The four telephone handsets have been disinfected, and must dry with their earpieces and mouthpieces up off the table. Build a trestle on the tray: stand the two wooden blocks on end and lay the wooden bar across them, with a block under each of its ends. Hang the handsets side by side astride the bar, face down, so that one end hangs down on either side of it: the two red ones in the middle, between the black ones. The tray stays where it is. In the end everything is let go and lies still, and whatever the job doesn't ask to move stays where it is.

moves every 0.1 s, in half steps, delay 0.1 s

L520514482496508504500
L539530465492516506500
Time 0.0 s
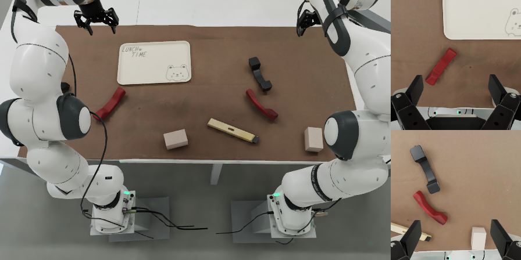C566 R604703430498600503600502493088e603656311 L404708439502600499600498505087e399658321

L547536455490520508500
L553542443488524510500
L553542433488526514500
L555540425488528516500
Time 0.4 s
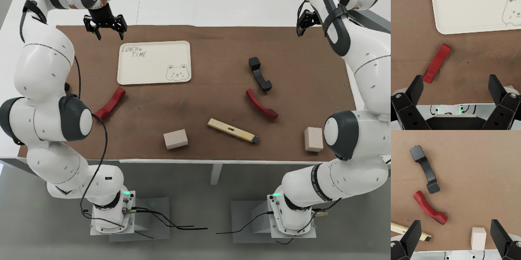C566 R604703430498600503600502493088e603656311 L412714435501600493600499497087e400658321

L539528435490524514500
L539526433492524514500
L539528431490526516500
L547534427490528516500
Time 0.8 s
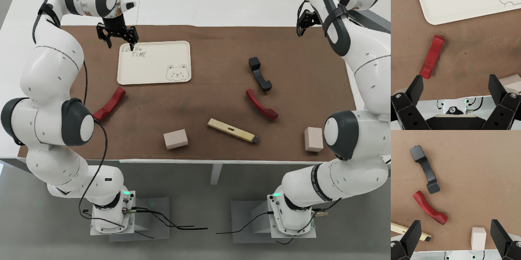C566 R604703430498600503600502493088e603656311 L421719428496599487599502485087e402657319

L537528437492524514500
L539528437492524514500
L539528433490526516500
L545532429490528516500
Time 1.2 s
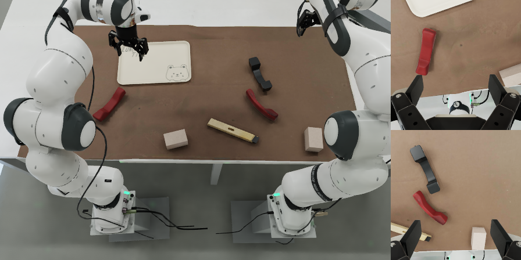C566 R604703430498600503600502493088e603656311 L429725420490598482596505473087e404657317

L535524439492524514500
L537526439492524514500
L537526437492526514500
L545530433490530516500
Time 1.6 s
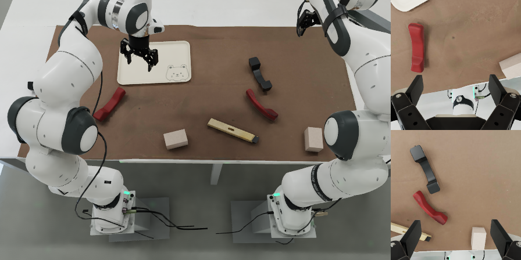C566 R604703430498600503600502493088e603656311 L438730413483596478592507462087e406657317

L533524445494524514500
L537526445492526514500
L539528445492526514500
L545532441490528516500
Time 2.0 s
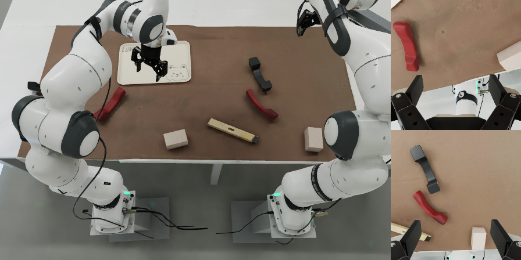C566 R604703430498600503600502493088e603656311 L446734404476594475587509451087e408657316

L537528453492524514500
L539532455492526514500
L543536455490526514500
L549540449488528516500
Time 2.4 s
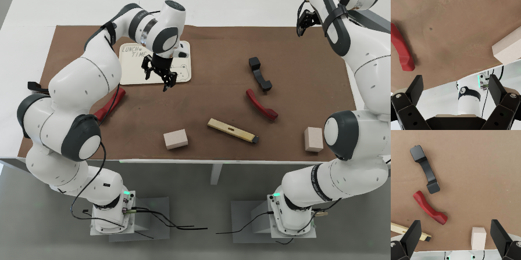C566 R604703430498600503600502493088e603656311 L454738397469592474580510441087e410657316

L539532459490524514500
L541534459490526514500
L543536457490526514500
L549538453490528516500
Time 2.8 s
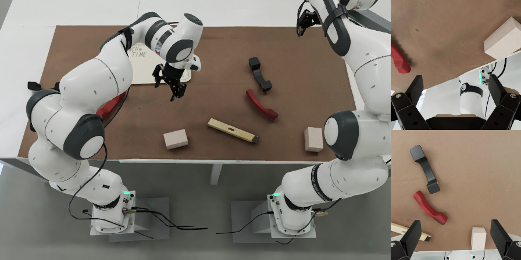C566 R604703430498600503600502493088e603656311 L462744389462588473572510431087e413658319

L541532463492524514500
L543534463492524514500
L547536461490524514500
L553538457490526514500
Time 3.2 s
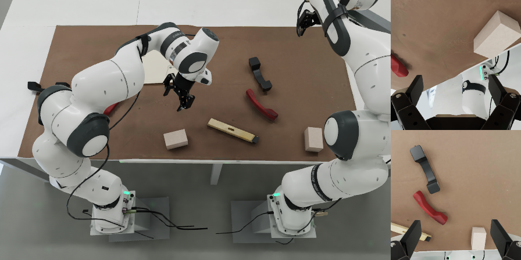C566 R604703430498600503600502493088e603656311 L469750382455585473563509423087e416660322

L545530467492522512500
L547534467492524514500
L549538467492524514500
L555544461490526514500
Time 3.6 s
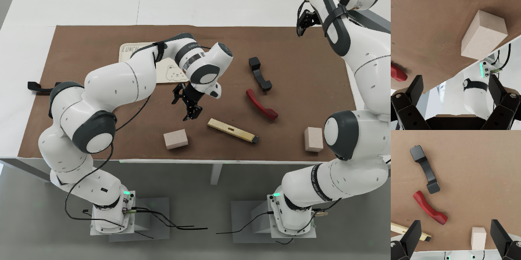C566 R604703430498600503600502493088e603656311 L476756374448581474553506415087e421662326

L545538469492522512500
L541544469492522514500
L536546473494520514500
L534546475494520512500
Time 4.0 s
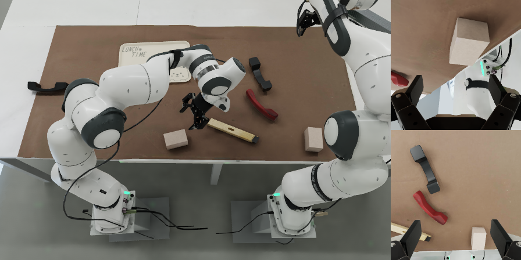C566 R604703430498600503600502493088e603656311 L482763368442577475542503409087e426666331

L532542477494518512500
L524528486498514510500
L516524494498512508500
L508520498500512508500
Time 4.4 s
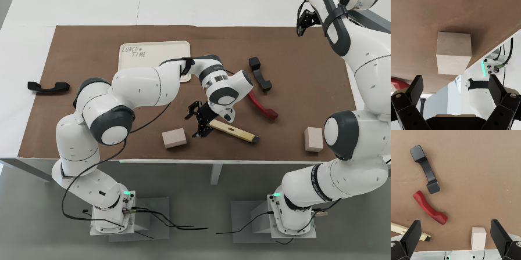C566 R604703430498600503600502493088e603656311 L486769363437574477535500406087e431670334

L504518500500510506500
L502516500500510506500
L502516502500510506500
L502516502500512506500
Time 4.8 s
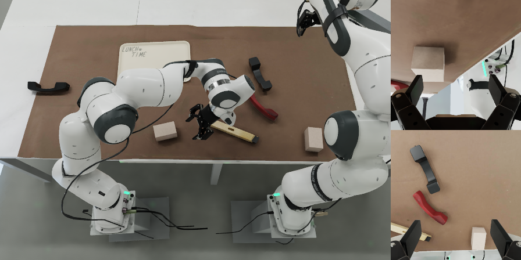C566 R604703430498600503600502493088e603656311 L486773362435573477532499405087e432672336

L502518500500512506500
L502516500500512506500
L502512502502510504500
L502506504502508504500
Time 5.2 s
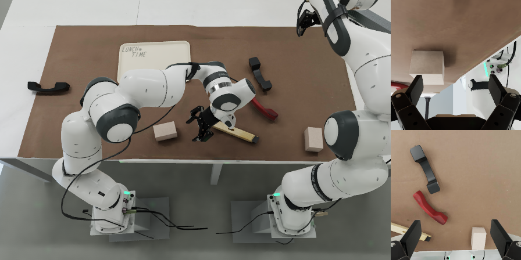C566 R604703430498600503600502493088e603656311 L486775361433571478530498405087e433673337

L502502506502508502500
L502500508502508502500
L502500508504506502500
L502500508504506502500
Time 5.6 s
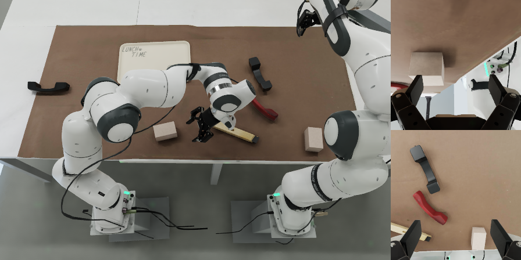C566 R604703430498600503600502493088e603656311 L486776361433571478529498404087e434673337

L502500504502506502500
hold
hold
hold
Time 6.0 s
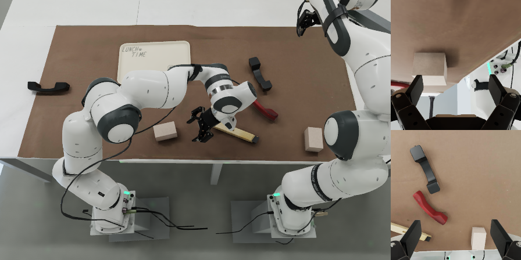C566 R604703430498600503600502493088e603656311 L486776362432571481526500404087e434673337

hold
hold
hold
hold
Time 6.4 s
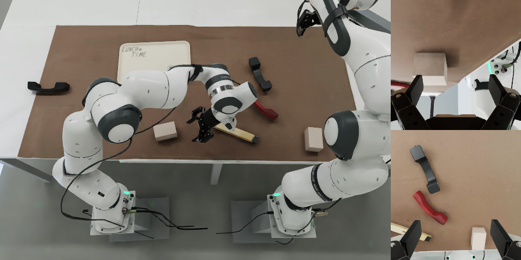C566 R604703430498600503600502493088e603656311 L486776362432571481526500403087e434674337

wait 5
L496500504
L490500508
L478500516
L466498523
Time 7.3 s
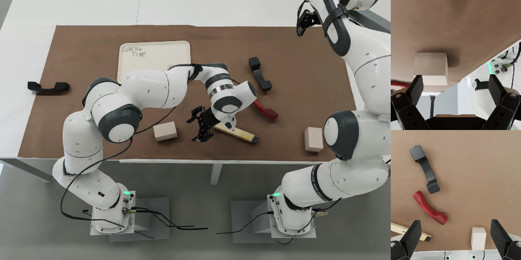C566 R604703430498600503600502493088e603656311 L486776363432570481526499403087e434674337

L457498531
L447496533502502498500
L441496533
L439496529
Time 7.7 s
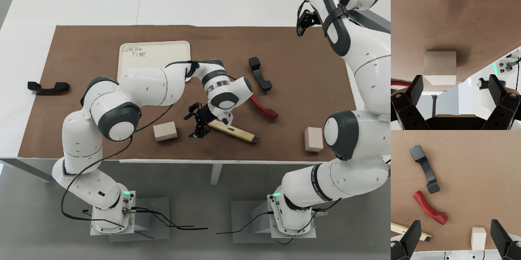C566 R604703430498600503600502493088e603656311 L482776368431570480526498404087e433674338

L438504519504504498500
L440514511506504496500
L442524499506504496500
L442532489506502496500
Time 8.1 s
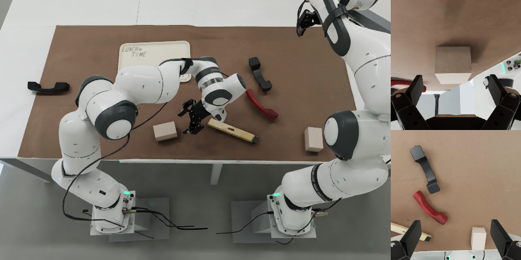C566 R604703430498600503600502493088e603656311 L475777371431569480526498403087e430672338

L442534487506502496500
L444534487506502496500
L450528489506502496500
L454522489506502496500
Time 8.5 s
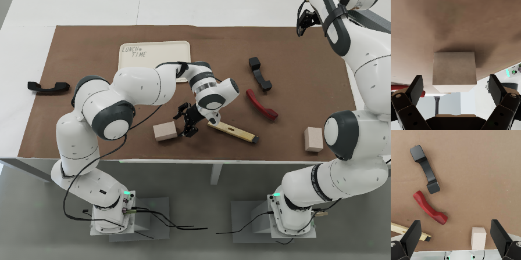C566 R604703430498600503600502493088e603656311 L470783370430569480525498403087e429671338

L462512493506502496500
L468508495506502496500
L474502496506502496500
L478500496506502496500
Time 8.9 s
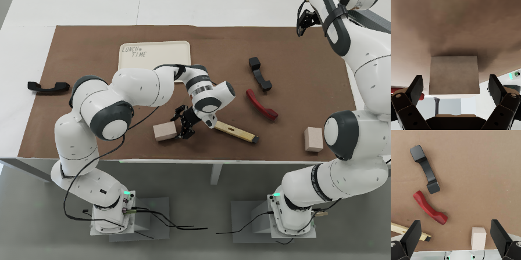C566 R604703430498600503600502493088e603656311 L467786369430569481525498403087e428670337

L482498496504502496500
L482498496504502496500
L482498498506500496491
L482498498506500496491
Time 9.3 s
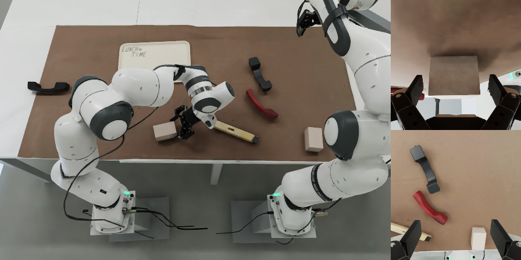C566 R604703430498600503600502493088e603656311 L466786369430569481525498403087e427670337

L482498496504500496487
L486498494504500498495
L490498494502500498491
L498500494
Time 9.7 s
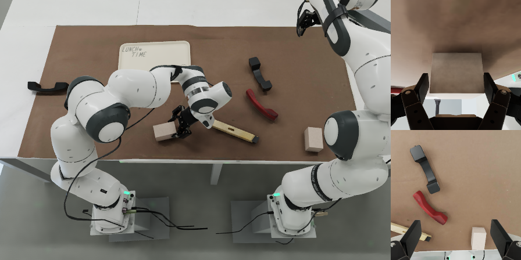C566 R604703430498600503600502493088e603656311 L464786370431571483525500403074e426668335

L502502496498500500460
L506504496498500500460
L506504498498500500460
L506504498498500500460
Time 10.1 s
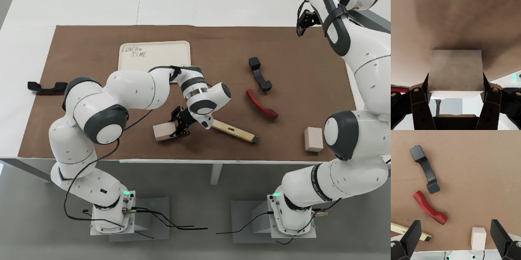C566 R604703430498600503600502493088e603656311 L463785369431571484524501403061e425667333

L506492498498498500460
L508478498498498500460
L506450500
L506424500
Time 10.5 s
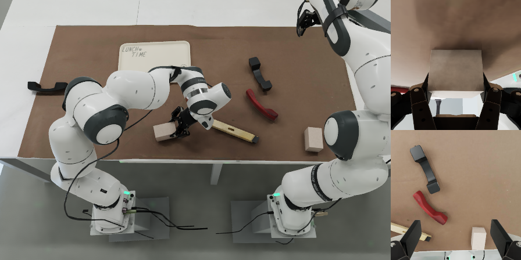C566 R604703430498600503600502493088e603656311 L463785369431571484524501403061e425667333

L504400500
L504390496
L502402494
L502420492
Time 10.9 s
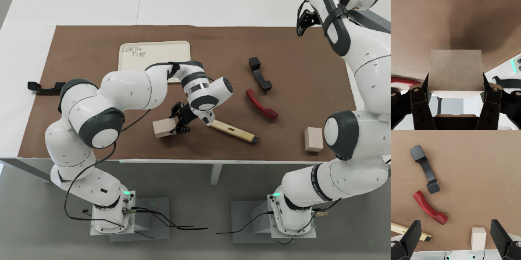C566 R604703430498600503600502493088e603656311 L464775370431571485523501403061e423665329

L500448490
L502468490496496500490
L502480490494496500490
L502482490494496502490
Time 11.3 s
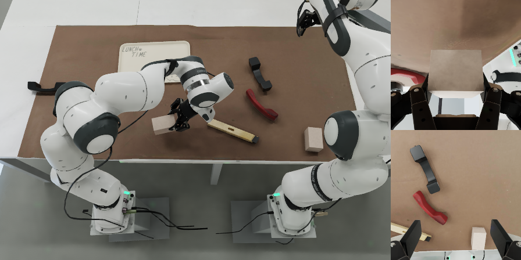C566 R604703430498600503600502493088e603656311 L464769370432571486523502403061e422663326

L502482490494496502490
L502482490494496502490
L504484492
L504488496
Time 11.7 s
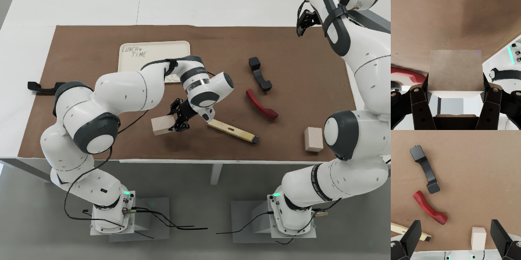C566 R604703430498600503600502493088e603656311 L464768369431571484523500403061e422663326

L504494498
hold
hold
hold
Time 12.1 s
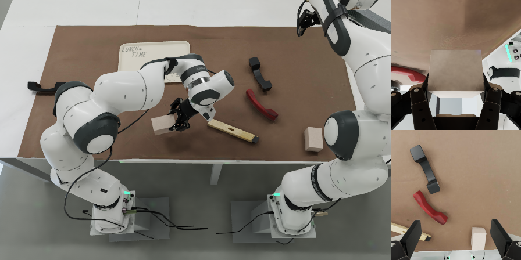C566 R604703430498600503600502493088e603656311 L464766369431571483524500403061e422663325

hold
R508520480 L500482516502500488490
R513542460 L501460530504502478490
R515544456 L499456534506502476490
R521552438 L495450552509502470490
R525552424504500498500 L493452564509502468490
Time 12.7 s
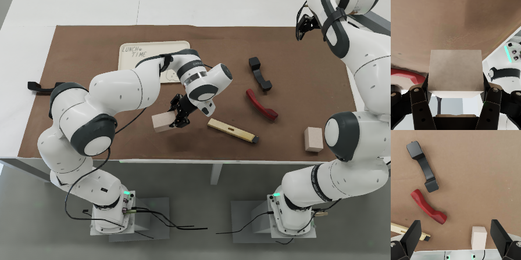C566 R605708428498600501600503493088e603655309 L465763372437575482524497403061e419661323

R530556411 L493456574509504464490
R532560403 L491464582509504462490
R534562399504500498500 L492470586511504462490
R534562399 L492474586511502462490
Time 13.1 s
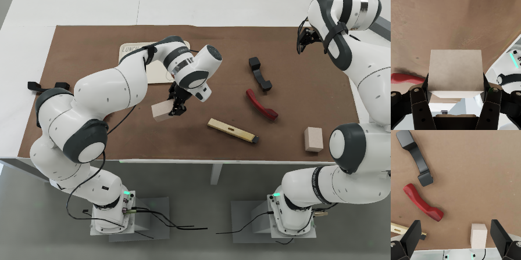C566 R608717420497600500600503491088e604655300 L465756383451586485522496402061e415659317

R534562401 L494480586511502462490
R534562403506498496500 L494484588509504462490
R532562403506498496500 L494486590509504462490
R532560405506498496500 L494488590511504462490
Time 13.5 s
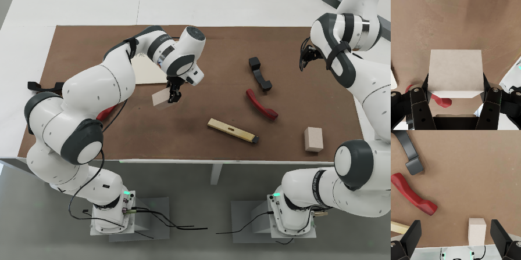C566 R612726408497600499599503490088e605655289 L465753396468594488519494402061e412657315

R532560405506498496500 L496488592511502462490
R532560405508498496500 L498488592511502462490
R532560407508498498500 L498488594511502464490
R532562407508498498500 L498490596511504464490
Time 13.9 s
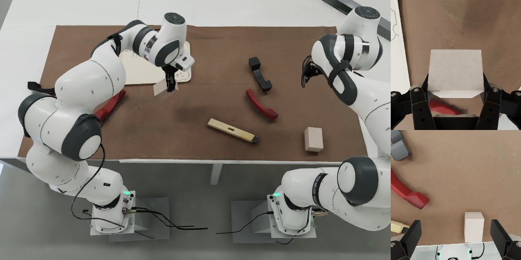C566 R616737395498600498599502489088e605657278 L464751411489599492517494402061e409657317

R532562409508498498500 L500494598509504464490
R530562411508498496500 L502500602509504462490
R528564413508498496500 L504506606507502462490
R528564413508498496500 L506510610507502462490
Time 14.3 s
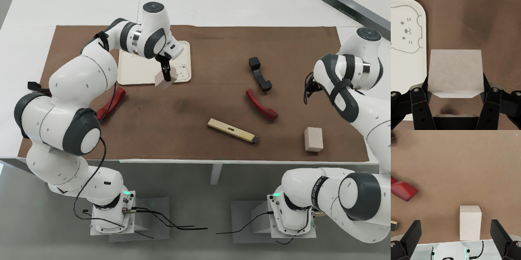C566 R620746386498600497599502489088e605659270 L463749421505600495514495401061e408658319

R529566417508496498500 L506514612507502462490
R527568420508496498500 L506516614509502462490
R527570424508498498500 L506516614509502464490
R523574430508498496500 L504520614509502462490
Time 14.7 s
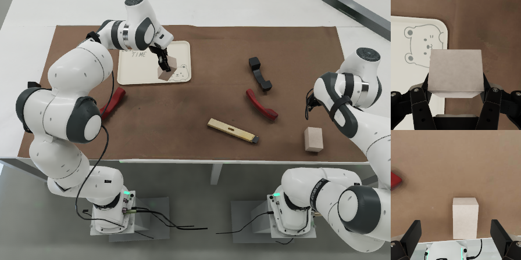C566 R623757374498600496599501488088e604662262 L463751436527596498510495401061e406660327

R521578436510498496500 L504522616509502462490
R517574444510498496500 L502524612509502464490
R513568458510498498500 L502530614509500464490
R511560468508498498500 L502534616509500462490
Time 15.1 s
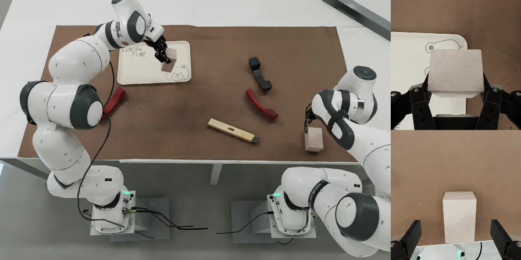C566 R626768367499600496599501488088e603664258 L464753448542591499508496400061e404664336

R510550478508498498500 L502536610507500464490
R508532484508496498500 L502548604507500464490
R510516490508496498500 L504554594507500464490
R510506494506496498500 L506556584507500468490
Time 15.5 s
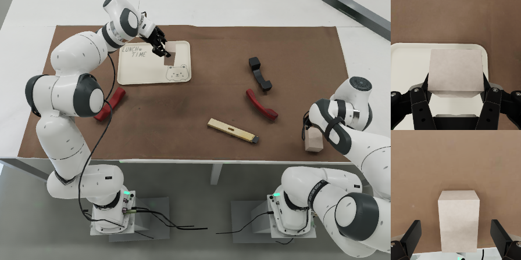C566 R626775364498600497599501488088e602664258 L463758460558581500505497400061e401670347

R512500494506498496500 L505542564508498478490
R510500494506498496500 L505538548506496484490
R510500494506498496500 L505534534506496488490
R508500494 L504532526506496490490
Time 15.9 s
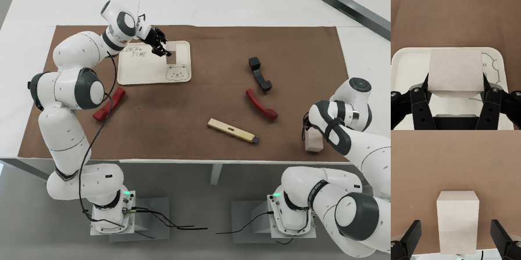C566 R626776364499600498599501488088e602664258 L464764467567574501503498400061e398677355

R504498494 L500532522506496492490
R500496496e508512478 L498528520504496494490
R498496498e510512482 L498528520504494496490
R496496500 L498526518504494498490
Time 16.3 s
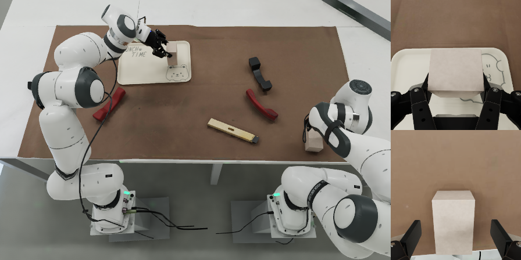C566 R628776364501600500599499489088e602665256 L464768468570572501503499400061e397679357

R492498502 L498528518504494498490
R492498502 L498530516502494498490
R494500502 L496528514
L496524514
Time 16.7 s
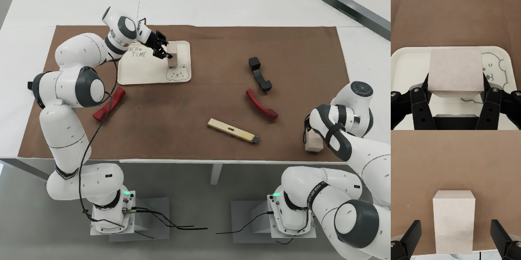C566 R627776364500600501599500490088e602667254 L464770468570571501503499400061e397680358

L496518514504496498490
L496512516504496498490
L496510516504496498490
L496510516504494500490
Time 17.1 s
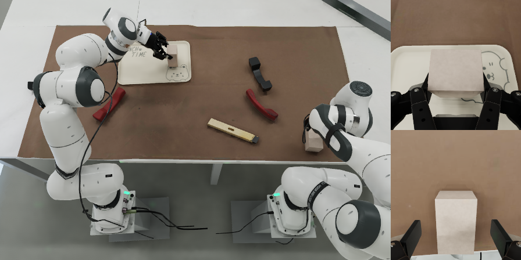C566 R627776364500600501599500489088e603667254 L464771468570571501503499400061e397680358

L496510514504494500490
L498510512
L498510506
L498506502
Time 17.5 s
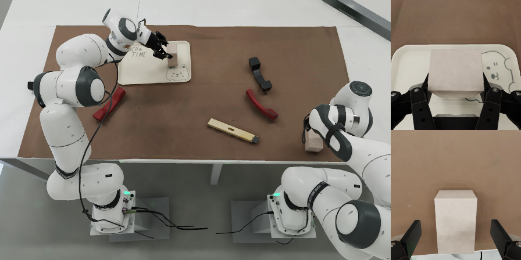C566 R627776363500600501599500489088e603667254 L464772470570571503505500400061e397681359

hold
hold
hold
hold
hold
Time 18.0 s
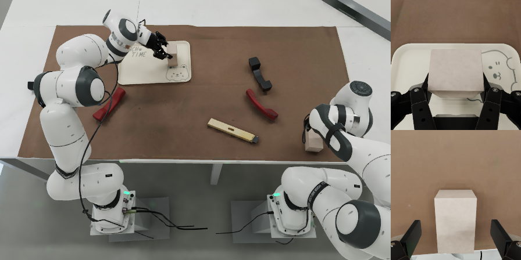C566 R627776363500600501599500489088e603667254 L464773470571571504505500400061e397681359

hold
hold
hold
hold
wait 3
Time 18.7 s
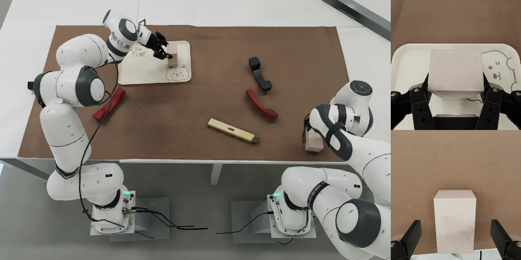C566 R627776363500600500599500489088e603666254 L464773470571571504505500400061e397681359

hold
hold
hold
hold
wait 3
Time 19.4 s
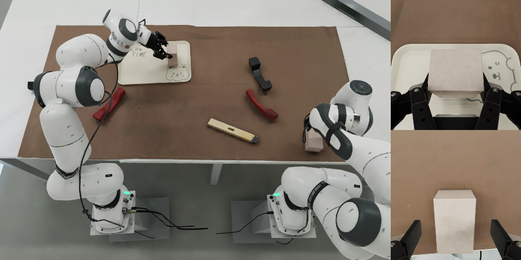C566 R627776364500600500599500489088e603666255 L464772470571571504505500400061e397681359

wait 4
R500510502 L500504500
R500520502 L500508500
R500534502 L500510500500500500526
R500548502 L500510500500500500526
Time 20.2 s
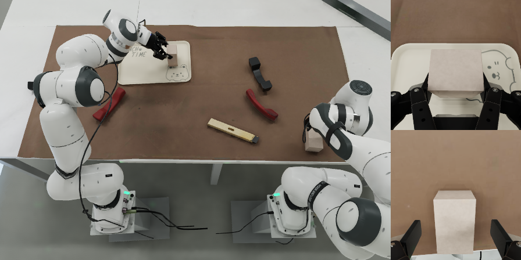C566 R627776364500600500599500489088e603666256 L464773470570571504505500400061e397681359

R500556498 L500508502500500498526
R500558496 L500506502500500498521
R502550496 L490484500500502500508
R502542496 L480462500
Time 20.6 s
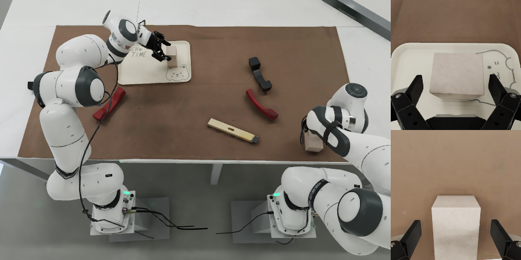C566 R627782365500600500599500490088e604663260 L464773470571571504506500400087e396680358

R502532496 L472440499
R502526494 L468426495
R502520494 L470418483
R502516494 L476416474
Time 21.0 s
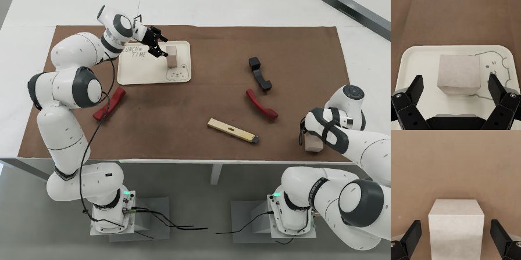C566 R627786365500600499600500490088e604661264 L460764470571570505505502400087e396677355

R502512494 L481416466494502502500
R502512494e512502496 L487440468492502502500
R502512494e512502496 L495446456492500502500
R498510496 L501450446492500502500
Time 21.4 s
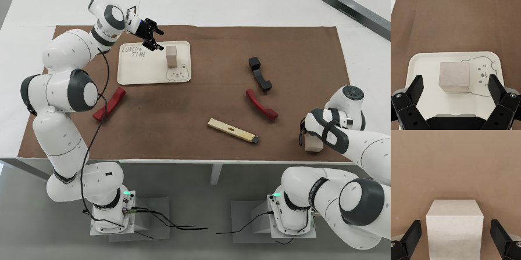C566 R627786364501600499599499490088e605661264 L458750467571570505504503400087e395672349

R494506498 L505444436492500502500
R496502500 L505454444492500500500
R498498500500500500491 L509452436494500500500
R500498500500500500491 L513454432494500500500
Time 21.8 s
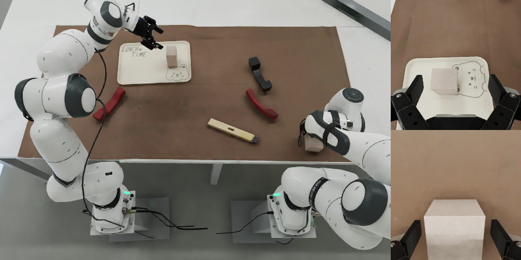C566 R627788364500600500599500489088e606661264 L458741461571570504503503400087e397667342

R500498500500500500492 L517450424492500500500
L515460434492500502500
R500496500500500500496 L517460432492500502500
R500496500500500500495 L519458428494500502500
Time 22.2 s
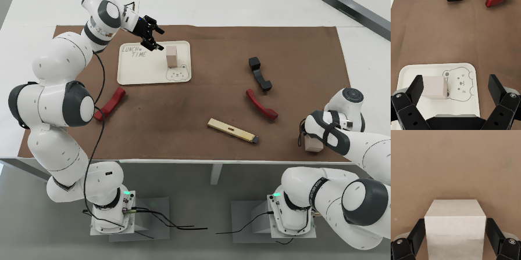C566 R627788364500600500599500489079e606661264 L461733452571570503502503400087e398662333

R500496500500500500495 L523454422494500500500
L519464434494500500500
Re512504494 L519462430494500502500
Re512504494 L521460428494500502500
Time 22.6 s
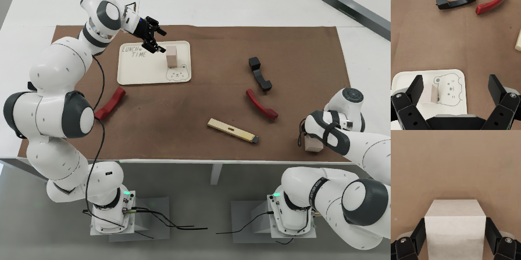C566 R627788364500600500599500489074e606661264 L465726442571570503501503400087e401658323

L525454422492500502500
R500496500 L519462434494498502500
R502494500500500500460 L519458432494498502500
R504494500500500500460 L521454430494500500500
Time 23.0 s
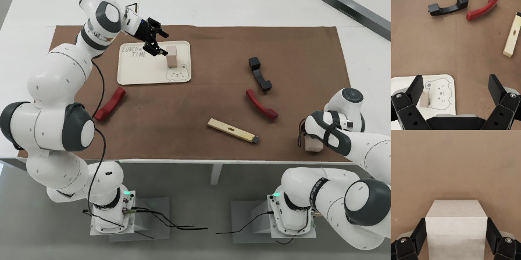C566 R627788364500600500599500489074e607662264 L468719433571570502500503400087e403656314

R502496498500500500460 L525448424494500500500
R500498498500500500460 L519462442494500502500
R500498500500500500460 L517460442494498502500
R500496500500500500460 L519456440494500502500
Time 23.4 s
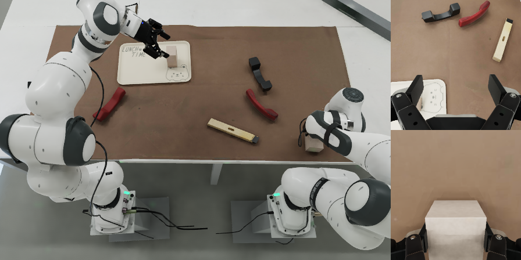C566 R627788364500600500599500489061e607662264 L470712425571570501499503400087e406655305

R500484500 L517468454494500500500
R500472500 L511480468494500500500
R500448502e507526450 L508494482494498500500
R498434504e507532440 L506502490492498500500
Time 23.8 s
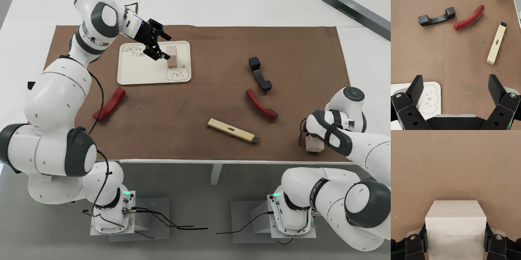C566 R627786363500600499599500489061e607662262 L472707419571571501499503400087e407655299

R496436504 L506502492492498500500
R496442504 L506500494494498500500
R496452504 L506498496
R496460504 L506498496
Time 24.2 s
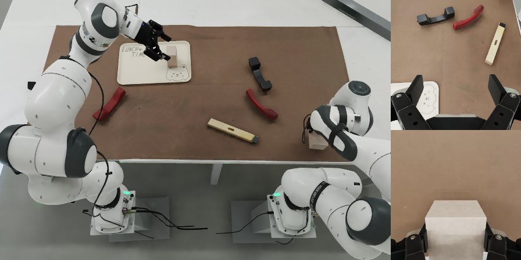C566 R627777363500600499599499489061e608666255 L472708418571571501500501400087e407655299

R494466504
R494472506
R492478506
R490480506
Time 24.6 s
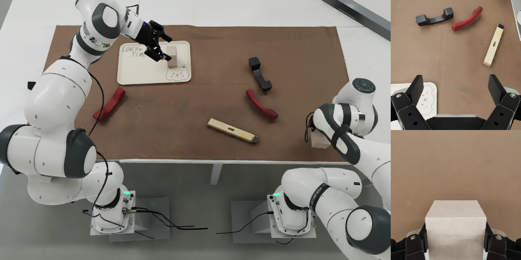C566 R628773363501600499599499489061e608668252 L473707418571570500500500400087e407655299

R490480506
R488476506
R488478508
R488484508
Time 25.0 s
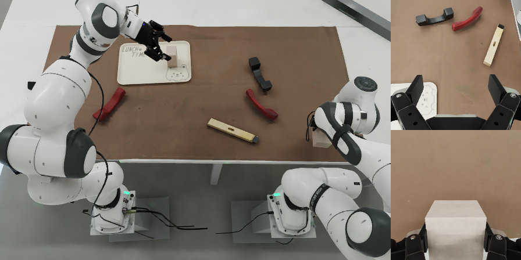C566 R629770363501600499599499489061e609669251 L473707418571570500500500400087e407655299

R486488508e504504496
R486494506e504502498
R486494506
R488496506
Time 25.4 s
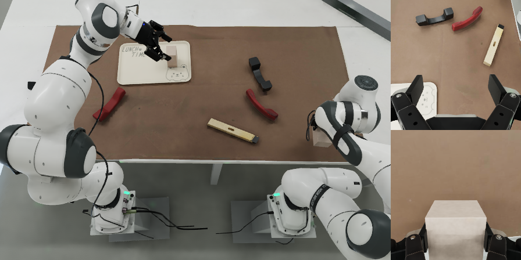C566 R628769363501600499599499489061e609670250 L473707418571570500500500400087e407655299

R490496506
R492496504
R492498504
R494500502
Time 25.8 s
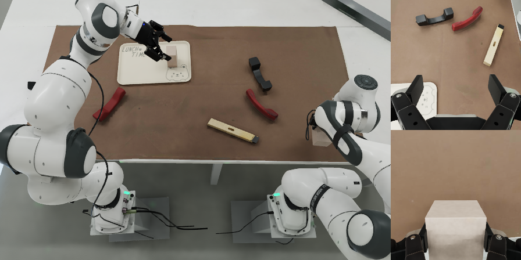C566 R627769364501600500599499489061e609670250 L473707418571570500500500400087e407655299

hold
hold
hold
hold
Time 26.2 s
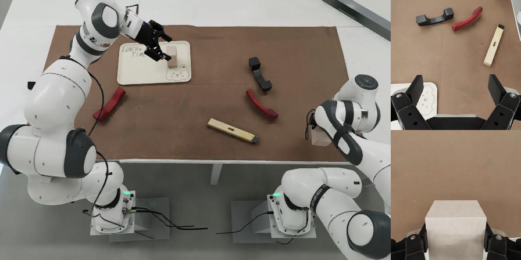C566 R627769364500600500599500488061e609670250 L473707418571570500500500400087e407655299

R484476506498506504490
R468452513494516508490
R466446515492516506490
R454444523492520506490
R445452529490522508490
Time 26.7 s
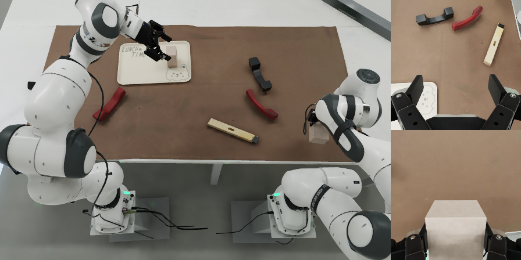C566 R622763365496600498598504483061e610669250 L472707418571571500500501400087e407655299

R435456533488526510490
R453472529488520506490
R451480535486522506490
R445488539482524506490
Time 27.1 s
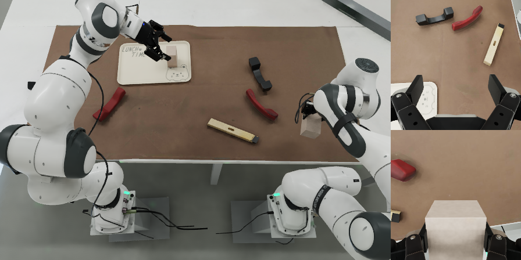C566 R612755368490599497596509472061e611669252 L472707418571571500500500400087e407655299

R433488545480528508490
R449494541482522506490
R447496545482522506490
R441498547482524506490
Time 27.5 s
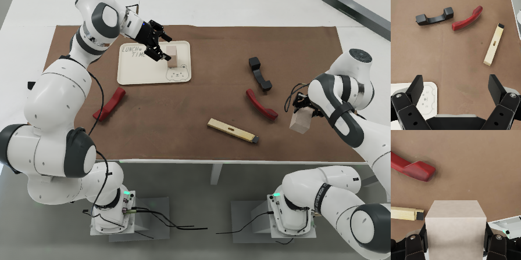C566 R601751371483598494591513461061e612665257 L472707418571571500500500400087e407655299

R431496549482526508490
R447500543484522504490
R445502545484522506490
R439502549482524506490
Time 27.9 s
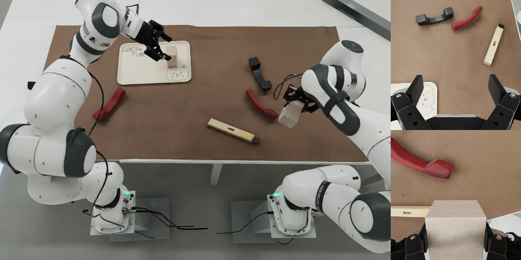C566 R590748376477597491586515451061e611662264 L472707418571571500500500400087e407655299

R429502553482528508490
R445506547484522506490
R443508549484522506490
R439510551484524506490
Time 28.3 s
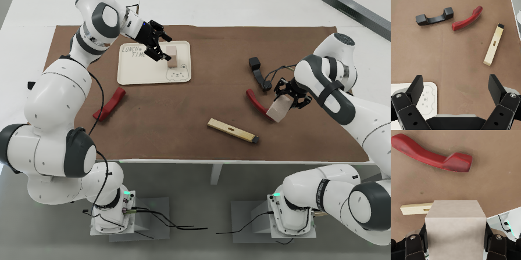C566 R580745380471595489579517441061e610659270 L473707418571571500500500400087e407655299

R427508555482528508490
R443512551486522504490
R441514555486524506490
R437516559486526506490
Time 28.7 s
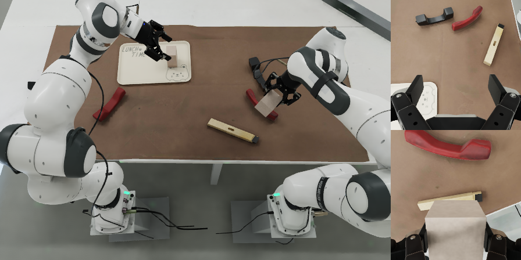C566 R569743383464592486572518432061e609657276 L473707418571571500500500400087e407655299

R427516563484530508490
R443520559488524504490
R439520561488524504490
R435520565488528506490
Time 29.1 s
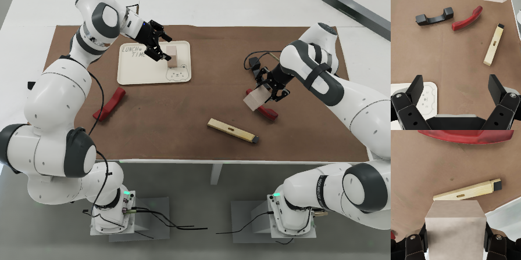C566 R558741387458590485563517424061e607656282 L473707418571571500500500400087e407655299

R425518567486530508490
R443522561488524506490
R441524563488526506490
R435524565486528506490
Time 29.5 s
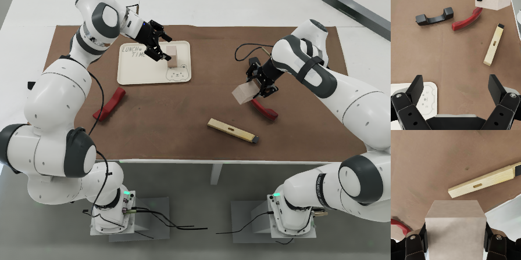C566 R547739392452587486554516417061e606655287 L473707418571571500500500400087e407655299

R423522569486532508490
R439524561488524504490
R437526563488526504490
R435526567488528506490
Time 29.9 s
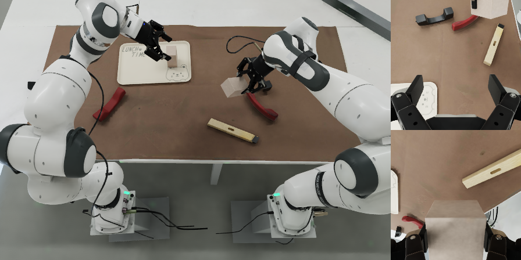C566 R536737396446583487543514411061e604655292 L473707418571571500500500400087e407655299

R425524571486532508490
R441528565488526504490
R439528565488526504490
R433526569488528506490
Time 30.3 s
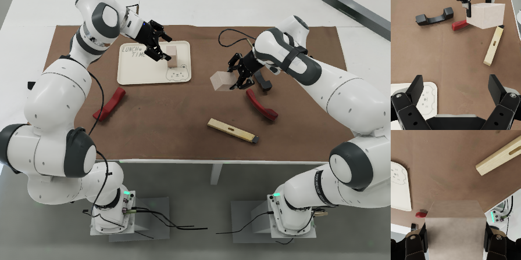C566 R525736401441580489532512406061e601654297 L473707418571571500500500400087e407655299

R423524573486532508490
R441528565488526506490
R439528567488526506490
R435528571488528506490
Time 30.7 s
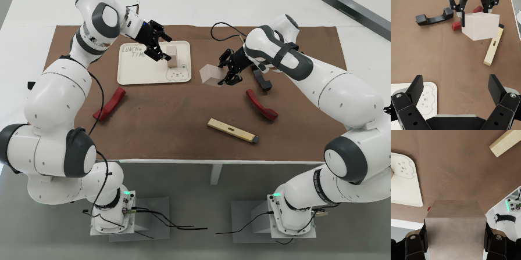C566 R513733406435576492521508402061e598655302 L473707418571571500500500400087e407655299

R425524575486532508490
R419524575486532508490 L520522500
R419524575486532506490 L542542499
R443530567488526504490 L542544501
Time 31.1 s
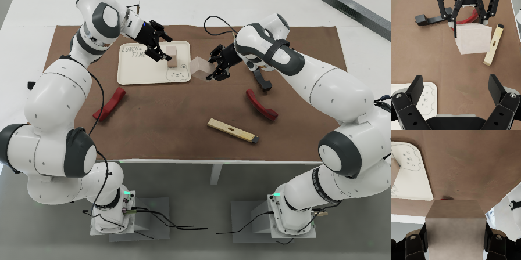C566 R502731410430572496509504401061e596655306 L473708418571571500499500400087e407655299

R469536557492518500490 L552558503
R491540548494514500490 L554562503
R503542544496512498490 L556562503
R507540542498510498490 L546550501
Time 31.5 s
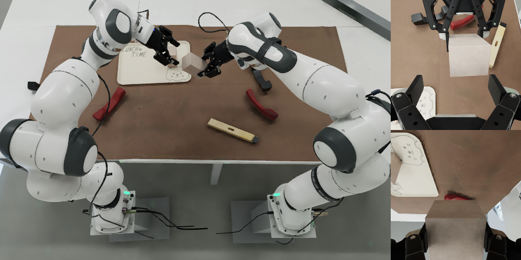C566 R496730413429570498504501400061e593656310 L480715417569572499498500400087e408655302

R507542540498510496490 L540540501
R507542540498510498490 L534532503500496494500
R507538534496508498490 L532528503500496494500
R504530524 L530526503500496494500
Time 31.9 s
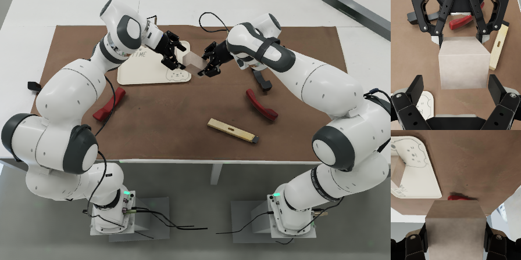C566 R496732415429570500501501400061e593656311 L486721417569573499498500400087e408655304

R504514516 L526522504500496494500
R502500508 L522518504500496494500
R502492500 L522518502500496494500
R502490494 L522518502500494494500
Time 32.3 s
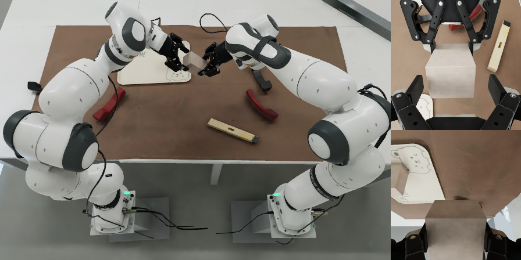C566 R496736419429571500499499400061e591657315 L489724417569573498497500400087e408655306

R502494492 L522518502500494494500
R504496490 L520516502500494492500
R504496490 L516512502500494492500
R504496490 L512508502500494492500
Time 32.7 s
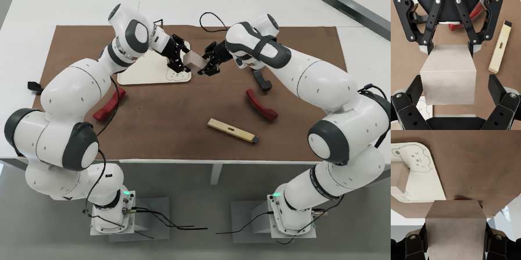C566 R496735419429571501499500400061e591657315 L490726417569573498497500400087e408656307

R504496490 L510506502500496494500
R504496490 L508504502500496494500
R504498490 L508504502500496494500
R504500492 L508504502500496494500
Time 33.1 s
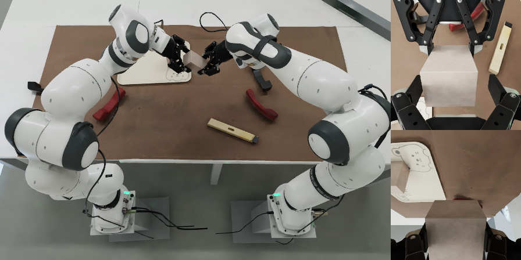C566 R496735419429571500499500400061e591657315 L491726418569572499498500400087e408656307

R504502492 L504504500
R504504494
R504504496
hold
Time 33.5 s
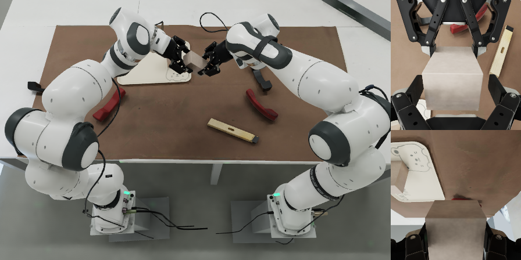C566 R496735418429571500499499400061e592657314 L492727418571571499500499400087e408656307

hold
hold
hold
hold
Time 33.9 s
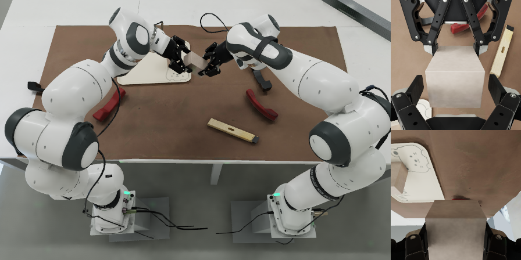C566 R497735418429571500499499400061e592657314 L492727418571571500500500400087e408656307

hold
L500500498500500500460
L500500498500500500460
L500500500500500500460
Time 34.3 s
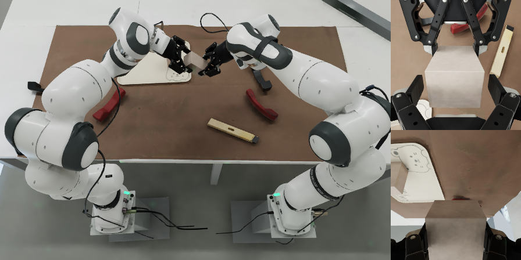C566 R497735418429571500499499400061e592657314 L492727418571571500500500400078e408656307

L500500500500500500460
L500500498500500500460
L500500498500500500460
R498498502502500500526 L500500498500500500460
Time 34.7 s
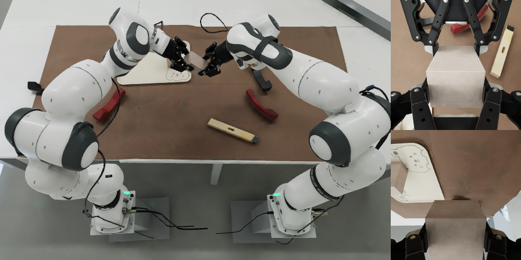C566 R497735418429571500499499400061e592657314 L492727418571570500500500400061e408656307

R498498502502500500526
R500498502502500500526
R500498502502500500520
R516488502500500498507 L500494500
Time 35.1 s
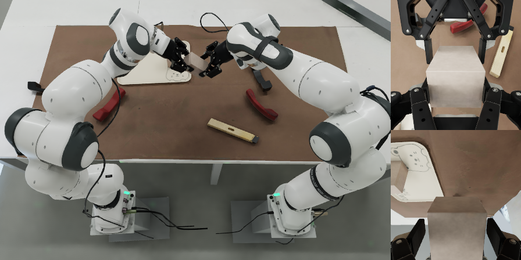C566 R497734418429570500499500400083e592657313 L492728418571571499500500400061e408656307

R530478503 L500492502
R542468501 L476502518500500506490
R550462497 L453514533500500514490
R546470495 L447518537500500516490
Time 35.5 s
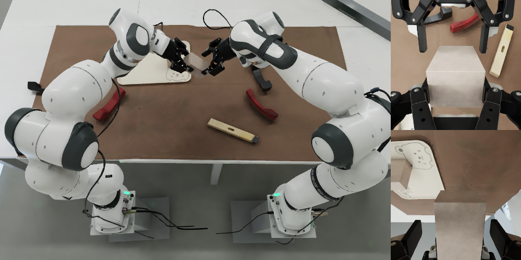C566 R499730419428570502498501400087e593656311 L491728418570571500500500400061e408656307

R550468495498496494500 L433526547500500520490
R556468495498496494500 L427530555498500522490
R562464495498498492500 L421532561496500524490
R552474495498498492500 L439524553494498518490
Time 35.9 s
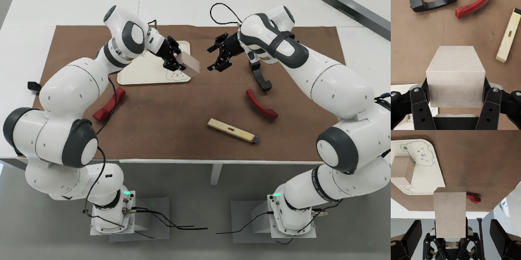C566 R505723418427568502499501400087e596655308 L481731422564576502500502400061e407656308

R554470495498498492500 L439524555492498520490
R556468495496498492500 L433524555492498522490
R562462497496498492500 L421526559492498524490
R552472499496498492500 L437520551492498518490
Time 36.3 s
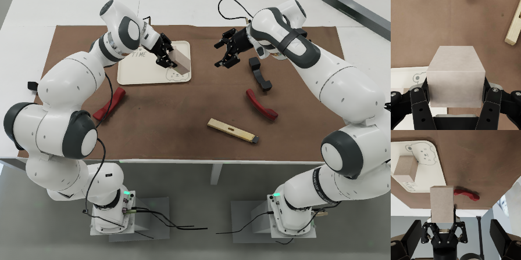C566 R512717418427568502499502400087e598655304 L472735429557582502500503400061e406656313

R548476499496498490500 L433520553492498520490
R542482499496498490500 L429522555492498522490
R542482501496498490500 L419524559492496524490
R536490501496498490500 L435520551492496520490
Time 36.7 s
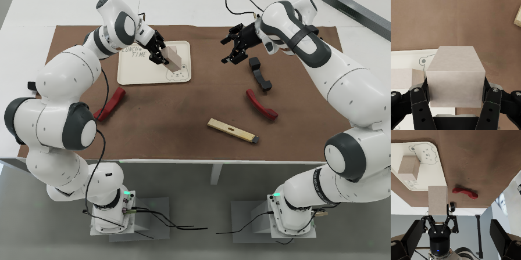C566 R517711418427568502499501400087e600655302 L463738435550586502500502400061e404657319

R528498501496500490500 L431522553492496520490
R520506502496500492500 L425524555492496522490
R516512500496500492500 L415526562494496526490
R514512500496498492500 L431520553494496520490
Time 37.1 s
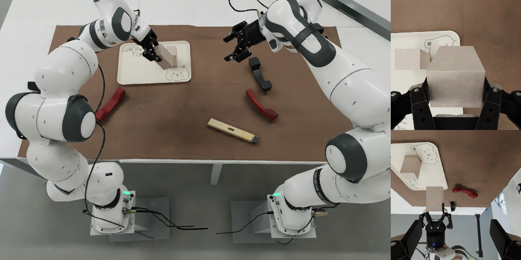C566 R520709418427568502499501400087e600655301 L454741441543590502501502400061e402659324

R514512500496498492500 L429522555494496520490
R512510502496500492500 L423526555494496522490
R506506504 L411530562494494526490
R500502504 L427522551494494520490
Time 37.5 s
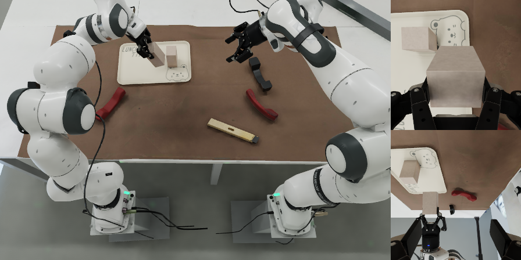C566 R522710417429570501499500400087e600655301 L445744447534594502501502400061e400660329

R496502504 L427526553494494520490
R494502504 L423530555494494522490
R494504504 L413536562494494526490
R496504504 L429528551494494522490
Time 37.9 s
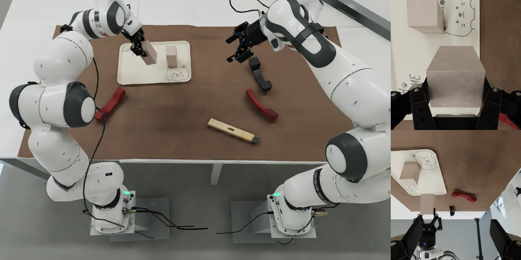C566 R522710417430571500499500400087e601655301 L435748453526596502501502400061e399663335

R498504506 L429536553494494522490
R498504506 L427542555494494524490
R498502506 L419550557494494526490
R498502504 L435540549496494522490
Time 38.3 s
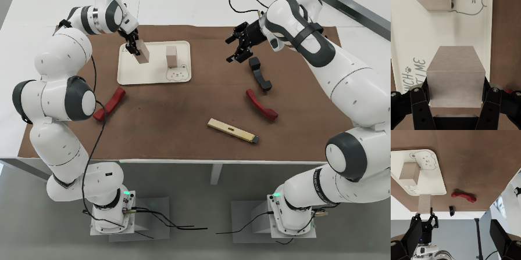C566 R522710417430571500499499400087e600655302 L426753459518598501502501400061e397666340

L441552547496494522490
L445558541496494524490
L447560539498492526490
L457550537498492522490
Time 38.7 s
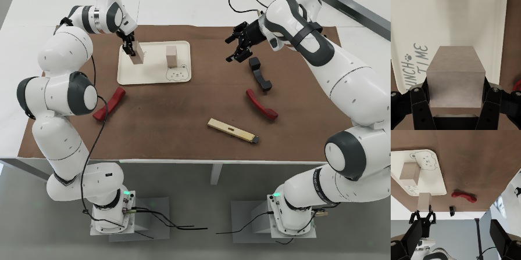C566 R521710418430571500499499400087e600655302 L419760463510599500502499400061e396670346

L467546533500494518490
L473540529502494514490
L474538526502494514490
L474536522502494512490
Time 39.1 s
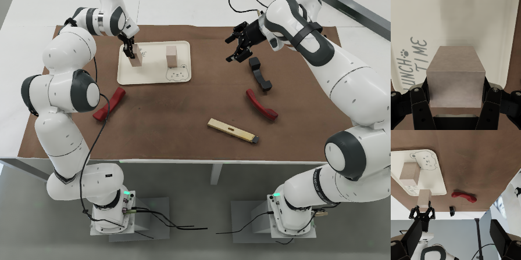C566 R521710418430571500499499400087e600655302 L417767464505600499502499400061e397672349

L476530518502494512490
L476528518502494512490
L476526516502494512490
L476526514502494510490
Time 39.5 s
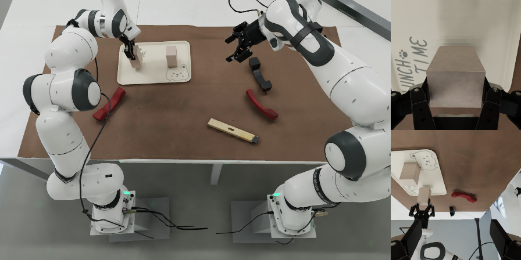C566 R521710418430571500499499400087e600655302 L417770465504600499502499400061e397673351

L478528514502494510490
L476526512502494510490
L476522510502494510490
L476516510502494510490
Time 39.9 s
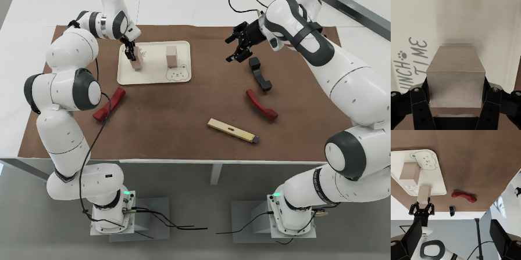C566 R521710418430571500499499400087e600655302 L417773466504600499503499400061e397674352

L478512510502496510490
L478510510502496510490
L478510510502496510490
L482510508502496508490
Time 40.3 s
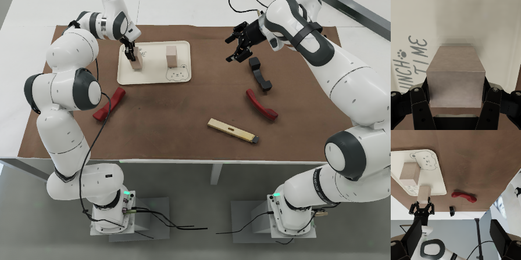C566 R521710418430571500499499400087e600655302 L416774466503600499503499400061e396674352

L488506506500496506490
L494504504
L496500504
L500498504
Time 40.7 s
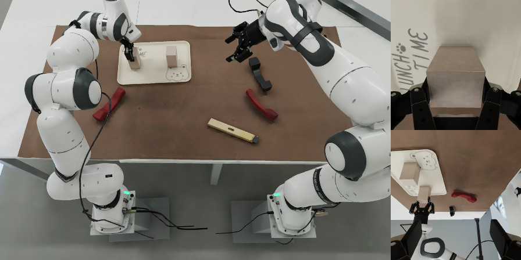C566 R521710418430571500499499400087e600655302 L414775467500600500505500400061e396675353

L500496504
L500496504
hold
hold
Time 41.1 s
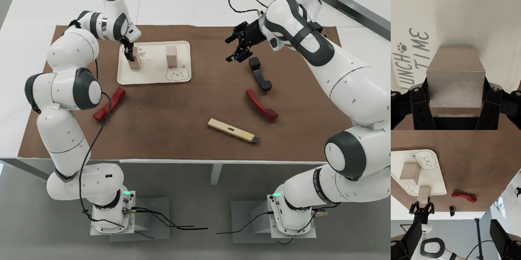C566 R521710418430571500499499400087e600655302 L414775467500600500505500400061e396675353

hold
hold
L500500496
L500500496
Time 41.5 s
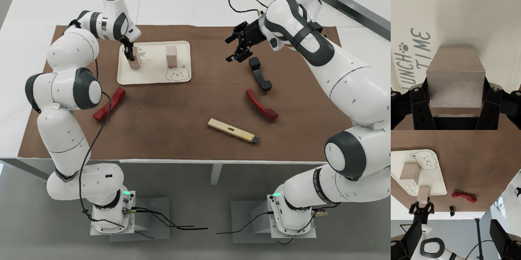C566 R521710418430571500499499400087e600655302 L414775468500600500505500400061e396675353

hold
hold
hold
hold
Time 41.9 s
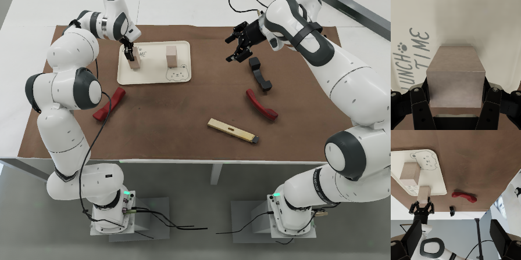C566 R521710418430571500499499400087e600655302 L414775467500600500505500400061e396675353

L502502498
L500506498
L500508498500500500526
L500510498500500500526
L500508498500500498526
L500506500502500498521
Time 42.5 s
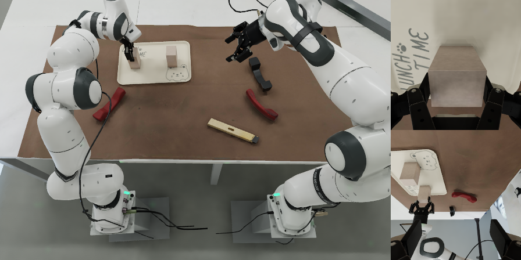C566 R521710418430571500499499400087e600655302 L414775467500600499505499400072e396676353

L500482498502500498508
L500460498
L500436496
L500422492
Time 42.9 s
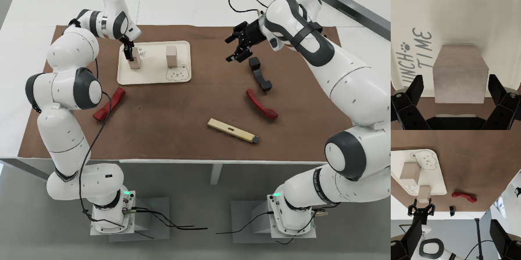C566 R521710418430571500499499400087e600655302 L414773468500600500506500400087e397675353

L527412468498504496500
L555408445498508492500
L575430427498512490488
L583450416498512488488
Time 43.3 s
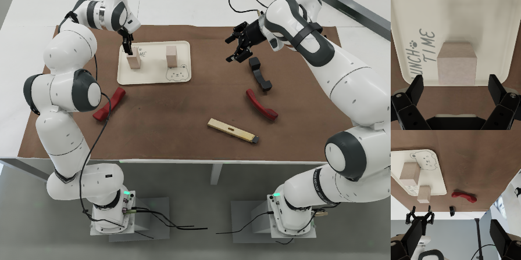C566 R521710418430571500499499400087e600655302 L417760467499600500504500400087e398672350

L580472411496510488488
L555492425496508490500
L553500423496508490500
L559502421496508488500
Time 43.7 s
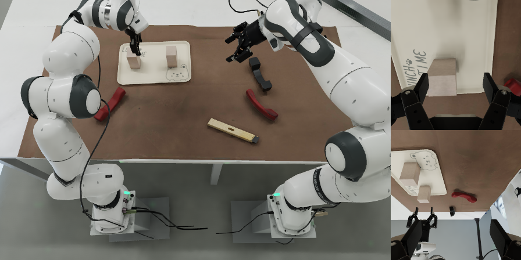C566 R521710418430571500499499400087e600655302 L429753458502600499499499400075e400667343

L570500415498508486500
L555500429500508488500
L555500429500508490500
L559502427502508488500
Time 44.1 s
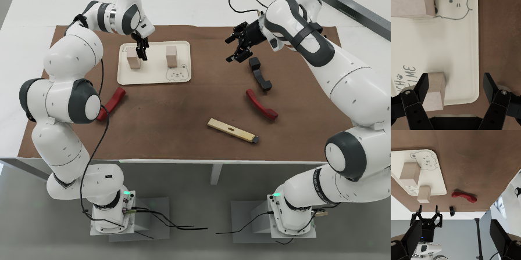C566 R521710418430571500499499400087e600655302 L437753451504600497496497400075e402665338

L569504421502508488500
L555506433502508490500
L555508431502508490500
L557508429502506488500
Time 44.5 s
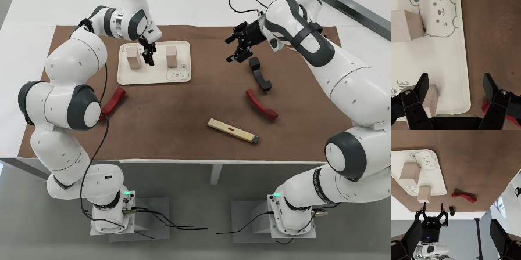C566 R521710418430571500499499400087e600655302 L447752443507600496492497400075e404663334

L567510423502508486500
L551510435502506490500
L551510433502506490500
L555510429502506488500
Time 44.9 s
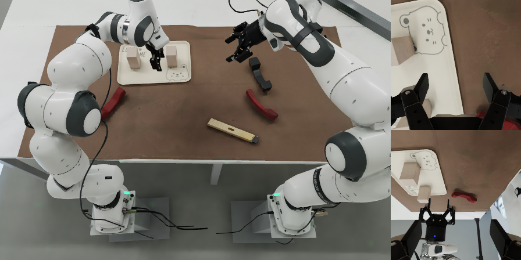C566 R521710418430571500499499400087e600655302 L456752435509599495488497401075e405661329

L565512423502508488500
L549512435502506490500
L551514435502506490500
L555514433502506488500
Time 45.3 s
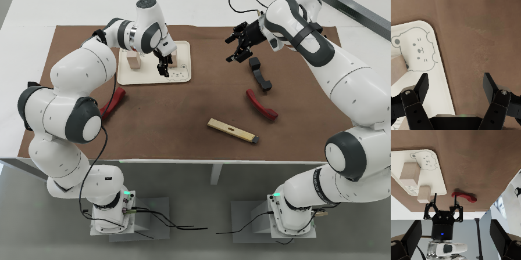C566 R521710418430571500499499400087e600655302 L465753427512599494484496401075e407660325

L563516427502506488500
L547516437502504490500
L547516435502504490500
L551516433502504490500
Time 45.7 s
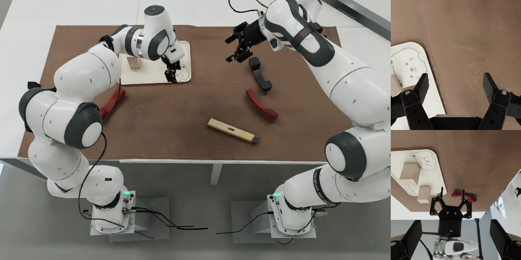C566 R521710418430571500499499400087e600655302 L474754420514599493480496402075e408659322

L561518427502506488500
L547516439502504490500
L547518437502504490500
L549520437502502490500
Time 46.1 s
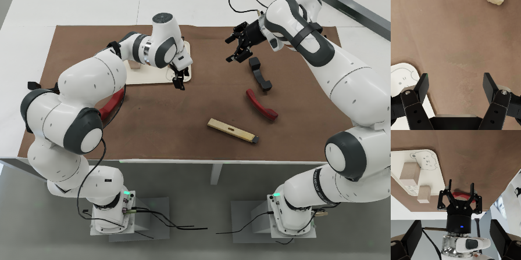C566 R521710418430571500499499400087e600655302 L483756412517598492476496403075e410658320

L557522431502502488500
L543520441502500490500
L543522439502500492500
L545522439502500492500
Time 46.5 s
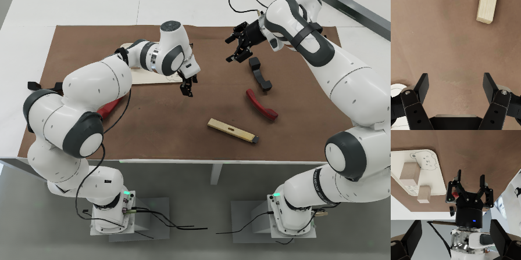C566 R521710418430571500499499400087e600655302 L492758405520598490472496404075e411658319

L557524431502502490500
L543522443502500490500
L543526443502500490500
L545528443500500490500
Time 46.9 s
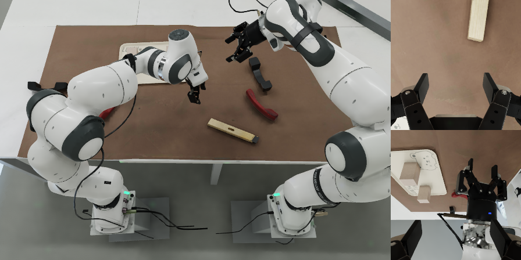C566 R521710418430571500499499400087e600655302 L501760397522597490468497405075e413658317

L555532437500500490500
L543528447500500492500
L547534447500500492500
L553540447498500490500
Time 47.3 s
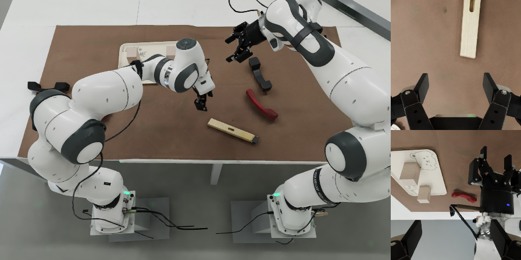C566 R521710418430571500499499400087e600655302 L509762389523597489465498406075e414658317

L563548443498500488500
L549544453496500490500
L547548455496500490500
L543550459496500490500
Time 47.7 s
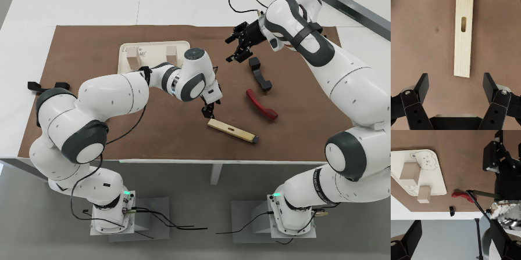C566 R521710418430571500499499400087e600655302 L517766382525596489462499408075e415659318

L543550461498500490500
L539548463498498492500
L527540471498498492500
L518538480498498494500
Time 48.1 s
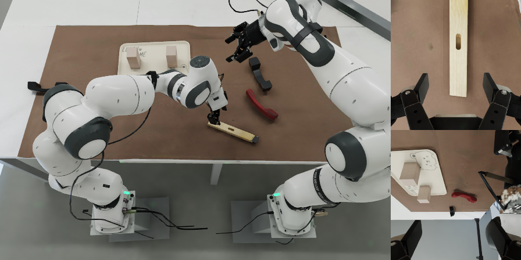C566 R521710418430571500499499400087e600655302 L524771377528595487460499409075e417660321

L510538486
L508538490
L506536490
L506536490502498496500
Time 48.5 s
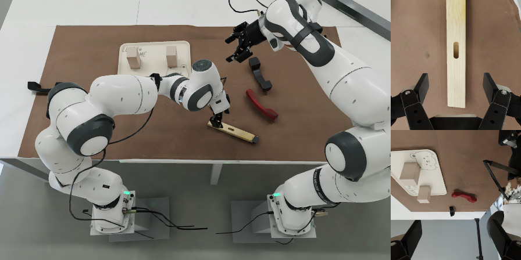C566 R521710418430571500499499400087e600655302 L526774375529594485459498409075e418661324

L504534492
L502534492
L500532494
L498528496
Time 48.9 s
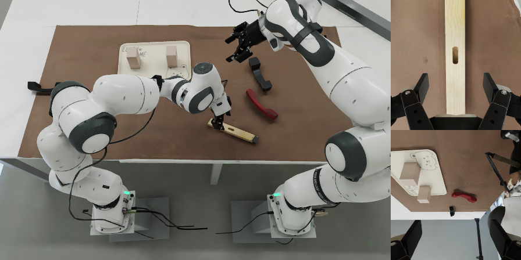C566 R521710418430571500499499400087e600655302 L528776374530594485459499409075e419662326

L496522498
L494520498
L492518500
L492516500
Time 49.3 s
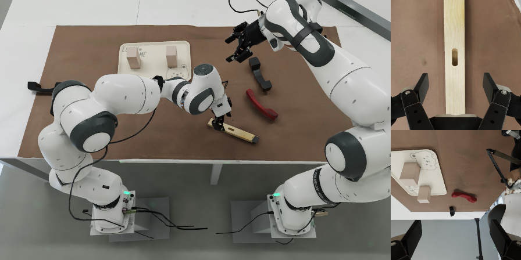C566 R521710418430571500499499400087e600655302 L528777373530594485458499409075e420662326

L492516500
L492516498
L494510498
L496504498
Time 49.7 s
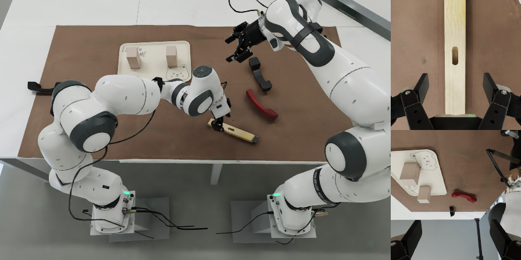C566 R521710418430571500499499400087e600655302 L528779374531594486460500409075e420662326

hold
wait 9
L502506500
L506516498
L510528496
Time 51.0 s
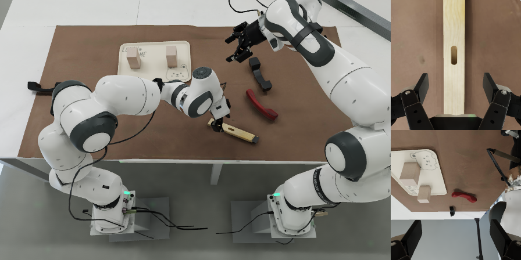C566 R521710418430571500499499400087e600655302 L528780373531594487460500408075e420662326

L514540494
L518550492
L520556492
L518552494
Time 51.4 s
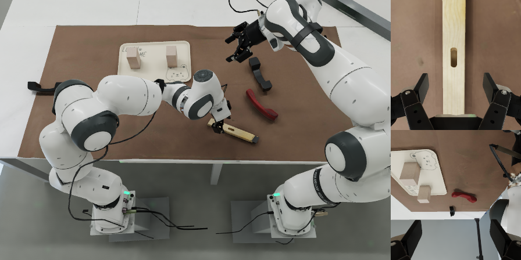C566 R521710418430571500499499400087e600655302 L529782373531594488460501408075e421663328

L516546498
L512538500
L510530502
L510522502
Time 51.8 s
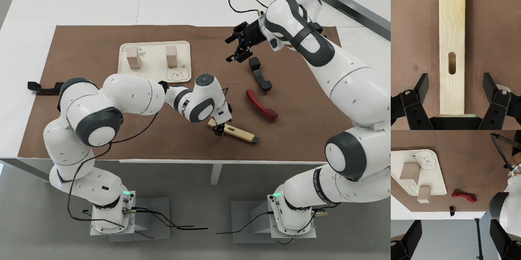C566 R521710418430571500499499400087e600655302 L530787372531594487460501408075e422665331

L508518502
L508516502498500498492
L508516502498500498492
L508516502498502498484
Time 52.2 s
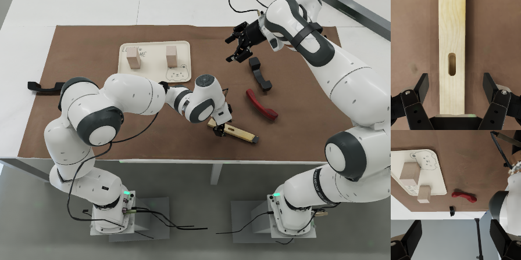C566 R521710418430571500499499400087e600655302 L530788372531594487460501408071e423665332

L506516502498502500491
L506512502498502500484
L506506504498502500492
L508500504500502498485
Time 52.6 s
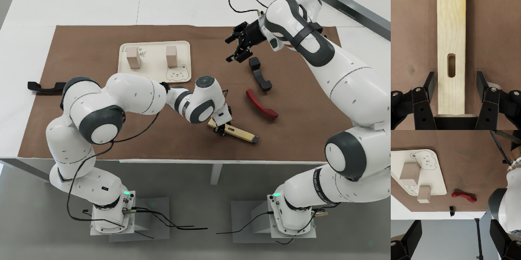C566 R521710418430571500499499400087e600655302 L530790371531594486460500408055e423666333

L506496504500502498492
L502496502500502500460
L500498500500502500460
L498498498500502500460
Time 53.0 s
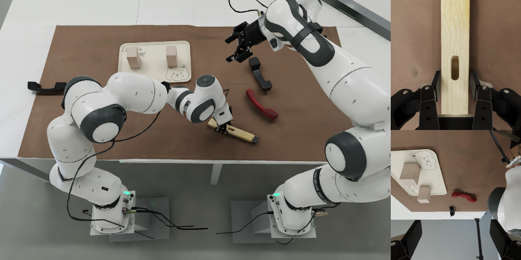C566 R521710418430571500499499400087e600655302 L532790372532594486460500408039e424667334

L496500496500502500465
L496488496500500500465
L494474498500500500465
L494446498
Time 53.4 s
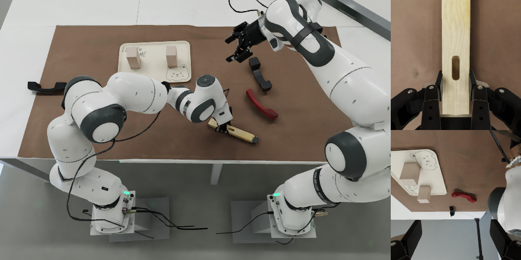C566 R521710418430571500499499400087e600655302 L532790372532594486459500409035e424667334

L494418496
L492398496
L488390494
L484406492
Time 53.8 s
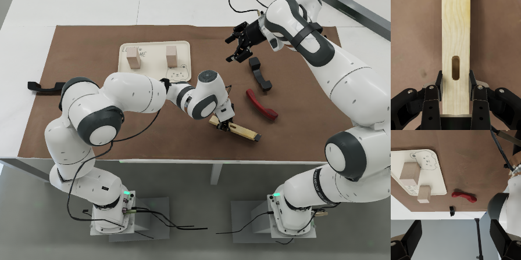C566 R521710418430571500499499400087e600655302 L533780373531594486458501409035e422665330

L482426490
L482454490
L484472490
L486484490
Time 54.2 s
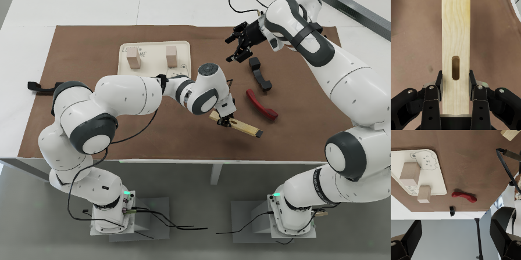C566 R521710418430571500499499400087e600655302 L533773373531594488458502409035e420662325

L488488490
L488486490
L488486488
L488488492
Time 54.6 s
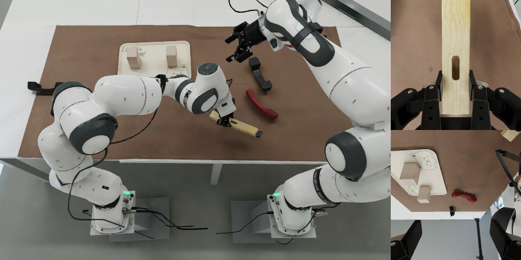C566 R521710418430571500499499400087e600655302 L533772373531594487459501409035e420662325

L488490494
L490496496
L492500496
L494502496
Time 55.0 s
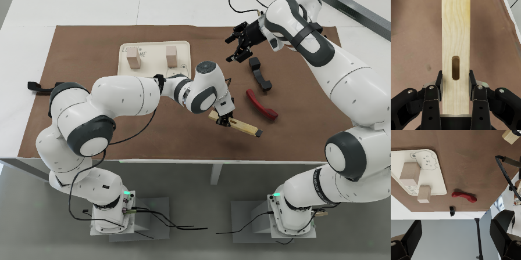C566 R521710418430571500499499400087e600655302 L531771372532594486459500409035e419661323

hold
hold
L504502502
L504500504
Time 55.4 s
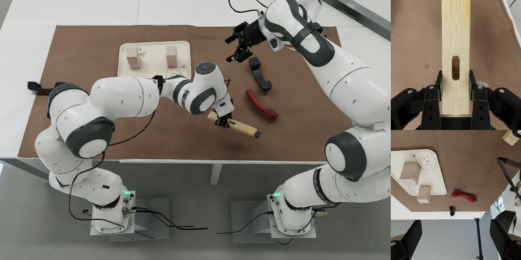C566 R521710418430571500499499400087e600655302 L530771372531594486459500409035e419661322

L504500504
L504500504
L504500502
L504500502
L504500502
R508512496504488498473 L490478516500498500490
R518522492508476494473 L477454528500494500490
R518524492508476494474 L475452528
R524534494508474490490 L459446537498494502490
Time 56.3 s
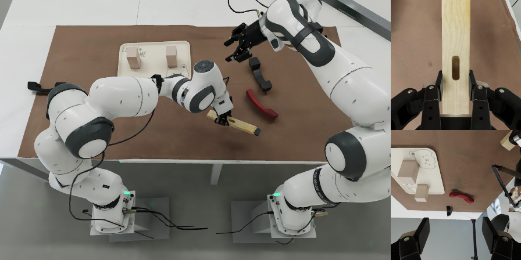C566 R522711417430571498505503400065e600655302 L530769374532594487461501408035e418660322

R528540495508472488500 L449446541498494502490
R532548495510468486500 L439446549498492502490
R528540499506476486500 L451458539498494502490
R528538501506476486500 L449462539498494502490
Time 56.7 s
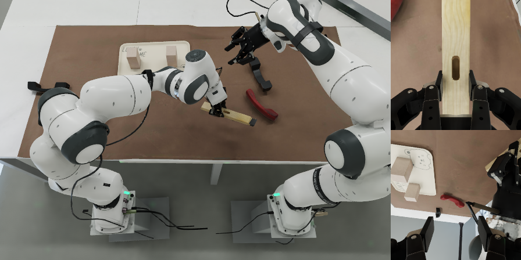C566 R524714415432573493518508402060e600655303 L523762381533594488465501407035e416659317

R530538499508472484500 L447464541498494502490
R534540499510468484500 L439464549498494502490
R528532503506474486500 L451470539498496502490
R530532503506474486500 L449470541496494502490
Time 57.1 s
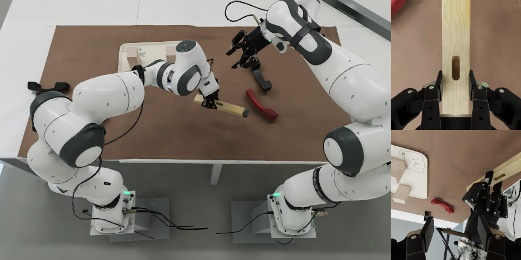C566 R527719413435576489531512406060e600655305 L515758389533594490468502405035e414658315

R532534503508472484500 L447472543496494502490
R536538501510468484500 L439470551496492502490
R530532503506474486500 L451474541496494500490
R530532503506474486500 L449476543496494500490
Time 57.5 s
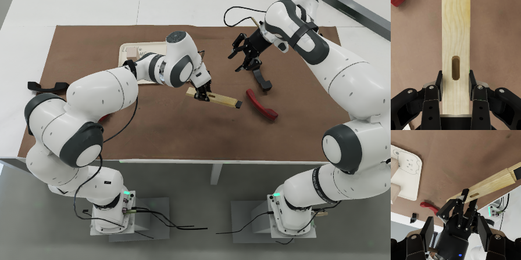C566 R530722411440579485543516411060e600655306 L507754396533594491471501404035e412657314

R534534503508472484500 L445476545496494500490
R538538501510468484500 L437474551496494500490
R532530503506474486500 L451478539
R532532503506474486500 L449478541496494500490
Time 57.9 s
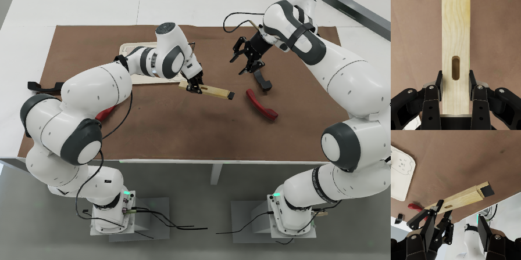C566 R533726410445581481555518418060e599655307 L499752404534594493475501403035e411657314

R534534503508472484500 L447480545496494502490
R538538501510468482500 L439480553496492502490
R532530503506474484500 L451484541496496502490
R530532501506474486500 L447486545496496502490
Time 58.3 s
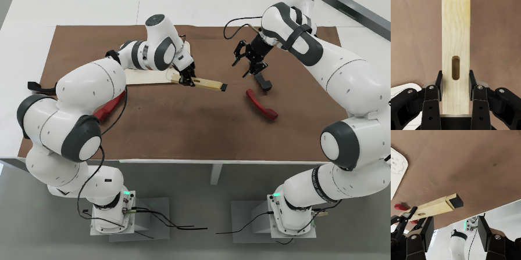C566 R537730409451584479565520427060e599655308 L491749412534594494479501402035e410657315

R532534501508472484500 L443490551496496502490
R536538499510468482500 L435490561496494502490
R528532499506474484500 L449494549496496502490
R528534497506474486500 L449498553496496504490
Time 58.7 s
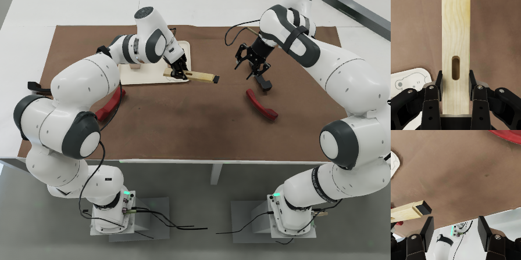C566 R540733408457587477575521437060e599655309 L482746419535594496482502402035e408657316

R530536495508472484500 L447502557494496504490
R534542493510468482500 L439504567494494504490
R528536493508474484500 L449508557494496504490
R526538492508474486500 L445510563494496506490
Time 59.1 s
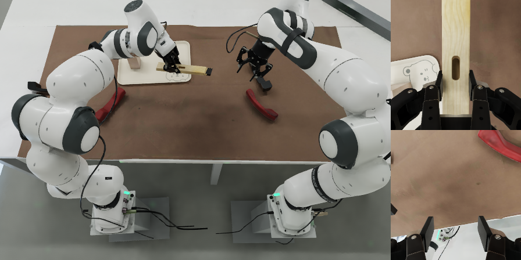C566 R544736407463590476583520448060e599655309 L475745426536593497487502401035e407657318

R530540491510472484500 L441512565494496506490
R534544491512468484500 L433510573496496506490
R526536496510476486500 L445510559496498506490
R526536496512476486500 L441512561494498506490
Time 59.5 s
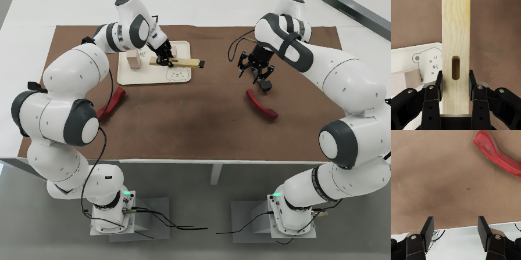C566 R547740406470592475590519461060e598655309 L467744434537593499490502400035e405659323

R530536495514472484500 L439514563494496506490
R534540493516468484500 L431514571494496506490
R528532493514476486500 L443516559494498506490
R528532493514476486500 L441520561494496506490
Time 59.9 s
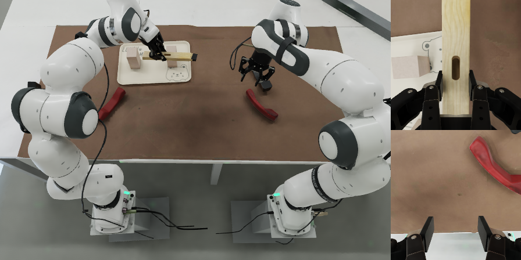C566 R550745405476594475595517474060e598655309 L459744442537593500494502400035e403660328

R532530491516472486500 L437522565494496506490
R536532489516468484500 L429524571494494508490
R530524487514476488500 L443522557494496508490
R530524487514476488500 L441528561494496506490
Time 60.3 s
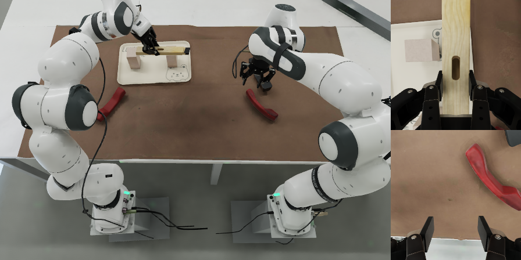C566 R552750405483596477598514487060e598655309 L450744450537593501497502400035e401662333

R532526487516472486500 L439532563494496506490
R536530485518468486500 L429538571494496506490
R528522485516476488500 L441534557494496506490
R528526485516472488500 L441546557494496506490
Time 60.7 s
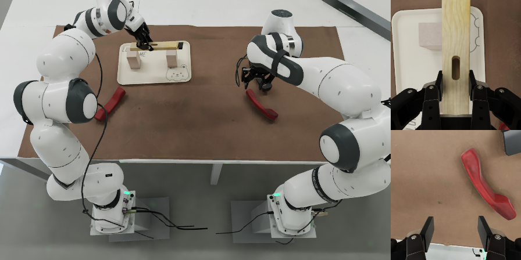C566 R555754404489597480599511500060e598655308 L443746457537593502501502400035e399665339

R532530487518468486500 L441558557494496508490
R532530487518468486500 L445560553494496508490
R534538485520462484500 L457572543496496508490
R536542485522456484500 L469582533496498506490
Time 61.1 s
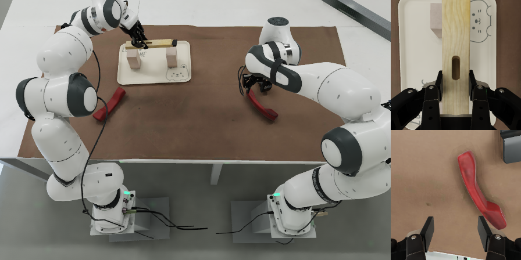C566 R558759403495599484599507515060e599655305 L436751464537593502504501400035e397669344

R536548485524450482500 L480580524498500508490
R534548485524450482500 L486572516498500508490
R526534488520462486500 L486556512498500508490
R522528490518466488500 L488540506498500508490
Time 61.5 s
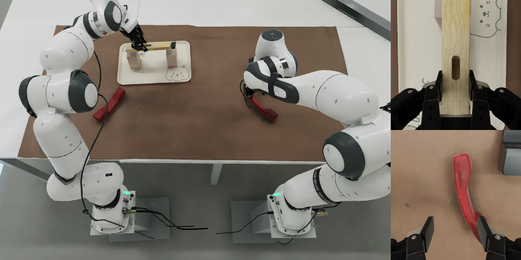C566 R562767402504600493593498537060e599655303 L434759467538593502505500400035e396671348

R518522492518470490500 L488530504498502508490
R518518496516472490500 L488526502498502508490
R514516494514474490500 L488524502498502508490
R512508496512482492500 L488524502498502508490
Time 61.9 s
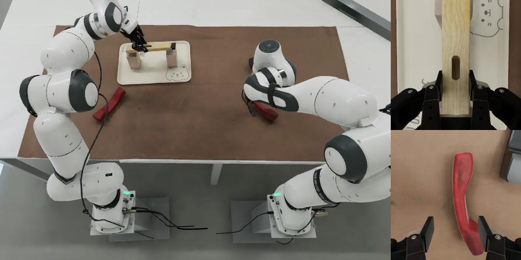C566 R564772401508600499587493549060e599655302 L434761467538593502505500400035e395672349

R508504496512482494500 L492522502498500508490
R508504498512482494500 L496518504
R508506498512480492500 L500510504
R508508498512480492500 L502504504
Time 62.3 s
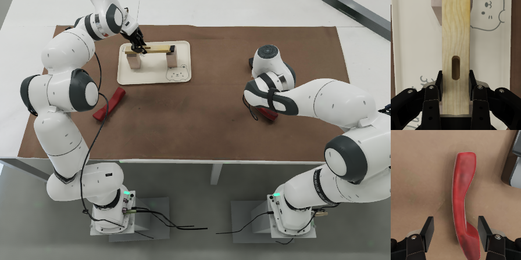C566 R565774401510599503583490555060e599655301 L432764467535594501503500400035e395673350

R506504498510484494500 L502498504
R506498498510488494500 L500496504
R506494500508492496500 L500494502
R504490500508494496500 L498496502
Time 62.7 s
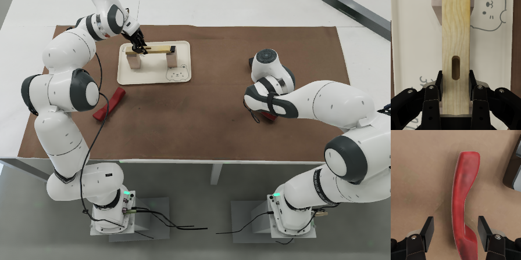C566 R565777401511599505580488559060e599655301 L433764467534594501505500400035e396673350

R504490500508494496500 L498496502
R504490500508496496500
R504490496506498498500
R502492496
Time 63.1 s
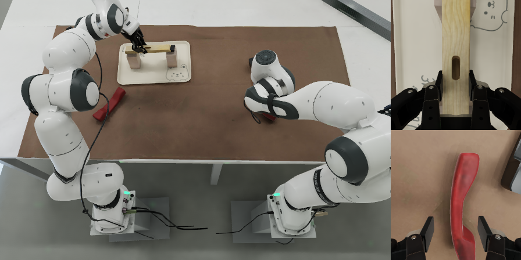C566 R565776401512599507578486561060e600655301 L433764468534594502505500400035e396673350

R502496498
hold
hold
R500504502
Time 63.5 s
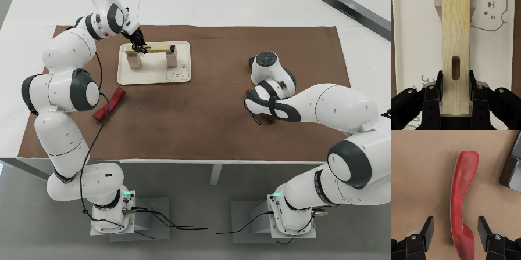C566 R566775400513599509578485561060e600654299 L433764468534594502505500400035e396673350

hold
hold
hold
hold
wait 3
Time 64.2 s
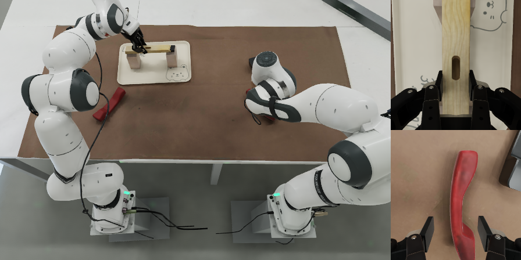C566 R566775400513599509578485560060e601654299 L433764467534594501505500400035e396673350

R500514504 L500504500
R502526506 L502510500
R504542506 L502512500500500500526
R506556508 L502512500500500500526
R508562510 L502510500500500500526
R508562512 L502508500502500500520
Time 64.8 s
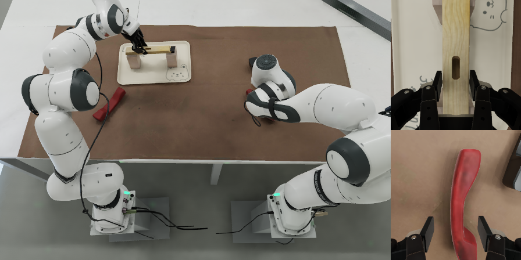C566 R566779400512599510578484560060e600655301 L433765467534594501505499400047e396673351

R508554512 L492484500502500500507
R508544512 L484460500
R508532510 L478436494496492498500
R508524510 L474418486492486496500
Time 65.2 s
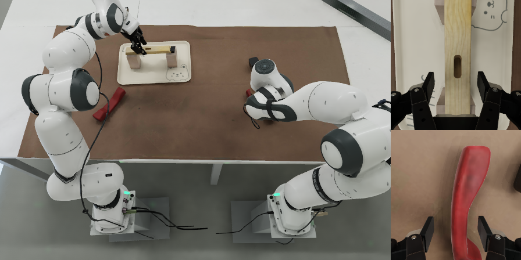C566 R567786401512599509578485561060e598655306 L432763468534594501505499400061e396673351

R508516508 L475406472484474492526
R508512508 L483402460478466488526
R508510508500500498493 L495406446476458484526
R508508508500500498493 L507412438474456480513
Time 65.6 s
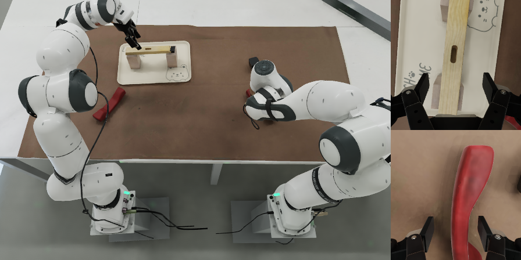C566 R567788401512599509578485561060e597655307 L428750465535594497518491402080e395671348

R508508506500500498485 L517420428474454480500
R506510506498500500492 L521424420474454480500
R506508506498502500485 L526432412474454480500
R502506506498500500492 L528440403474454480500
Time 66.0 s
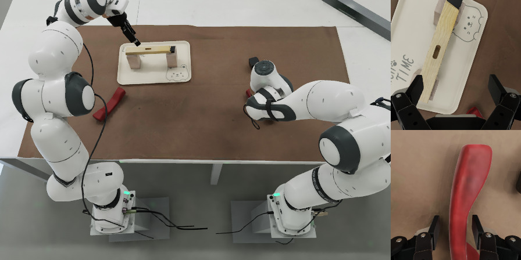C566 R567788401513599509578484561045e597655308 L430738458542591493539476411087e395667342

R500504504500500500485 L530446397474454480500
R496500504500498500492 L530448395474454480500
R496496504500498500462 L530452393472454481500
R496496502500498500469 L530454393472452483500
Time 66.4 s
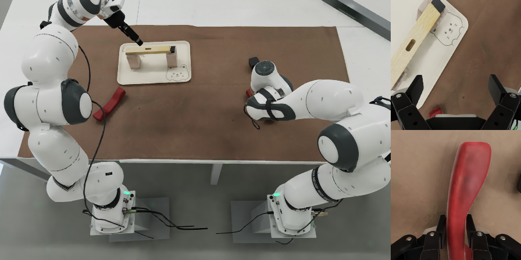C566 R568790402513599509578484560030e597655309 L434729447549586491555460426087e396662333

R498496504500500500471 L532456393474452482500
R500496502500500500477 L534456393474452482500
R500484502500500500477 L534458393474452482500
R500474502500500500477 L532458393474450482500
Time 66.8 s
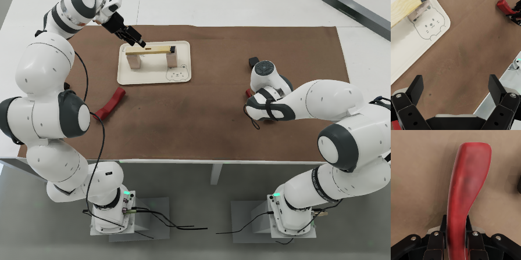C566 R568789402513599509578484560023e597655309 L439721434557582490567447448087e399658321

R500446500 L532458395476450482500
R502422496 L530458397476450482500
R502404490 L528458399476452482500
R502392484 L526458402476452482500
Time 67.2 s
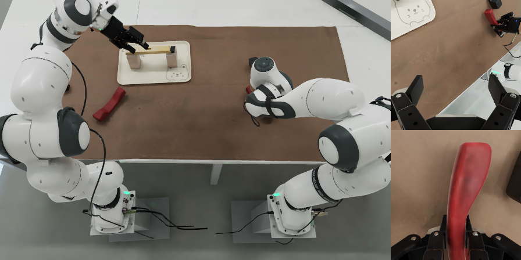C566 R568785404514599509578483560023e597655307 L443713422563577492573437472087e402655307

R500406476 L522462414480456484500
R497422472 L519468424482460486500
R495450470 L513482446490472488500
R493470472496500504490 L509496464496482490500
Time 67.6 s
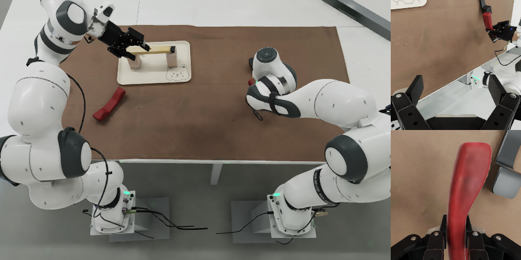C566 R568773405515598511578482560023e600655301 L446706411568573496573432494087e404655295

R491482472496500504490 L506504480500490490500
R492486474494500506490 L506508488500492492500
R492486474496500506490 L506508492500494492500
R492486476496500506490 L506506492502494492500
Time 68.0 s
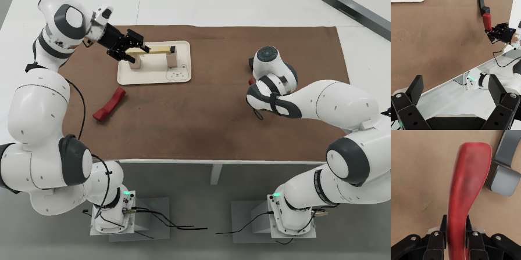C566 R568772405515598510578482560023e600655300 L446705409569573497573431498087e406655290

R494486480 L504506492502494494500
R496488482 L502504492
R500492486 L502504496
R502498490
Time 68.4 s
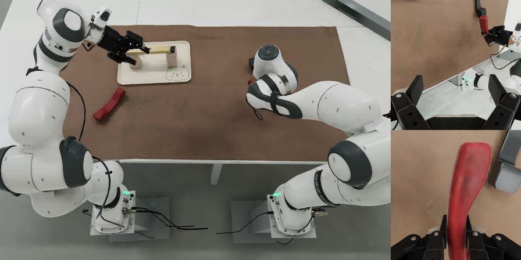C566 R567770403513599509578484561023e601654298 L447706407571570498570429501087e406656289

R504504494 L502502504
R504506498 L500502504
R502506500 L500500506
R500504504 L498500504
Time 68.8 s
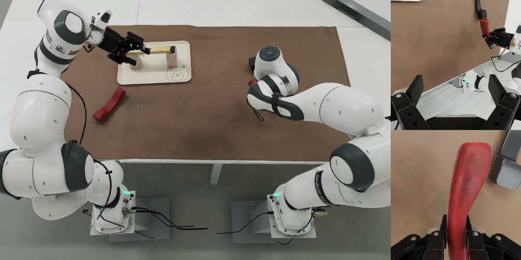C566 R568770401513599508578485561023e602654297 L447706407571571500571429500087e407656287

R498502504 L500500504
R496502506
R496502506
R498502504
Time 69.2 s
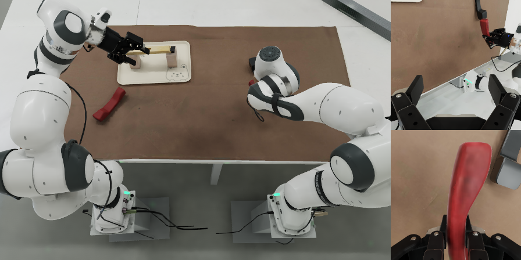C566 R568770401513599508578485561023e602654297 L447706407571571500571429500087e407656287

R498502504
hold
hold
R490474504496506508490
R478446506492512516490
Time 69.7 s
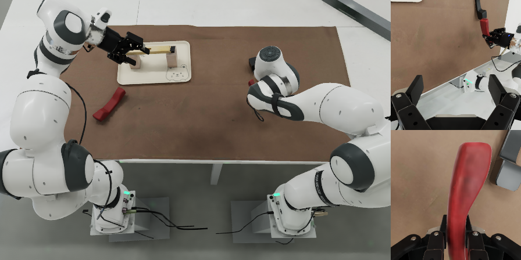C566 R567770402512599509578485560023e602654296 L447706407571571500571429500087e407656287

R480444508494512516490
R468430513492514518490
R454426513490516520490
R442424513488516522490 L500496502
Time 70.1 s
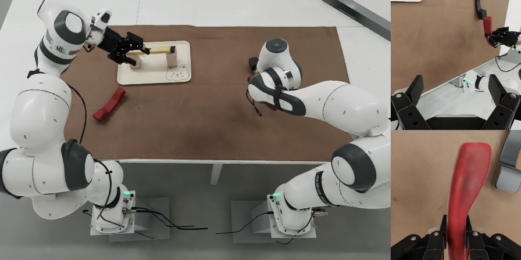C566 R563764403502600506583494555023e603654296 L447707407571571500571429500087e407656288

R430428517486518524490 L500496502
R424436521486518524490
R422446523486518524490
R417458530484520524490
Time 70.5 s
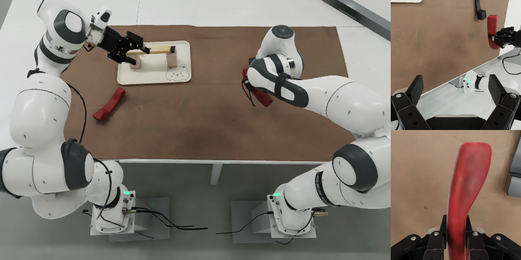C566 R553753405488599503587509548023e603654296 L447706408571571500571429500087e407656288

R411466534482522524490
R409474538482522522490
R405478540482522522490
R403480540482522522490
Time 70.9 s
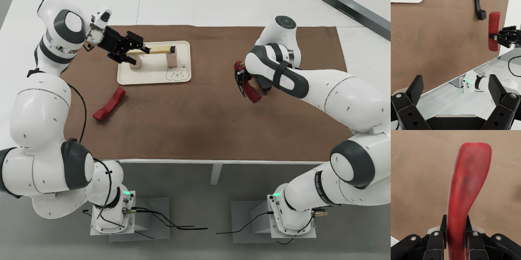C566 R541746408473596501589524539023e602654299 L447706408571570500570429500087e407656288

R405480540482522522490
R403480540482524524490 L520506500
R401480542482524524490 L540514501
R401482542482522524490 L554520505
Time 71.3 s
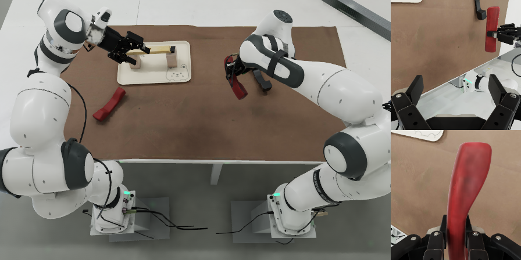C566 R528742411460592498588539528023e599655305 L448706408571571500571429500087e407656288

R399482544484522524490 L574526511
R397482546484522524490 L584530512
R397482546484522524490 L588532510
R397480544484522524490 L592534510
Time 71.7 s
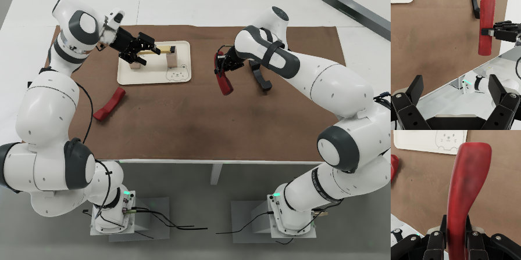C566 R515738415447585498583553517023e596656309 L458709409571571499571429497087e407656290

R399480542484522524490 L590536510498494500500
R401480540484522524490 L588536510498494500500
R411482538486518520490 L586540508498494500500
R419484533486516518490 L586544508498494500500
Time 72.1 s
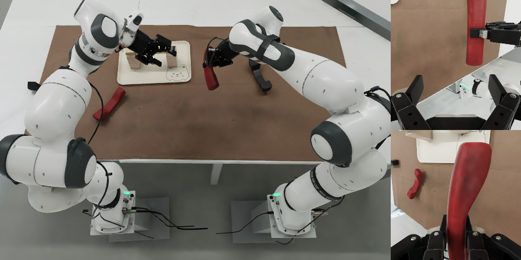C566 R503733419436576500576564506023e593657314 L472713411571571498571429497087e408655293

R427484531488514516490 L582544509498494500500
R444492525490510510490 L576550507498494500500
R460498521492508506490 L566550507498494500500
R470504515492504502490 L556548505498494500500
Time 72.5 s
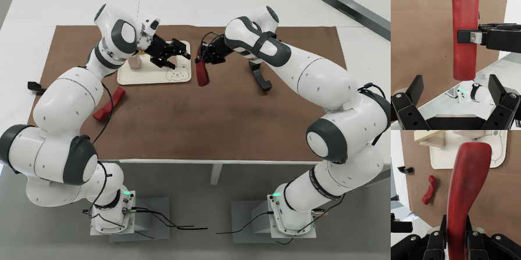C566 R496730422430571501571570501023e591657316 L485719411571571498571429497087e409655297

R474506512492504502490 L538538503498492500500
R476506512494502500490 L528532501498492500500
R476506512494502500490 L522530502498492500500
R478508510 L520528500498492500500
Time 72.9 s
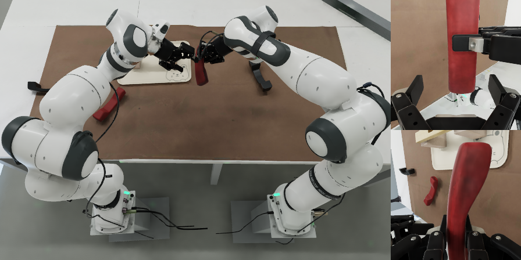C566 R494730422429571501571571499023e590658317 L491725412571570498570429497087e409655301

R486506508 L520526498498494500500
R494504506 L514522498498494500500
L512520500500494500500
R504496498 L512520500500494502500
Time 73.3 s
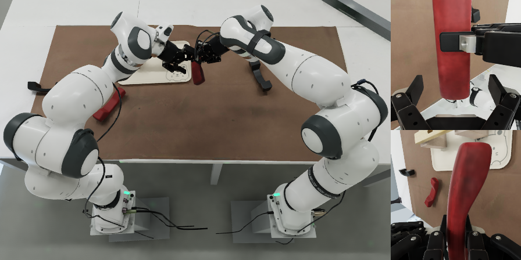C566 R491731424430571501571570497023e588659319 L494727412571570498570429498087e409655303

R506496496 L512520500500494502500
R506496494 L514522498500494502500
R506498494 L510518498500494502500
R506498494 L506514498500494502500
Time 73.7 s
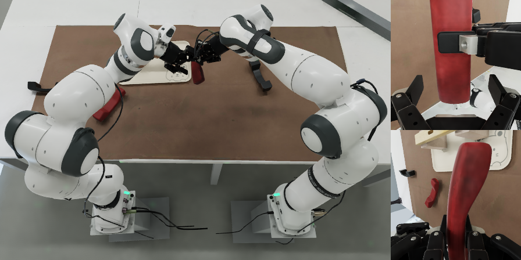C566 R491731425429571501571570497023e588659320 L496729412571570498570429497087e409655304

R506498492 L502512500500494500500
R504498492 L500510500500492500500
R504496494 L498508500500492500500
R504496494 L498508498500494502500
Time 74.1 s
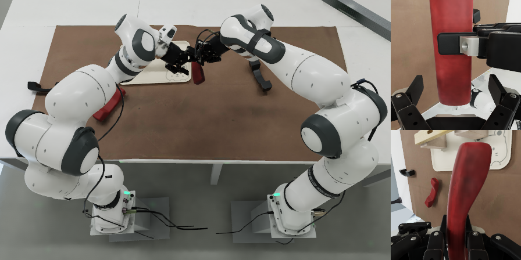C566 R492731424429571500571570497023e588659320 L497730412571570498570429498087e409655305

R504496494 L498508496
R504498496 L498504496
R504500496 L498500496
R504502496 L496498496
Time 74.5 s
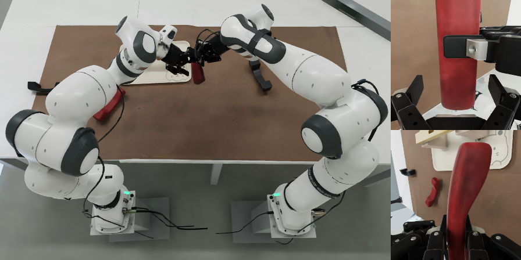C566 R492731424429571500571571497023e589659319 L497731412571570499570429499087e409655304

R504504496 L496496498
R504504496 L496496498
R504504496 L496496498
R502504498 L496496496
L496498496
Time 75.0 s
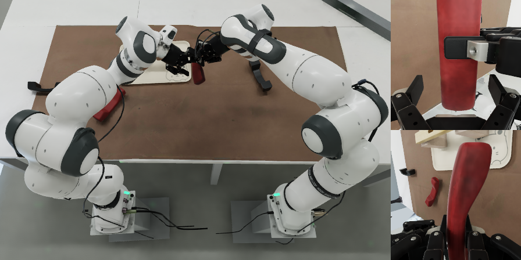C566 R492731424429571500571571497023e589659319 L497731412571570499570429500087e409655304

L496498498
hold
hold
hold
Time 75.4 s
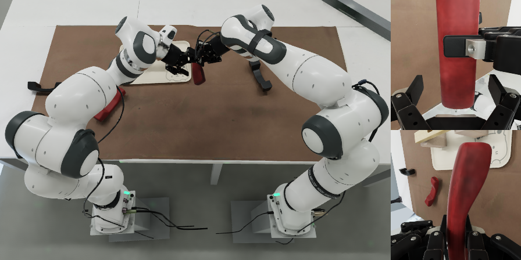C566 R492731424429571500571571497023e589659319 L497730412571571500571429499087e409655303

hold
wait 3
L502502500500500500460
L502502500500500500460
L502502500500500500460
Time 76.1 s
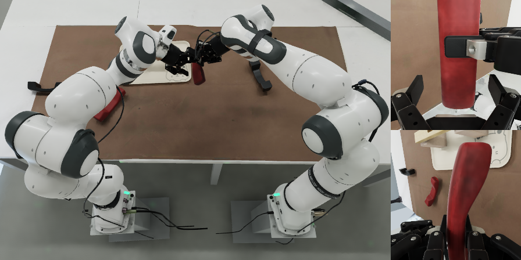C566 R492731424429571500571571497023e589659319 L496731412571571500571429500079e409655303

L500500500500500500460
L500500500500500500460
L498502500500500500460
L498502500500500500460
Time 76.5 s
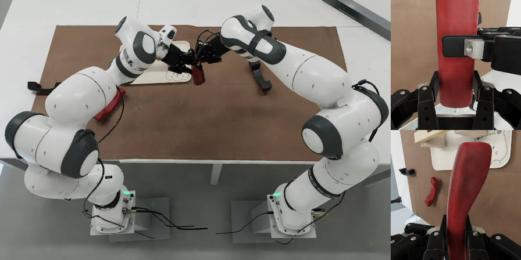C566 R492731424430571500571570497023e589659319 L497730412571570500570429500047e409655303

L498502500500500500460
R500498502500500500526
R500498502500500500526
R502496502500500500526
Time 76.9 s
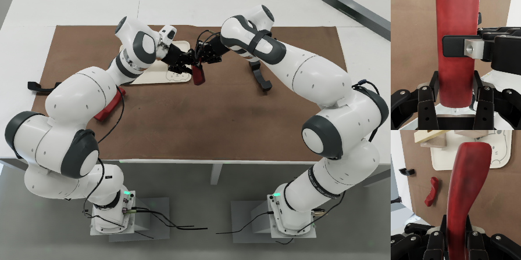C566 R492731424430571500571570497027e589659319 L497730412571570500570429500047e409655303

R502498502500500500518
R516486502500500500505 L502496504
R530474501 L502492504
R542464499 L480498524502500508490
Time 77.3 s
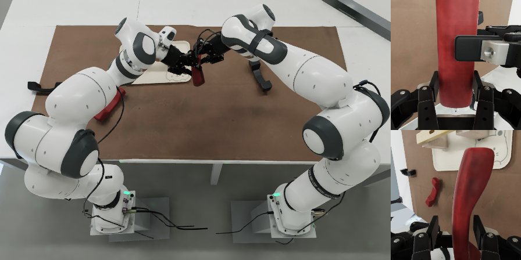C566 R493729424429571502571571498049e590658318 L496732412571571499571429501047e409655303

R550458495 L459504545500500518490
R542468491 L455506549500500520490
R546466489494498498500 L449506561498500522490
R548464489494498498500 L447508567496500524490
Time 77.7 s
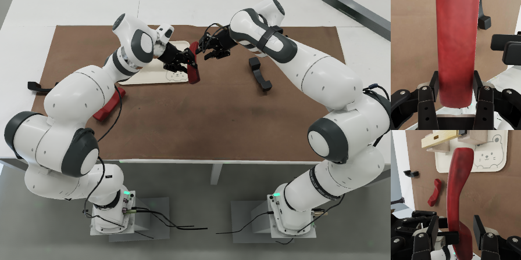C566 R499723425429570503570571499049e592657315 L490732415565576502576435500047e409655304

R554458491494500498500 L441512573495500528490
R542468493494500498500 L459510561492502520490
R544464493492500498539 L457508563492502520490
R546462493492500498539 L451508567492502522490
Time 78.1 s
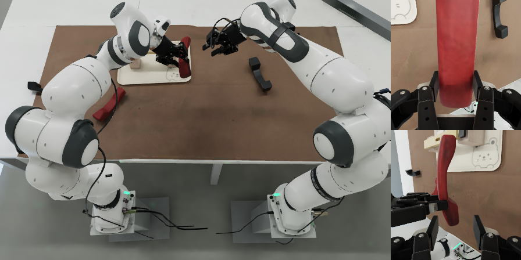C566 R506716424429570503570571500049e595656312 L481733424555584503584445500047e408656310

R552456495492500498538 L439508575492500526490
R540466495492502498525 L455506563494500520490
R534470495492502498512 L453508567494500520490
R530474495492500498500 L447510569494500524490
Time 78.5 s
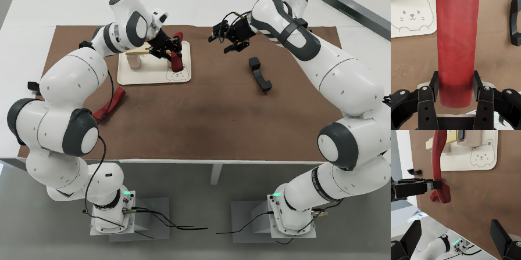C566 R513710424429570502570571499087e597656309 L473733431545589503589455501047e406657316

R530474495492500498500 L437510575493500528490
R524480498494500498500 L453508563492500520490
R516490498494500498500 L451512569494498520490
R506498496494500498500 L445518573494498524490
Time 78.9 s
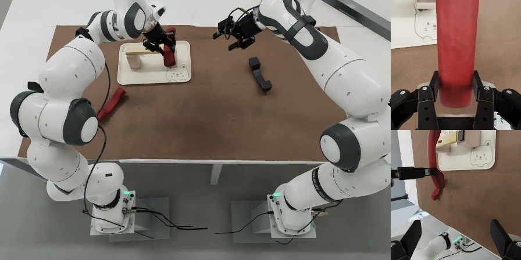C566 R516706424429570502570571499087e598655308 L465734439534594502594466502047e404659323

R502502496492500498500 L435522577495498528490
R502504496492500498500 L453518565494498522490
R502504496492500498500 L455528567494498522490
L453538567494498526490
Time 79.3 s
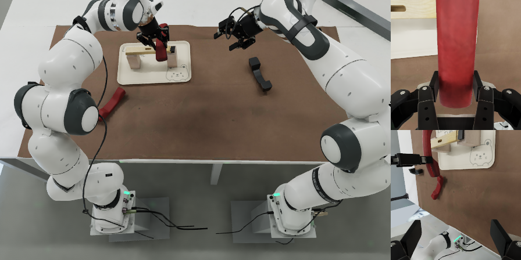C566 R517706423429570501570571499087e599655308 L456735447523597502597477503047e403661331

L445548573495498530490
R498502506 L463540561496498522490
R496502506 L473556552496498522490
R496504506 L479568540496498522490
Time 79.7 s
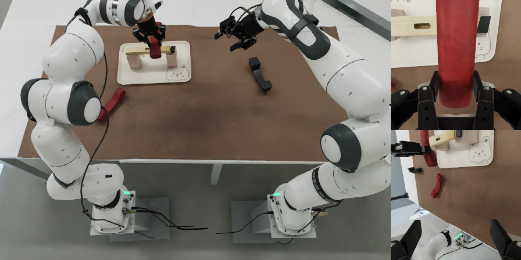C566 R518706423429570500570571497087e599655308 L449740454512599501599488503047e403665339

R494504506 L479574534496496524490
R494504506 L485560528496496520490
R496504504 L490554526498498514490
R496502504 L494548524500498508490
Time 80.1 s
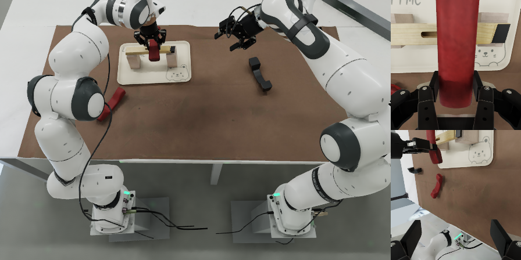C566 R517706423429571500570571497087e599655309 L446749456503600499600497504047e403668344

L494544522500498506490
L494542520502498506490
L494538518502498506490
L494536516502498506490
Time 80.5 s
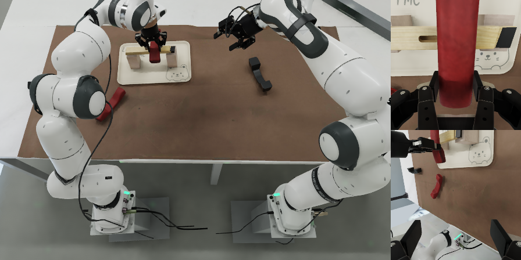C566 R517706424429571500571571497087e598655309 L446753457503600499600497504047e403669346

L494536514502498506490
L494538512502498506490
L494540512502498506490
L494536512502498508490
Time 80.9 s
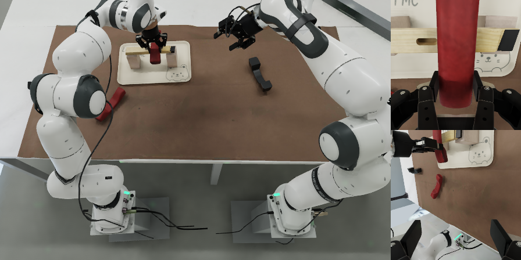C566 R517706424429571500571571497087e598655309 L446755457503600499600497504047e403670346

L492530512502500508490
L494524512502500506490
L494522512502500506490
L494520512502498506490
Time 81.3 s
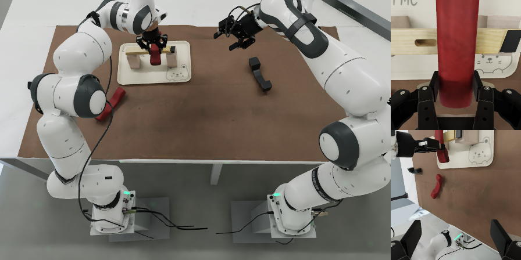C566 R517706424429571500571571497087e598655309 L446757457503600499600497504047e403670347

L494520512502498506490
L496518510
L498514508
L498506506
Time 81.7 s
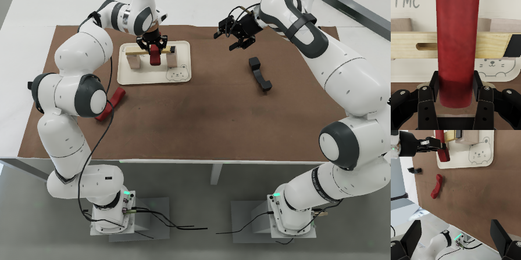C566 R517706424429571500571571497087e598655309 L446759458501600500600499505047e404671347

hold
L500494502
L500496502
L500496502
L500496502
L500496502
hold
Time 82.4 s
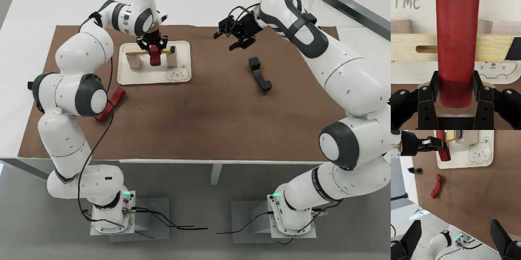C566 R517706424429571500571571497087e598655309 L446760459500600500600500505047e404671348

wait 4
L500504498
L500508498
L500510498498502500514
L500512498500502500511
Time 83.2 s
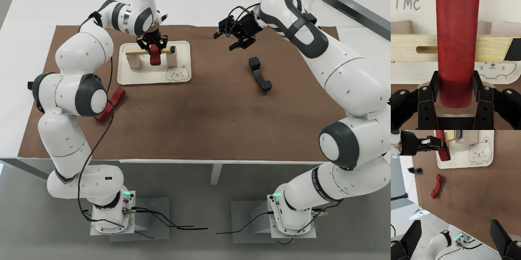C566 R517706424429571500571571497087e598655309 L446760459500600500600500505047e404671348

L500510498500502500511
L500506500500500500508
L500482500
L500458500
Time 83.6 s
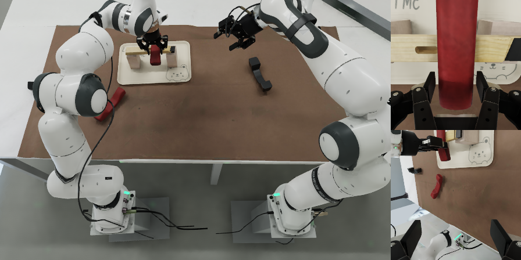C566 R517706424429571500571571497087e598655309 L446760459500600500600500505058e404671348

L488428488500506500500
L477406472498512500500
L459418449498518500529
L443436429498520498529
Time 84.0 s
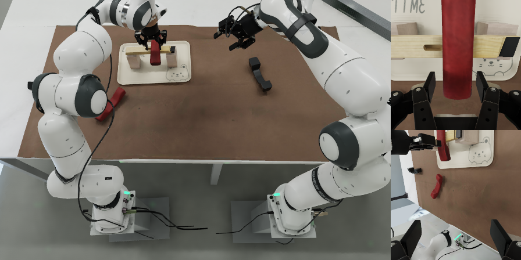C566 R517706424429571500571571497087e598655309 L444751460499600501600501503058e404670346

L432458415496522496529
L445482419494516496516
L442498413494516496500
L444510407494518496500
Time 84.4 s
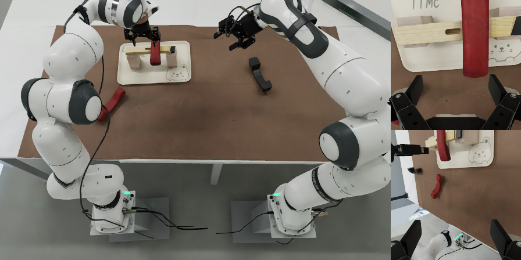C566 R517706424429571500571571497087e598655309 L436743454498600501600502495087e402665338

L438514401496522494500
L448514417498516494500
L444516415500516494500
L444522413500518494500
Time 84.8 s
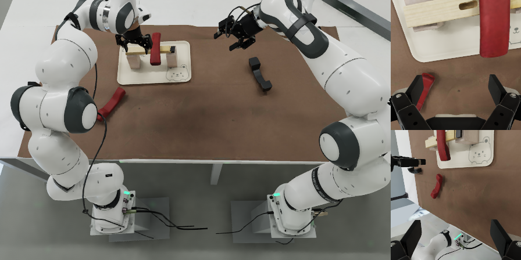C566 R517706424429571500571571497087e598655309 L428744444497600499599503487087e402661329

L440528407500520494500
L453524421502516494500
L451526419502516494500
L448530417502516494500
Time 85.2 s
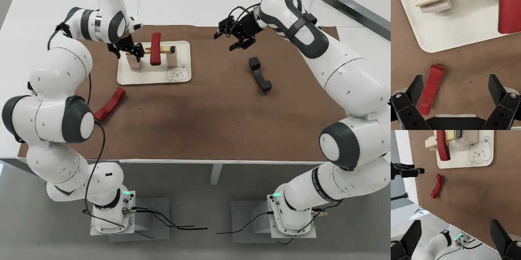C566 R517706424429571500571571497087e598655309 L420746436497600498598503479087e402658320

L442536411502518492500
L453532425502514492500
L453534423502516494500
L451538421502518494500
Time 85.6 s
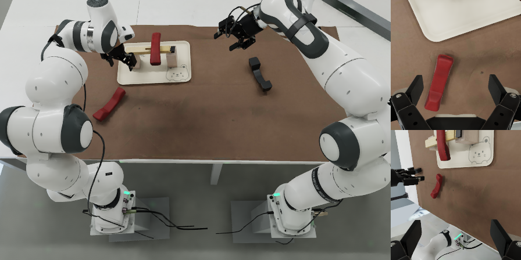C566 R517706424429571500571571497087e598655309 L410750427497600498596502471087e402656312

L448544417502520494500
L459538429504514494500
L459542427504514494500
L457546425504516494500
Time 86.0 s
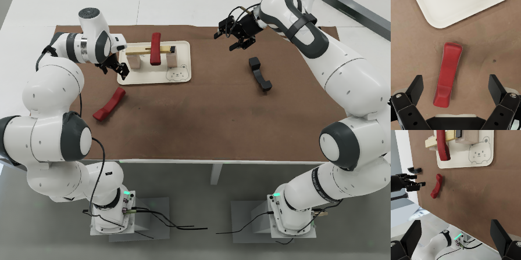C566 R517706424429571500571571497087e598655309 L404755420497600497593502464087e403655306

L453554419504518494500
L463546431504514494500
L465550435504514494500
L471552441504514494500
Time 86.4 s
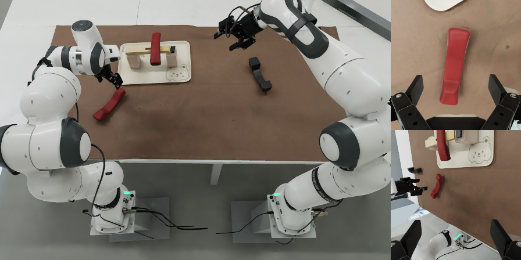C566 R517706424429571500571571497087e598655309 L397761413497600497590502457087e403655302

L473554442504514494500
L475552446504514494500
L483538454504510494500
L489532462504508494500
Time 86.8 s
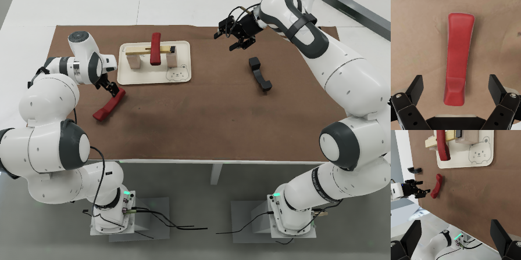C566 R517706424429571500571571497087e598655309 L392768408497600497588501452087e403655300

L493528468504508494500
L495528472504506496500
L496526474504506496500
L496526474504506496500
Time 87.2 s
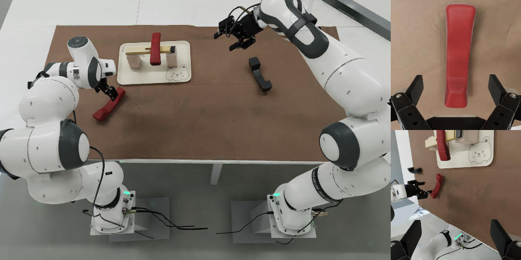C566 R517706424429571500571571497087e598655309 L391772406497600497586501449087e402655300

L496526476504506496500
L494528476504506496500
L494526478504504496500
L496522480504504496500
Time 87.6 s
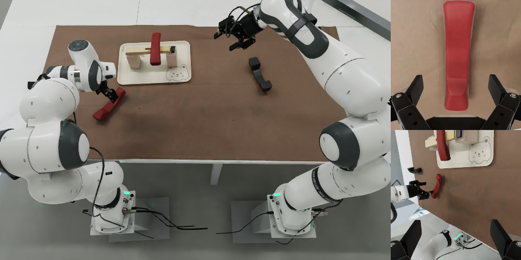C566 R517706424429571500571571497087e598655309 L391774405497600497585501447087e402655300

L496516482502502496500
L498512482
L498512484
L498512484
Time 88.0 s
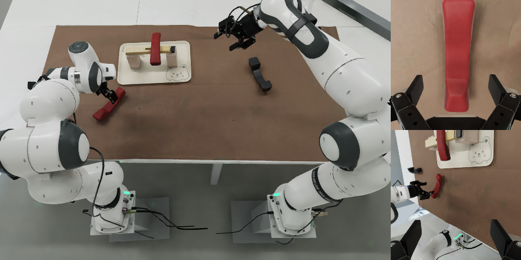C566 R517706424429571500571571497087e598655309 L390775404497600498585501447087e402655300

L500510486
L502504488
L504500492
L504494496
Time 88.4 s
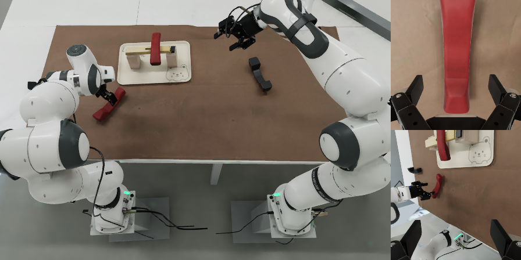C566 R517706424429571500571571497087e598655309 L390778403499600498584499446087e402655300

L504492498
L502494498
hold
hold
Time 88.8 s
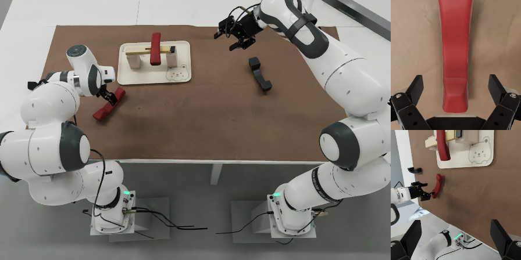C566 R517706424429571500571571497087e598655309 L390777402499600499584500446087e403655298

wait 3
L500514502
L500526502
L500542504
L500556506
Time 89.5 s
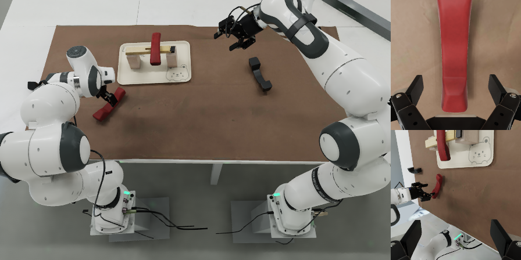C566 R517706424429571500571571497087e598655309 L390778401499600499584500446087e403655298

L500564508
L500568510
L500560512
L500552512
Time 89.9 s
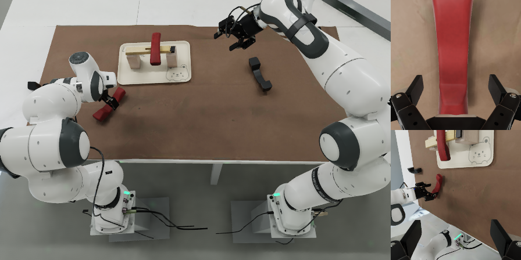C566 R517706424429571500571571497087e598655309 L390784401499600499584500446087e402655301

L500540512
L498532512
L498524510
L498520510
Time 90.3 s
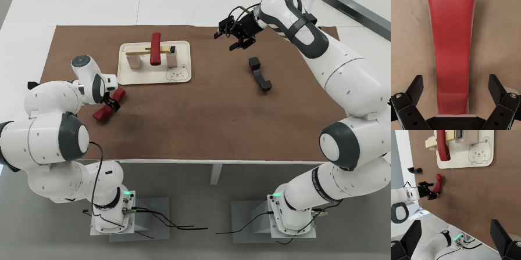C566 R517706424429571500571571497087e598655309 L390789401500600499584500446087e401655305

L498518510500500502491
L498516510500500502491
L498516510498500500483
L498516510498500500491
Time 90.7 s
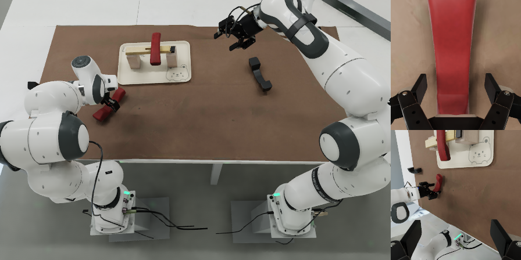C566 R517706424429571500571571497087e598655309 L390789401500600499584500446079e401655306

L498516510498500500483
L498512510498500502490
L498506510498500502483
L496500508500500502491
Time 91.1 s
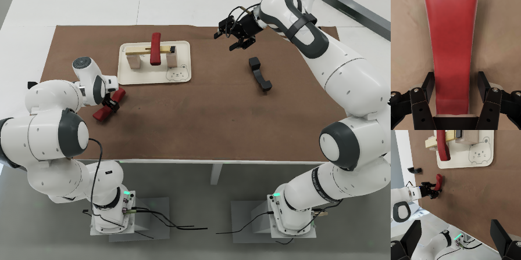C566 R517706424429571500571571497087e598655309 L390792401500600499584499446061e400655308

L496496506500500502460
L498496502500500502460
L498496500500500502460
L500498496500500500460
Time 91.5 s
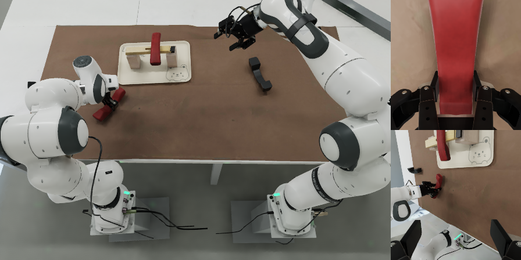C566 R517706424429571500571571497087e598655309 L390791403500600499584500446045e400655309

L500486496500500500460
L500472496500500500460
L500444496
L500416494
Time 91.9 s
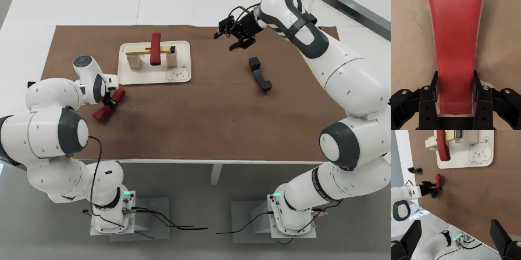C566 R517706424429571500571571497087e598655309 L390791403500600499584500446045e400655309

L500398492
L500388488
L502406484
L504424482
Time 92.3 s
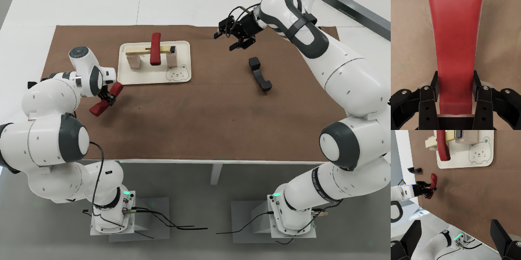C566 R517706424429571500571571497087e598655309 L389780404498600498584500446045e402655303

L506452482
L508472484
L510482486
L510486486
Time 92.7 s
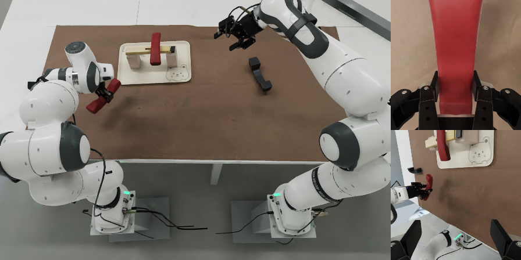C566 R517706424429571500571571497087e598655309 L389774404498600499584501446045e403655298

L510486486
L510486486
L510486488
L510486492
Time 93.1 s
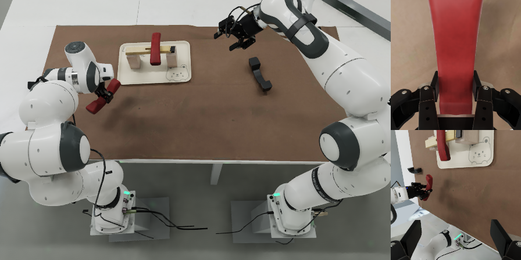C566 R517706424429571500571571497087e598655309 L389774403498600498584501446045e403655298

L512492494
L510498496
L506504496
L502506496
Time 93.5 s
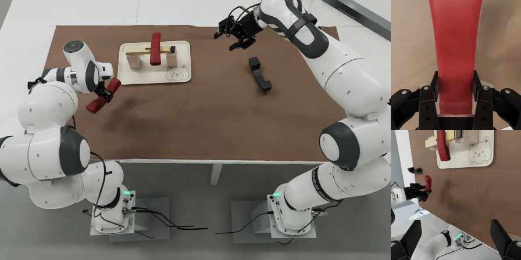C566 R517706424429571500571571497087e598655309 L390771403499600499584500446045e403655296

L500506498
hold
hold
hold
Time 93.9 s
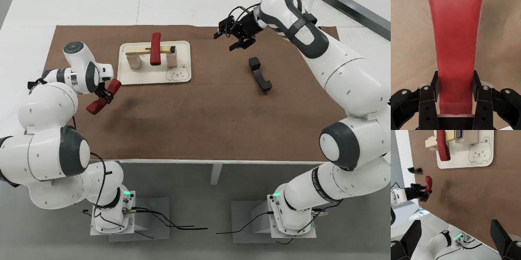C566 R517706424429571500571571497087e598655309 L390772402500600498584499446045e403655295

hold
hold
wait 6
R486500498506490502500 L510474500498506490490
R474502498512482504500 L520444502498514480490
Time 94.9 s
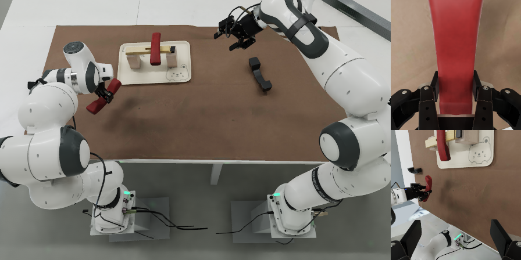C566 R517706424429570500570571498087e598655309 L390772402500600499584500445045e403655295

R462504499518474508500 L538422503498520474490
R454506503518470508500 L550408505497524470490
R456510507516470508500 L554414507495522472490
R454510511516470506500 L566426507495524472490
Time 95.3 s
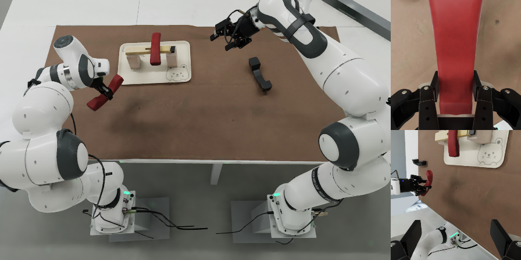C566 R512706422427568497567573512087e598656310 L396763403513599499578489438045e403655293

R452506515518468506500 L574436509493524470490
R454500517516470506500 L572446509493522472490
R452498517516468506500 L574452511493524472490
R450498515516466508500 L578456515493524472490
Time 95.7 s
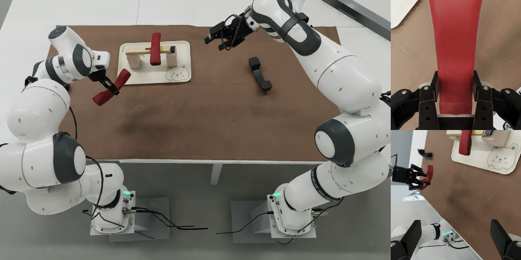C566 R507707422425566494562573529087e596656313 L407754403527596496567478429045e401655291

R452498515514468508500 L576462517493522472490
R452500515514468506500 L580468519491524472490
R450500515516466506500 L582472523491524470490
R452500515514468506500 L576476523491524472490
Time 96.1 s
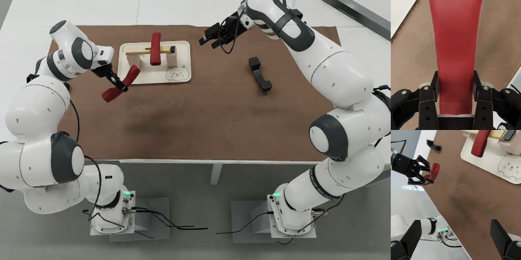C566 R501706422424564489554572544087e593657317 L419748403540591492555469422045e400655292

R450500515514466508500 L578476525491524470490
R450502515516466508500 L582474525491526470490
R454504515514468506500 L578476525491524472490
R452504513516466506500 L580476525491526472490
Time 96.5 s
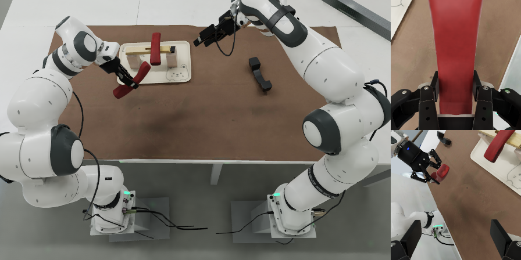C566 R494706422423562483542568560087e590659322 L434743404553583485538461416045e400655298

R450504511516466506500 L582474525489526470490
R452504511514468506500 L578476525489524472490
R452508511516466508500 L578474527491524472490
R450510509516464508500 L580472527491526470490
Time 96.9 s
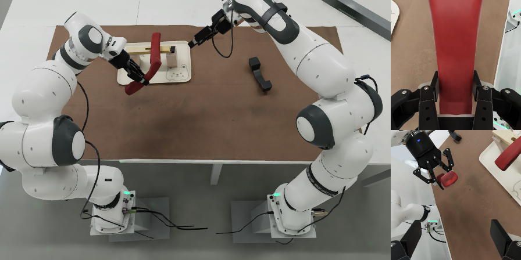C566 R489707422424562478531563571087e587661327 L445739405562576478524456414045e399655304

R456512509514466506500 L572474525492524474490
R452516505516464508500 L568474523492524474490
R448522503520460508500 L566472523492522476490
R444534497518462508500 L546482521494518482490
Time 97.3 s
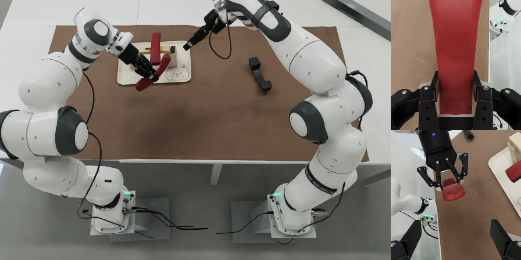C566 R483708421426561472516557581087e584664331 L456734406569566470508453412045e400656312

R444540493514468504500 L526492520494512490490
R456538495508476502500 L510498516494508494490
R464534497504486500500 L504500512494504496490
R470530499502492498500 L502500512494504498490
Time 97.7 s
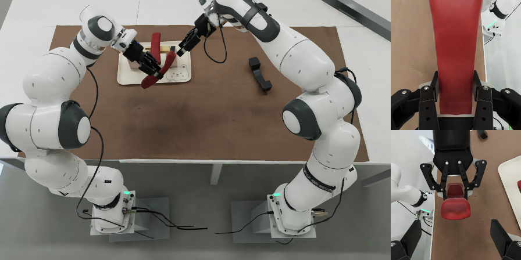C566 R475712418427560466502551586087e581667335 L461732407571562467501452412045e400656316

R474528500 L500500510494504498490
R474526502 L500502512
R480524504 L498504510
R482526504 L496504508
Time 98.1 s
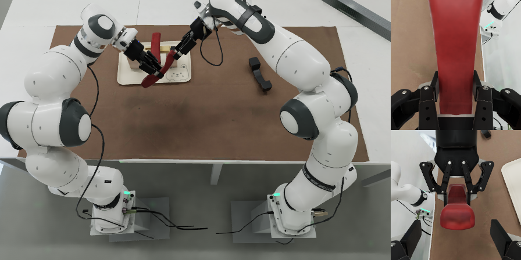C566 R471715417428560465500550586087e579668336 L461732408571561464499450413045e401657318

R484526504 L496502502
R484526502 L496498500
R482528500 L496496496
R486526502 L498496496
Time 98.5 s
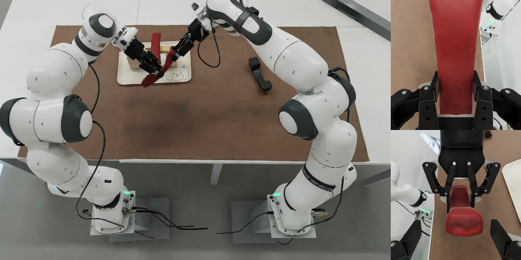C566 R470716416428560465500550586087e579668336 L461733409571560463499449414045e401658320

R490524504 L500498494
R494520506 L500498494
R498518506 L500498494
R498516506 L500498494
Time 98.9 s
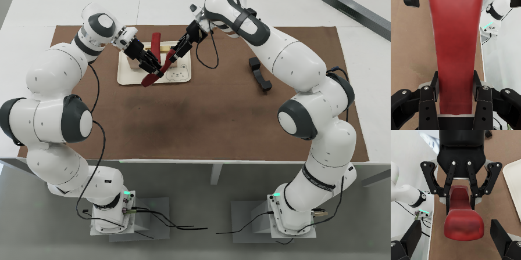C566 R468717416428560465500550586087e578669336 L461732409571560463498449414045e400658320

R498516506 L498498494
R498516506 L498498496
R498512506 L498500496
R498506504 L498502496
L498504496
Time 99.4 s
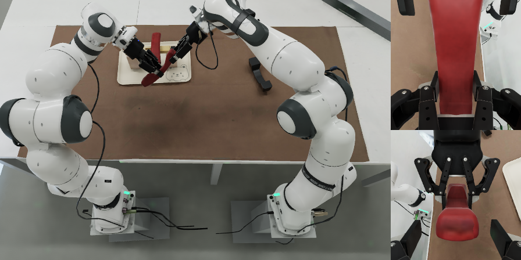C566 R468719416428560465500551586087e578669337 L461732409571561464498450413045e400657320

R500496502 L498504496
R500496502 L498504496
L500504498
L500502498
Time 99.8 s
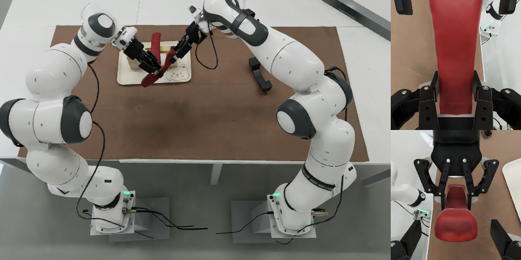C566 R468719416428560465500550586087e577669337 L461732409571560463498450414045e400657320

hold
hold
hold
hold
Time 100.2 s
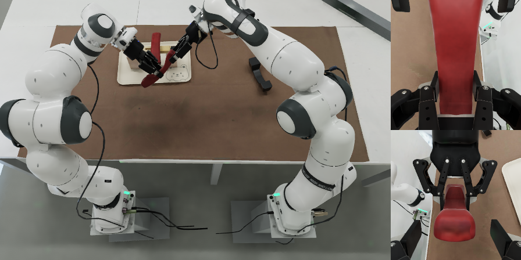C566 R468719416429561465500550587087e577669337 L461732409571560463499449414045e400657319

hold
hold
R500500500500500500460
R500500500500500500460
R500500500500500500460
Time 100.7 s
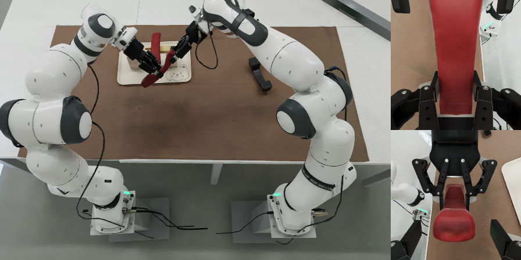C566 R468719417429561465500550587079e577670337 L461732409571561464499450414045e400657319

R500500500500500500460
R502498500500500500460
R502500500500500500460
R502500500500500500460
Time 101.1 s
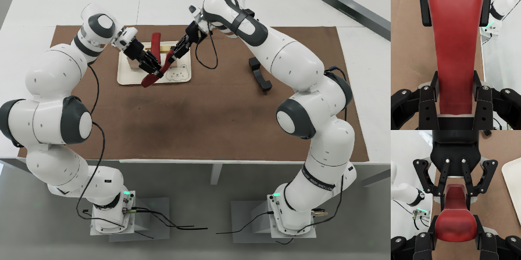C566 R468719417429561465500550587046e577670337 L461732409571561464499450414045e400657319

R502500500500500500460
R502500500500500500460 L500500500500500500540
L500500500500500500540
L500500500500500500540
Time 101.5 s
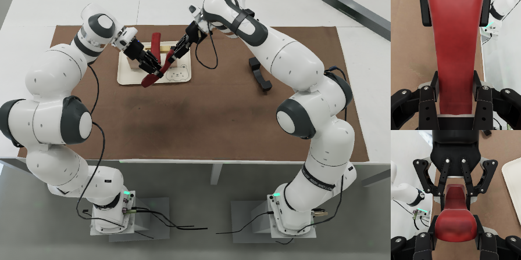C566 R468719417429561465500550587046e577670337 L461732409571561464499450414048e400657319

L498500500500500500537
R500498498468528485490 L494502500500500500524
R498496498435556469490 L488502498500500500511
R498496498411576458490 L484504498
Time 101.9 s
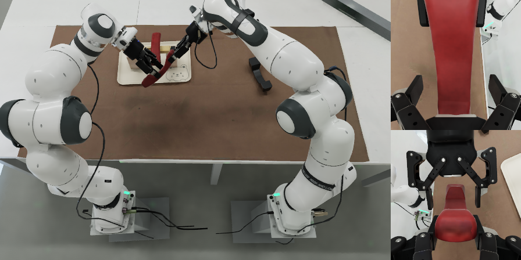C566 R468720417429561465509556582046e577670337 L461732409571561464499450414087e400657319

R498496496401584452490 L478504498
R498496496397588450490 L474506496
R500494496395588450490 L472506497
R500494496393590450490 L472504495
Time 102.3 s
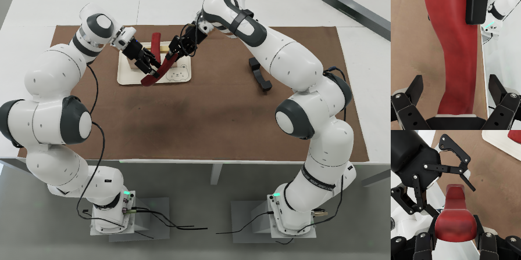C566 R468720417429562466553578533046e577670337 L459732409571561465500450414087e400657319

R498494498393590452490 L472504493
R498494498393590452490 L472502491
R496492498393590452490 L472504491
R494490496393590454490 L472504491
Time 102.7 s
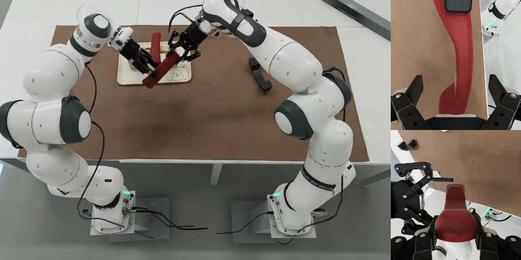C566 R469720417431563466572558461046e576670337 L456733410571561465502449414087e400657319

R492488498395592454490 L470504491
R490488498395592456490 L472504491
R490486496393592456490 L472504491
R490484496393592458490 L472504491
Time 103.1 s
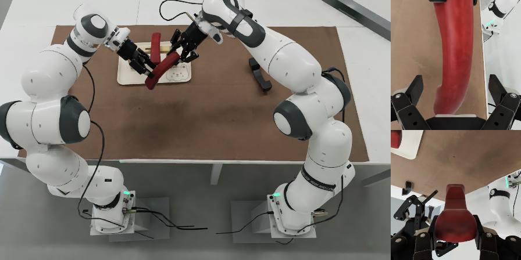C566 R469721417432565466548504412046e575670336 L454733409571561465502449414087e399657319

R492484496393594458490 L472504491
R492484496424566473490 L476504490
R492486496456536489490 L482502492
R492486496478516500490 L488502492
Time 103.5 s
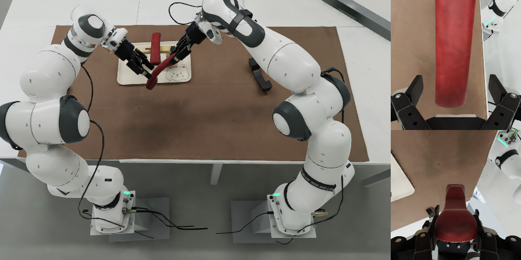C566 R469721417432565466503456410046e575670336 L451733409571561465502449414087e399657319

R492486496488506504490 L490502492
R492486496492504506490 L490502492
R492486494494502506490 L490502492
R492488496496502506490 L492502492
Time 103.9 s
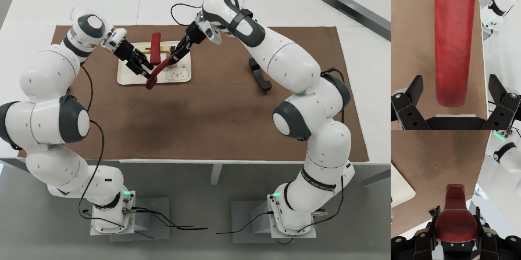C566 R469720417431564466499451413046e575670336 L451733409571561465501449414087e399657319

R496492496 L494502496
R498496498 L496502498
L500500498
hold
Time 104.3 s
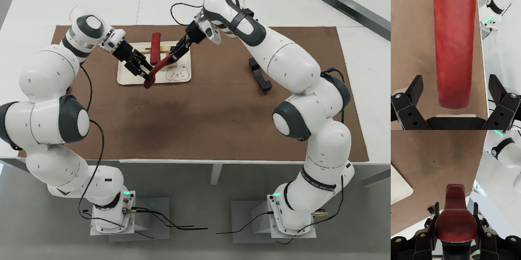C566 R468719417429562465499450413046e575670336 L450734408571561464499450414087e399657319

hold
L502500500500500500460
L502500500500500500460
L500500500500500500460
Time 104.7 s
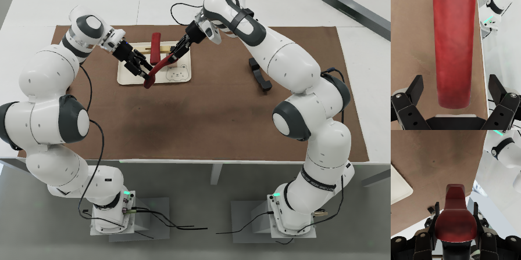C566 R468719417429562465499450413046e575670336 L450734408571561464499450413079e399657319

L500500500500500500460
L500500500500500500460
L502498500500500500460
L502498500500500500460
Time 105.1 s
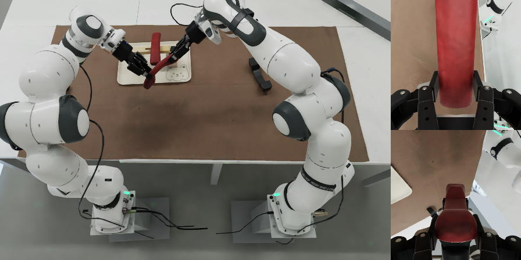C566 R468719416429561465500450414046e575670336 L450734408571561464499450413047e399657319

L502498500500500500460
R502502502500500500526
R502502502500500500526
R502502502500500500526
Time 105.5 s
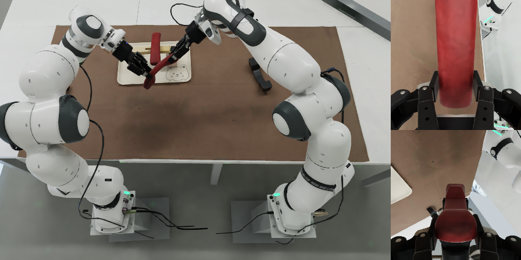C566 R468719416429561465500450414049e575670336 L450734408571561464499450413047e399657319

R502502502500500500521
R518486508500500500507
R532472515
R548456521 L494504516498490508490
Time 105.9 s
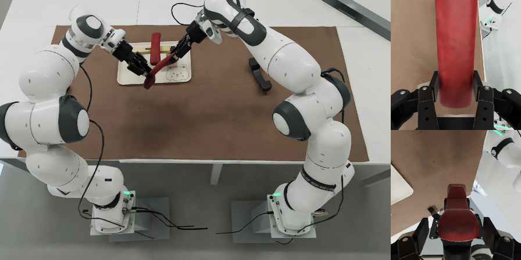C566 R469719417429561465499450413072e575670336 L450734408571561464499450413047e399657319

R560442523 L489508530496480514490
R576446525508484500500 L481510548494468524490
R586456524514470498500 L475512558493460530490
R570474519514470496500 L481506546494468524490
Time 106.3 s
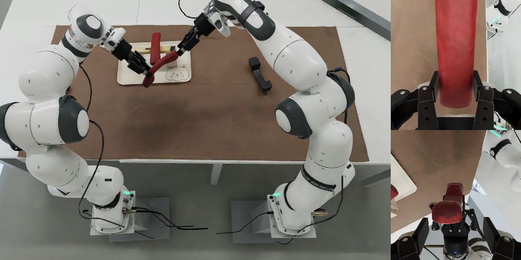C566 R477712421429561465501451413072e578669337 L448735412569565469510449415047e399657318

R572496525520466494515 L481504548494466524490
R575516531524460492515 L479506554494464526490
R560524527520466492515 L481506548494470522490
R569530531520464492500 L481504552494468524490
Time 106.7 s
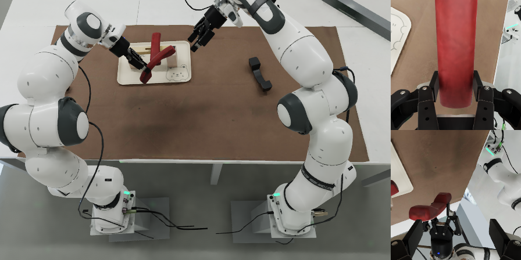C566 R488709423434564459516459410086e580671341 L445736418566572478529449419047e399657317

R579534533524460492500 L477504560494464526490
R566530527520466492500 L483500554494470522490
R573532529522464492500 L483498556494468524490
R581536529524462492500 L479500562494464526490
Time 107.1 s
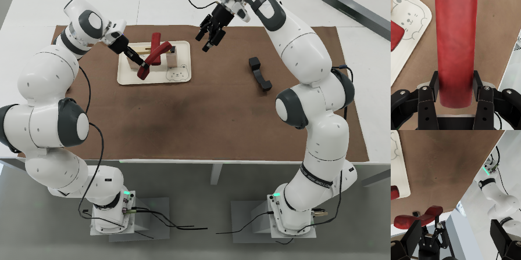C566 R499712426442568455532468411087e581674346 L441737424559579485547451427047e399657316

R568532523520468492500 L483500556494468522490
R574536525520466492500 L483502560494466522490
R582542525522460492500 L479504566494464524490
R568536521518466492500 L485504560494470520490
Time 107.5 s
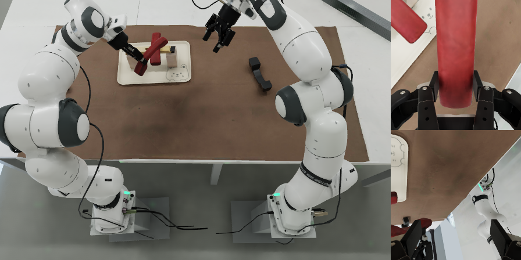C566 R507716427449573454544476414087e581676348 L438737429552585491562455435047e399657316

R574540525520464492500 L485506566494468522490
R582544525522462492500 L483510572492464524490
R570538521520468492500 L489512568494470520490
R574540521520466492500 L489514574494468522490
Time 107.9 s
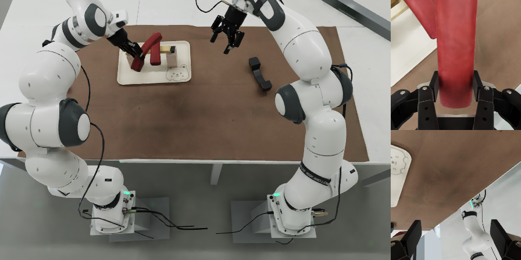C566 R516721430458578454558484420087e582678350 L434736434543590497576462447047e400657317

R582544521522462492500 L485518578494464524490
R570540515516468492500 L489516570494470520490
R576546515518466492500 L489518574494468522490
R582552513520462492500 L487520578494464524490
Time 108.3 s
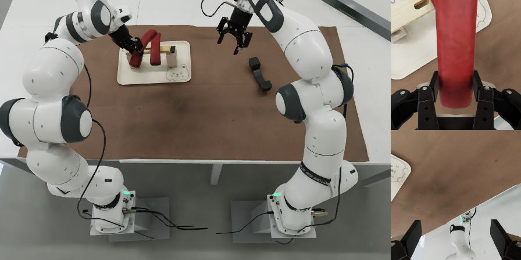C566 R526727432467583456572492431087e583678351 L431737440532595500587471461047e400658321

R570546511516468494500 L491518572494470520490
R572548511518468494500 L491522574494468520490
R580548509522464494500 L489528578494464524490
R570538505520470494500 L491526568494468520490
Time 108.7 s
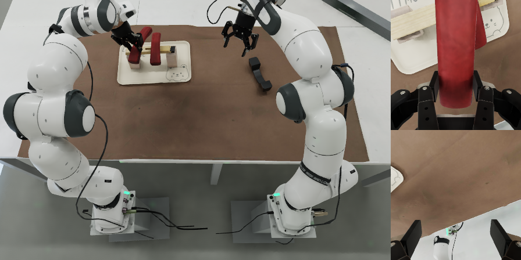C566 R534734435474587458582496442087e583678350 L428739446522597501594479473047e401659326

R574538501520468496500 L495536568494466522490
R580540499522464496500 L495544566494464524490
R570534497518470494500 L497540556494470520490
R574540495520468494500 L503548550494470520490
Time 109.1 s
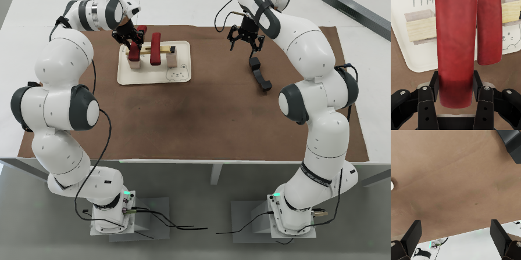C566 R543740437481591463590501456087e584675348 L427742451511599502599489489047e402662332

R578546495522464494500 L503556542494468520490
R566536495520468494500 L503548536496474518490
R570542491520466494500 L507556532498482512490
R574546495522462494500 L511564530498490506490
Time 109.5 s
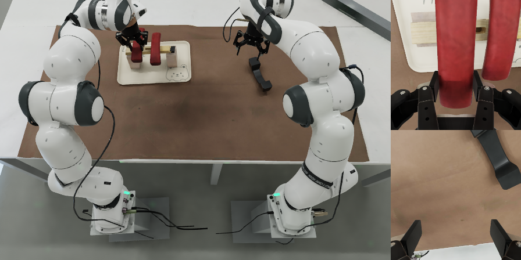C566 R551748439487594469596504471087e586672344 L427748454503600500600497501047e404664337

R564536493520468494500 L507556528500492504490
R568544493520466494500 L504556526500494504490
R572548493524462494500 L504554524502494504490
R562538493520468494500 L504544520502494504490
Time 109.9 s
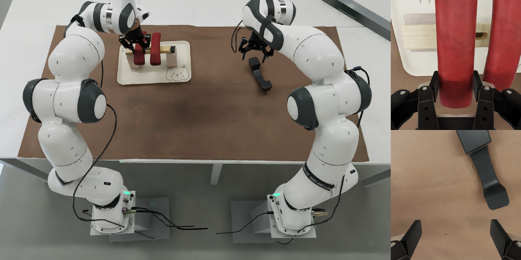C566 R559755440492597477599505487087e588669340 L428754455502600499600498502047e405666339

R564544491520466496500 L502534518502494504490
R564546493522464494500 L500524516502494504490
R556538495520468494500 L498520516502494504490
R550538493518470494500 L498518516502494504490
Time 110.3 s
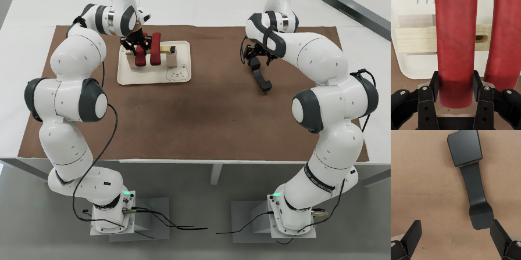C566 R566764441495599485600506504087e589666337 L429757455502600499600498502047e405666340

R542534493518470494500 L498518516502494504490
R538530495516472494500 L500518514502496504490
R536524493514476494500 L500514512
R528512493512482494500 L502508508
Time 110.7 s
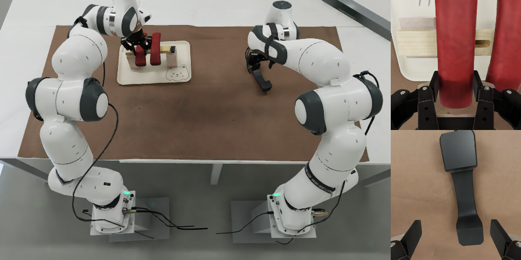C566 R571771441497600492598505517087e591665335 L429759457500600500600500504047e406667341

R524506496510484496500 L500500506
R520502496510486496500 L500494504
R520504496510486494500 L498494504
R518504496510486494500 L500496502
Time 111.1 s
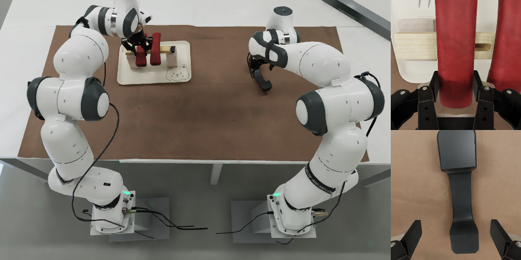C566 R572775441497600495597504523087e591664334 L429760457500600500600500505047e406667342

R518506496510486494500
R516506496508486494500
R514500496508488494500
R512494498506490496500
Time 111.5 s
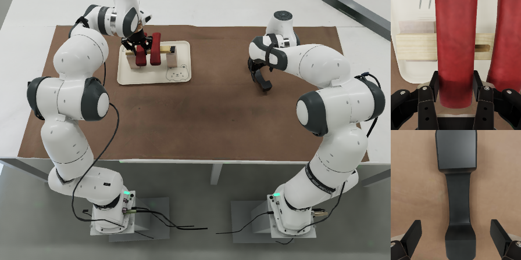C566 R573778441498600498596503527087e591664334 L429759458500600500600500505047e406667342

R512488498506492496500
R510486498504494496500
R510484498504494496500
R510484498504494496500
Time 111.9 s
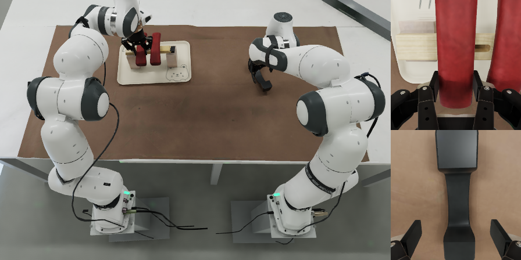C566 R574778441498600498596502529087e591664334 L429759458500600500600500505047e406667342

R508486498504496496500
R506490496
R504496498
hold
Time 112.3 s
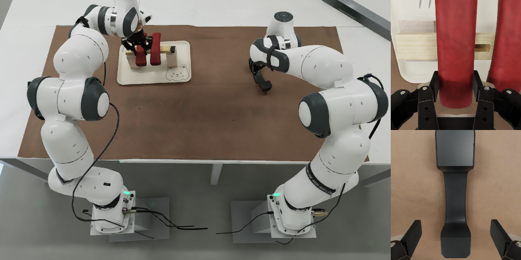C566 R575776440500600500595500531087e592663332 L429759458500600500600500505047e406667342

R500504502
R498504502
R498504504
R500502504
R500502504
R500502504
R500502504
R500502504
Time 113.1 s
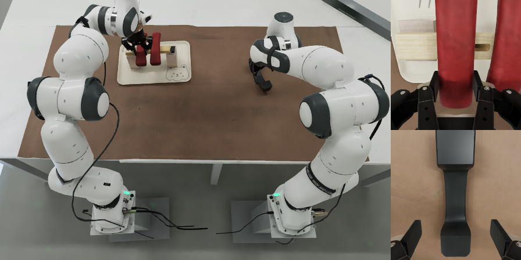C566 R575776440500600500595500531087e593663331 L429759457500600500600500504047e406667342

R500516504 L500504502
R500530504 L500508502
R500548504 L500508502500500500514
R498562504 L502508502500500500511
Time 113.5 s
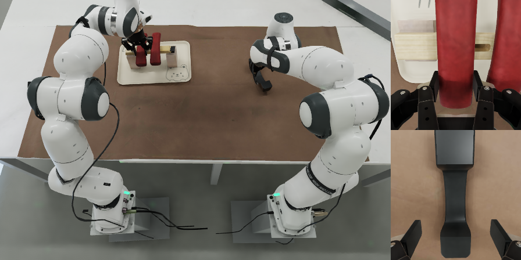C566 R575777440500600501595500531087e592663332 L429760457500600500600500504047e406667342

R498568504 L502506504500500500511
R496568504 L502506502500500500508
R496558504 L500482502
R496548504 L498458502
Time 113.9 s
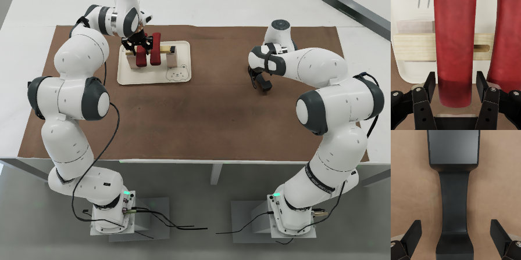C566 R575787440501600501595499531087e591665335 L429760458500600500600500504058e406668342

R496534504 L502438498500500490500
R496524504 L504426494502500482500
R496516504 L514428484501500466529
R496512504 L521430472501502450529
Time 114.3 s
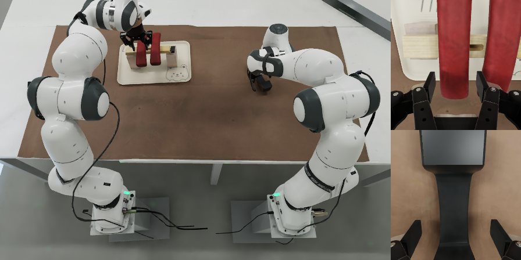C566 R575790440501600501595498531087e590666337 L430752459502600500600498505058e406667342

R494510504498500504490 L529440459501502442529
R494510502498500504490 L535448451501502440516
R494510504498500504480 L543460441501502442500
R494508504500500504489 L549466435501502442500
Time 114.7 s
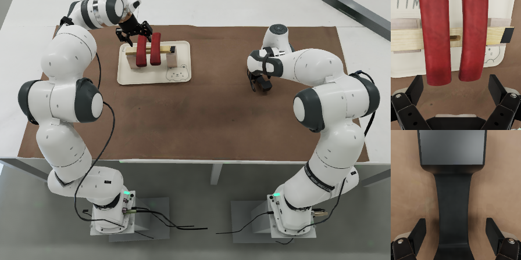C566 R575791440501600500595499531077e590666338 L435742457531595500595469504087e402664337

R494504504500500502480 L553472431503502442500
R496500504500498502489 L551474429503502442500
R496498502500498502479 L549478429503500442500
R498496504500498502488 L547478429503498442500
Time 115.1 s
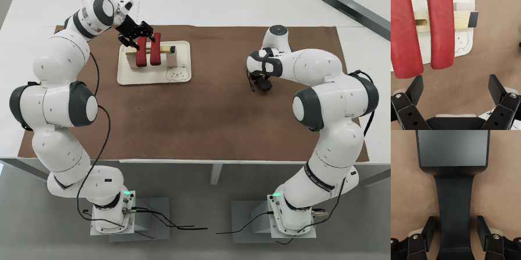C566 R575792440500600500595500530057e590667338 L443739451554584499584446503087e400662333

R500496504500500500460 L547480431505498442500
R502498502500500500460 L547480433505498442500
R502500500498500500460 L547480435505496442500
R502502498498500498463 L545480437505496442500
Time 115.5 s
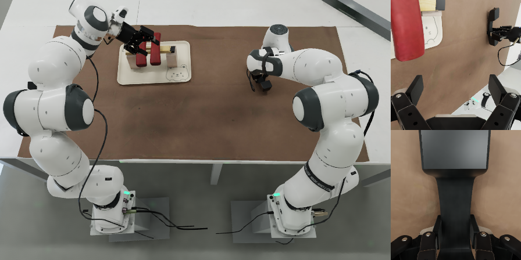C566 R574792441499600501595500531037e590667338 L452736442578563497563422502087e399660329

R502488498498500498463 L543480437505494442500
R502476498498500498463 L543480439505494442500
R502450498 L541478441505492444500
R502430498 L535478447505492448500
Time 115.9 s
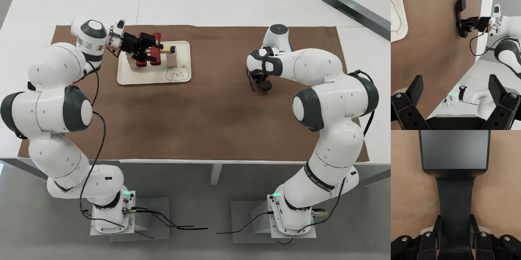C566 R574791441499600500595500531037e590667338 L459734435591542495542409502087e398660328

R504426496 L523480460505490458500
R506424492 L517480466505490464500
R508428488 L514480474505488468500
R510434486 L512482478505488472500
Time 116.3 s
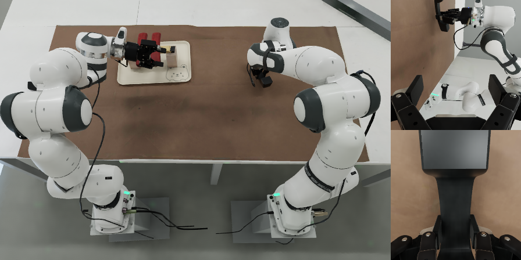C566 R573784442499600500595501531037e591666337 L465733429597522495523403501087e398660328

R512440484 L508484480504488476500
R512448484 L506486484504490478500
R512454486 L504486488504490480500
R512458486 L502486490504488478500
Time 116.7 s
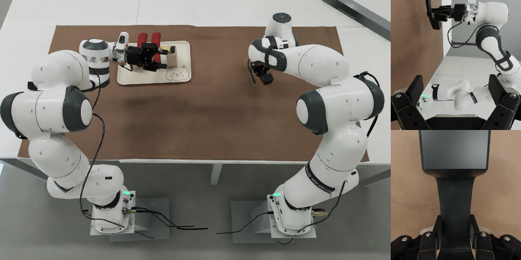C566 R573779442498600500595502531037e592665335 L468731426599513494513401501087e398660328

R514460486 L504488492504488478500
R514460486 L504490490504488478500
R514462486 L500494494504488482500
R514466486 L496498500502488486500
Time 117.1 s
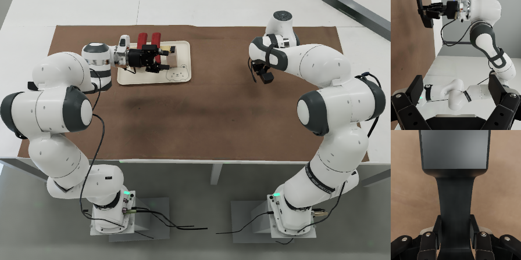C566 R573777442498600499595502531037e592664334 L470729424600505494505400501087e398660328

R514470486 L492498506502488490500
R514474486 L490498508502488492500
R514474486 L490498510504488492500
R514476488 L490500510504488492500
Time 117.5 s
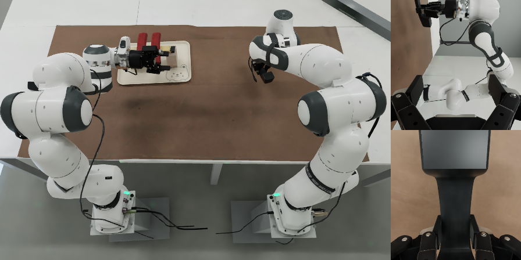C566 R573775442498600499595502531037e592664333 L470729423600503495503400501087e398660328

R510482490 L492502506502490494500
R504492490 L496502502500492498500
R500502492
R498510492
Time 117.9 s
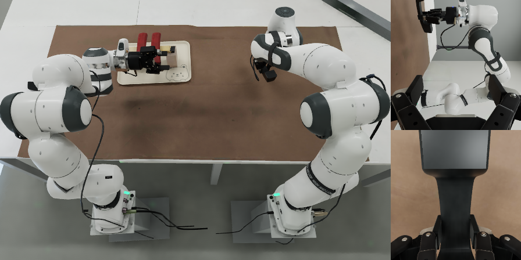C566 R575772441500600500595500531037e593663331 L469729424600499499499400501087e398660328

R496510496
R496506500
R496502504
R498500506
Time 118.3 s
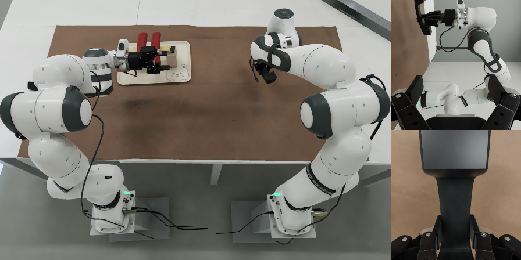C566 R575773440500600499595500531037e593662331 L469729424600499500499400500087e398660327

R500500506
R502500506
hold
hold
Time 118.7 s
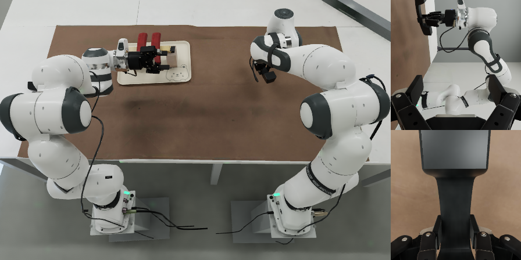C566 R575773440500600500595500531037e593662331 L469729424600500500500400500087e398659326

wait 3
R490476496498502512490
R480452494496504524490
R460430487495506538490
R446414479493504548490
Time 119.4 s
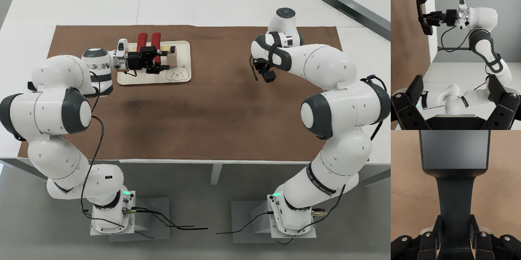C566 R573771440496600500596504529037e593662330 L469729424600500500500400500087e398659326

R452424479493502542490
R442430477493502542490
R428436475491502544490
R430450479491500540490
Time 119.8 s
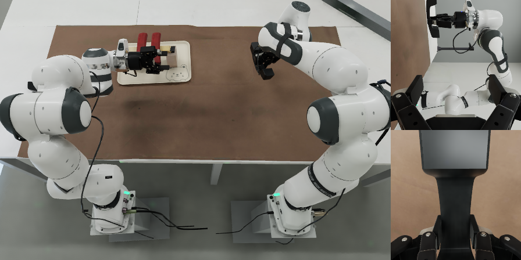C566 R567761438477597499594522525037e596660325 L469729424600500500500400501087e398659326

R424452477491500542490
R416450476493502546490
R426454477493502542490
R422452473495502544490
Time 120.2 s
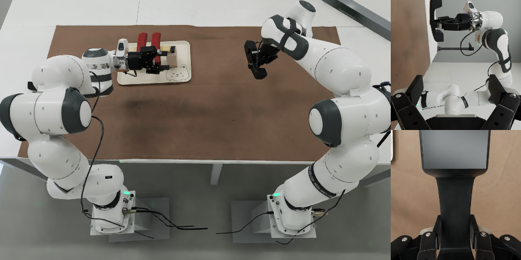C566 R555755434458591496588542521037e596659323 L469729424600500500500400501087e398659326

R415452468493502548490
R427458467495502542490
R423458465495502544490
R417454463495502546490
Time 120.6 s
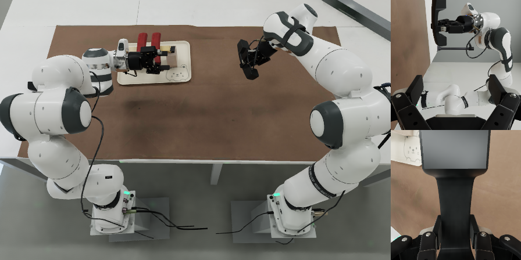C566 R546751432444583495581556517037e597659322 L469729424600500500500400501087e398659326

R425458467497502542490
R421456467497502544490
R415452466497504548490
R427456469497502544490
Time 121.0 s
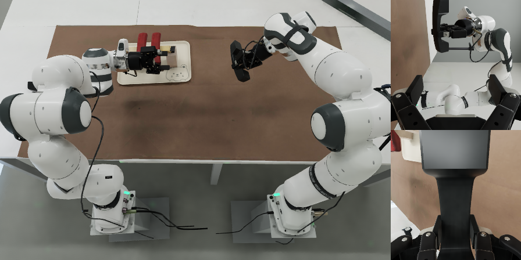C566 R535748427430571494570570513037e597658321 L469729424600500500500400501087e398659326

R423454469497502544490
R417450467497504548490
R426452473499504544490
R421452471499504544490
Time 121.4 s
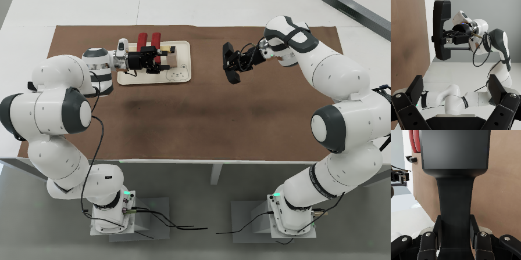C566 R525745423418557494556582509037e596658320 L469729424600500500500400500087e398659326

R415446470497504548490
R426448475499504544490
R422446473499504546490
R418444475499506548490
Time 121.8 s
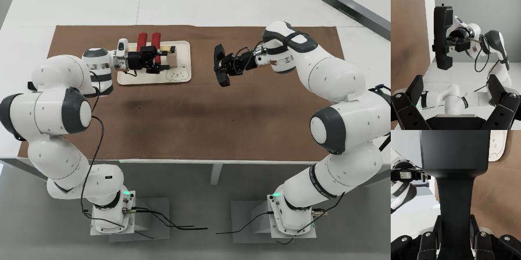C566 R514742419409541495541591505037e595658319 L469729424600500500500400500087e398659326

R428446481499506542490
R426446481499506544490
R422442481499508548490
R436448489501506542490
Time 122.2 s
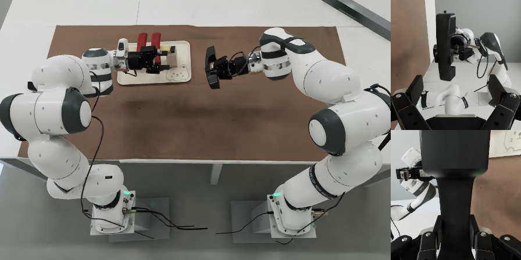C566 R503737414403524497524597501037e594658319 L469729424600500500500400500087e398659326

R440452493501506538490 L530502499
R444452499501506538490 L560502501
R454456507503506532490 L560500501
R468468511502506524490 L576498503
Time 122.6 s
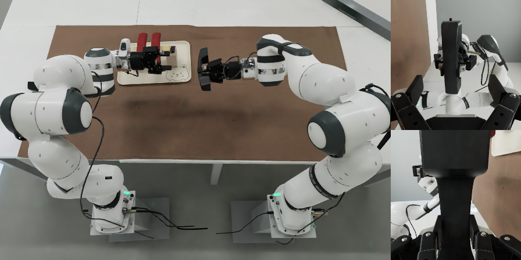C566 R494733410400508498508600498037e593658319 L474729423600501499501400500087e399659326

R480474518504504518490 L576496505
R488476522504504516490 L576496507
R488474522504504516490 L560498507
R490476522504504516490 L552498507
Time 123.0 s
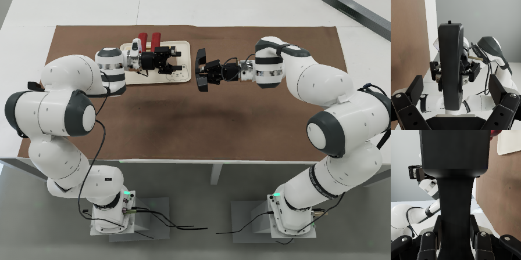C566 R493732409400507499507600498037e593658319 L484729423600502499502400500087e401659326

R490476522504504516490 L542500509
R492482520504502512490 L538500509
R494490518502502508490 L534500509
R496492516 L528498509
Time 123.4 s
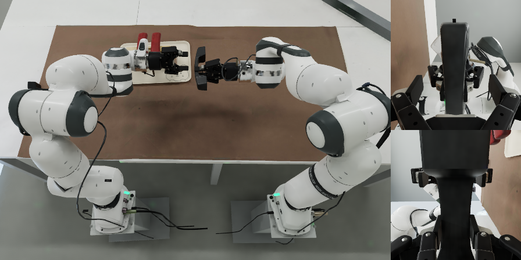C566 R492730410400501500501600499037e592658320 L490729423600502499502400500087e403660327

R496494512 L524498510
R496496506 L522498510
L524498508
L526498508
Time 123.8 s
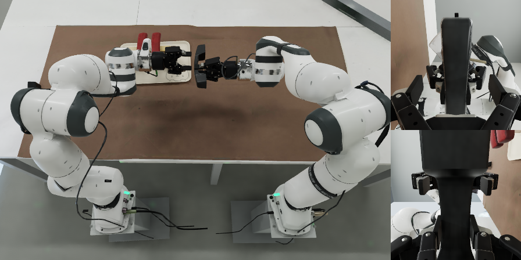C566 R492729412400499501499600500037e592659321 L493729423600502499502400500087e404660328

L522498508
L516498508
L510498508
L506498508
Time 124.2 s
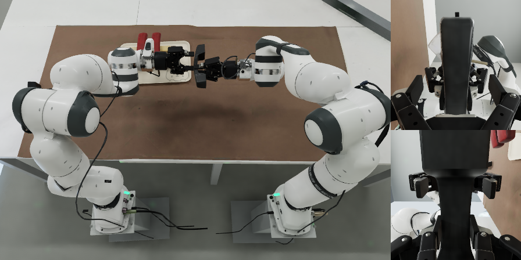C566 R492729412400499501499600500037e592659321 L496729423600501499501400500087e404660328

L504500506
L502500504
hold
hold
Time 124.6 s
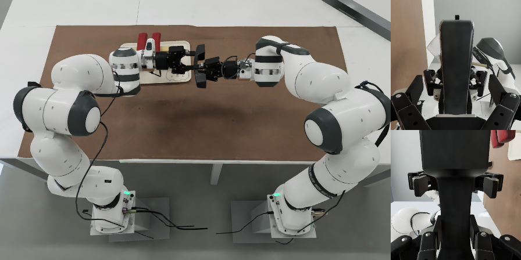C566 R492729412400499501499600500037e592659321 L497729424600500500500400501087e404660328

L496500502
L496500502
hold
hold
hold
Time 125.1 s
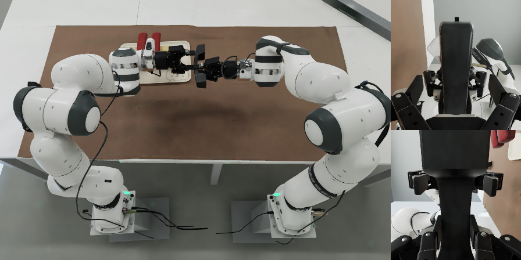C566 R492729412400499501499600500037e592659321 L497729424600500500500400501087e404660329

hold
hold
L500500498502502500460
L500500498502502500460
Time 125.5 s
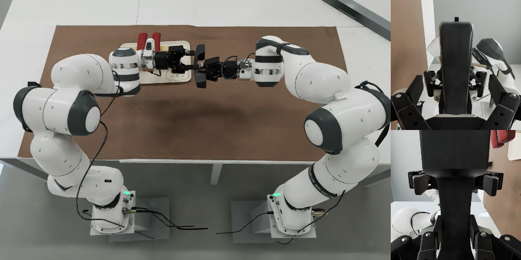C566 R492729412400499501499600500037e592659321 L497729424600500500500400501087e404660329

L500500498500502500460
L500500498500502500460
L498500498500502500460
L498500498500502500460
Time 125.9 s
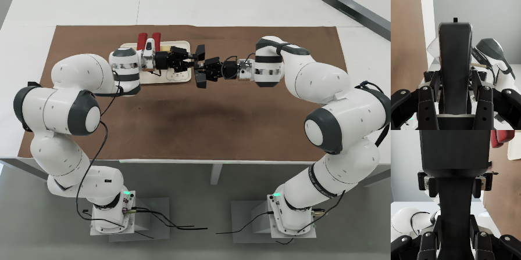C566 R492729412400499501499600500037e592659321 L497729424600500500500400500042e404661329

L498498496500502500462
L498498496500502500462
R502498498500500498526 L498498496500502500462
R502498498500500498526 L498498496
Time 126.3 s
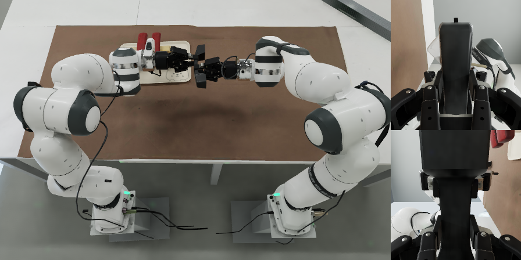C566 R492730412400499501499600500037e592659321 L497729424600500500500400500038e404661329

R502498498500500498526
R502498498500500498520
R524498498500500498507
R546500497
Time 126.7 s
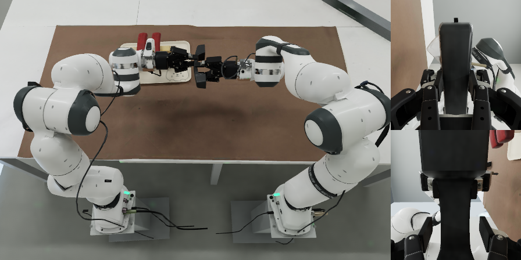C566 R492729412400500501500600499063e592659321 L496729424600500500500400500038e404661329

R568502497 L476504512500500512490
R582502491 L453510529500500524490
R590500484 L429510545499498534490
R592500482500494502500 L417506556497494540490
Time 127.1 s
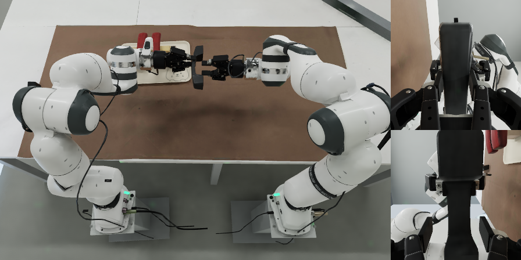C566 R500729414400501503501600499063e594658320 L493731425600506498506400498038e403661329

R576500481500494502500 L431500547495494536490
R580500481500494500524 L435496543497492536490
R584500478500494500524 L435496539497492538490
R582500479502494500524 L439494537497492536490
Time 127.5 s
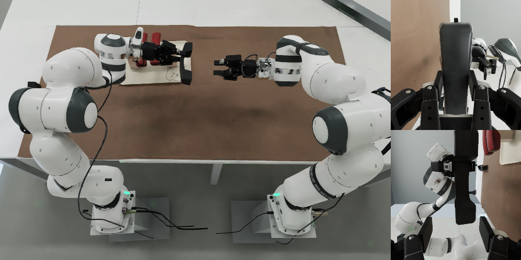C566 R512730414400500503500600499070e597657318 L481733433597524498524403499038e402661329

R578498481500494500511 L431490541497492538490
R572498481 L427490543497492540490
R556500479 L435490539499492534490
R536500479 L433488543499492536490
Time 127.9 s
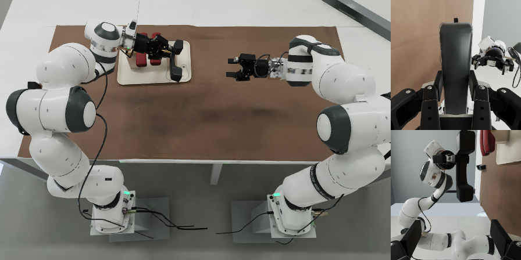C566 R524729414400500503500600500087e600657317 L470734438590542498542409499038e401660329

R518500480 L429492545499492538490
R508500480 L439492543499492534490
R504500480500494500500 L437492549499492534490
R506500486 L433496553499492536490
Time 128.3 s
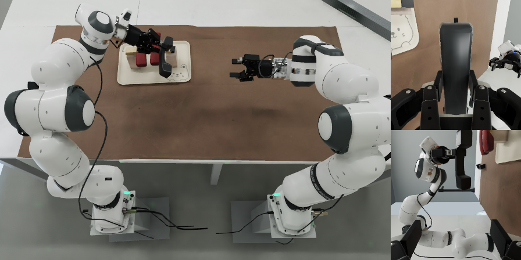C566 R526729413400500502500600500087e601657317 L459734443581559498559419500038e400660329

R506500490 L441498551499492532490
R504500496 L439498557499492532490
L435500559499492534490
L443500553499494532490
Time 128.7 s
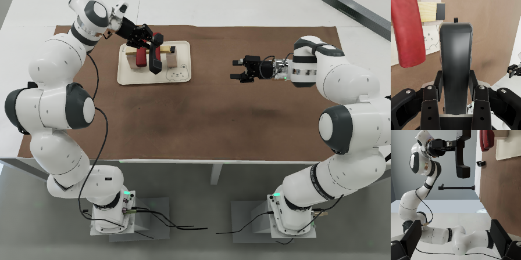C566 R527729412400500500500600499087e601657316 L448735449569573499573431500038e399661331

L441498555499494532490
L437498555499494534490
L445498549499494530490
L443500551499494532490
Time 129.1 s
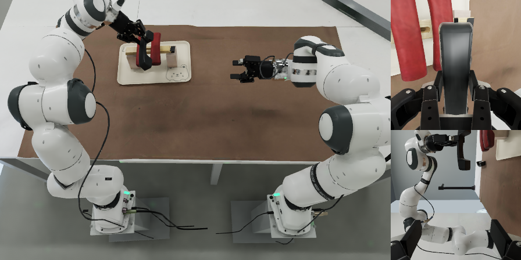C566 R527729412400500500500600499087e601657316 L436736455554584500584446501038e398663336

L441502553497496536490
L451502549499496532490
L449504555499496534490
L447510557499496536490
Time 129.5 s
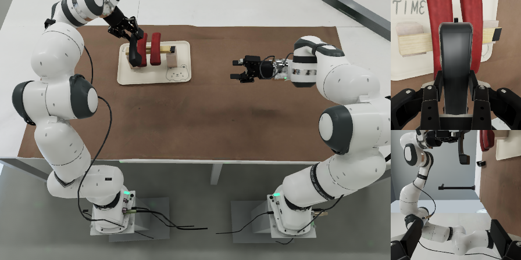C566 R527729412400500500500600499087e601657316 L425737461539592500592461502038e398666341

L455510551499494532490
L457522553501494534490
L455532555501496538490
L465530547501496532490
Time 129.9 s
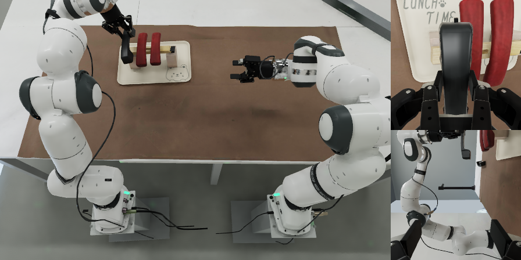C566 R527729412400500500500600499087e601657316 L414741467522598499598478503038e399671347

L483542540501496530490
L497550532503496528490
L504550524502496526490
L514544522504496518490
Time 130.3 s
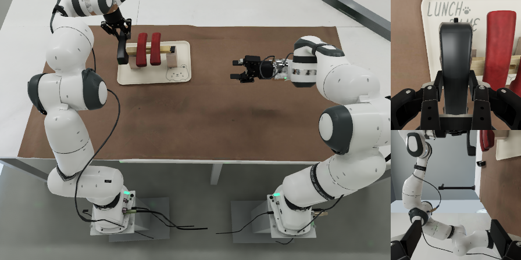C566 R527729412400500500500600499087e601657316 L409749471506600497600494503038e401675353

L518534518506496510490
L516528514506496506490
L514522510506496504490
L512514506506496504490
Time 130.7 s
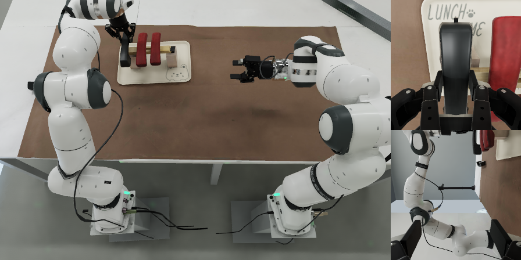C566 R527729412400500500500600499087e601657316 L410756473502600497600498503038e402677355

L514512506506496504490
L514512504506498504490
L516514504506498504490
L516516504506498504490
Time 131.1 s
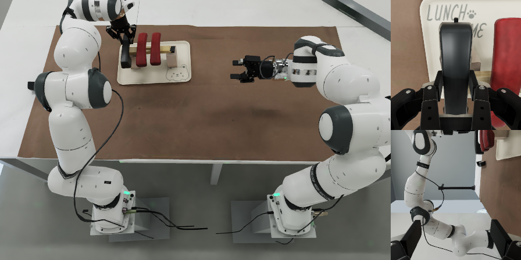C566 R527729412400500500500600499087e601657316 L410758473502600497600499503038e403678356

L516514504506496504490
L514508504506496504490
L514502504506496504490
L512498504506498502490
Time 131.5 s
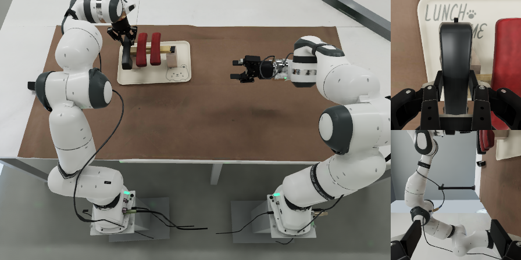C566 R527729412400500500500600499087e601657316 L411760473501600497600499503038e403678356

L512496504506498502490
L512496504506498502490
L512496502506498502490
L508496498
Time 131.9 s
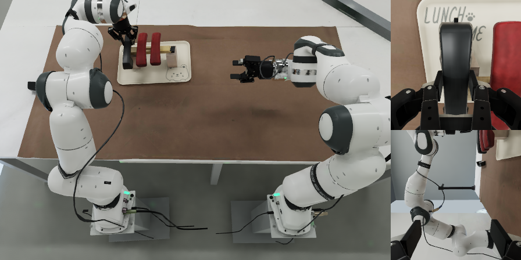C566 R527729412400500500500600499087e601657316 L411761474501600499600499504038e403678356

L502496494
L498494492
L496492492
L496494494
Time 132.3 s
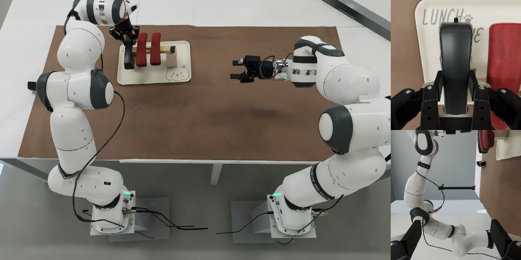C566 R527729412400500500500600499087e601657316 L412761474500600500600500504038e404677355

hold
hold
L502504502
L502504504
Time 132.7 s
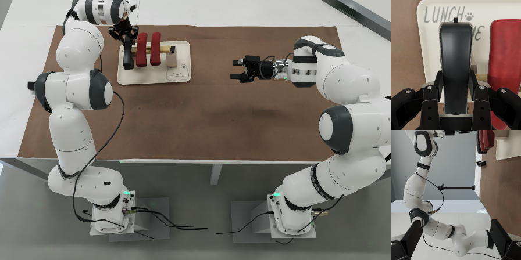C566 R527729412400500500500600499087e601657316 L412760473500600500600500504038e404676354

L502502504
L502502504
L502502504
L502502504
L502502504
L502502504
L502506504
L502510506
L502512506500500500514
L500512506500500500511
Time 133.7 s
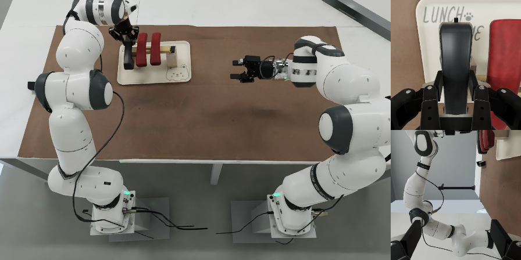C566 R527729412400500500500600500087e601657316 L412760473500600500600500504038e404676354

L500510504500498500511
L500508504500498500508
L500484502
L500460502
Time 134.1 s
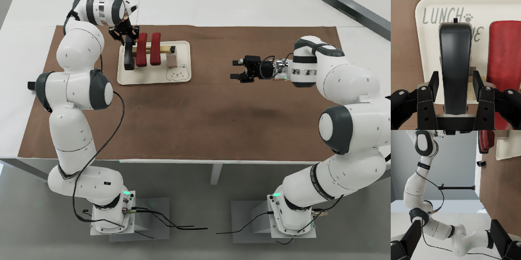C566 R527729412400500500500600500087e601657316 L412761474500600500600500504049e404676354

L486432494498490500500
L472408483498482500500
L445416467498474498510
L423432455500470498510
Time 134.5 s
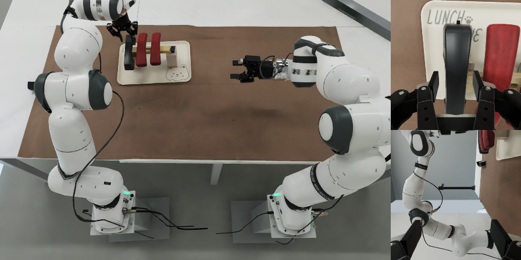C566 R527729412400500500500600500087e601657316 L411753474500600502600500509049e403675353

L413454446498468498510
L435478449496476496500
L439490443496474496500
L439496441498472494500
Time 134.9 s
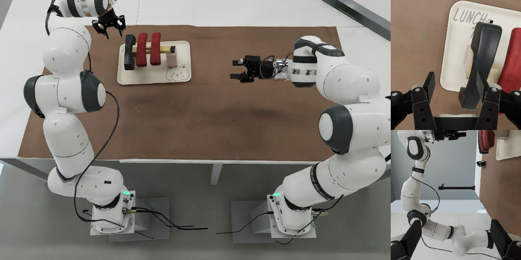C566 R527729412400500500500600500087e601657316 L399745470499600503597500523059e400671348

L431498439500468494500
L447498449500476494500
L443500447502474492500
L441502447502472492500
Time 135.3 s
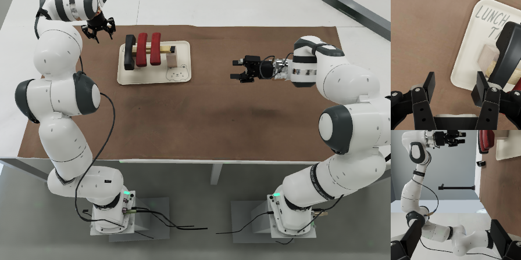C566 R527729412400500500500600500087e601657316 L388744465499600502593500536059e398668343

L433504443504468490500
L451504451502476490500
L449504449504474490500
L449506449504472490500
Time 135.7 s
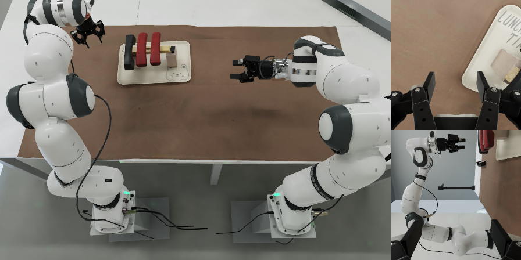C566 R527729412400500500500600500087e601657317 L377745459498600503588500548059e396665338

L441510447504466490500
L457508455504474490500
L453510455504474488500
L451510453506472488500
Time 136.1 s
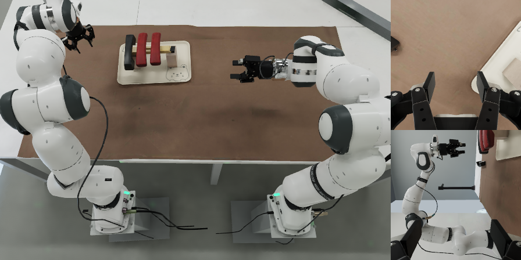C566 R527729412400500500500600500087e601657317 L367747454498600504580499560059e394663334

L441514449506468488500
L457510459506474488500
L455512457506472488500
L453512457506470488500
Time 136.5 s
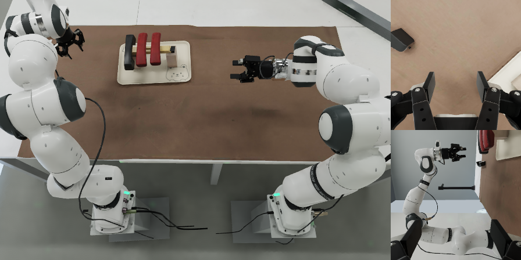C566 R527729412400500500500600500087e601657317 L355749448499600505571497571059e392662331

L443516453506466490500
L459512461506474490500
L457514461506474490500
L455516459508472488500
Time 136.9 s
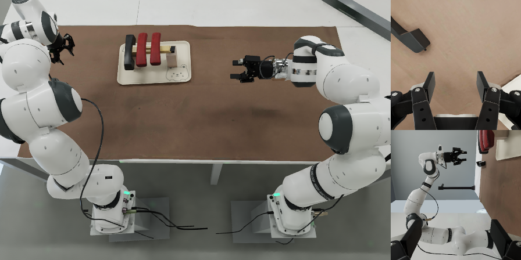C566 R527729412400500500500600500087e601657317 L346752443498600506561497579059e390661329

L443520455508466488500
L459516463508474490500
L457518463506472490500
L455520463508470490500
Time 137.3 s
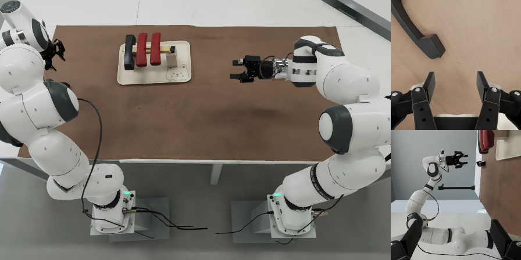C566 R527729412400500500500600500087e601657317 L336755437498600507550495586059e388661328

L445524461508466490500
L459520467508474490500
L457524467508472490500
L453530469508470490500
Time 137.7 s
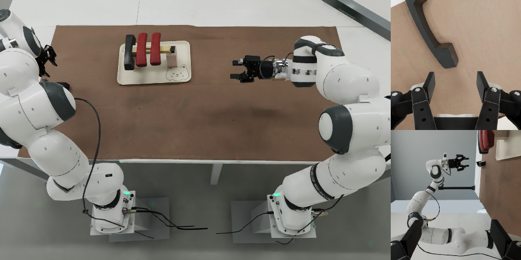C566 R527729412400500500500600500087e601657317 L327759432498600508538493592059e387660327

L443538467508466490500
L458530475506474492500
L456540479506474492500
L460544487506474492500
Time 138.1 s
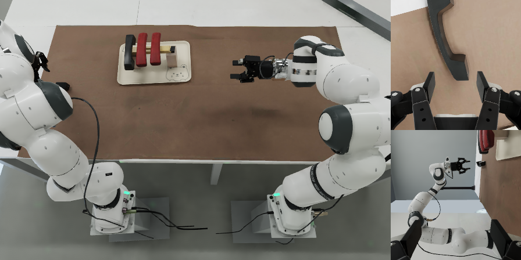C566 R527729412400500500500600500087e601657317 L319763427498599510526491596059e385661326

L460548489506472492500
L462546489506474494500
L472536495504480494500
L482532498504484494500
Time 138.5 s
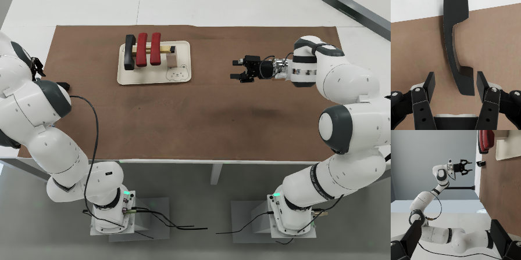C566 R527729412400500500500600500087e601657317 L312769424498599511515490598059e383662328

L490528502504486494500
L492528504506486494500
L492526504506486494500
L492526502506488494500
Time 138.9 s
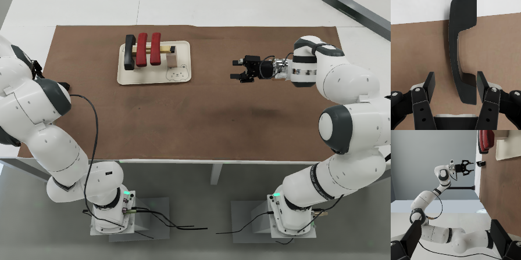C566 R527729412400500500500600500087e601657317 L311772423498599511509489599059e382663330

L490524502504488494500
L492524502504488494500
L492522502504488496500
L494516504504490496500
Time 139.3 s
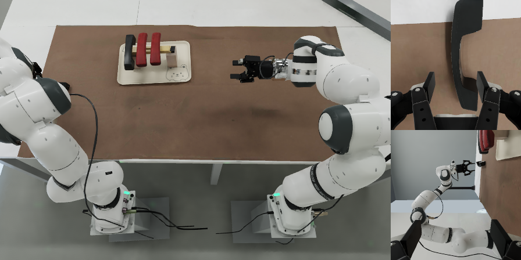C566 R527729412400500500500600500087e601657317 L310775423498599511506489599059e382663331

L496512504504492496500
L498508504504494496500
L498506504504494496500
L498506504504496494500
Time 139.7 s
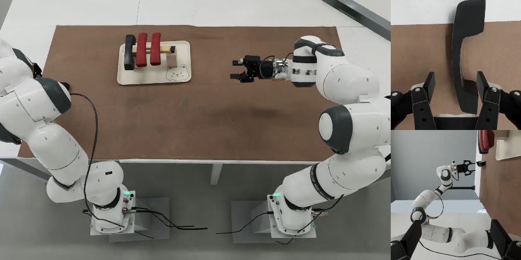C566 R527729412400500500500600500087e601657317 L309776423498599511505489599059e382663332

L500506504504496494500
L498506502504496496500
L498504502
hold
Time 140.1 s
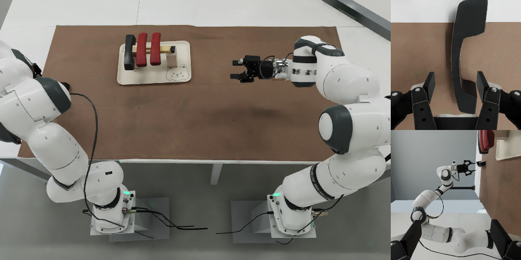C566 R527729412400500500500600500087e601657317 L309776423499599513501487599059e382664332

hold
hold
hold
L500512502
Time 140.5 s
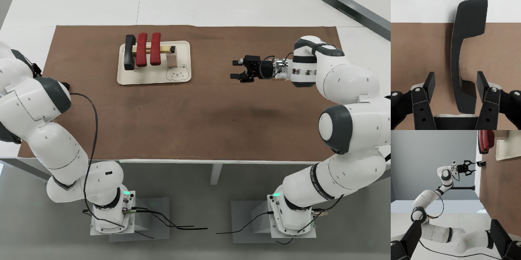C566 R527729412400500500500600500087e601657317 L309777423500599513501487599059e381664332

L500522504
L500538506
L500550506
L502554506
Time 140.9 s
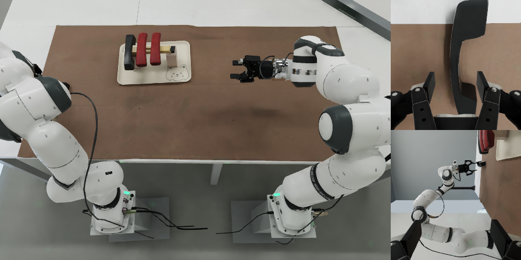C566 R527729412400500501500600500087e601657317 L309779424500599514502486599059e381665334

L502552508
L504542508
L504534508
L504522506
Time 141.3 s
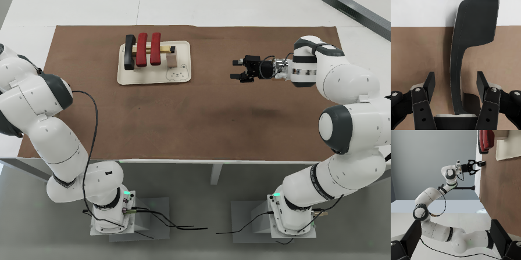C566 R527729412400500501500600500087e601657317 L308787424499599513502487599059e380667338

L504516506
L504508504
L504504504
L504502504500502500492
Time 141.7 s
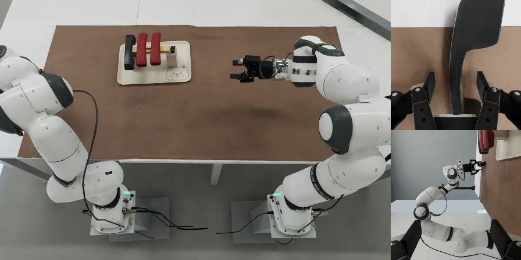C566 R527729412400500500500600500087e601657317 L309790425499599513502487599059e380668340

L504500504500502500492
L504502504500502498483
L502502502500500500491
L500500500500500500483
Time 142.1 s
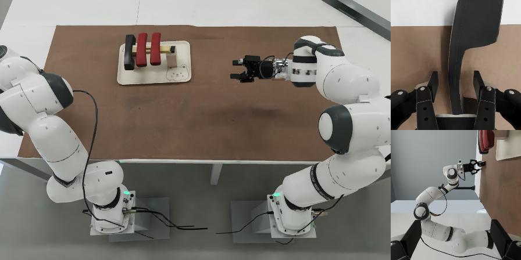C566 R527729412400500501500600500087e601657317 L309790425499599513502487599047e380668340

L498500500500500500491
L500500500500500500482
L500500500500500500490
L500500500500500500466
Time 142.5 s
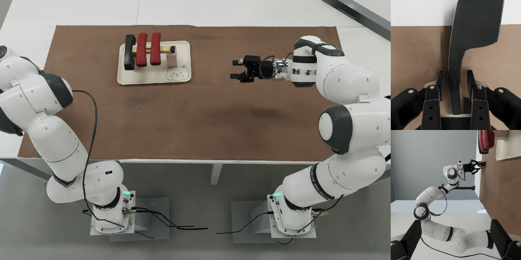C566 R527729412400500501500600500087e601657317 L309790425500599513502487599029e379668339

L500500500500500500475
L500500500500500500476
L500500500500500500482
L500488500500500500482
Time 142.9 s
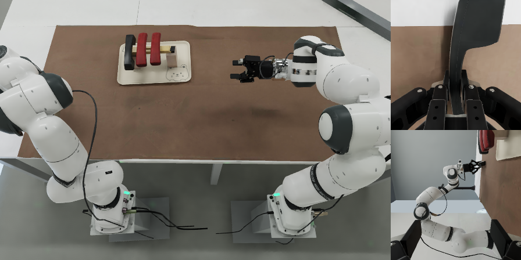C566 R527729412400500501500600500087e601657317 L309790425500599513502487599018e379668339

L500474500500500500482
L500446500
L500420498
L502400494
L502388488
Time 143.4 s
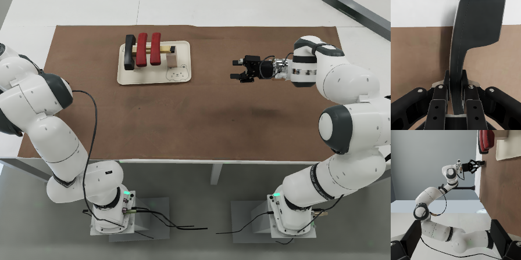C566 R527729412400500501500600500087e601657317 L309786427500599515503485599017e380667338

L504402486
L506420484
L506448484494496500490
L506468486494496502490
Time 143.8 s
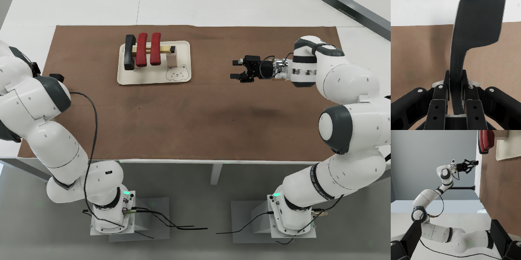C566 R527729412400500501500600500087e601657317 L308774427500599516504484599017e381664333

L504480486494496502490
L504482488494496502490
L504482488494496502490
L504482488494496502490
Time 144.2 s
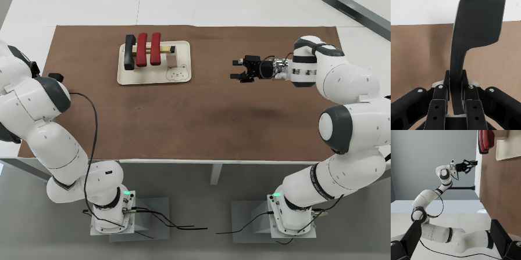C566 R527729412400500501500600500087e601657317 L309773426500599515504485599017e381664332

L504482490
L504484494
L504488496
L502496498
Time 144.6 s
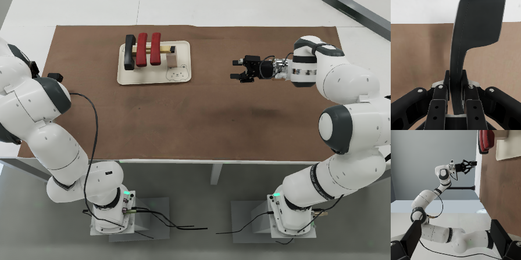C566 R527729412400500501500600500087e601657317 L309771425499599513502487599017e382663332

hold
L500504500
L500504500
L500504500
L500504500
L500504500
L500504500
L500504500
L500504500
L516480498498500498490
L534454497498500496490
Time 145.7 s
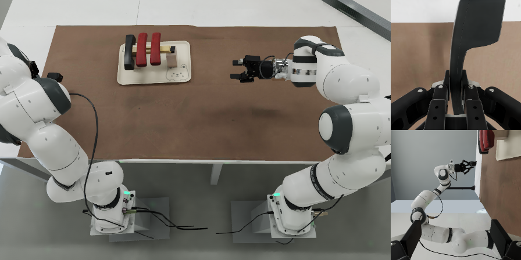C566 R527729412400500501500600500087e601657317 L309771425500599513502487599017e382663331

L538446497
L554434497500500494490
L566432495500500494490
L578434493500500494490
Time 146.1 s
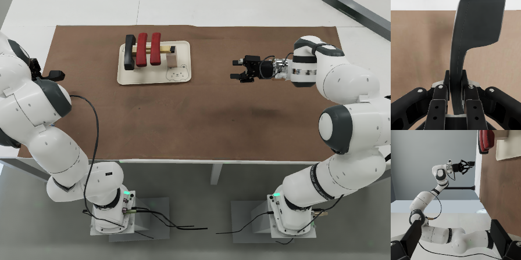C566 R527729412400500501500600500087e601657317 L315765425502599511502489599017e384661328

L564450493
L572458489500500494490
L580464485500500494490
L592462484500500492490
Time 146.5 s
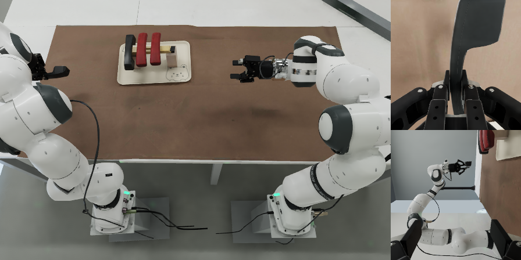C566 R527729412400500501500600500087e601657317 L324758424504599510502490599017e386659322

L576468487
L580468487500500494490
L582468485
L594466484500500494490
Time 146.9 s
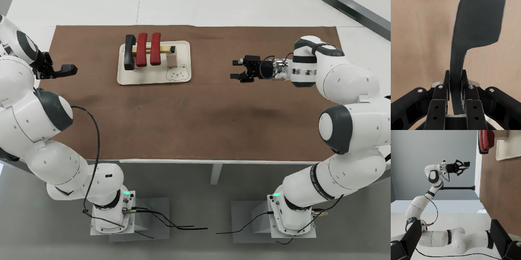C566 R527729412400500501500600500087e601657317 L335755423507599509501491600017e389657317

L576470487
L580470485500500494490
L582472485
L592470484500500494490
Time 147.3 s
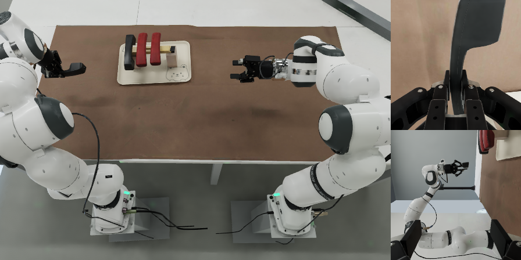C566 R527729412400500501500600500087e601657317 L347752422510599507501493600017e391656312

L576474487
L578474487500502494490
L582474485500500494490
L594472484500500494490
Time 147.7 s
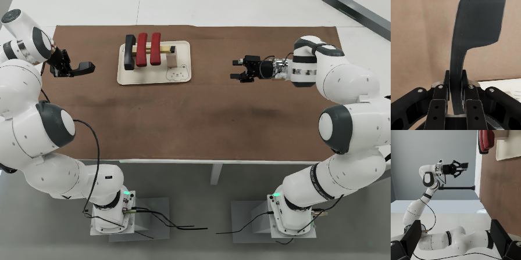C566 R527729412400500501500600500087e601657317 L358749421512599506501494600017e392655308

L578476489502500494490
L584474488502500494490
L588474486502500492490
L600474486502500490490
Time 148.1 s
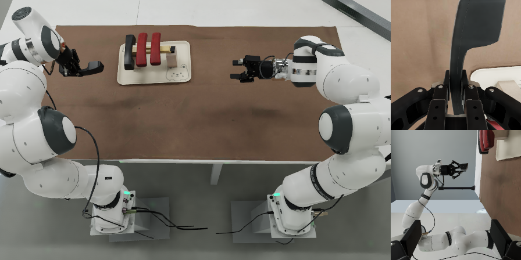C566 R527729412400500501500600500087e601657317 L369747420513599504501496600017e394655304

L584476488502500490490
L588476488502498488490
L594474490502498488490
L606474490502498486490
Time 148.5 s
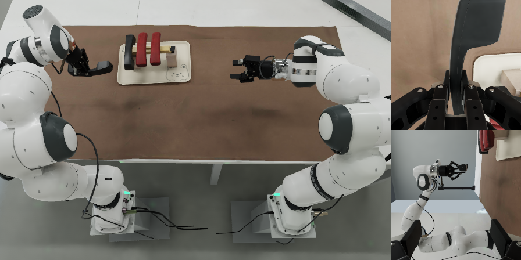C566 R527729412400500501500600500087e601657317 L380745419514599503501497600017e395655302

L590476492504498488490
L592476490504498486490
L596474488502498486490
L606472486502498486490
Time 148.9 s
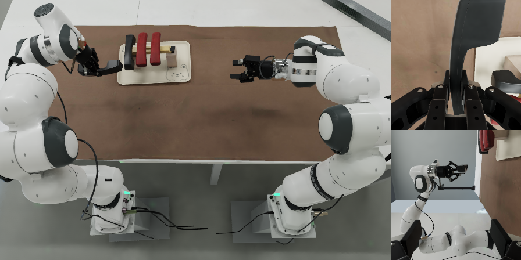C566 R527729412400500501500600500087e601657317 L392743418517599502501498600017e396655299

L588476488502500488490
L592474488502500486490
L596474488502498486490
L606472488500498484490
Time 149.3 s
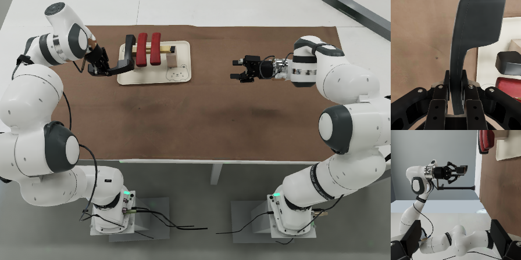C566 R527729412400500501500600500087e601657317 L403741417519598501501499600017e397655298

L588476488500498486490
R482492500500500496500 L590474488500498486490
R462486503500500492500 L594472490502498486490
R446478505500500488500 L606468490500498486490
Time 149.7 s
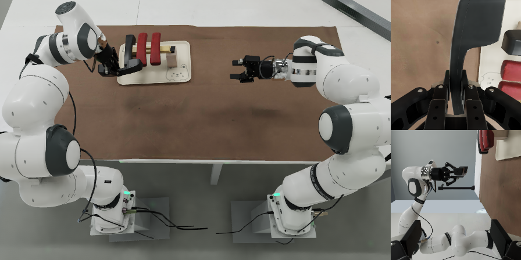C566 R526730412400501501501600500087e601657316 L415740416522598500500500600017e398655297

R452474505500500490500 L590470490502500486490
R444462509498500486500 L592468492500500486490
R436454511498500484500 L594466494500498486490
R424448513496500482500 L604462494500498486490
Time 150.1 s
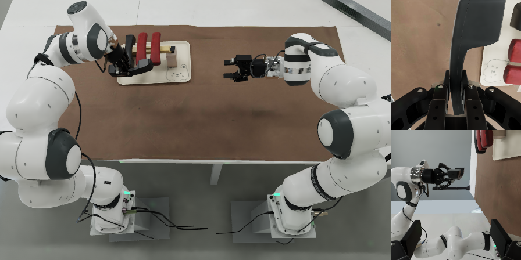C566 R518729412400507500507600500087e599656314 L426738414525597499501500600017e399655296

R438454511498500486500 L588466496500498486490
R434456511498500484500 L592464496500500486490
R432458513498500482500 L594464496498500486490
R422456513496500480500 L604462496498498484490
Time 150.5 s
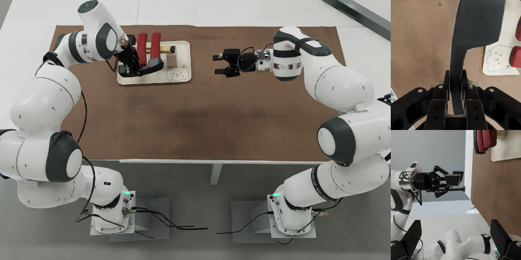C566 R508723413401514501514599500087e598656311 L438736413527596499500501600017e400655296

R440464509496498484500 L584466498498498486490
R436472507498496482500 L578468501498500486490
R434480507498496478500 L572470505498500486490
R420482509498496476500 L578470505498500486490
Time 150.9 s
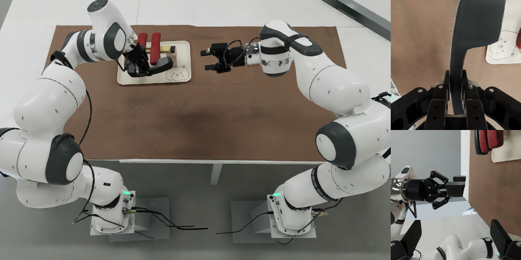C566 R497718414402521501521598498087e596656310 L448733411529596499500501600017e400655296

R408494510498496476500 L566474507498500488490
R408506512498496480500 L550480509496500490490
R418520517498496484500 L536486511496500490490
R440524523498496488500 L528488513496500490490
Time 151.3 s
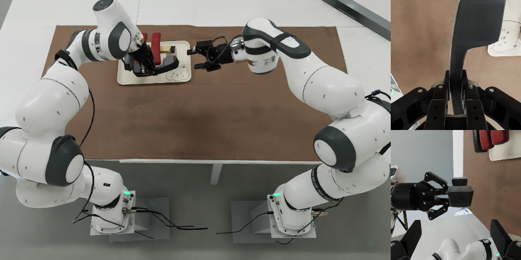C566 R485716412405530501530595498087e594656310 L453731410530595499500501600017e401655296

R452526525496496492500 L526488514498500490490
R458524525496498494500 L526488514498500490490
R460520523498498494500 L522490512498500492490
R462516519498498494500 L516494508498500494490
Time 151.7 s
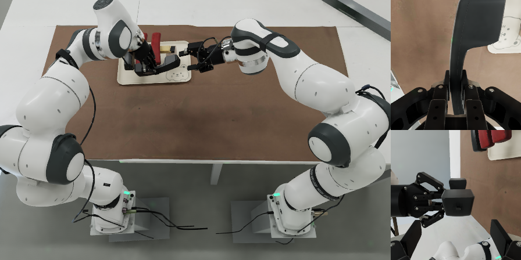C566 R478719413405532500532595498087e591657314 L455730411533595498500502600017e401655297

R466510517 L508498504
R470510517
R472510517
R472510519 L496498498
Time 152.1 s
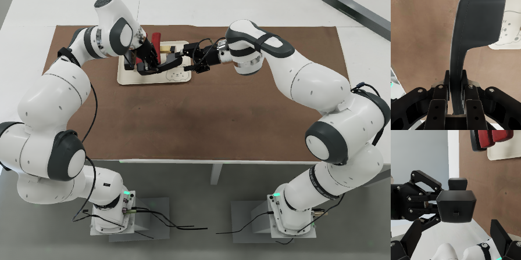C566 R475720413406533500533594498087e589658316 L457730412535594497500503600017e401655299

R470510519 L496498498
R472508519 L496498498
R476506518 L496498498
R482504518 L496498498
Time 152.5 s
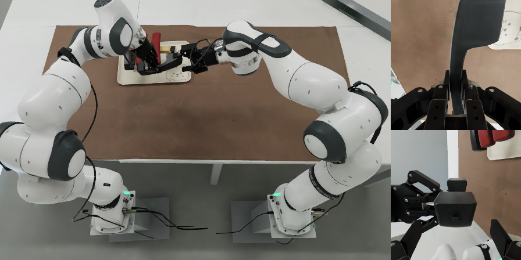C566 R473721413406534500534594498087e588658317 L457730412535594497499503600017e401655299

R486504518 L496498496
R486502516 L498498496
R488504514 L498498496
R492506510
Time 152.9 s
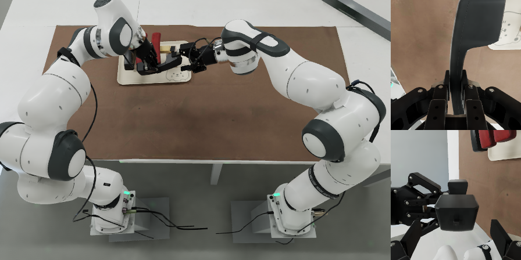C566 R472721414406533500533594497087e588659318 L457730412535594497500503600017e401655299

R496506506
hold
hold
R504498496
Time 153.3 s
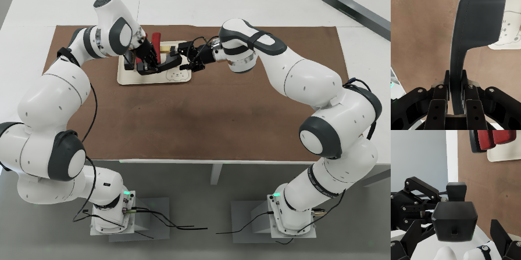C566 R470722416406534499534594497087e587659320 L457729412535594497500503600017e401655299

R504498496
R504498496
R504498496 L500504498
R504498496 L500504498
R504498496 L500504498
R504498496
R504498496
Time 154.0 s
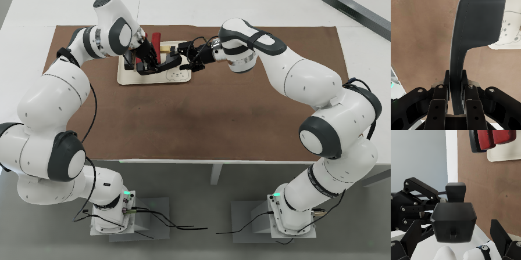C566 R470722416406535499535594497087e587659320 L457729412535594497500503600017e401655298

R504498496
R504498496
R504498496
R504498496500500500460
R502498494500500500460
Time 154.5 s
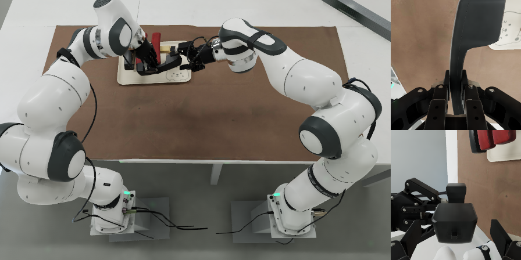C566 R470722416406535499535594497087e587659320 L457730412534594497500503600017e401655298

R502498494500500500460
R504500494500500500460
R504502496500500500460
R504502496500500500460
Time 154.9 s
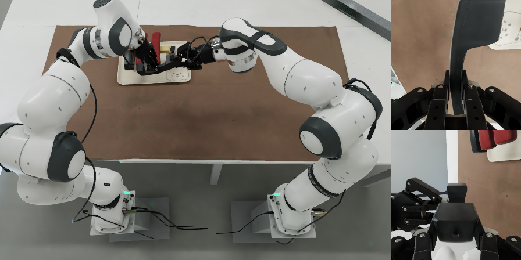C566 R470722416406535499535594498046e587659320 L457729412535594497500503600017e401655298

R502500498500500500460
R502500498500500500460
R502500498500500500460 L498500504502500500540
R500500498 L498500504502500500540
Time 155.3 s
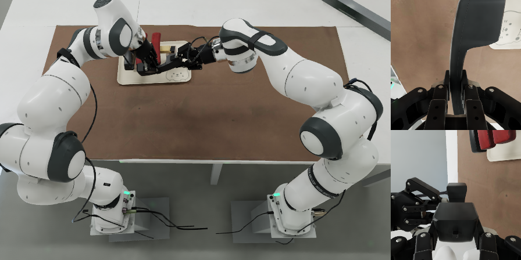C566 R471722415406535499535594497046e587659319 L457730411535594497500503600017e401655298

L498500504502500500540
L496500500500500500540
R498494502460516501490 L502496502498500500540
R498492504418530501490 L510492506498500500536
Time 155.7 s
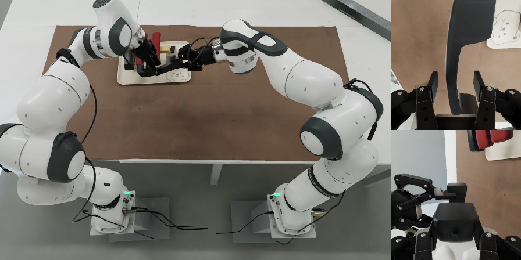C566 R471723415406535499535593495046e587659319 L457729412535594498500502600058e401655298

R498492504384542500490 L516486510498502500523
R498494502370548500490 L522478514498502500510
R498494502406534502490 L522482512
R496494500412530502490 L524482514
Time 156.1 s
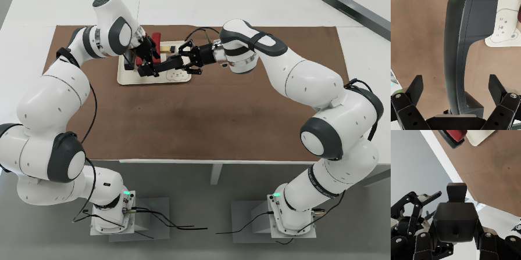C566 R471723415406535500529575441046e587659319 L457727413535594500500500600087e401655298

R496496500416530502490 L522486512
R496496498414530502490 L522486514494500502500
R498494498416530502490 L524488514492498502500
R498494498416528504490 L524490516492498502500
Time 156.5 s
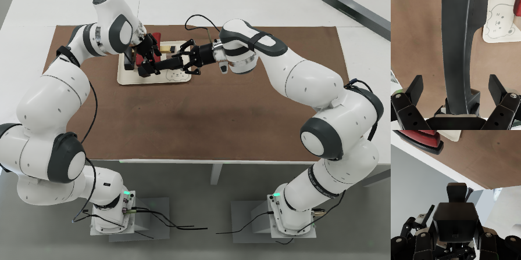C566 R471723416407536500516542410046e587659319 L459724414536593501501499600087e402655298

R498494498416528504490 L526490518490498502500
R498494498432522503490 L522494516490498502500
R498492500458514503490 L520498514490498502500
R498492500478506504490 L516502512490498504500
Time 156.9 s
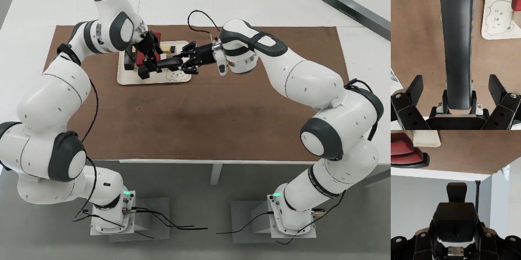C566 R471723415407536500502504400046e587659319 L461722415536593501501499600087e402655299

R498492500490502504490 L514504510490498504500
R498492500494500504490 L514504510492498504500
R498492500 L510504512494498504500
R498492500 L506502510
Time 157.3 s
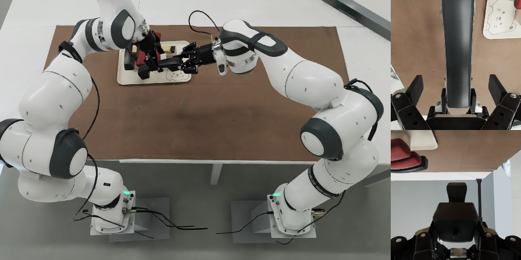C566 R471723415407536500500499400046e587659319 L462723415536593499500501600087e402655301

R498492502 L500502506
R498492502
R498492504 L496498498
R496494504 L496498496
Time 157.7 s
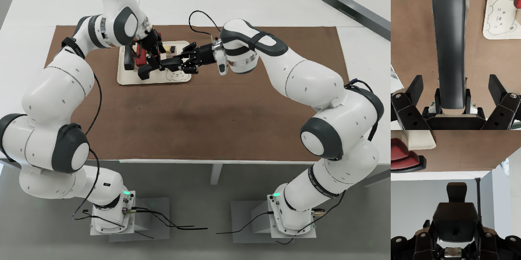C566 R471723415407536499501497400046e587659319 L463723416535594497500503600087e403655304

R496494504 L496498496
R496496504 L496500496
R496496504 L496498496
R498498504 L496498496
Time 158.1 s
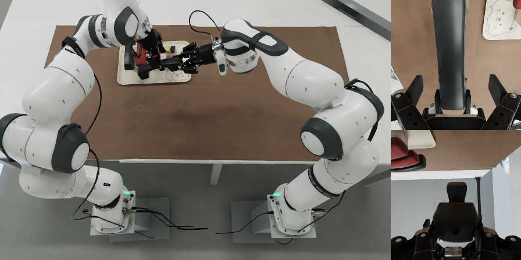C566 R471722415406535499500497400046e587659319 L463723416534594497500503600087e403655304

R498498504 L496498496
L496498496
L496498494
L498500494
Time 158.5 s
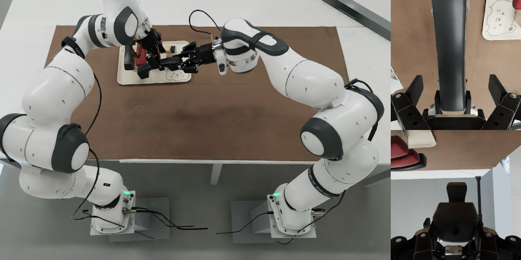C566 R471722415406535499500497400046e587659319 L463723417534594498500503600087e403655304

L498500494
L498502494
L498504496
L498504496
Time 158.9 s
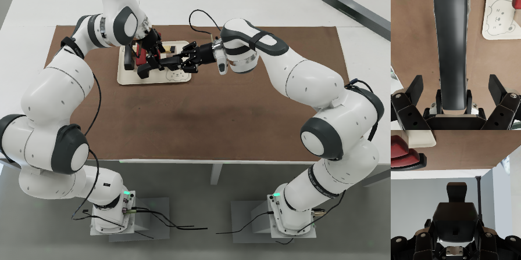C566 R471722415406535499500497400046e587659319 L463722416534594498500502600087e403655303

L500504498500500500460
L500502500500500498460
L500500502500500498460
L502500502500500498460
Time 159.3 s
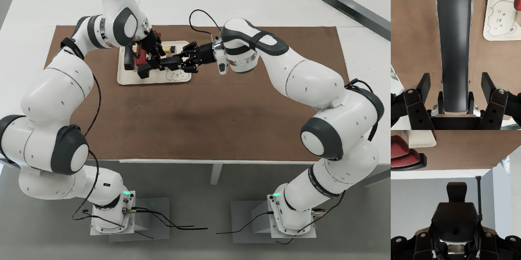C566 R471722415406535499500497400046e587659319 L462723416534594497500503600063e403655303

L502498502500500498460
L504498502500502498460
L504498502502502498462
L504498502502502498462
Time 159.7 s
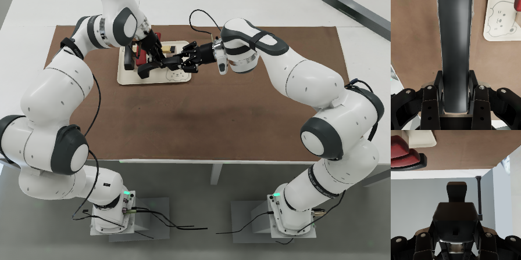C566 R471722415406535499500497400046e587659319 L462723416534594497500503600038e403655303

R498502500500500500526 L504498502502502498462
R498502500500500500526 L504500502
R498502500500500500526 L504500502
R500502500502500500521 L504500502
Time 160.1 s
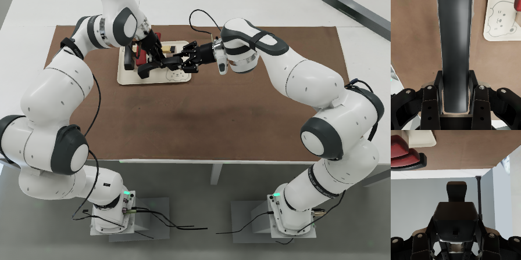C566 R471721415406534499500497400057e587659319 L462723416534594497500503600038e403655303

R522498502500500500507 L502498502
R542492503 L502496502
R562486501 L502504514502512502490
R576480497 L503512528504524504490
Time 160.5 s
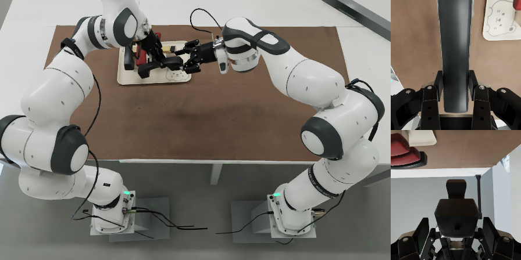C566 R472720416406533499500497400072e588659319 L462723416534594498501502600038e403655303

R592472488 L505520542506534506490
R604470480502500494500 L505526558506540508490
R600476472502500492500 L503524562504536510490
R603478468502500490516 L503524568504538512490
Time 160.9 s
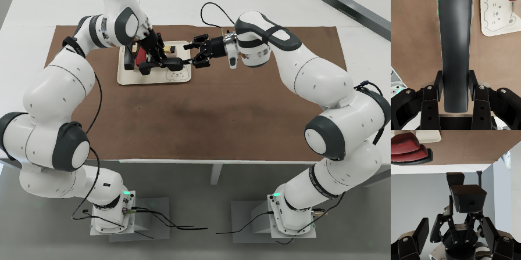C566 R482716420405531499500497400072e591658317 L463725418534594497517498599038e403655306

R605480466500498490516 L503524570504540514490
R595486466498498490516 L501520562502536514490
R593486468496500490500 L501520566504540514490
R587488468496500490500 L499520570504546516490
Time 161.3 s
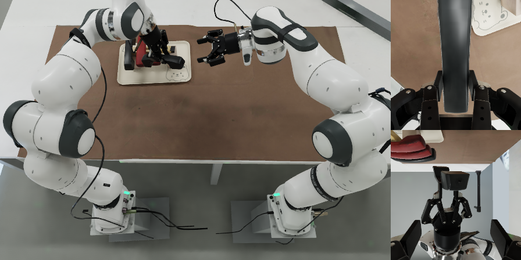C566 R494711420405531499501500400088e595656313 L464728425530595495535494593038e405657315

R565496467496502490500 L499522576506552516490
R547502467494502490500 L499524582506554518490
R529510467494500490500 L502528584506554518490
R523512468494500490500 L502530584506554518490
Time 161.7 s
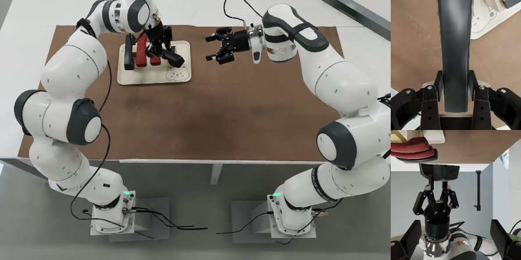C566 R501708420405531500500500400088e597656310 L464731434523597494558491581038e407659325

R521512470494500490500 L500530584506554516490
R521512472494500490500 L498530584506554516490
R520508474496502494500 L496532584506554516490
R514502480 L493534582506554518490
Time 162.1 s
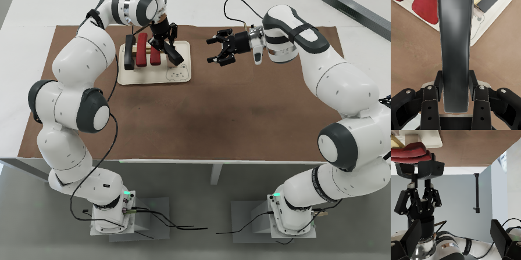C566 R502710418406533499501498400088e597655308 L465735443517598494579490561038e410664335

R508500488 L493538578506554518490
R502500494 L491542576506554518490
R496502502 L489550570508552516490
R494502506 L485554566508552516490
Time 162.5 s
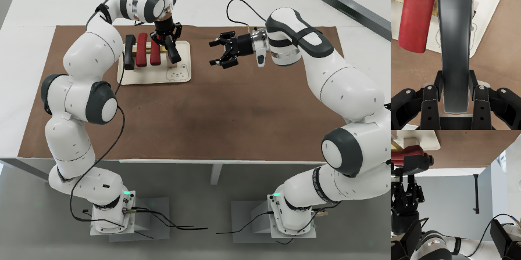C566 R504709415406534499500497400088e599655305 L466740452509599496593493536038e413669344

R494504508 L481560554508550516490
R496504510 L479562548508548514490
R496504510 L479560536506532512490
R496504510 L479556528504518508490
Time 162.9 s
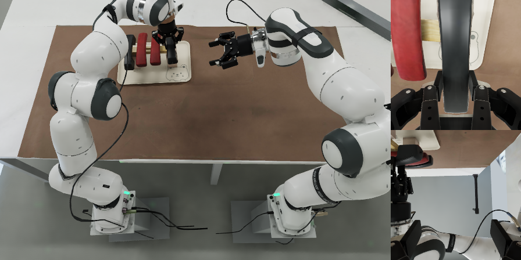C566 R504709415406534499500497400088e599655305 L465748457504600498599497510038e414673348

R496502508 L476552520502508508490
R496502508 L474544516502502506490
R496502508 L472536515502500506490
R496502506 L472530515502500506490
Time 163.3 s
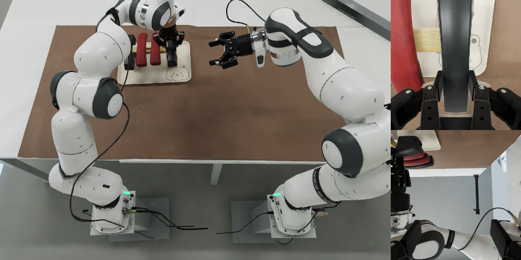C566 R504710415406534499500497400088e599655305 L465754458503600499600497505038e414674350

R496502506 L470530515502500506490
R496500506 L468528515502500506490
R496496506 L468530515500500506490
R498496506 L468528515500500506490
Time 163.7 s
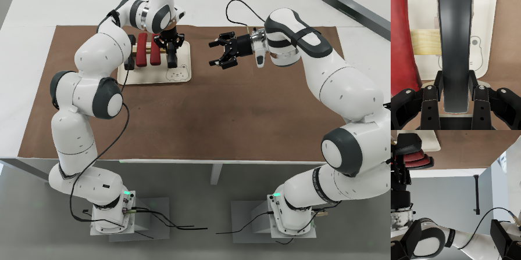C566 R504710415406535499500497400088e599655305 L465757458503600500600497504038e414674350

R498496504 L470522515500500506490
L472518517502500506490
L474514516502498506490
L474514516502498506490
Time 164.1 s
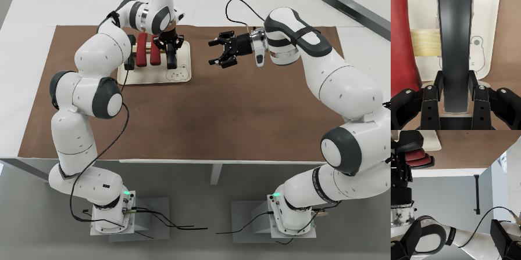C566 R504710416406534499500497400088e598655306 L465759458503600499600497504038e414674350

L474512516500498506490
L472512515500498506490
L478512512
L488508510
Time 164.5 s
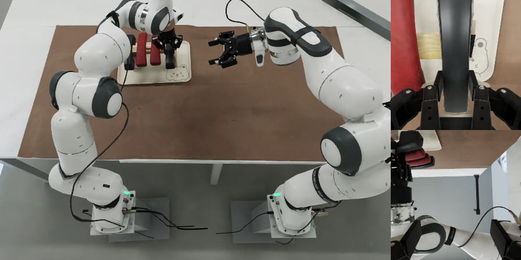C566 R504710416406534499500497400088e598655306 L462760460501600500600499504038e414675350

L498504506
L506500504
L508496504
L506496504
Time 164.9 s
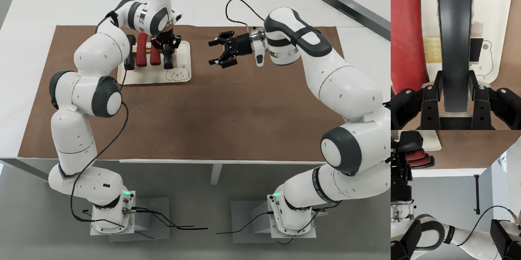C566 R504710416406534499500497400088e598655306 L461760460500600500600500504038e413675351

L502498502
hold
hold
hold
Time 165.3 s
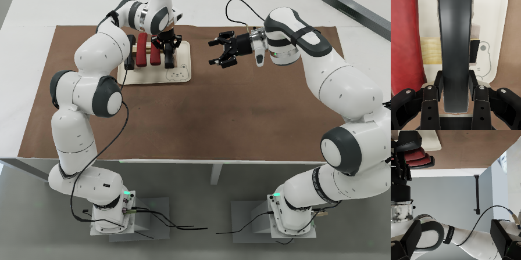C566 R504710416406534499500497400088e598655306 L462760461501600500600499505038e413675351

hold
hold
hold
hold
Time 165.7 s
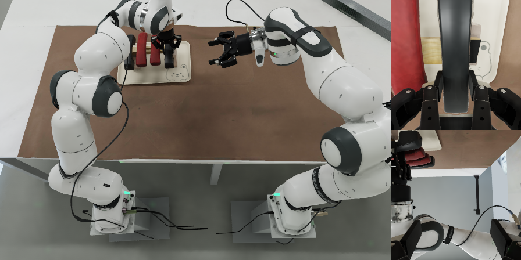C566 R504710416406534499500497400088e598655306 L461760460501600500600499505038e413675351

hold
L500504500
L498508502
L498510502500500500514
L498512504500500500511
L498510504500500500511
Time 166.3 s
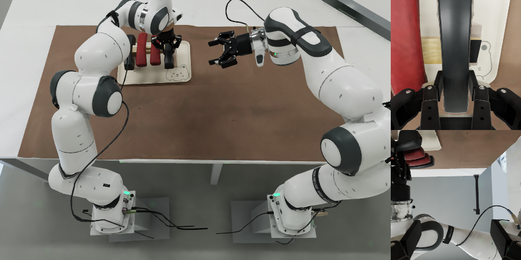C566 R504710416406534499500497400088e598655306 L461761460500600499600500505039e413676351

L498510504500500500508
L500486502
L500464502
L498434494
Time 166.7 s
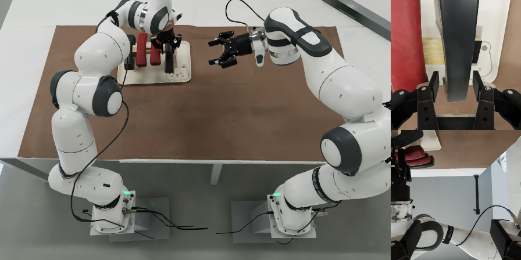C566 R504710416406534499500497400088e598655306 L461760461500600500600500505049e413675351

L494412484
L481404448500502500538
L470404415500502500538
L466422397500502500538
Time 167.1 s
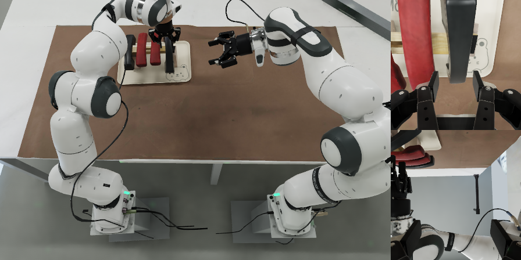C566 R504710416406534499500497400088e598655306 L460748460500600500600500505056e413673349

L466446393500502498525
L470470399498502496512
L476486410496502494500
L483498430496502494500
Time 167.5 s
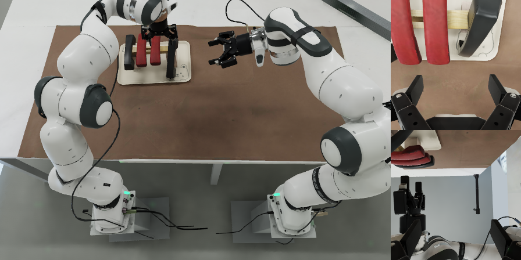C566 R503710416406534499500497400088e598655306 L456737449497600501600503506087e410666338

L485494430496502492500
L485486426498502492500
L487488436498504492500
L491492448498504492500
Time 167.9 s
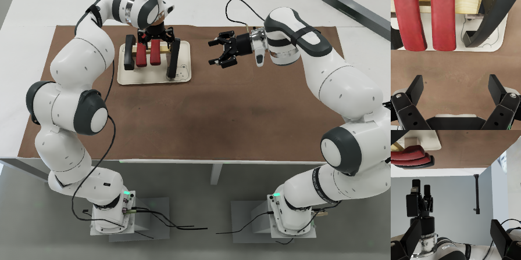C566 R503710416406534499500497400088e598655306 L453734443497600501600503507087e409662332

L495500460498504492500
L499508468496504492500
L501512472496504492500
L504512474496504490500
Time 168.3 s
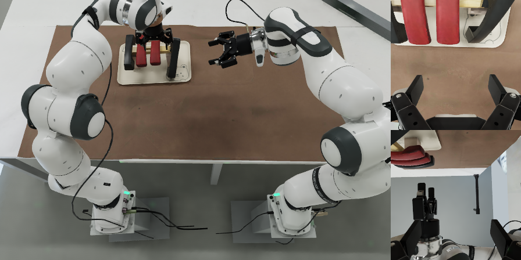C566 R504710416406534499500497400088e598655306 L452733440497600501600503507087e408661328

L502508478498504492500
L498504486
L498502492
hold
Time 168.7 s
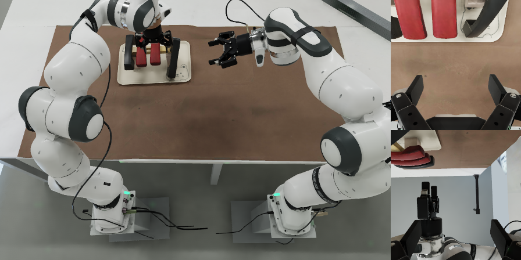C566 R504710416406534499500497400088e598655306 L452734437500600499600500505087e407660326

hold
L502502504
L502502506
L502500506
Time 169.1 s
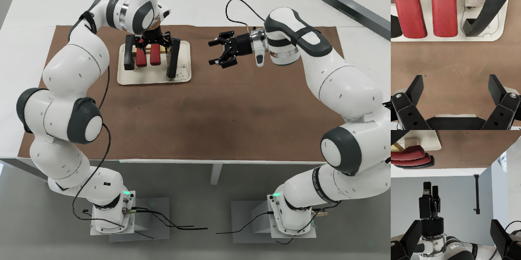C566 R504710416406534499500497400088e598655306 L452734436500600500600500505087e407659325

L504500504
L504500504
L504500504
L504500504
R528488499 L514510512510502504477
R554480499 L522520520522504508477
R580470501 L528530523532506511477
R596462496 L524536520538506515493
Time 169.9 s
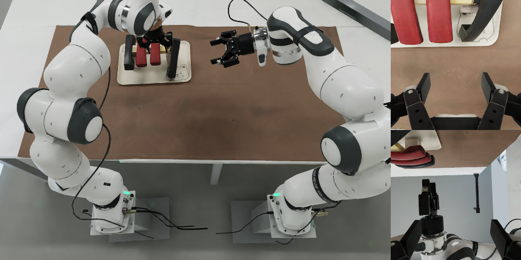C566 R507709417406533499500497400088e599655306 L455735439501600506600499503067e407659324

R590466490502498494500 L518528510534502517500
R584470484502498492500 L518524508540502519500
R576474483502498492500 L520522512546502519500
R552484483500498490500 L526526516550504519500
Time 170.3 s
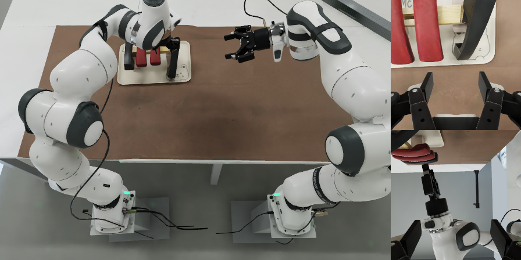C566 R519704418405531500500498400088e601655304 L460740444496597524600504499064e409659322

R532494485498500490500 L530532513552504519500
R516502486498500490500 L530534515552506517500
R508504486498500490500 L528534513548506515500
R508506486498498490500 L520524510536504511500
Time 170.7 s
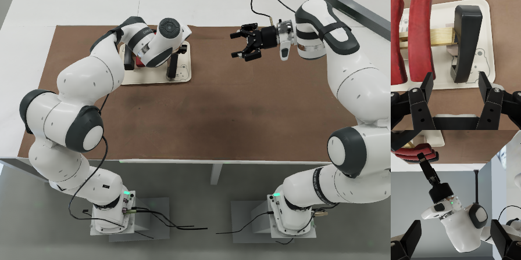C566 R524701418405531500500499400088e602655302 L466746449489585551599514498064e410658321

R508506486498498490500 L516522512530504509500
R506502488498500492500 L512518516528502509500
R504496492 L512520520526502508500
R502496494 L514522518522502506500
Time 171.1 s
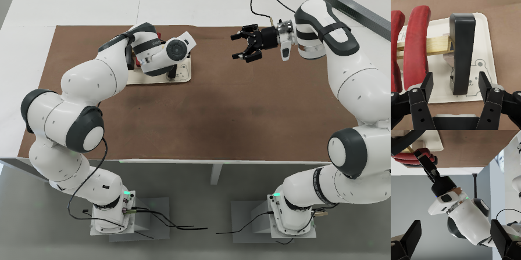C566 R525702417406534499501498400088e603655301 L468749449486577562598519498064e410659321

L512518516518502504500
L508516516516502504500
R500506502 L506514516518502504500
R500506504 L504514516520502504500
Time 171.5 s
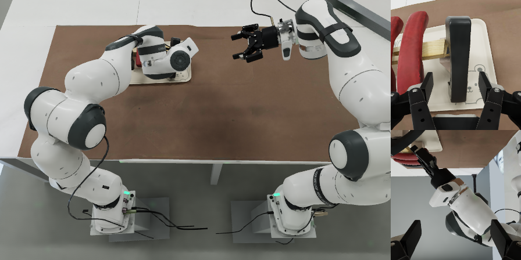C566 R525702416406535499501498400088e603655300 L469752451486572568598521498064e411659323

R500504504 L504514516518500504500
R500502504 L504510512514500502500
R498500504 L504504510510500502500
L502500510508500500500
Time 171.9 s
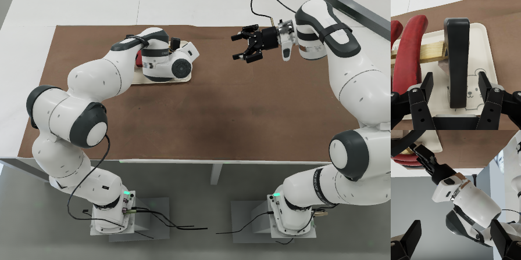C566 R525702416406535499500497400088e603655300 L470754452485568572597523498064e411660325

L500496510506500500500
L500496510506498500500
L500496508506498500500
L502498508506500500500
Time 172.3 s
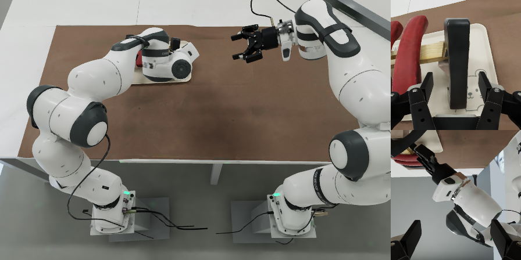C566 R525702416406535499500497400088e603655300 L469754452485567573597523499064e411660325

L502498506
L502500504
hold
hold
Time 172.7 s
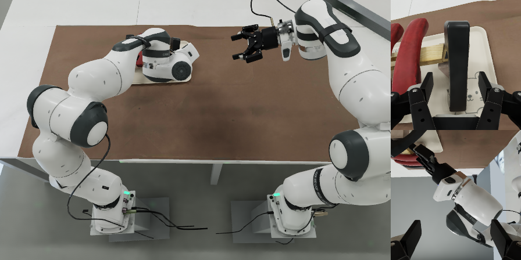C566 R525702416406535499500497400088e603655300 L470754452486566574597523499064e412660325

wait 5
L498506510
L496514518
L495524528
L495532536
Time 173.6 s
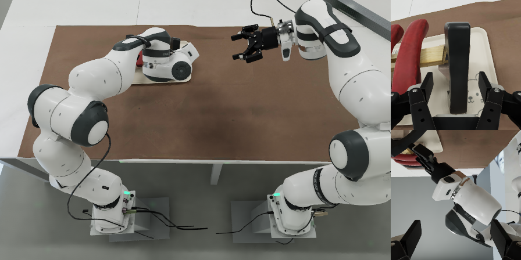C566 R525702416406535499500498400088e603655300 L469754454485565575597523499064e412661326

L497534538
L497534538
L501528534
L501522528
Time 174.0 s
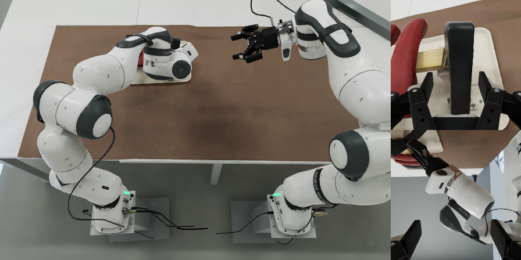C566 R525702416406535499500498400088e603655300 L468759459484565574597524500064e413663332

L502514520
L502508514
L502502510
L500500506
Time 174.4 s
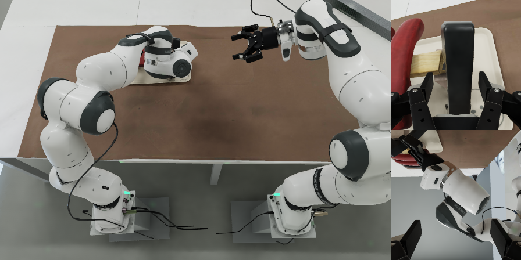C566 R525702416406535499500498400088e603655300 L468762462484565574597524500064e414665335

L500498504
hold
L500500502500502498492
L500500502500502498492
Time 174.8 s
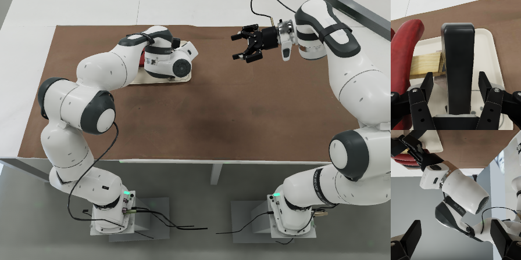C566 R525702416406535499500498400088e603655300 L468762462484565574597524500064e414665335

L500500502500500498487
L498502502498500498495
L498502502498500498491
hold
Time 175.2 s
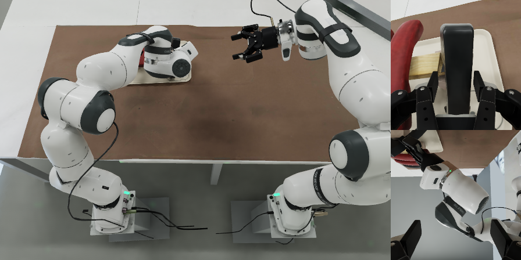C566 R525702416406535499500498400088e603655300 L468762462485565575597523499051e414665335

L498502502500500500460
L500502500500500500460
L502500500500500500460
L502500498500500500463
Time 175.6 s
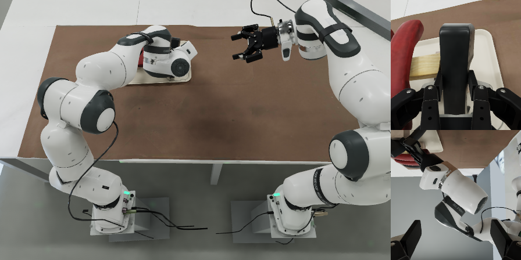C566 R525702416406535499500498400088e603655300 L467762463485565574597523499037e413665336

L502492498500500500463
L502484496500500500463
L502460496
L500438498
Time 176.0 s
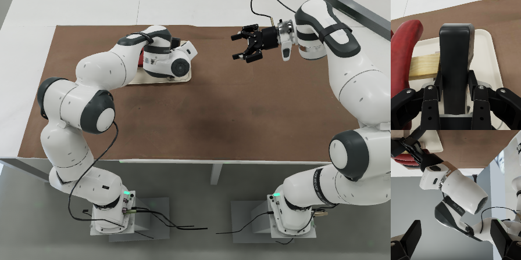C566 R525702416406535499500498400088e603655300 L468762463486565574597523499037e413665335

L496432500484496498490
L488434502470494495490
L480442508460494493490
L476452516456492491490
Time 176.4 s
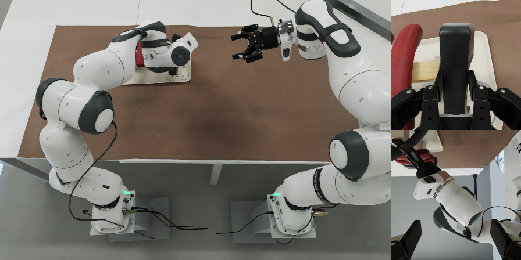C566 R525702416406535499500498400088e603655300 L469756464487573568598519499037e413664335

L476466518454492491490
L484478522452494489490
L494492526450494487490
L501498532450496485490
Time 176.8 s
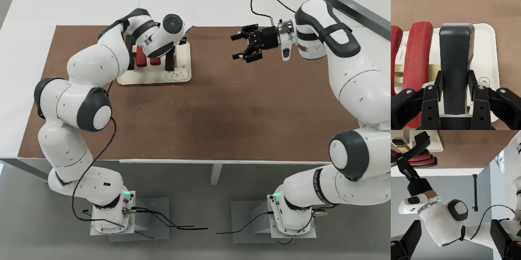C566 R525702416406535499500498400088e603655300 L464751467488586549599514501037e411666338

L505502534448496485490
L509500534452496485490
L514498526462500487490
L518496522468500487490
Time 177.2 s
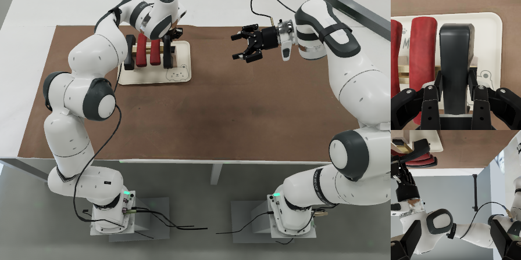C566 R525702416406535499500498400088e603655300 L460751472490596527600509504037e411672348

L520494514470502487490
L518490510470502487490
L520488508474502486490
L520486508474502486490
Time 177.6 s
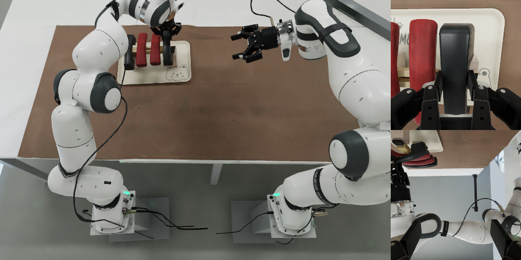C566 R525702416406535499500498400088e603655300 L459751475493599514600506506037e412681357

L522486508472502487490
L526486504478504488490
L532488501486506488490
L536492497492508490490
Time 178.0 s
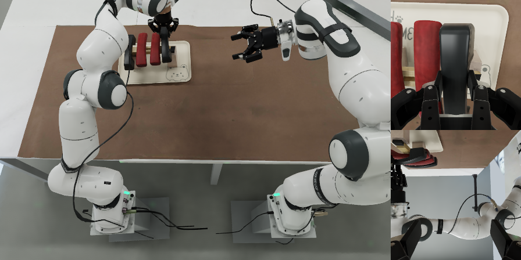C566 R525702416406535499500498400088e603655300 L457751477496600503600503508037e413689364

L534490487494508492490
L532486483494508494490
L530482479494508494490
L522484486496506496490
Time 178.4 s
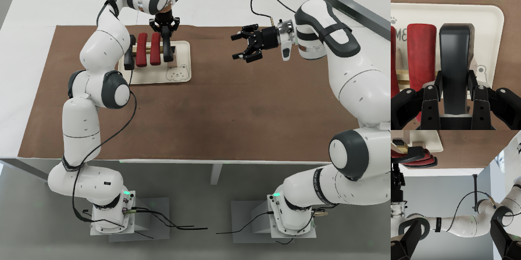C566 R525702416406535499500498400088e603655300 L460751478499600501600501507037e415693366

L512492492
hold
L496506500
L494506502
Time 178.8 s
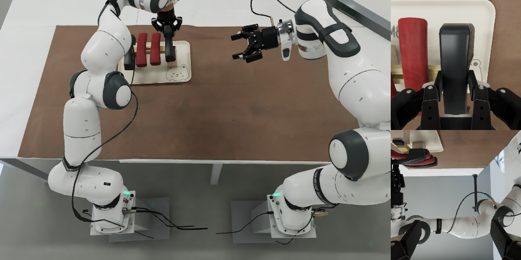C566 R525702416406535499500498400088e603655300 L462749476501600500600499505037e416693366

L496504500
hold
hold
hold
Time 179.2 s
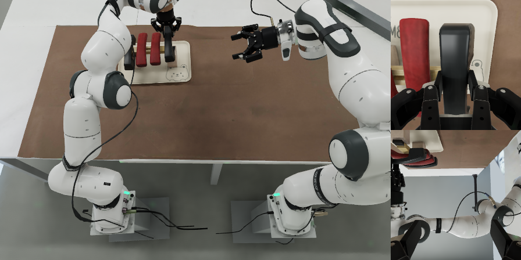C566 R525702416406535499500498400088e603655300 L462750476500600499600500505037e416693366

L498516498
L494530496500502500490
L492536496
L490538494
L488534494
L486528494
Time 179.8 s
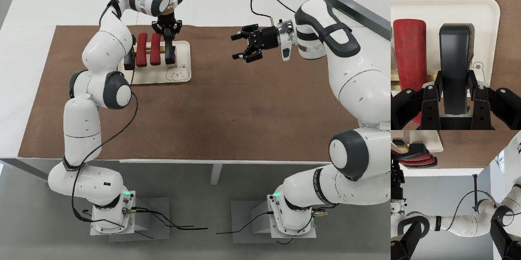C566 R525702416406535499500498400088e603655300 L462755476500600499600500504037e415693366

L484522492
L486512492
L486510490
L488508490
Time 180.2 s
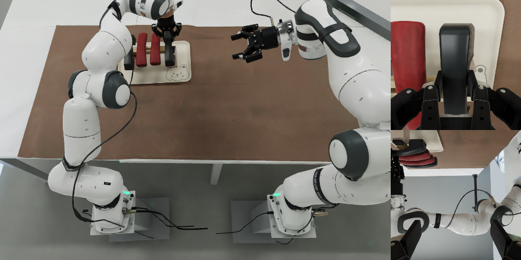C566 R525702416406535499500498400088e603655300 L461759477500600499600500504037e415693367

L488512490
L488508488
L488504488
L488500488
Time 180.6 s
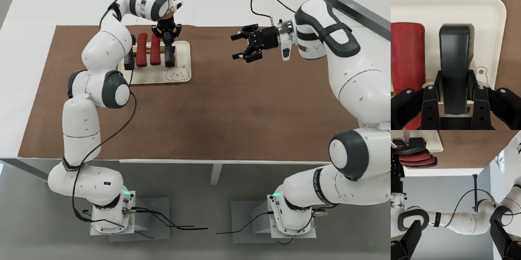C566 R525702416406535499500498400088e603655300 L461761477500600499600500504037e414693366

L488500488
L488500488
L490502486
L494506484
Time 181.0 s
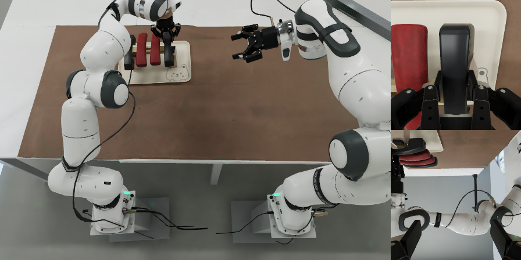C566 R525702416406535499500498400088e603655300 L460760477501600500600499504037e413692366

L500510484
L506510490
L506508494
L506504500
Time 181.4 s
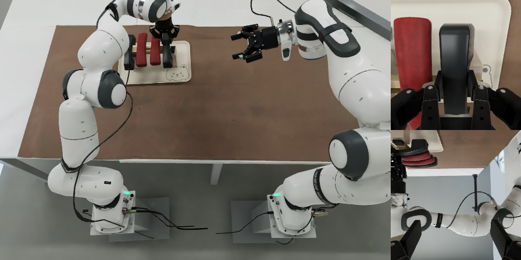C566 R525702416406535499500498400088e603655300 L459760475500600499600500504037e412690364

L502500504
L500500504
L500500504
L500500504
L502500504
L502500504
L502500504
L502500504
L502500504
L502500504
L500504504
L500506506
L500508506
L500510506
L500510506
L498510506
L500510506502500500514
L500510506502500500510
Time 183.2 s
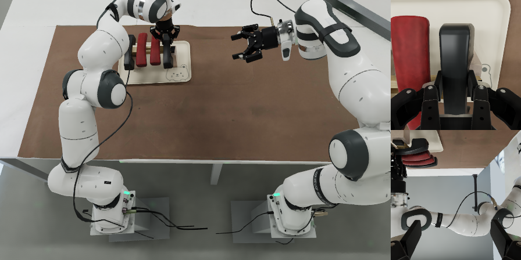C566 R525702416406535499500498400088e603655300 L459761475500600499600500504037e412690364

L500510506500500502510
L500510504500500502507
L500510502
L500508502
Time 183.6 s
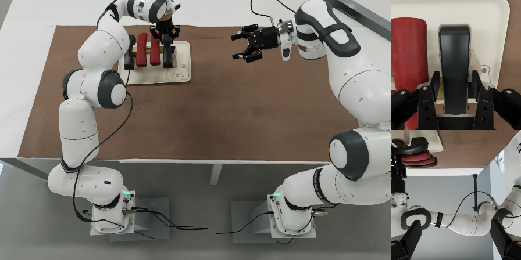C566 R525702416406535499500498400088e603655300 L459761475501600500600499504047e412690365

L500500504
L500492504
L500478504
L500470502
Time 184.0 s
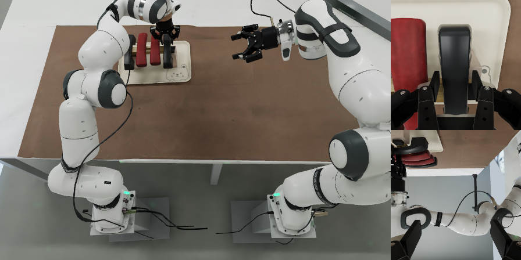C566 R525702416406535499500498400088e603655300 L459761476501600500600499504047e412690365

L500452498
L502438496
L498416480
L493400466
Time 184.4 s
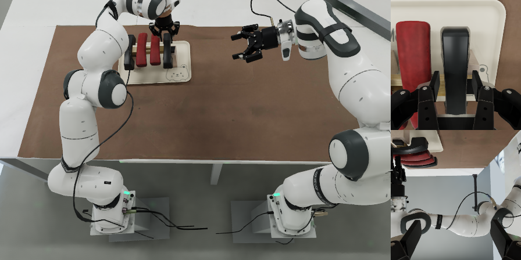C566 R525702416406535499500498400088e603655300 L459755477501600501600499504047e413690364

L483412440498502502540
L474426416498502502540
L468442399496502502540
L458462383494502502527
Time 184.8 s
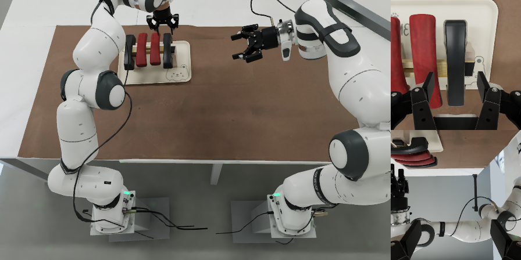C566 R525702416406535499500498400088e603655300 L458742471501600502600499504073e411683359

L454476377496502502514
L452486375
L452492375
L456494381
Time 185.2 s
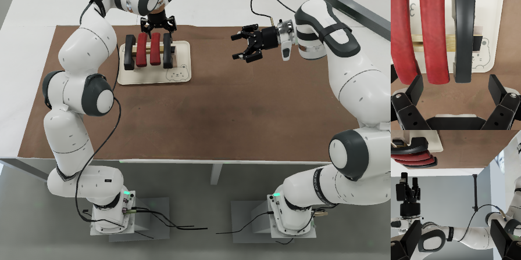C566 R525702416406535499500498400088e603655300 L454738460501600500600499504087e408673349

L460494393
L464496407
L473498426
L477500438
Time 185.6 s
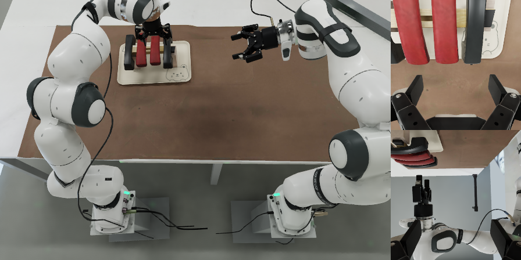C566 R525702416406535499500498400088e603655300 L450737449500600500600500504087e406665338

L481500446
L483498452
L483496454
L483494454
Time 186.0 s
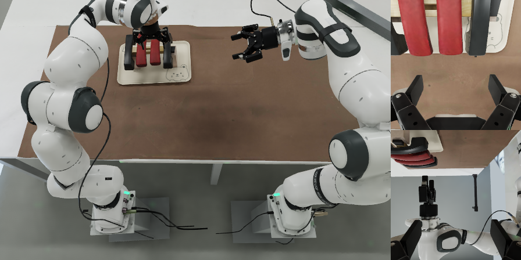C566 R525702416406535499500498400088e603655300 L449737445500600500600500504087e405662333

L483494454
L483494454
L485496460
L487498466
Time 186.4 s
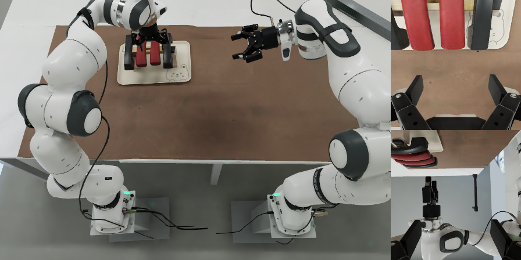C566 R525702416406535499500498400088e603655300 L448736442500600500600500504087e405661330

L489500472
L492500474
L492502478
L492502482
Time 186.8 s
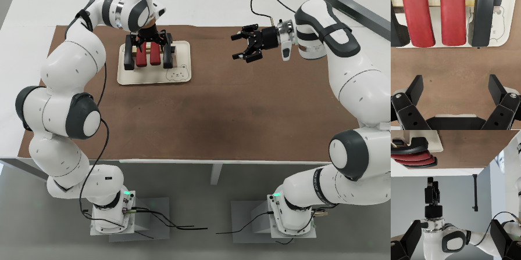C566 R525702416406535499500498400088e603655300 L447735440500600500600500504087e405660327

L496502488
L500502496
hold
L502502504
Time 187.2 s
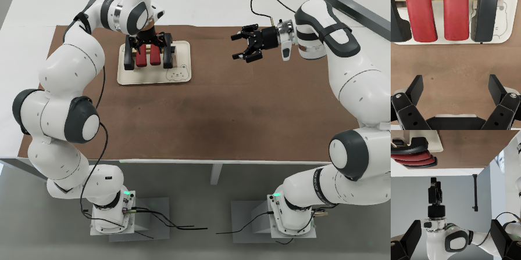C566 R525702416406535499500498400088e603655300 L446735437500600500600500503087e405659324

L502502506
L502502506
L502502506
L502502504
L502502504
L502502504
L502502504
L502502504
L502500504
L502500504
L502498504
L502498504
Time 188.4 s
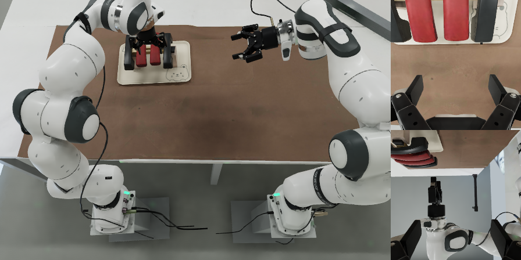C566 R525702416406535499500498400088e603655300 L446736438500600500600500503087e405659325

L502496504
L502498502
hold
hold
hold
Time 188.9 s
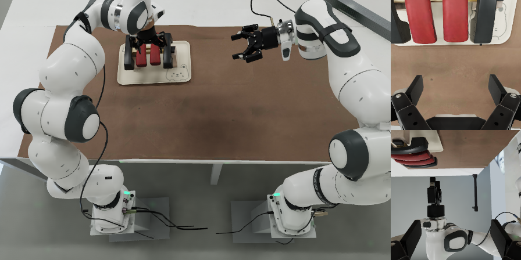C566 R525702416406535499500498400088e603655300 L446736438501600500600499503087e405659325

done
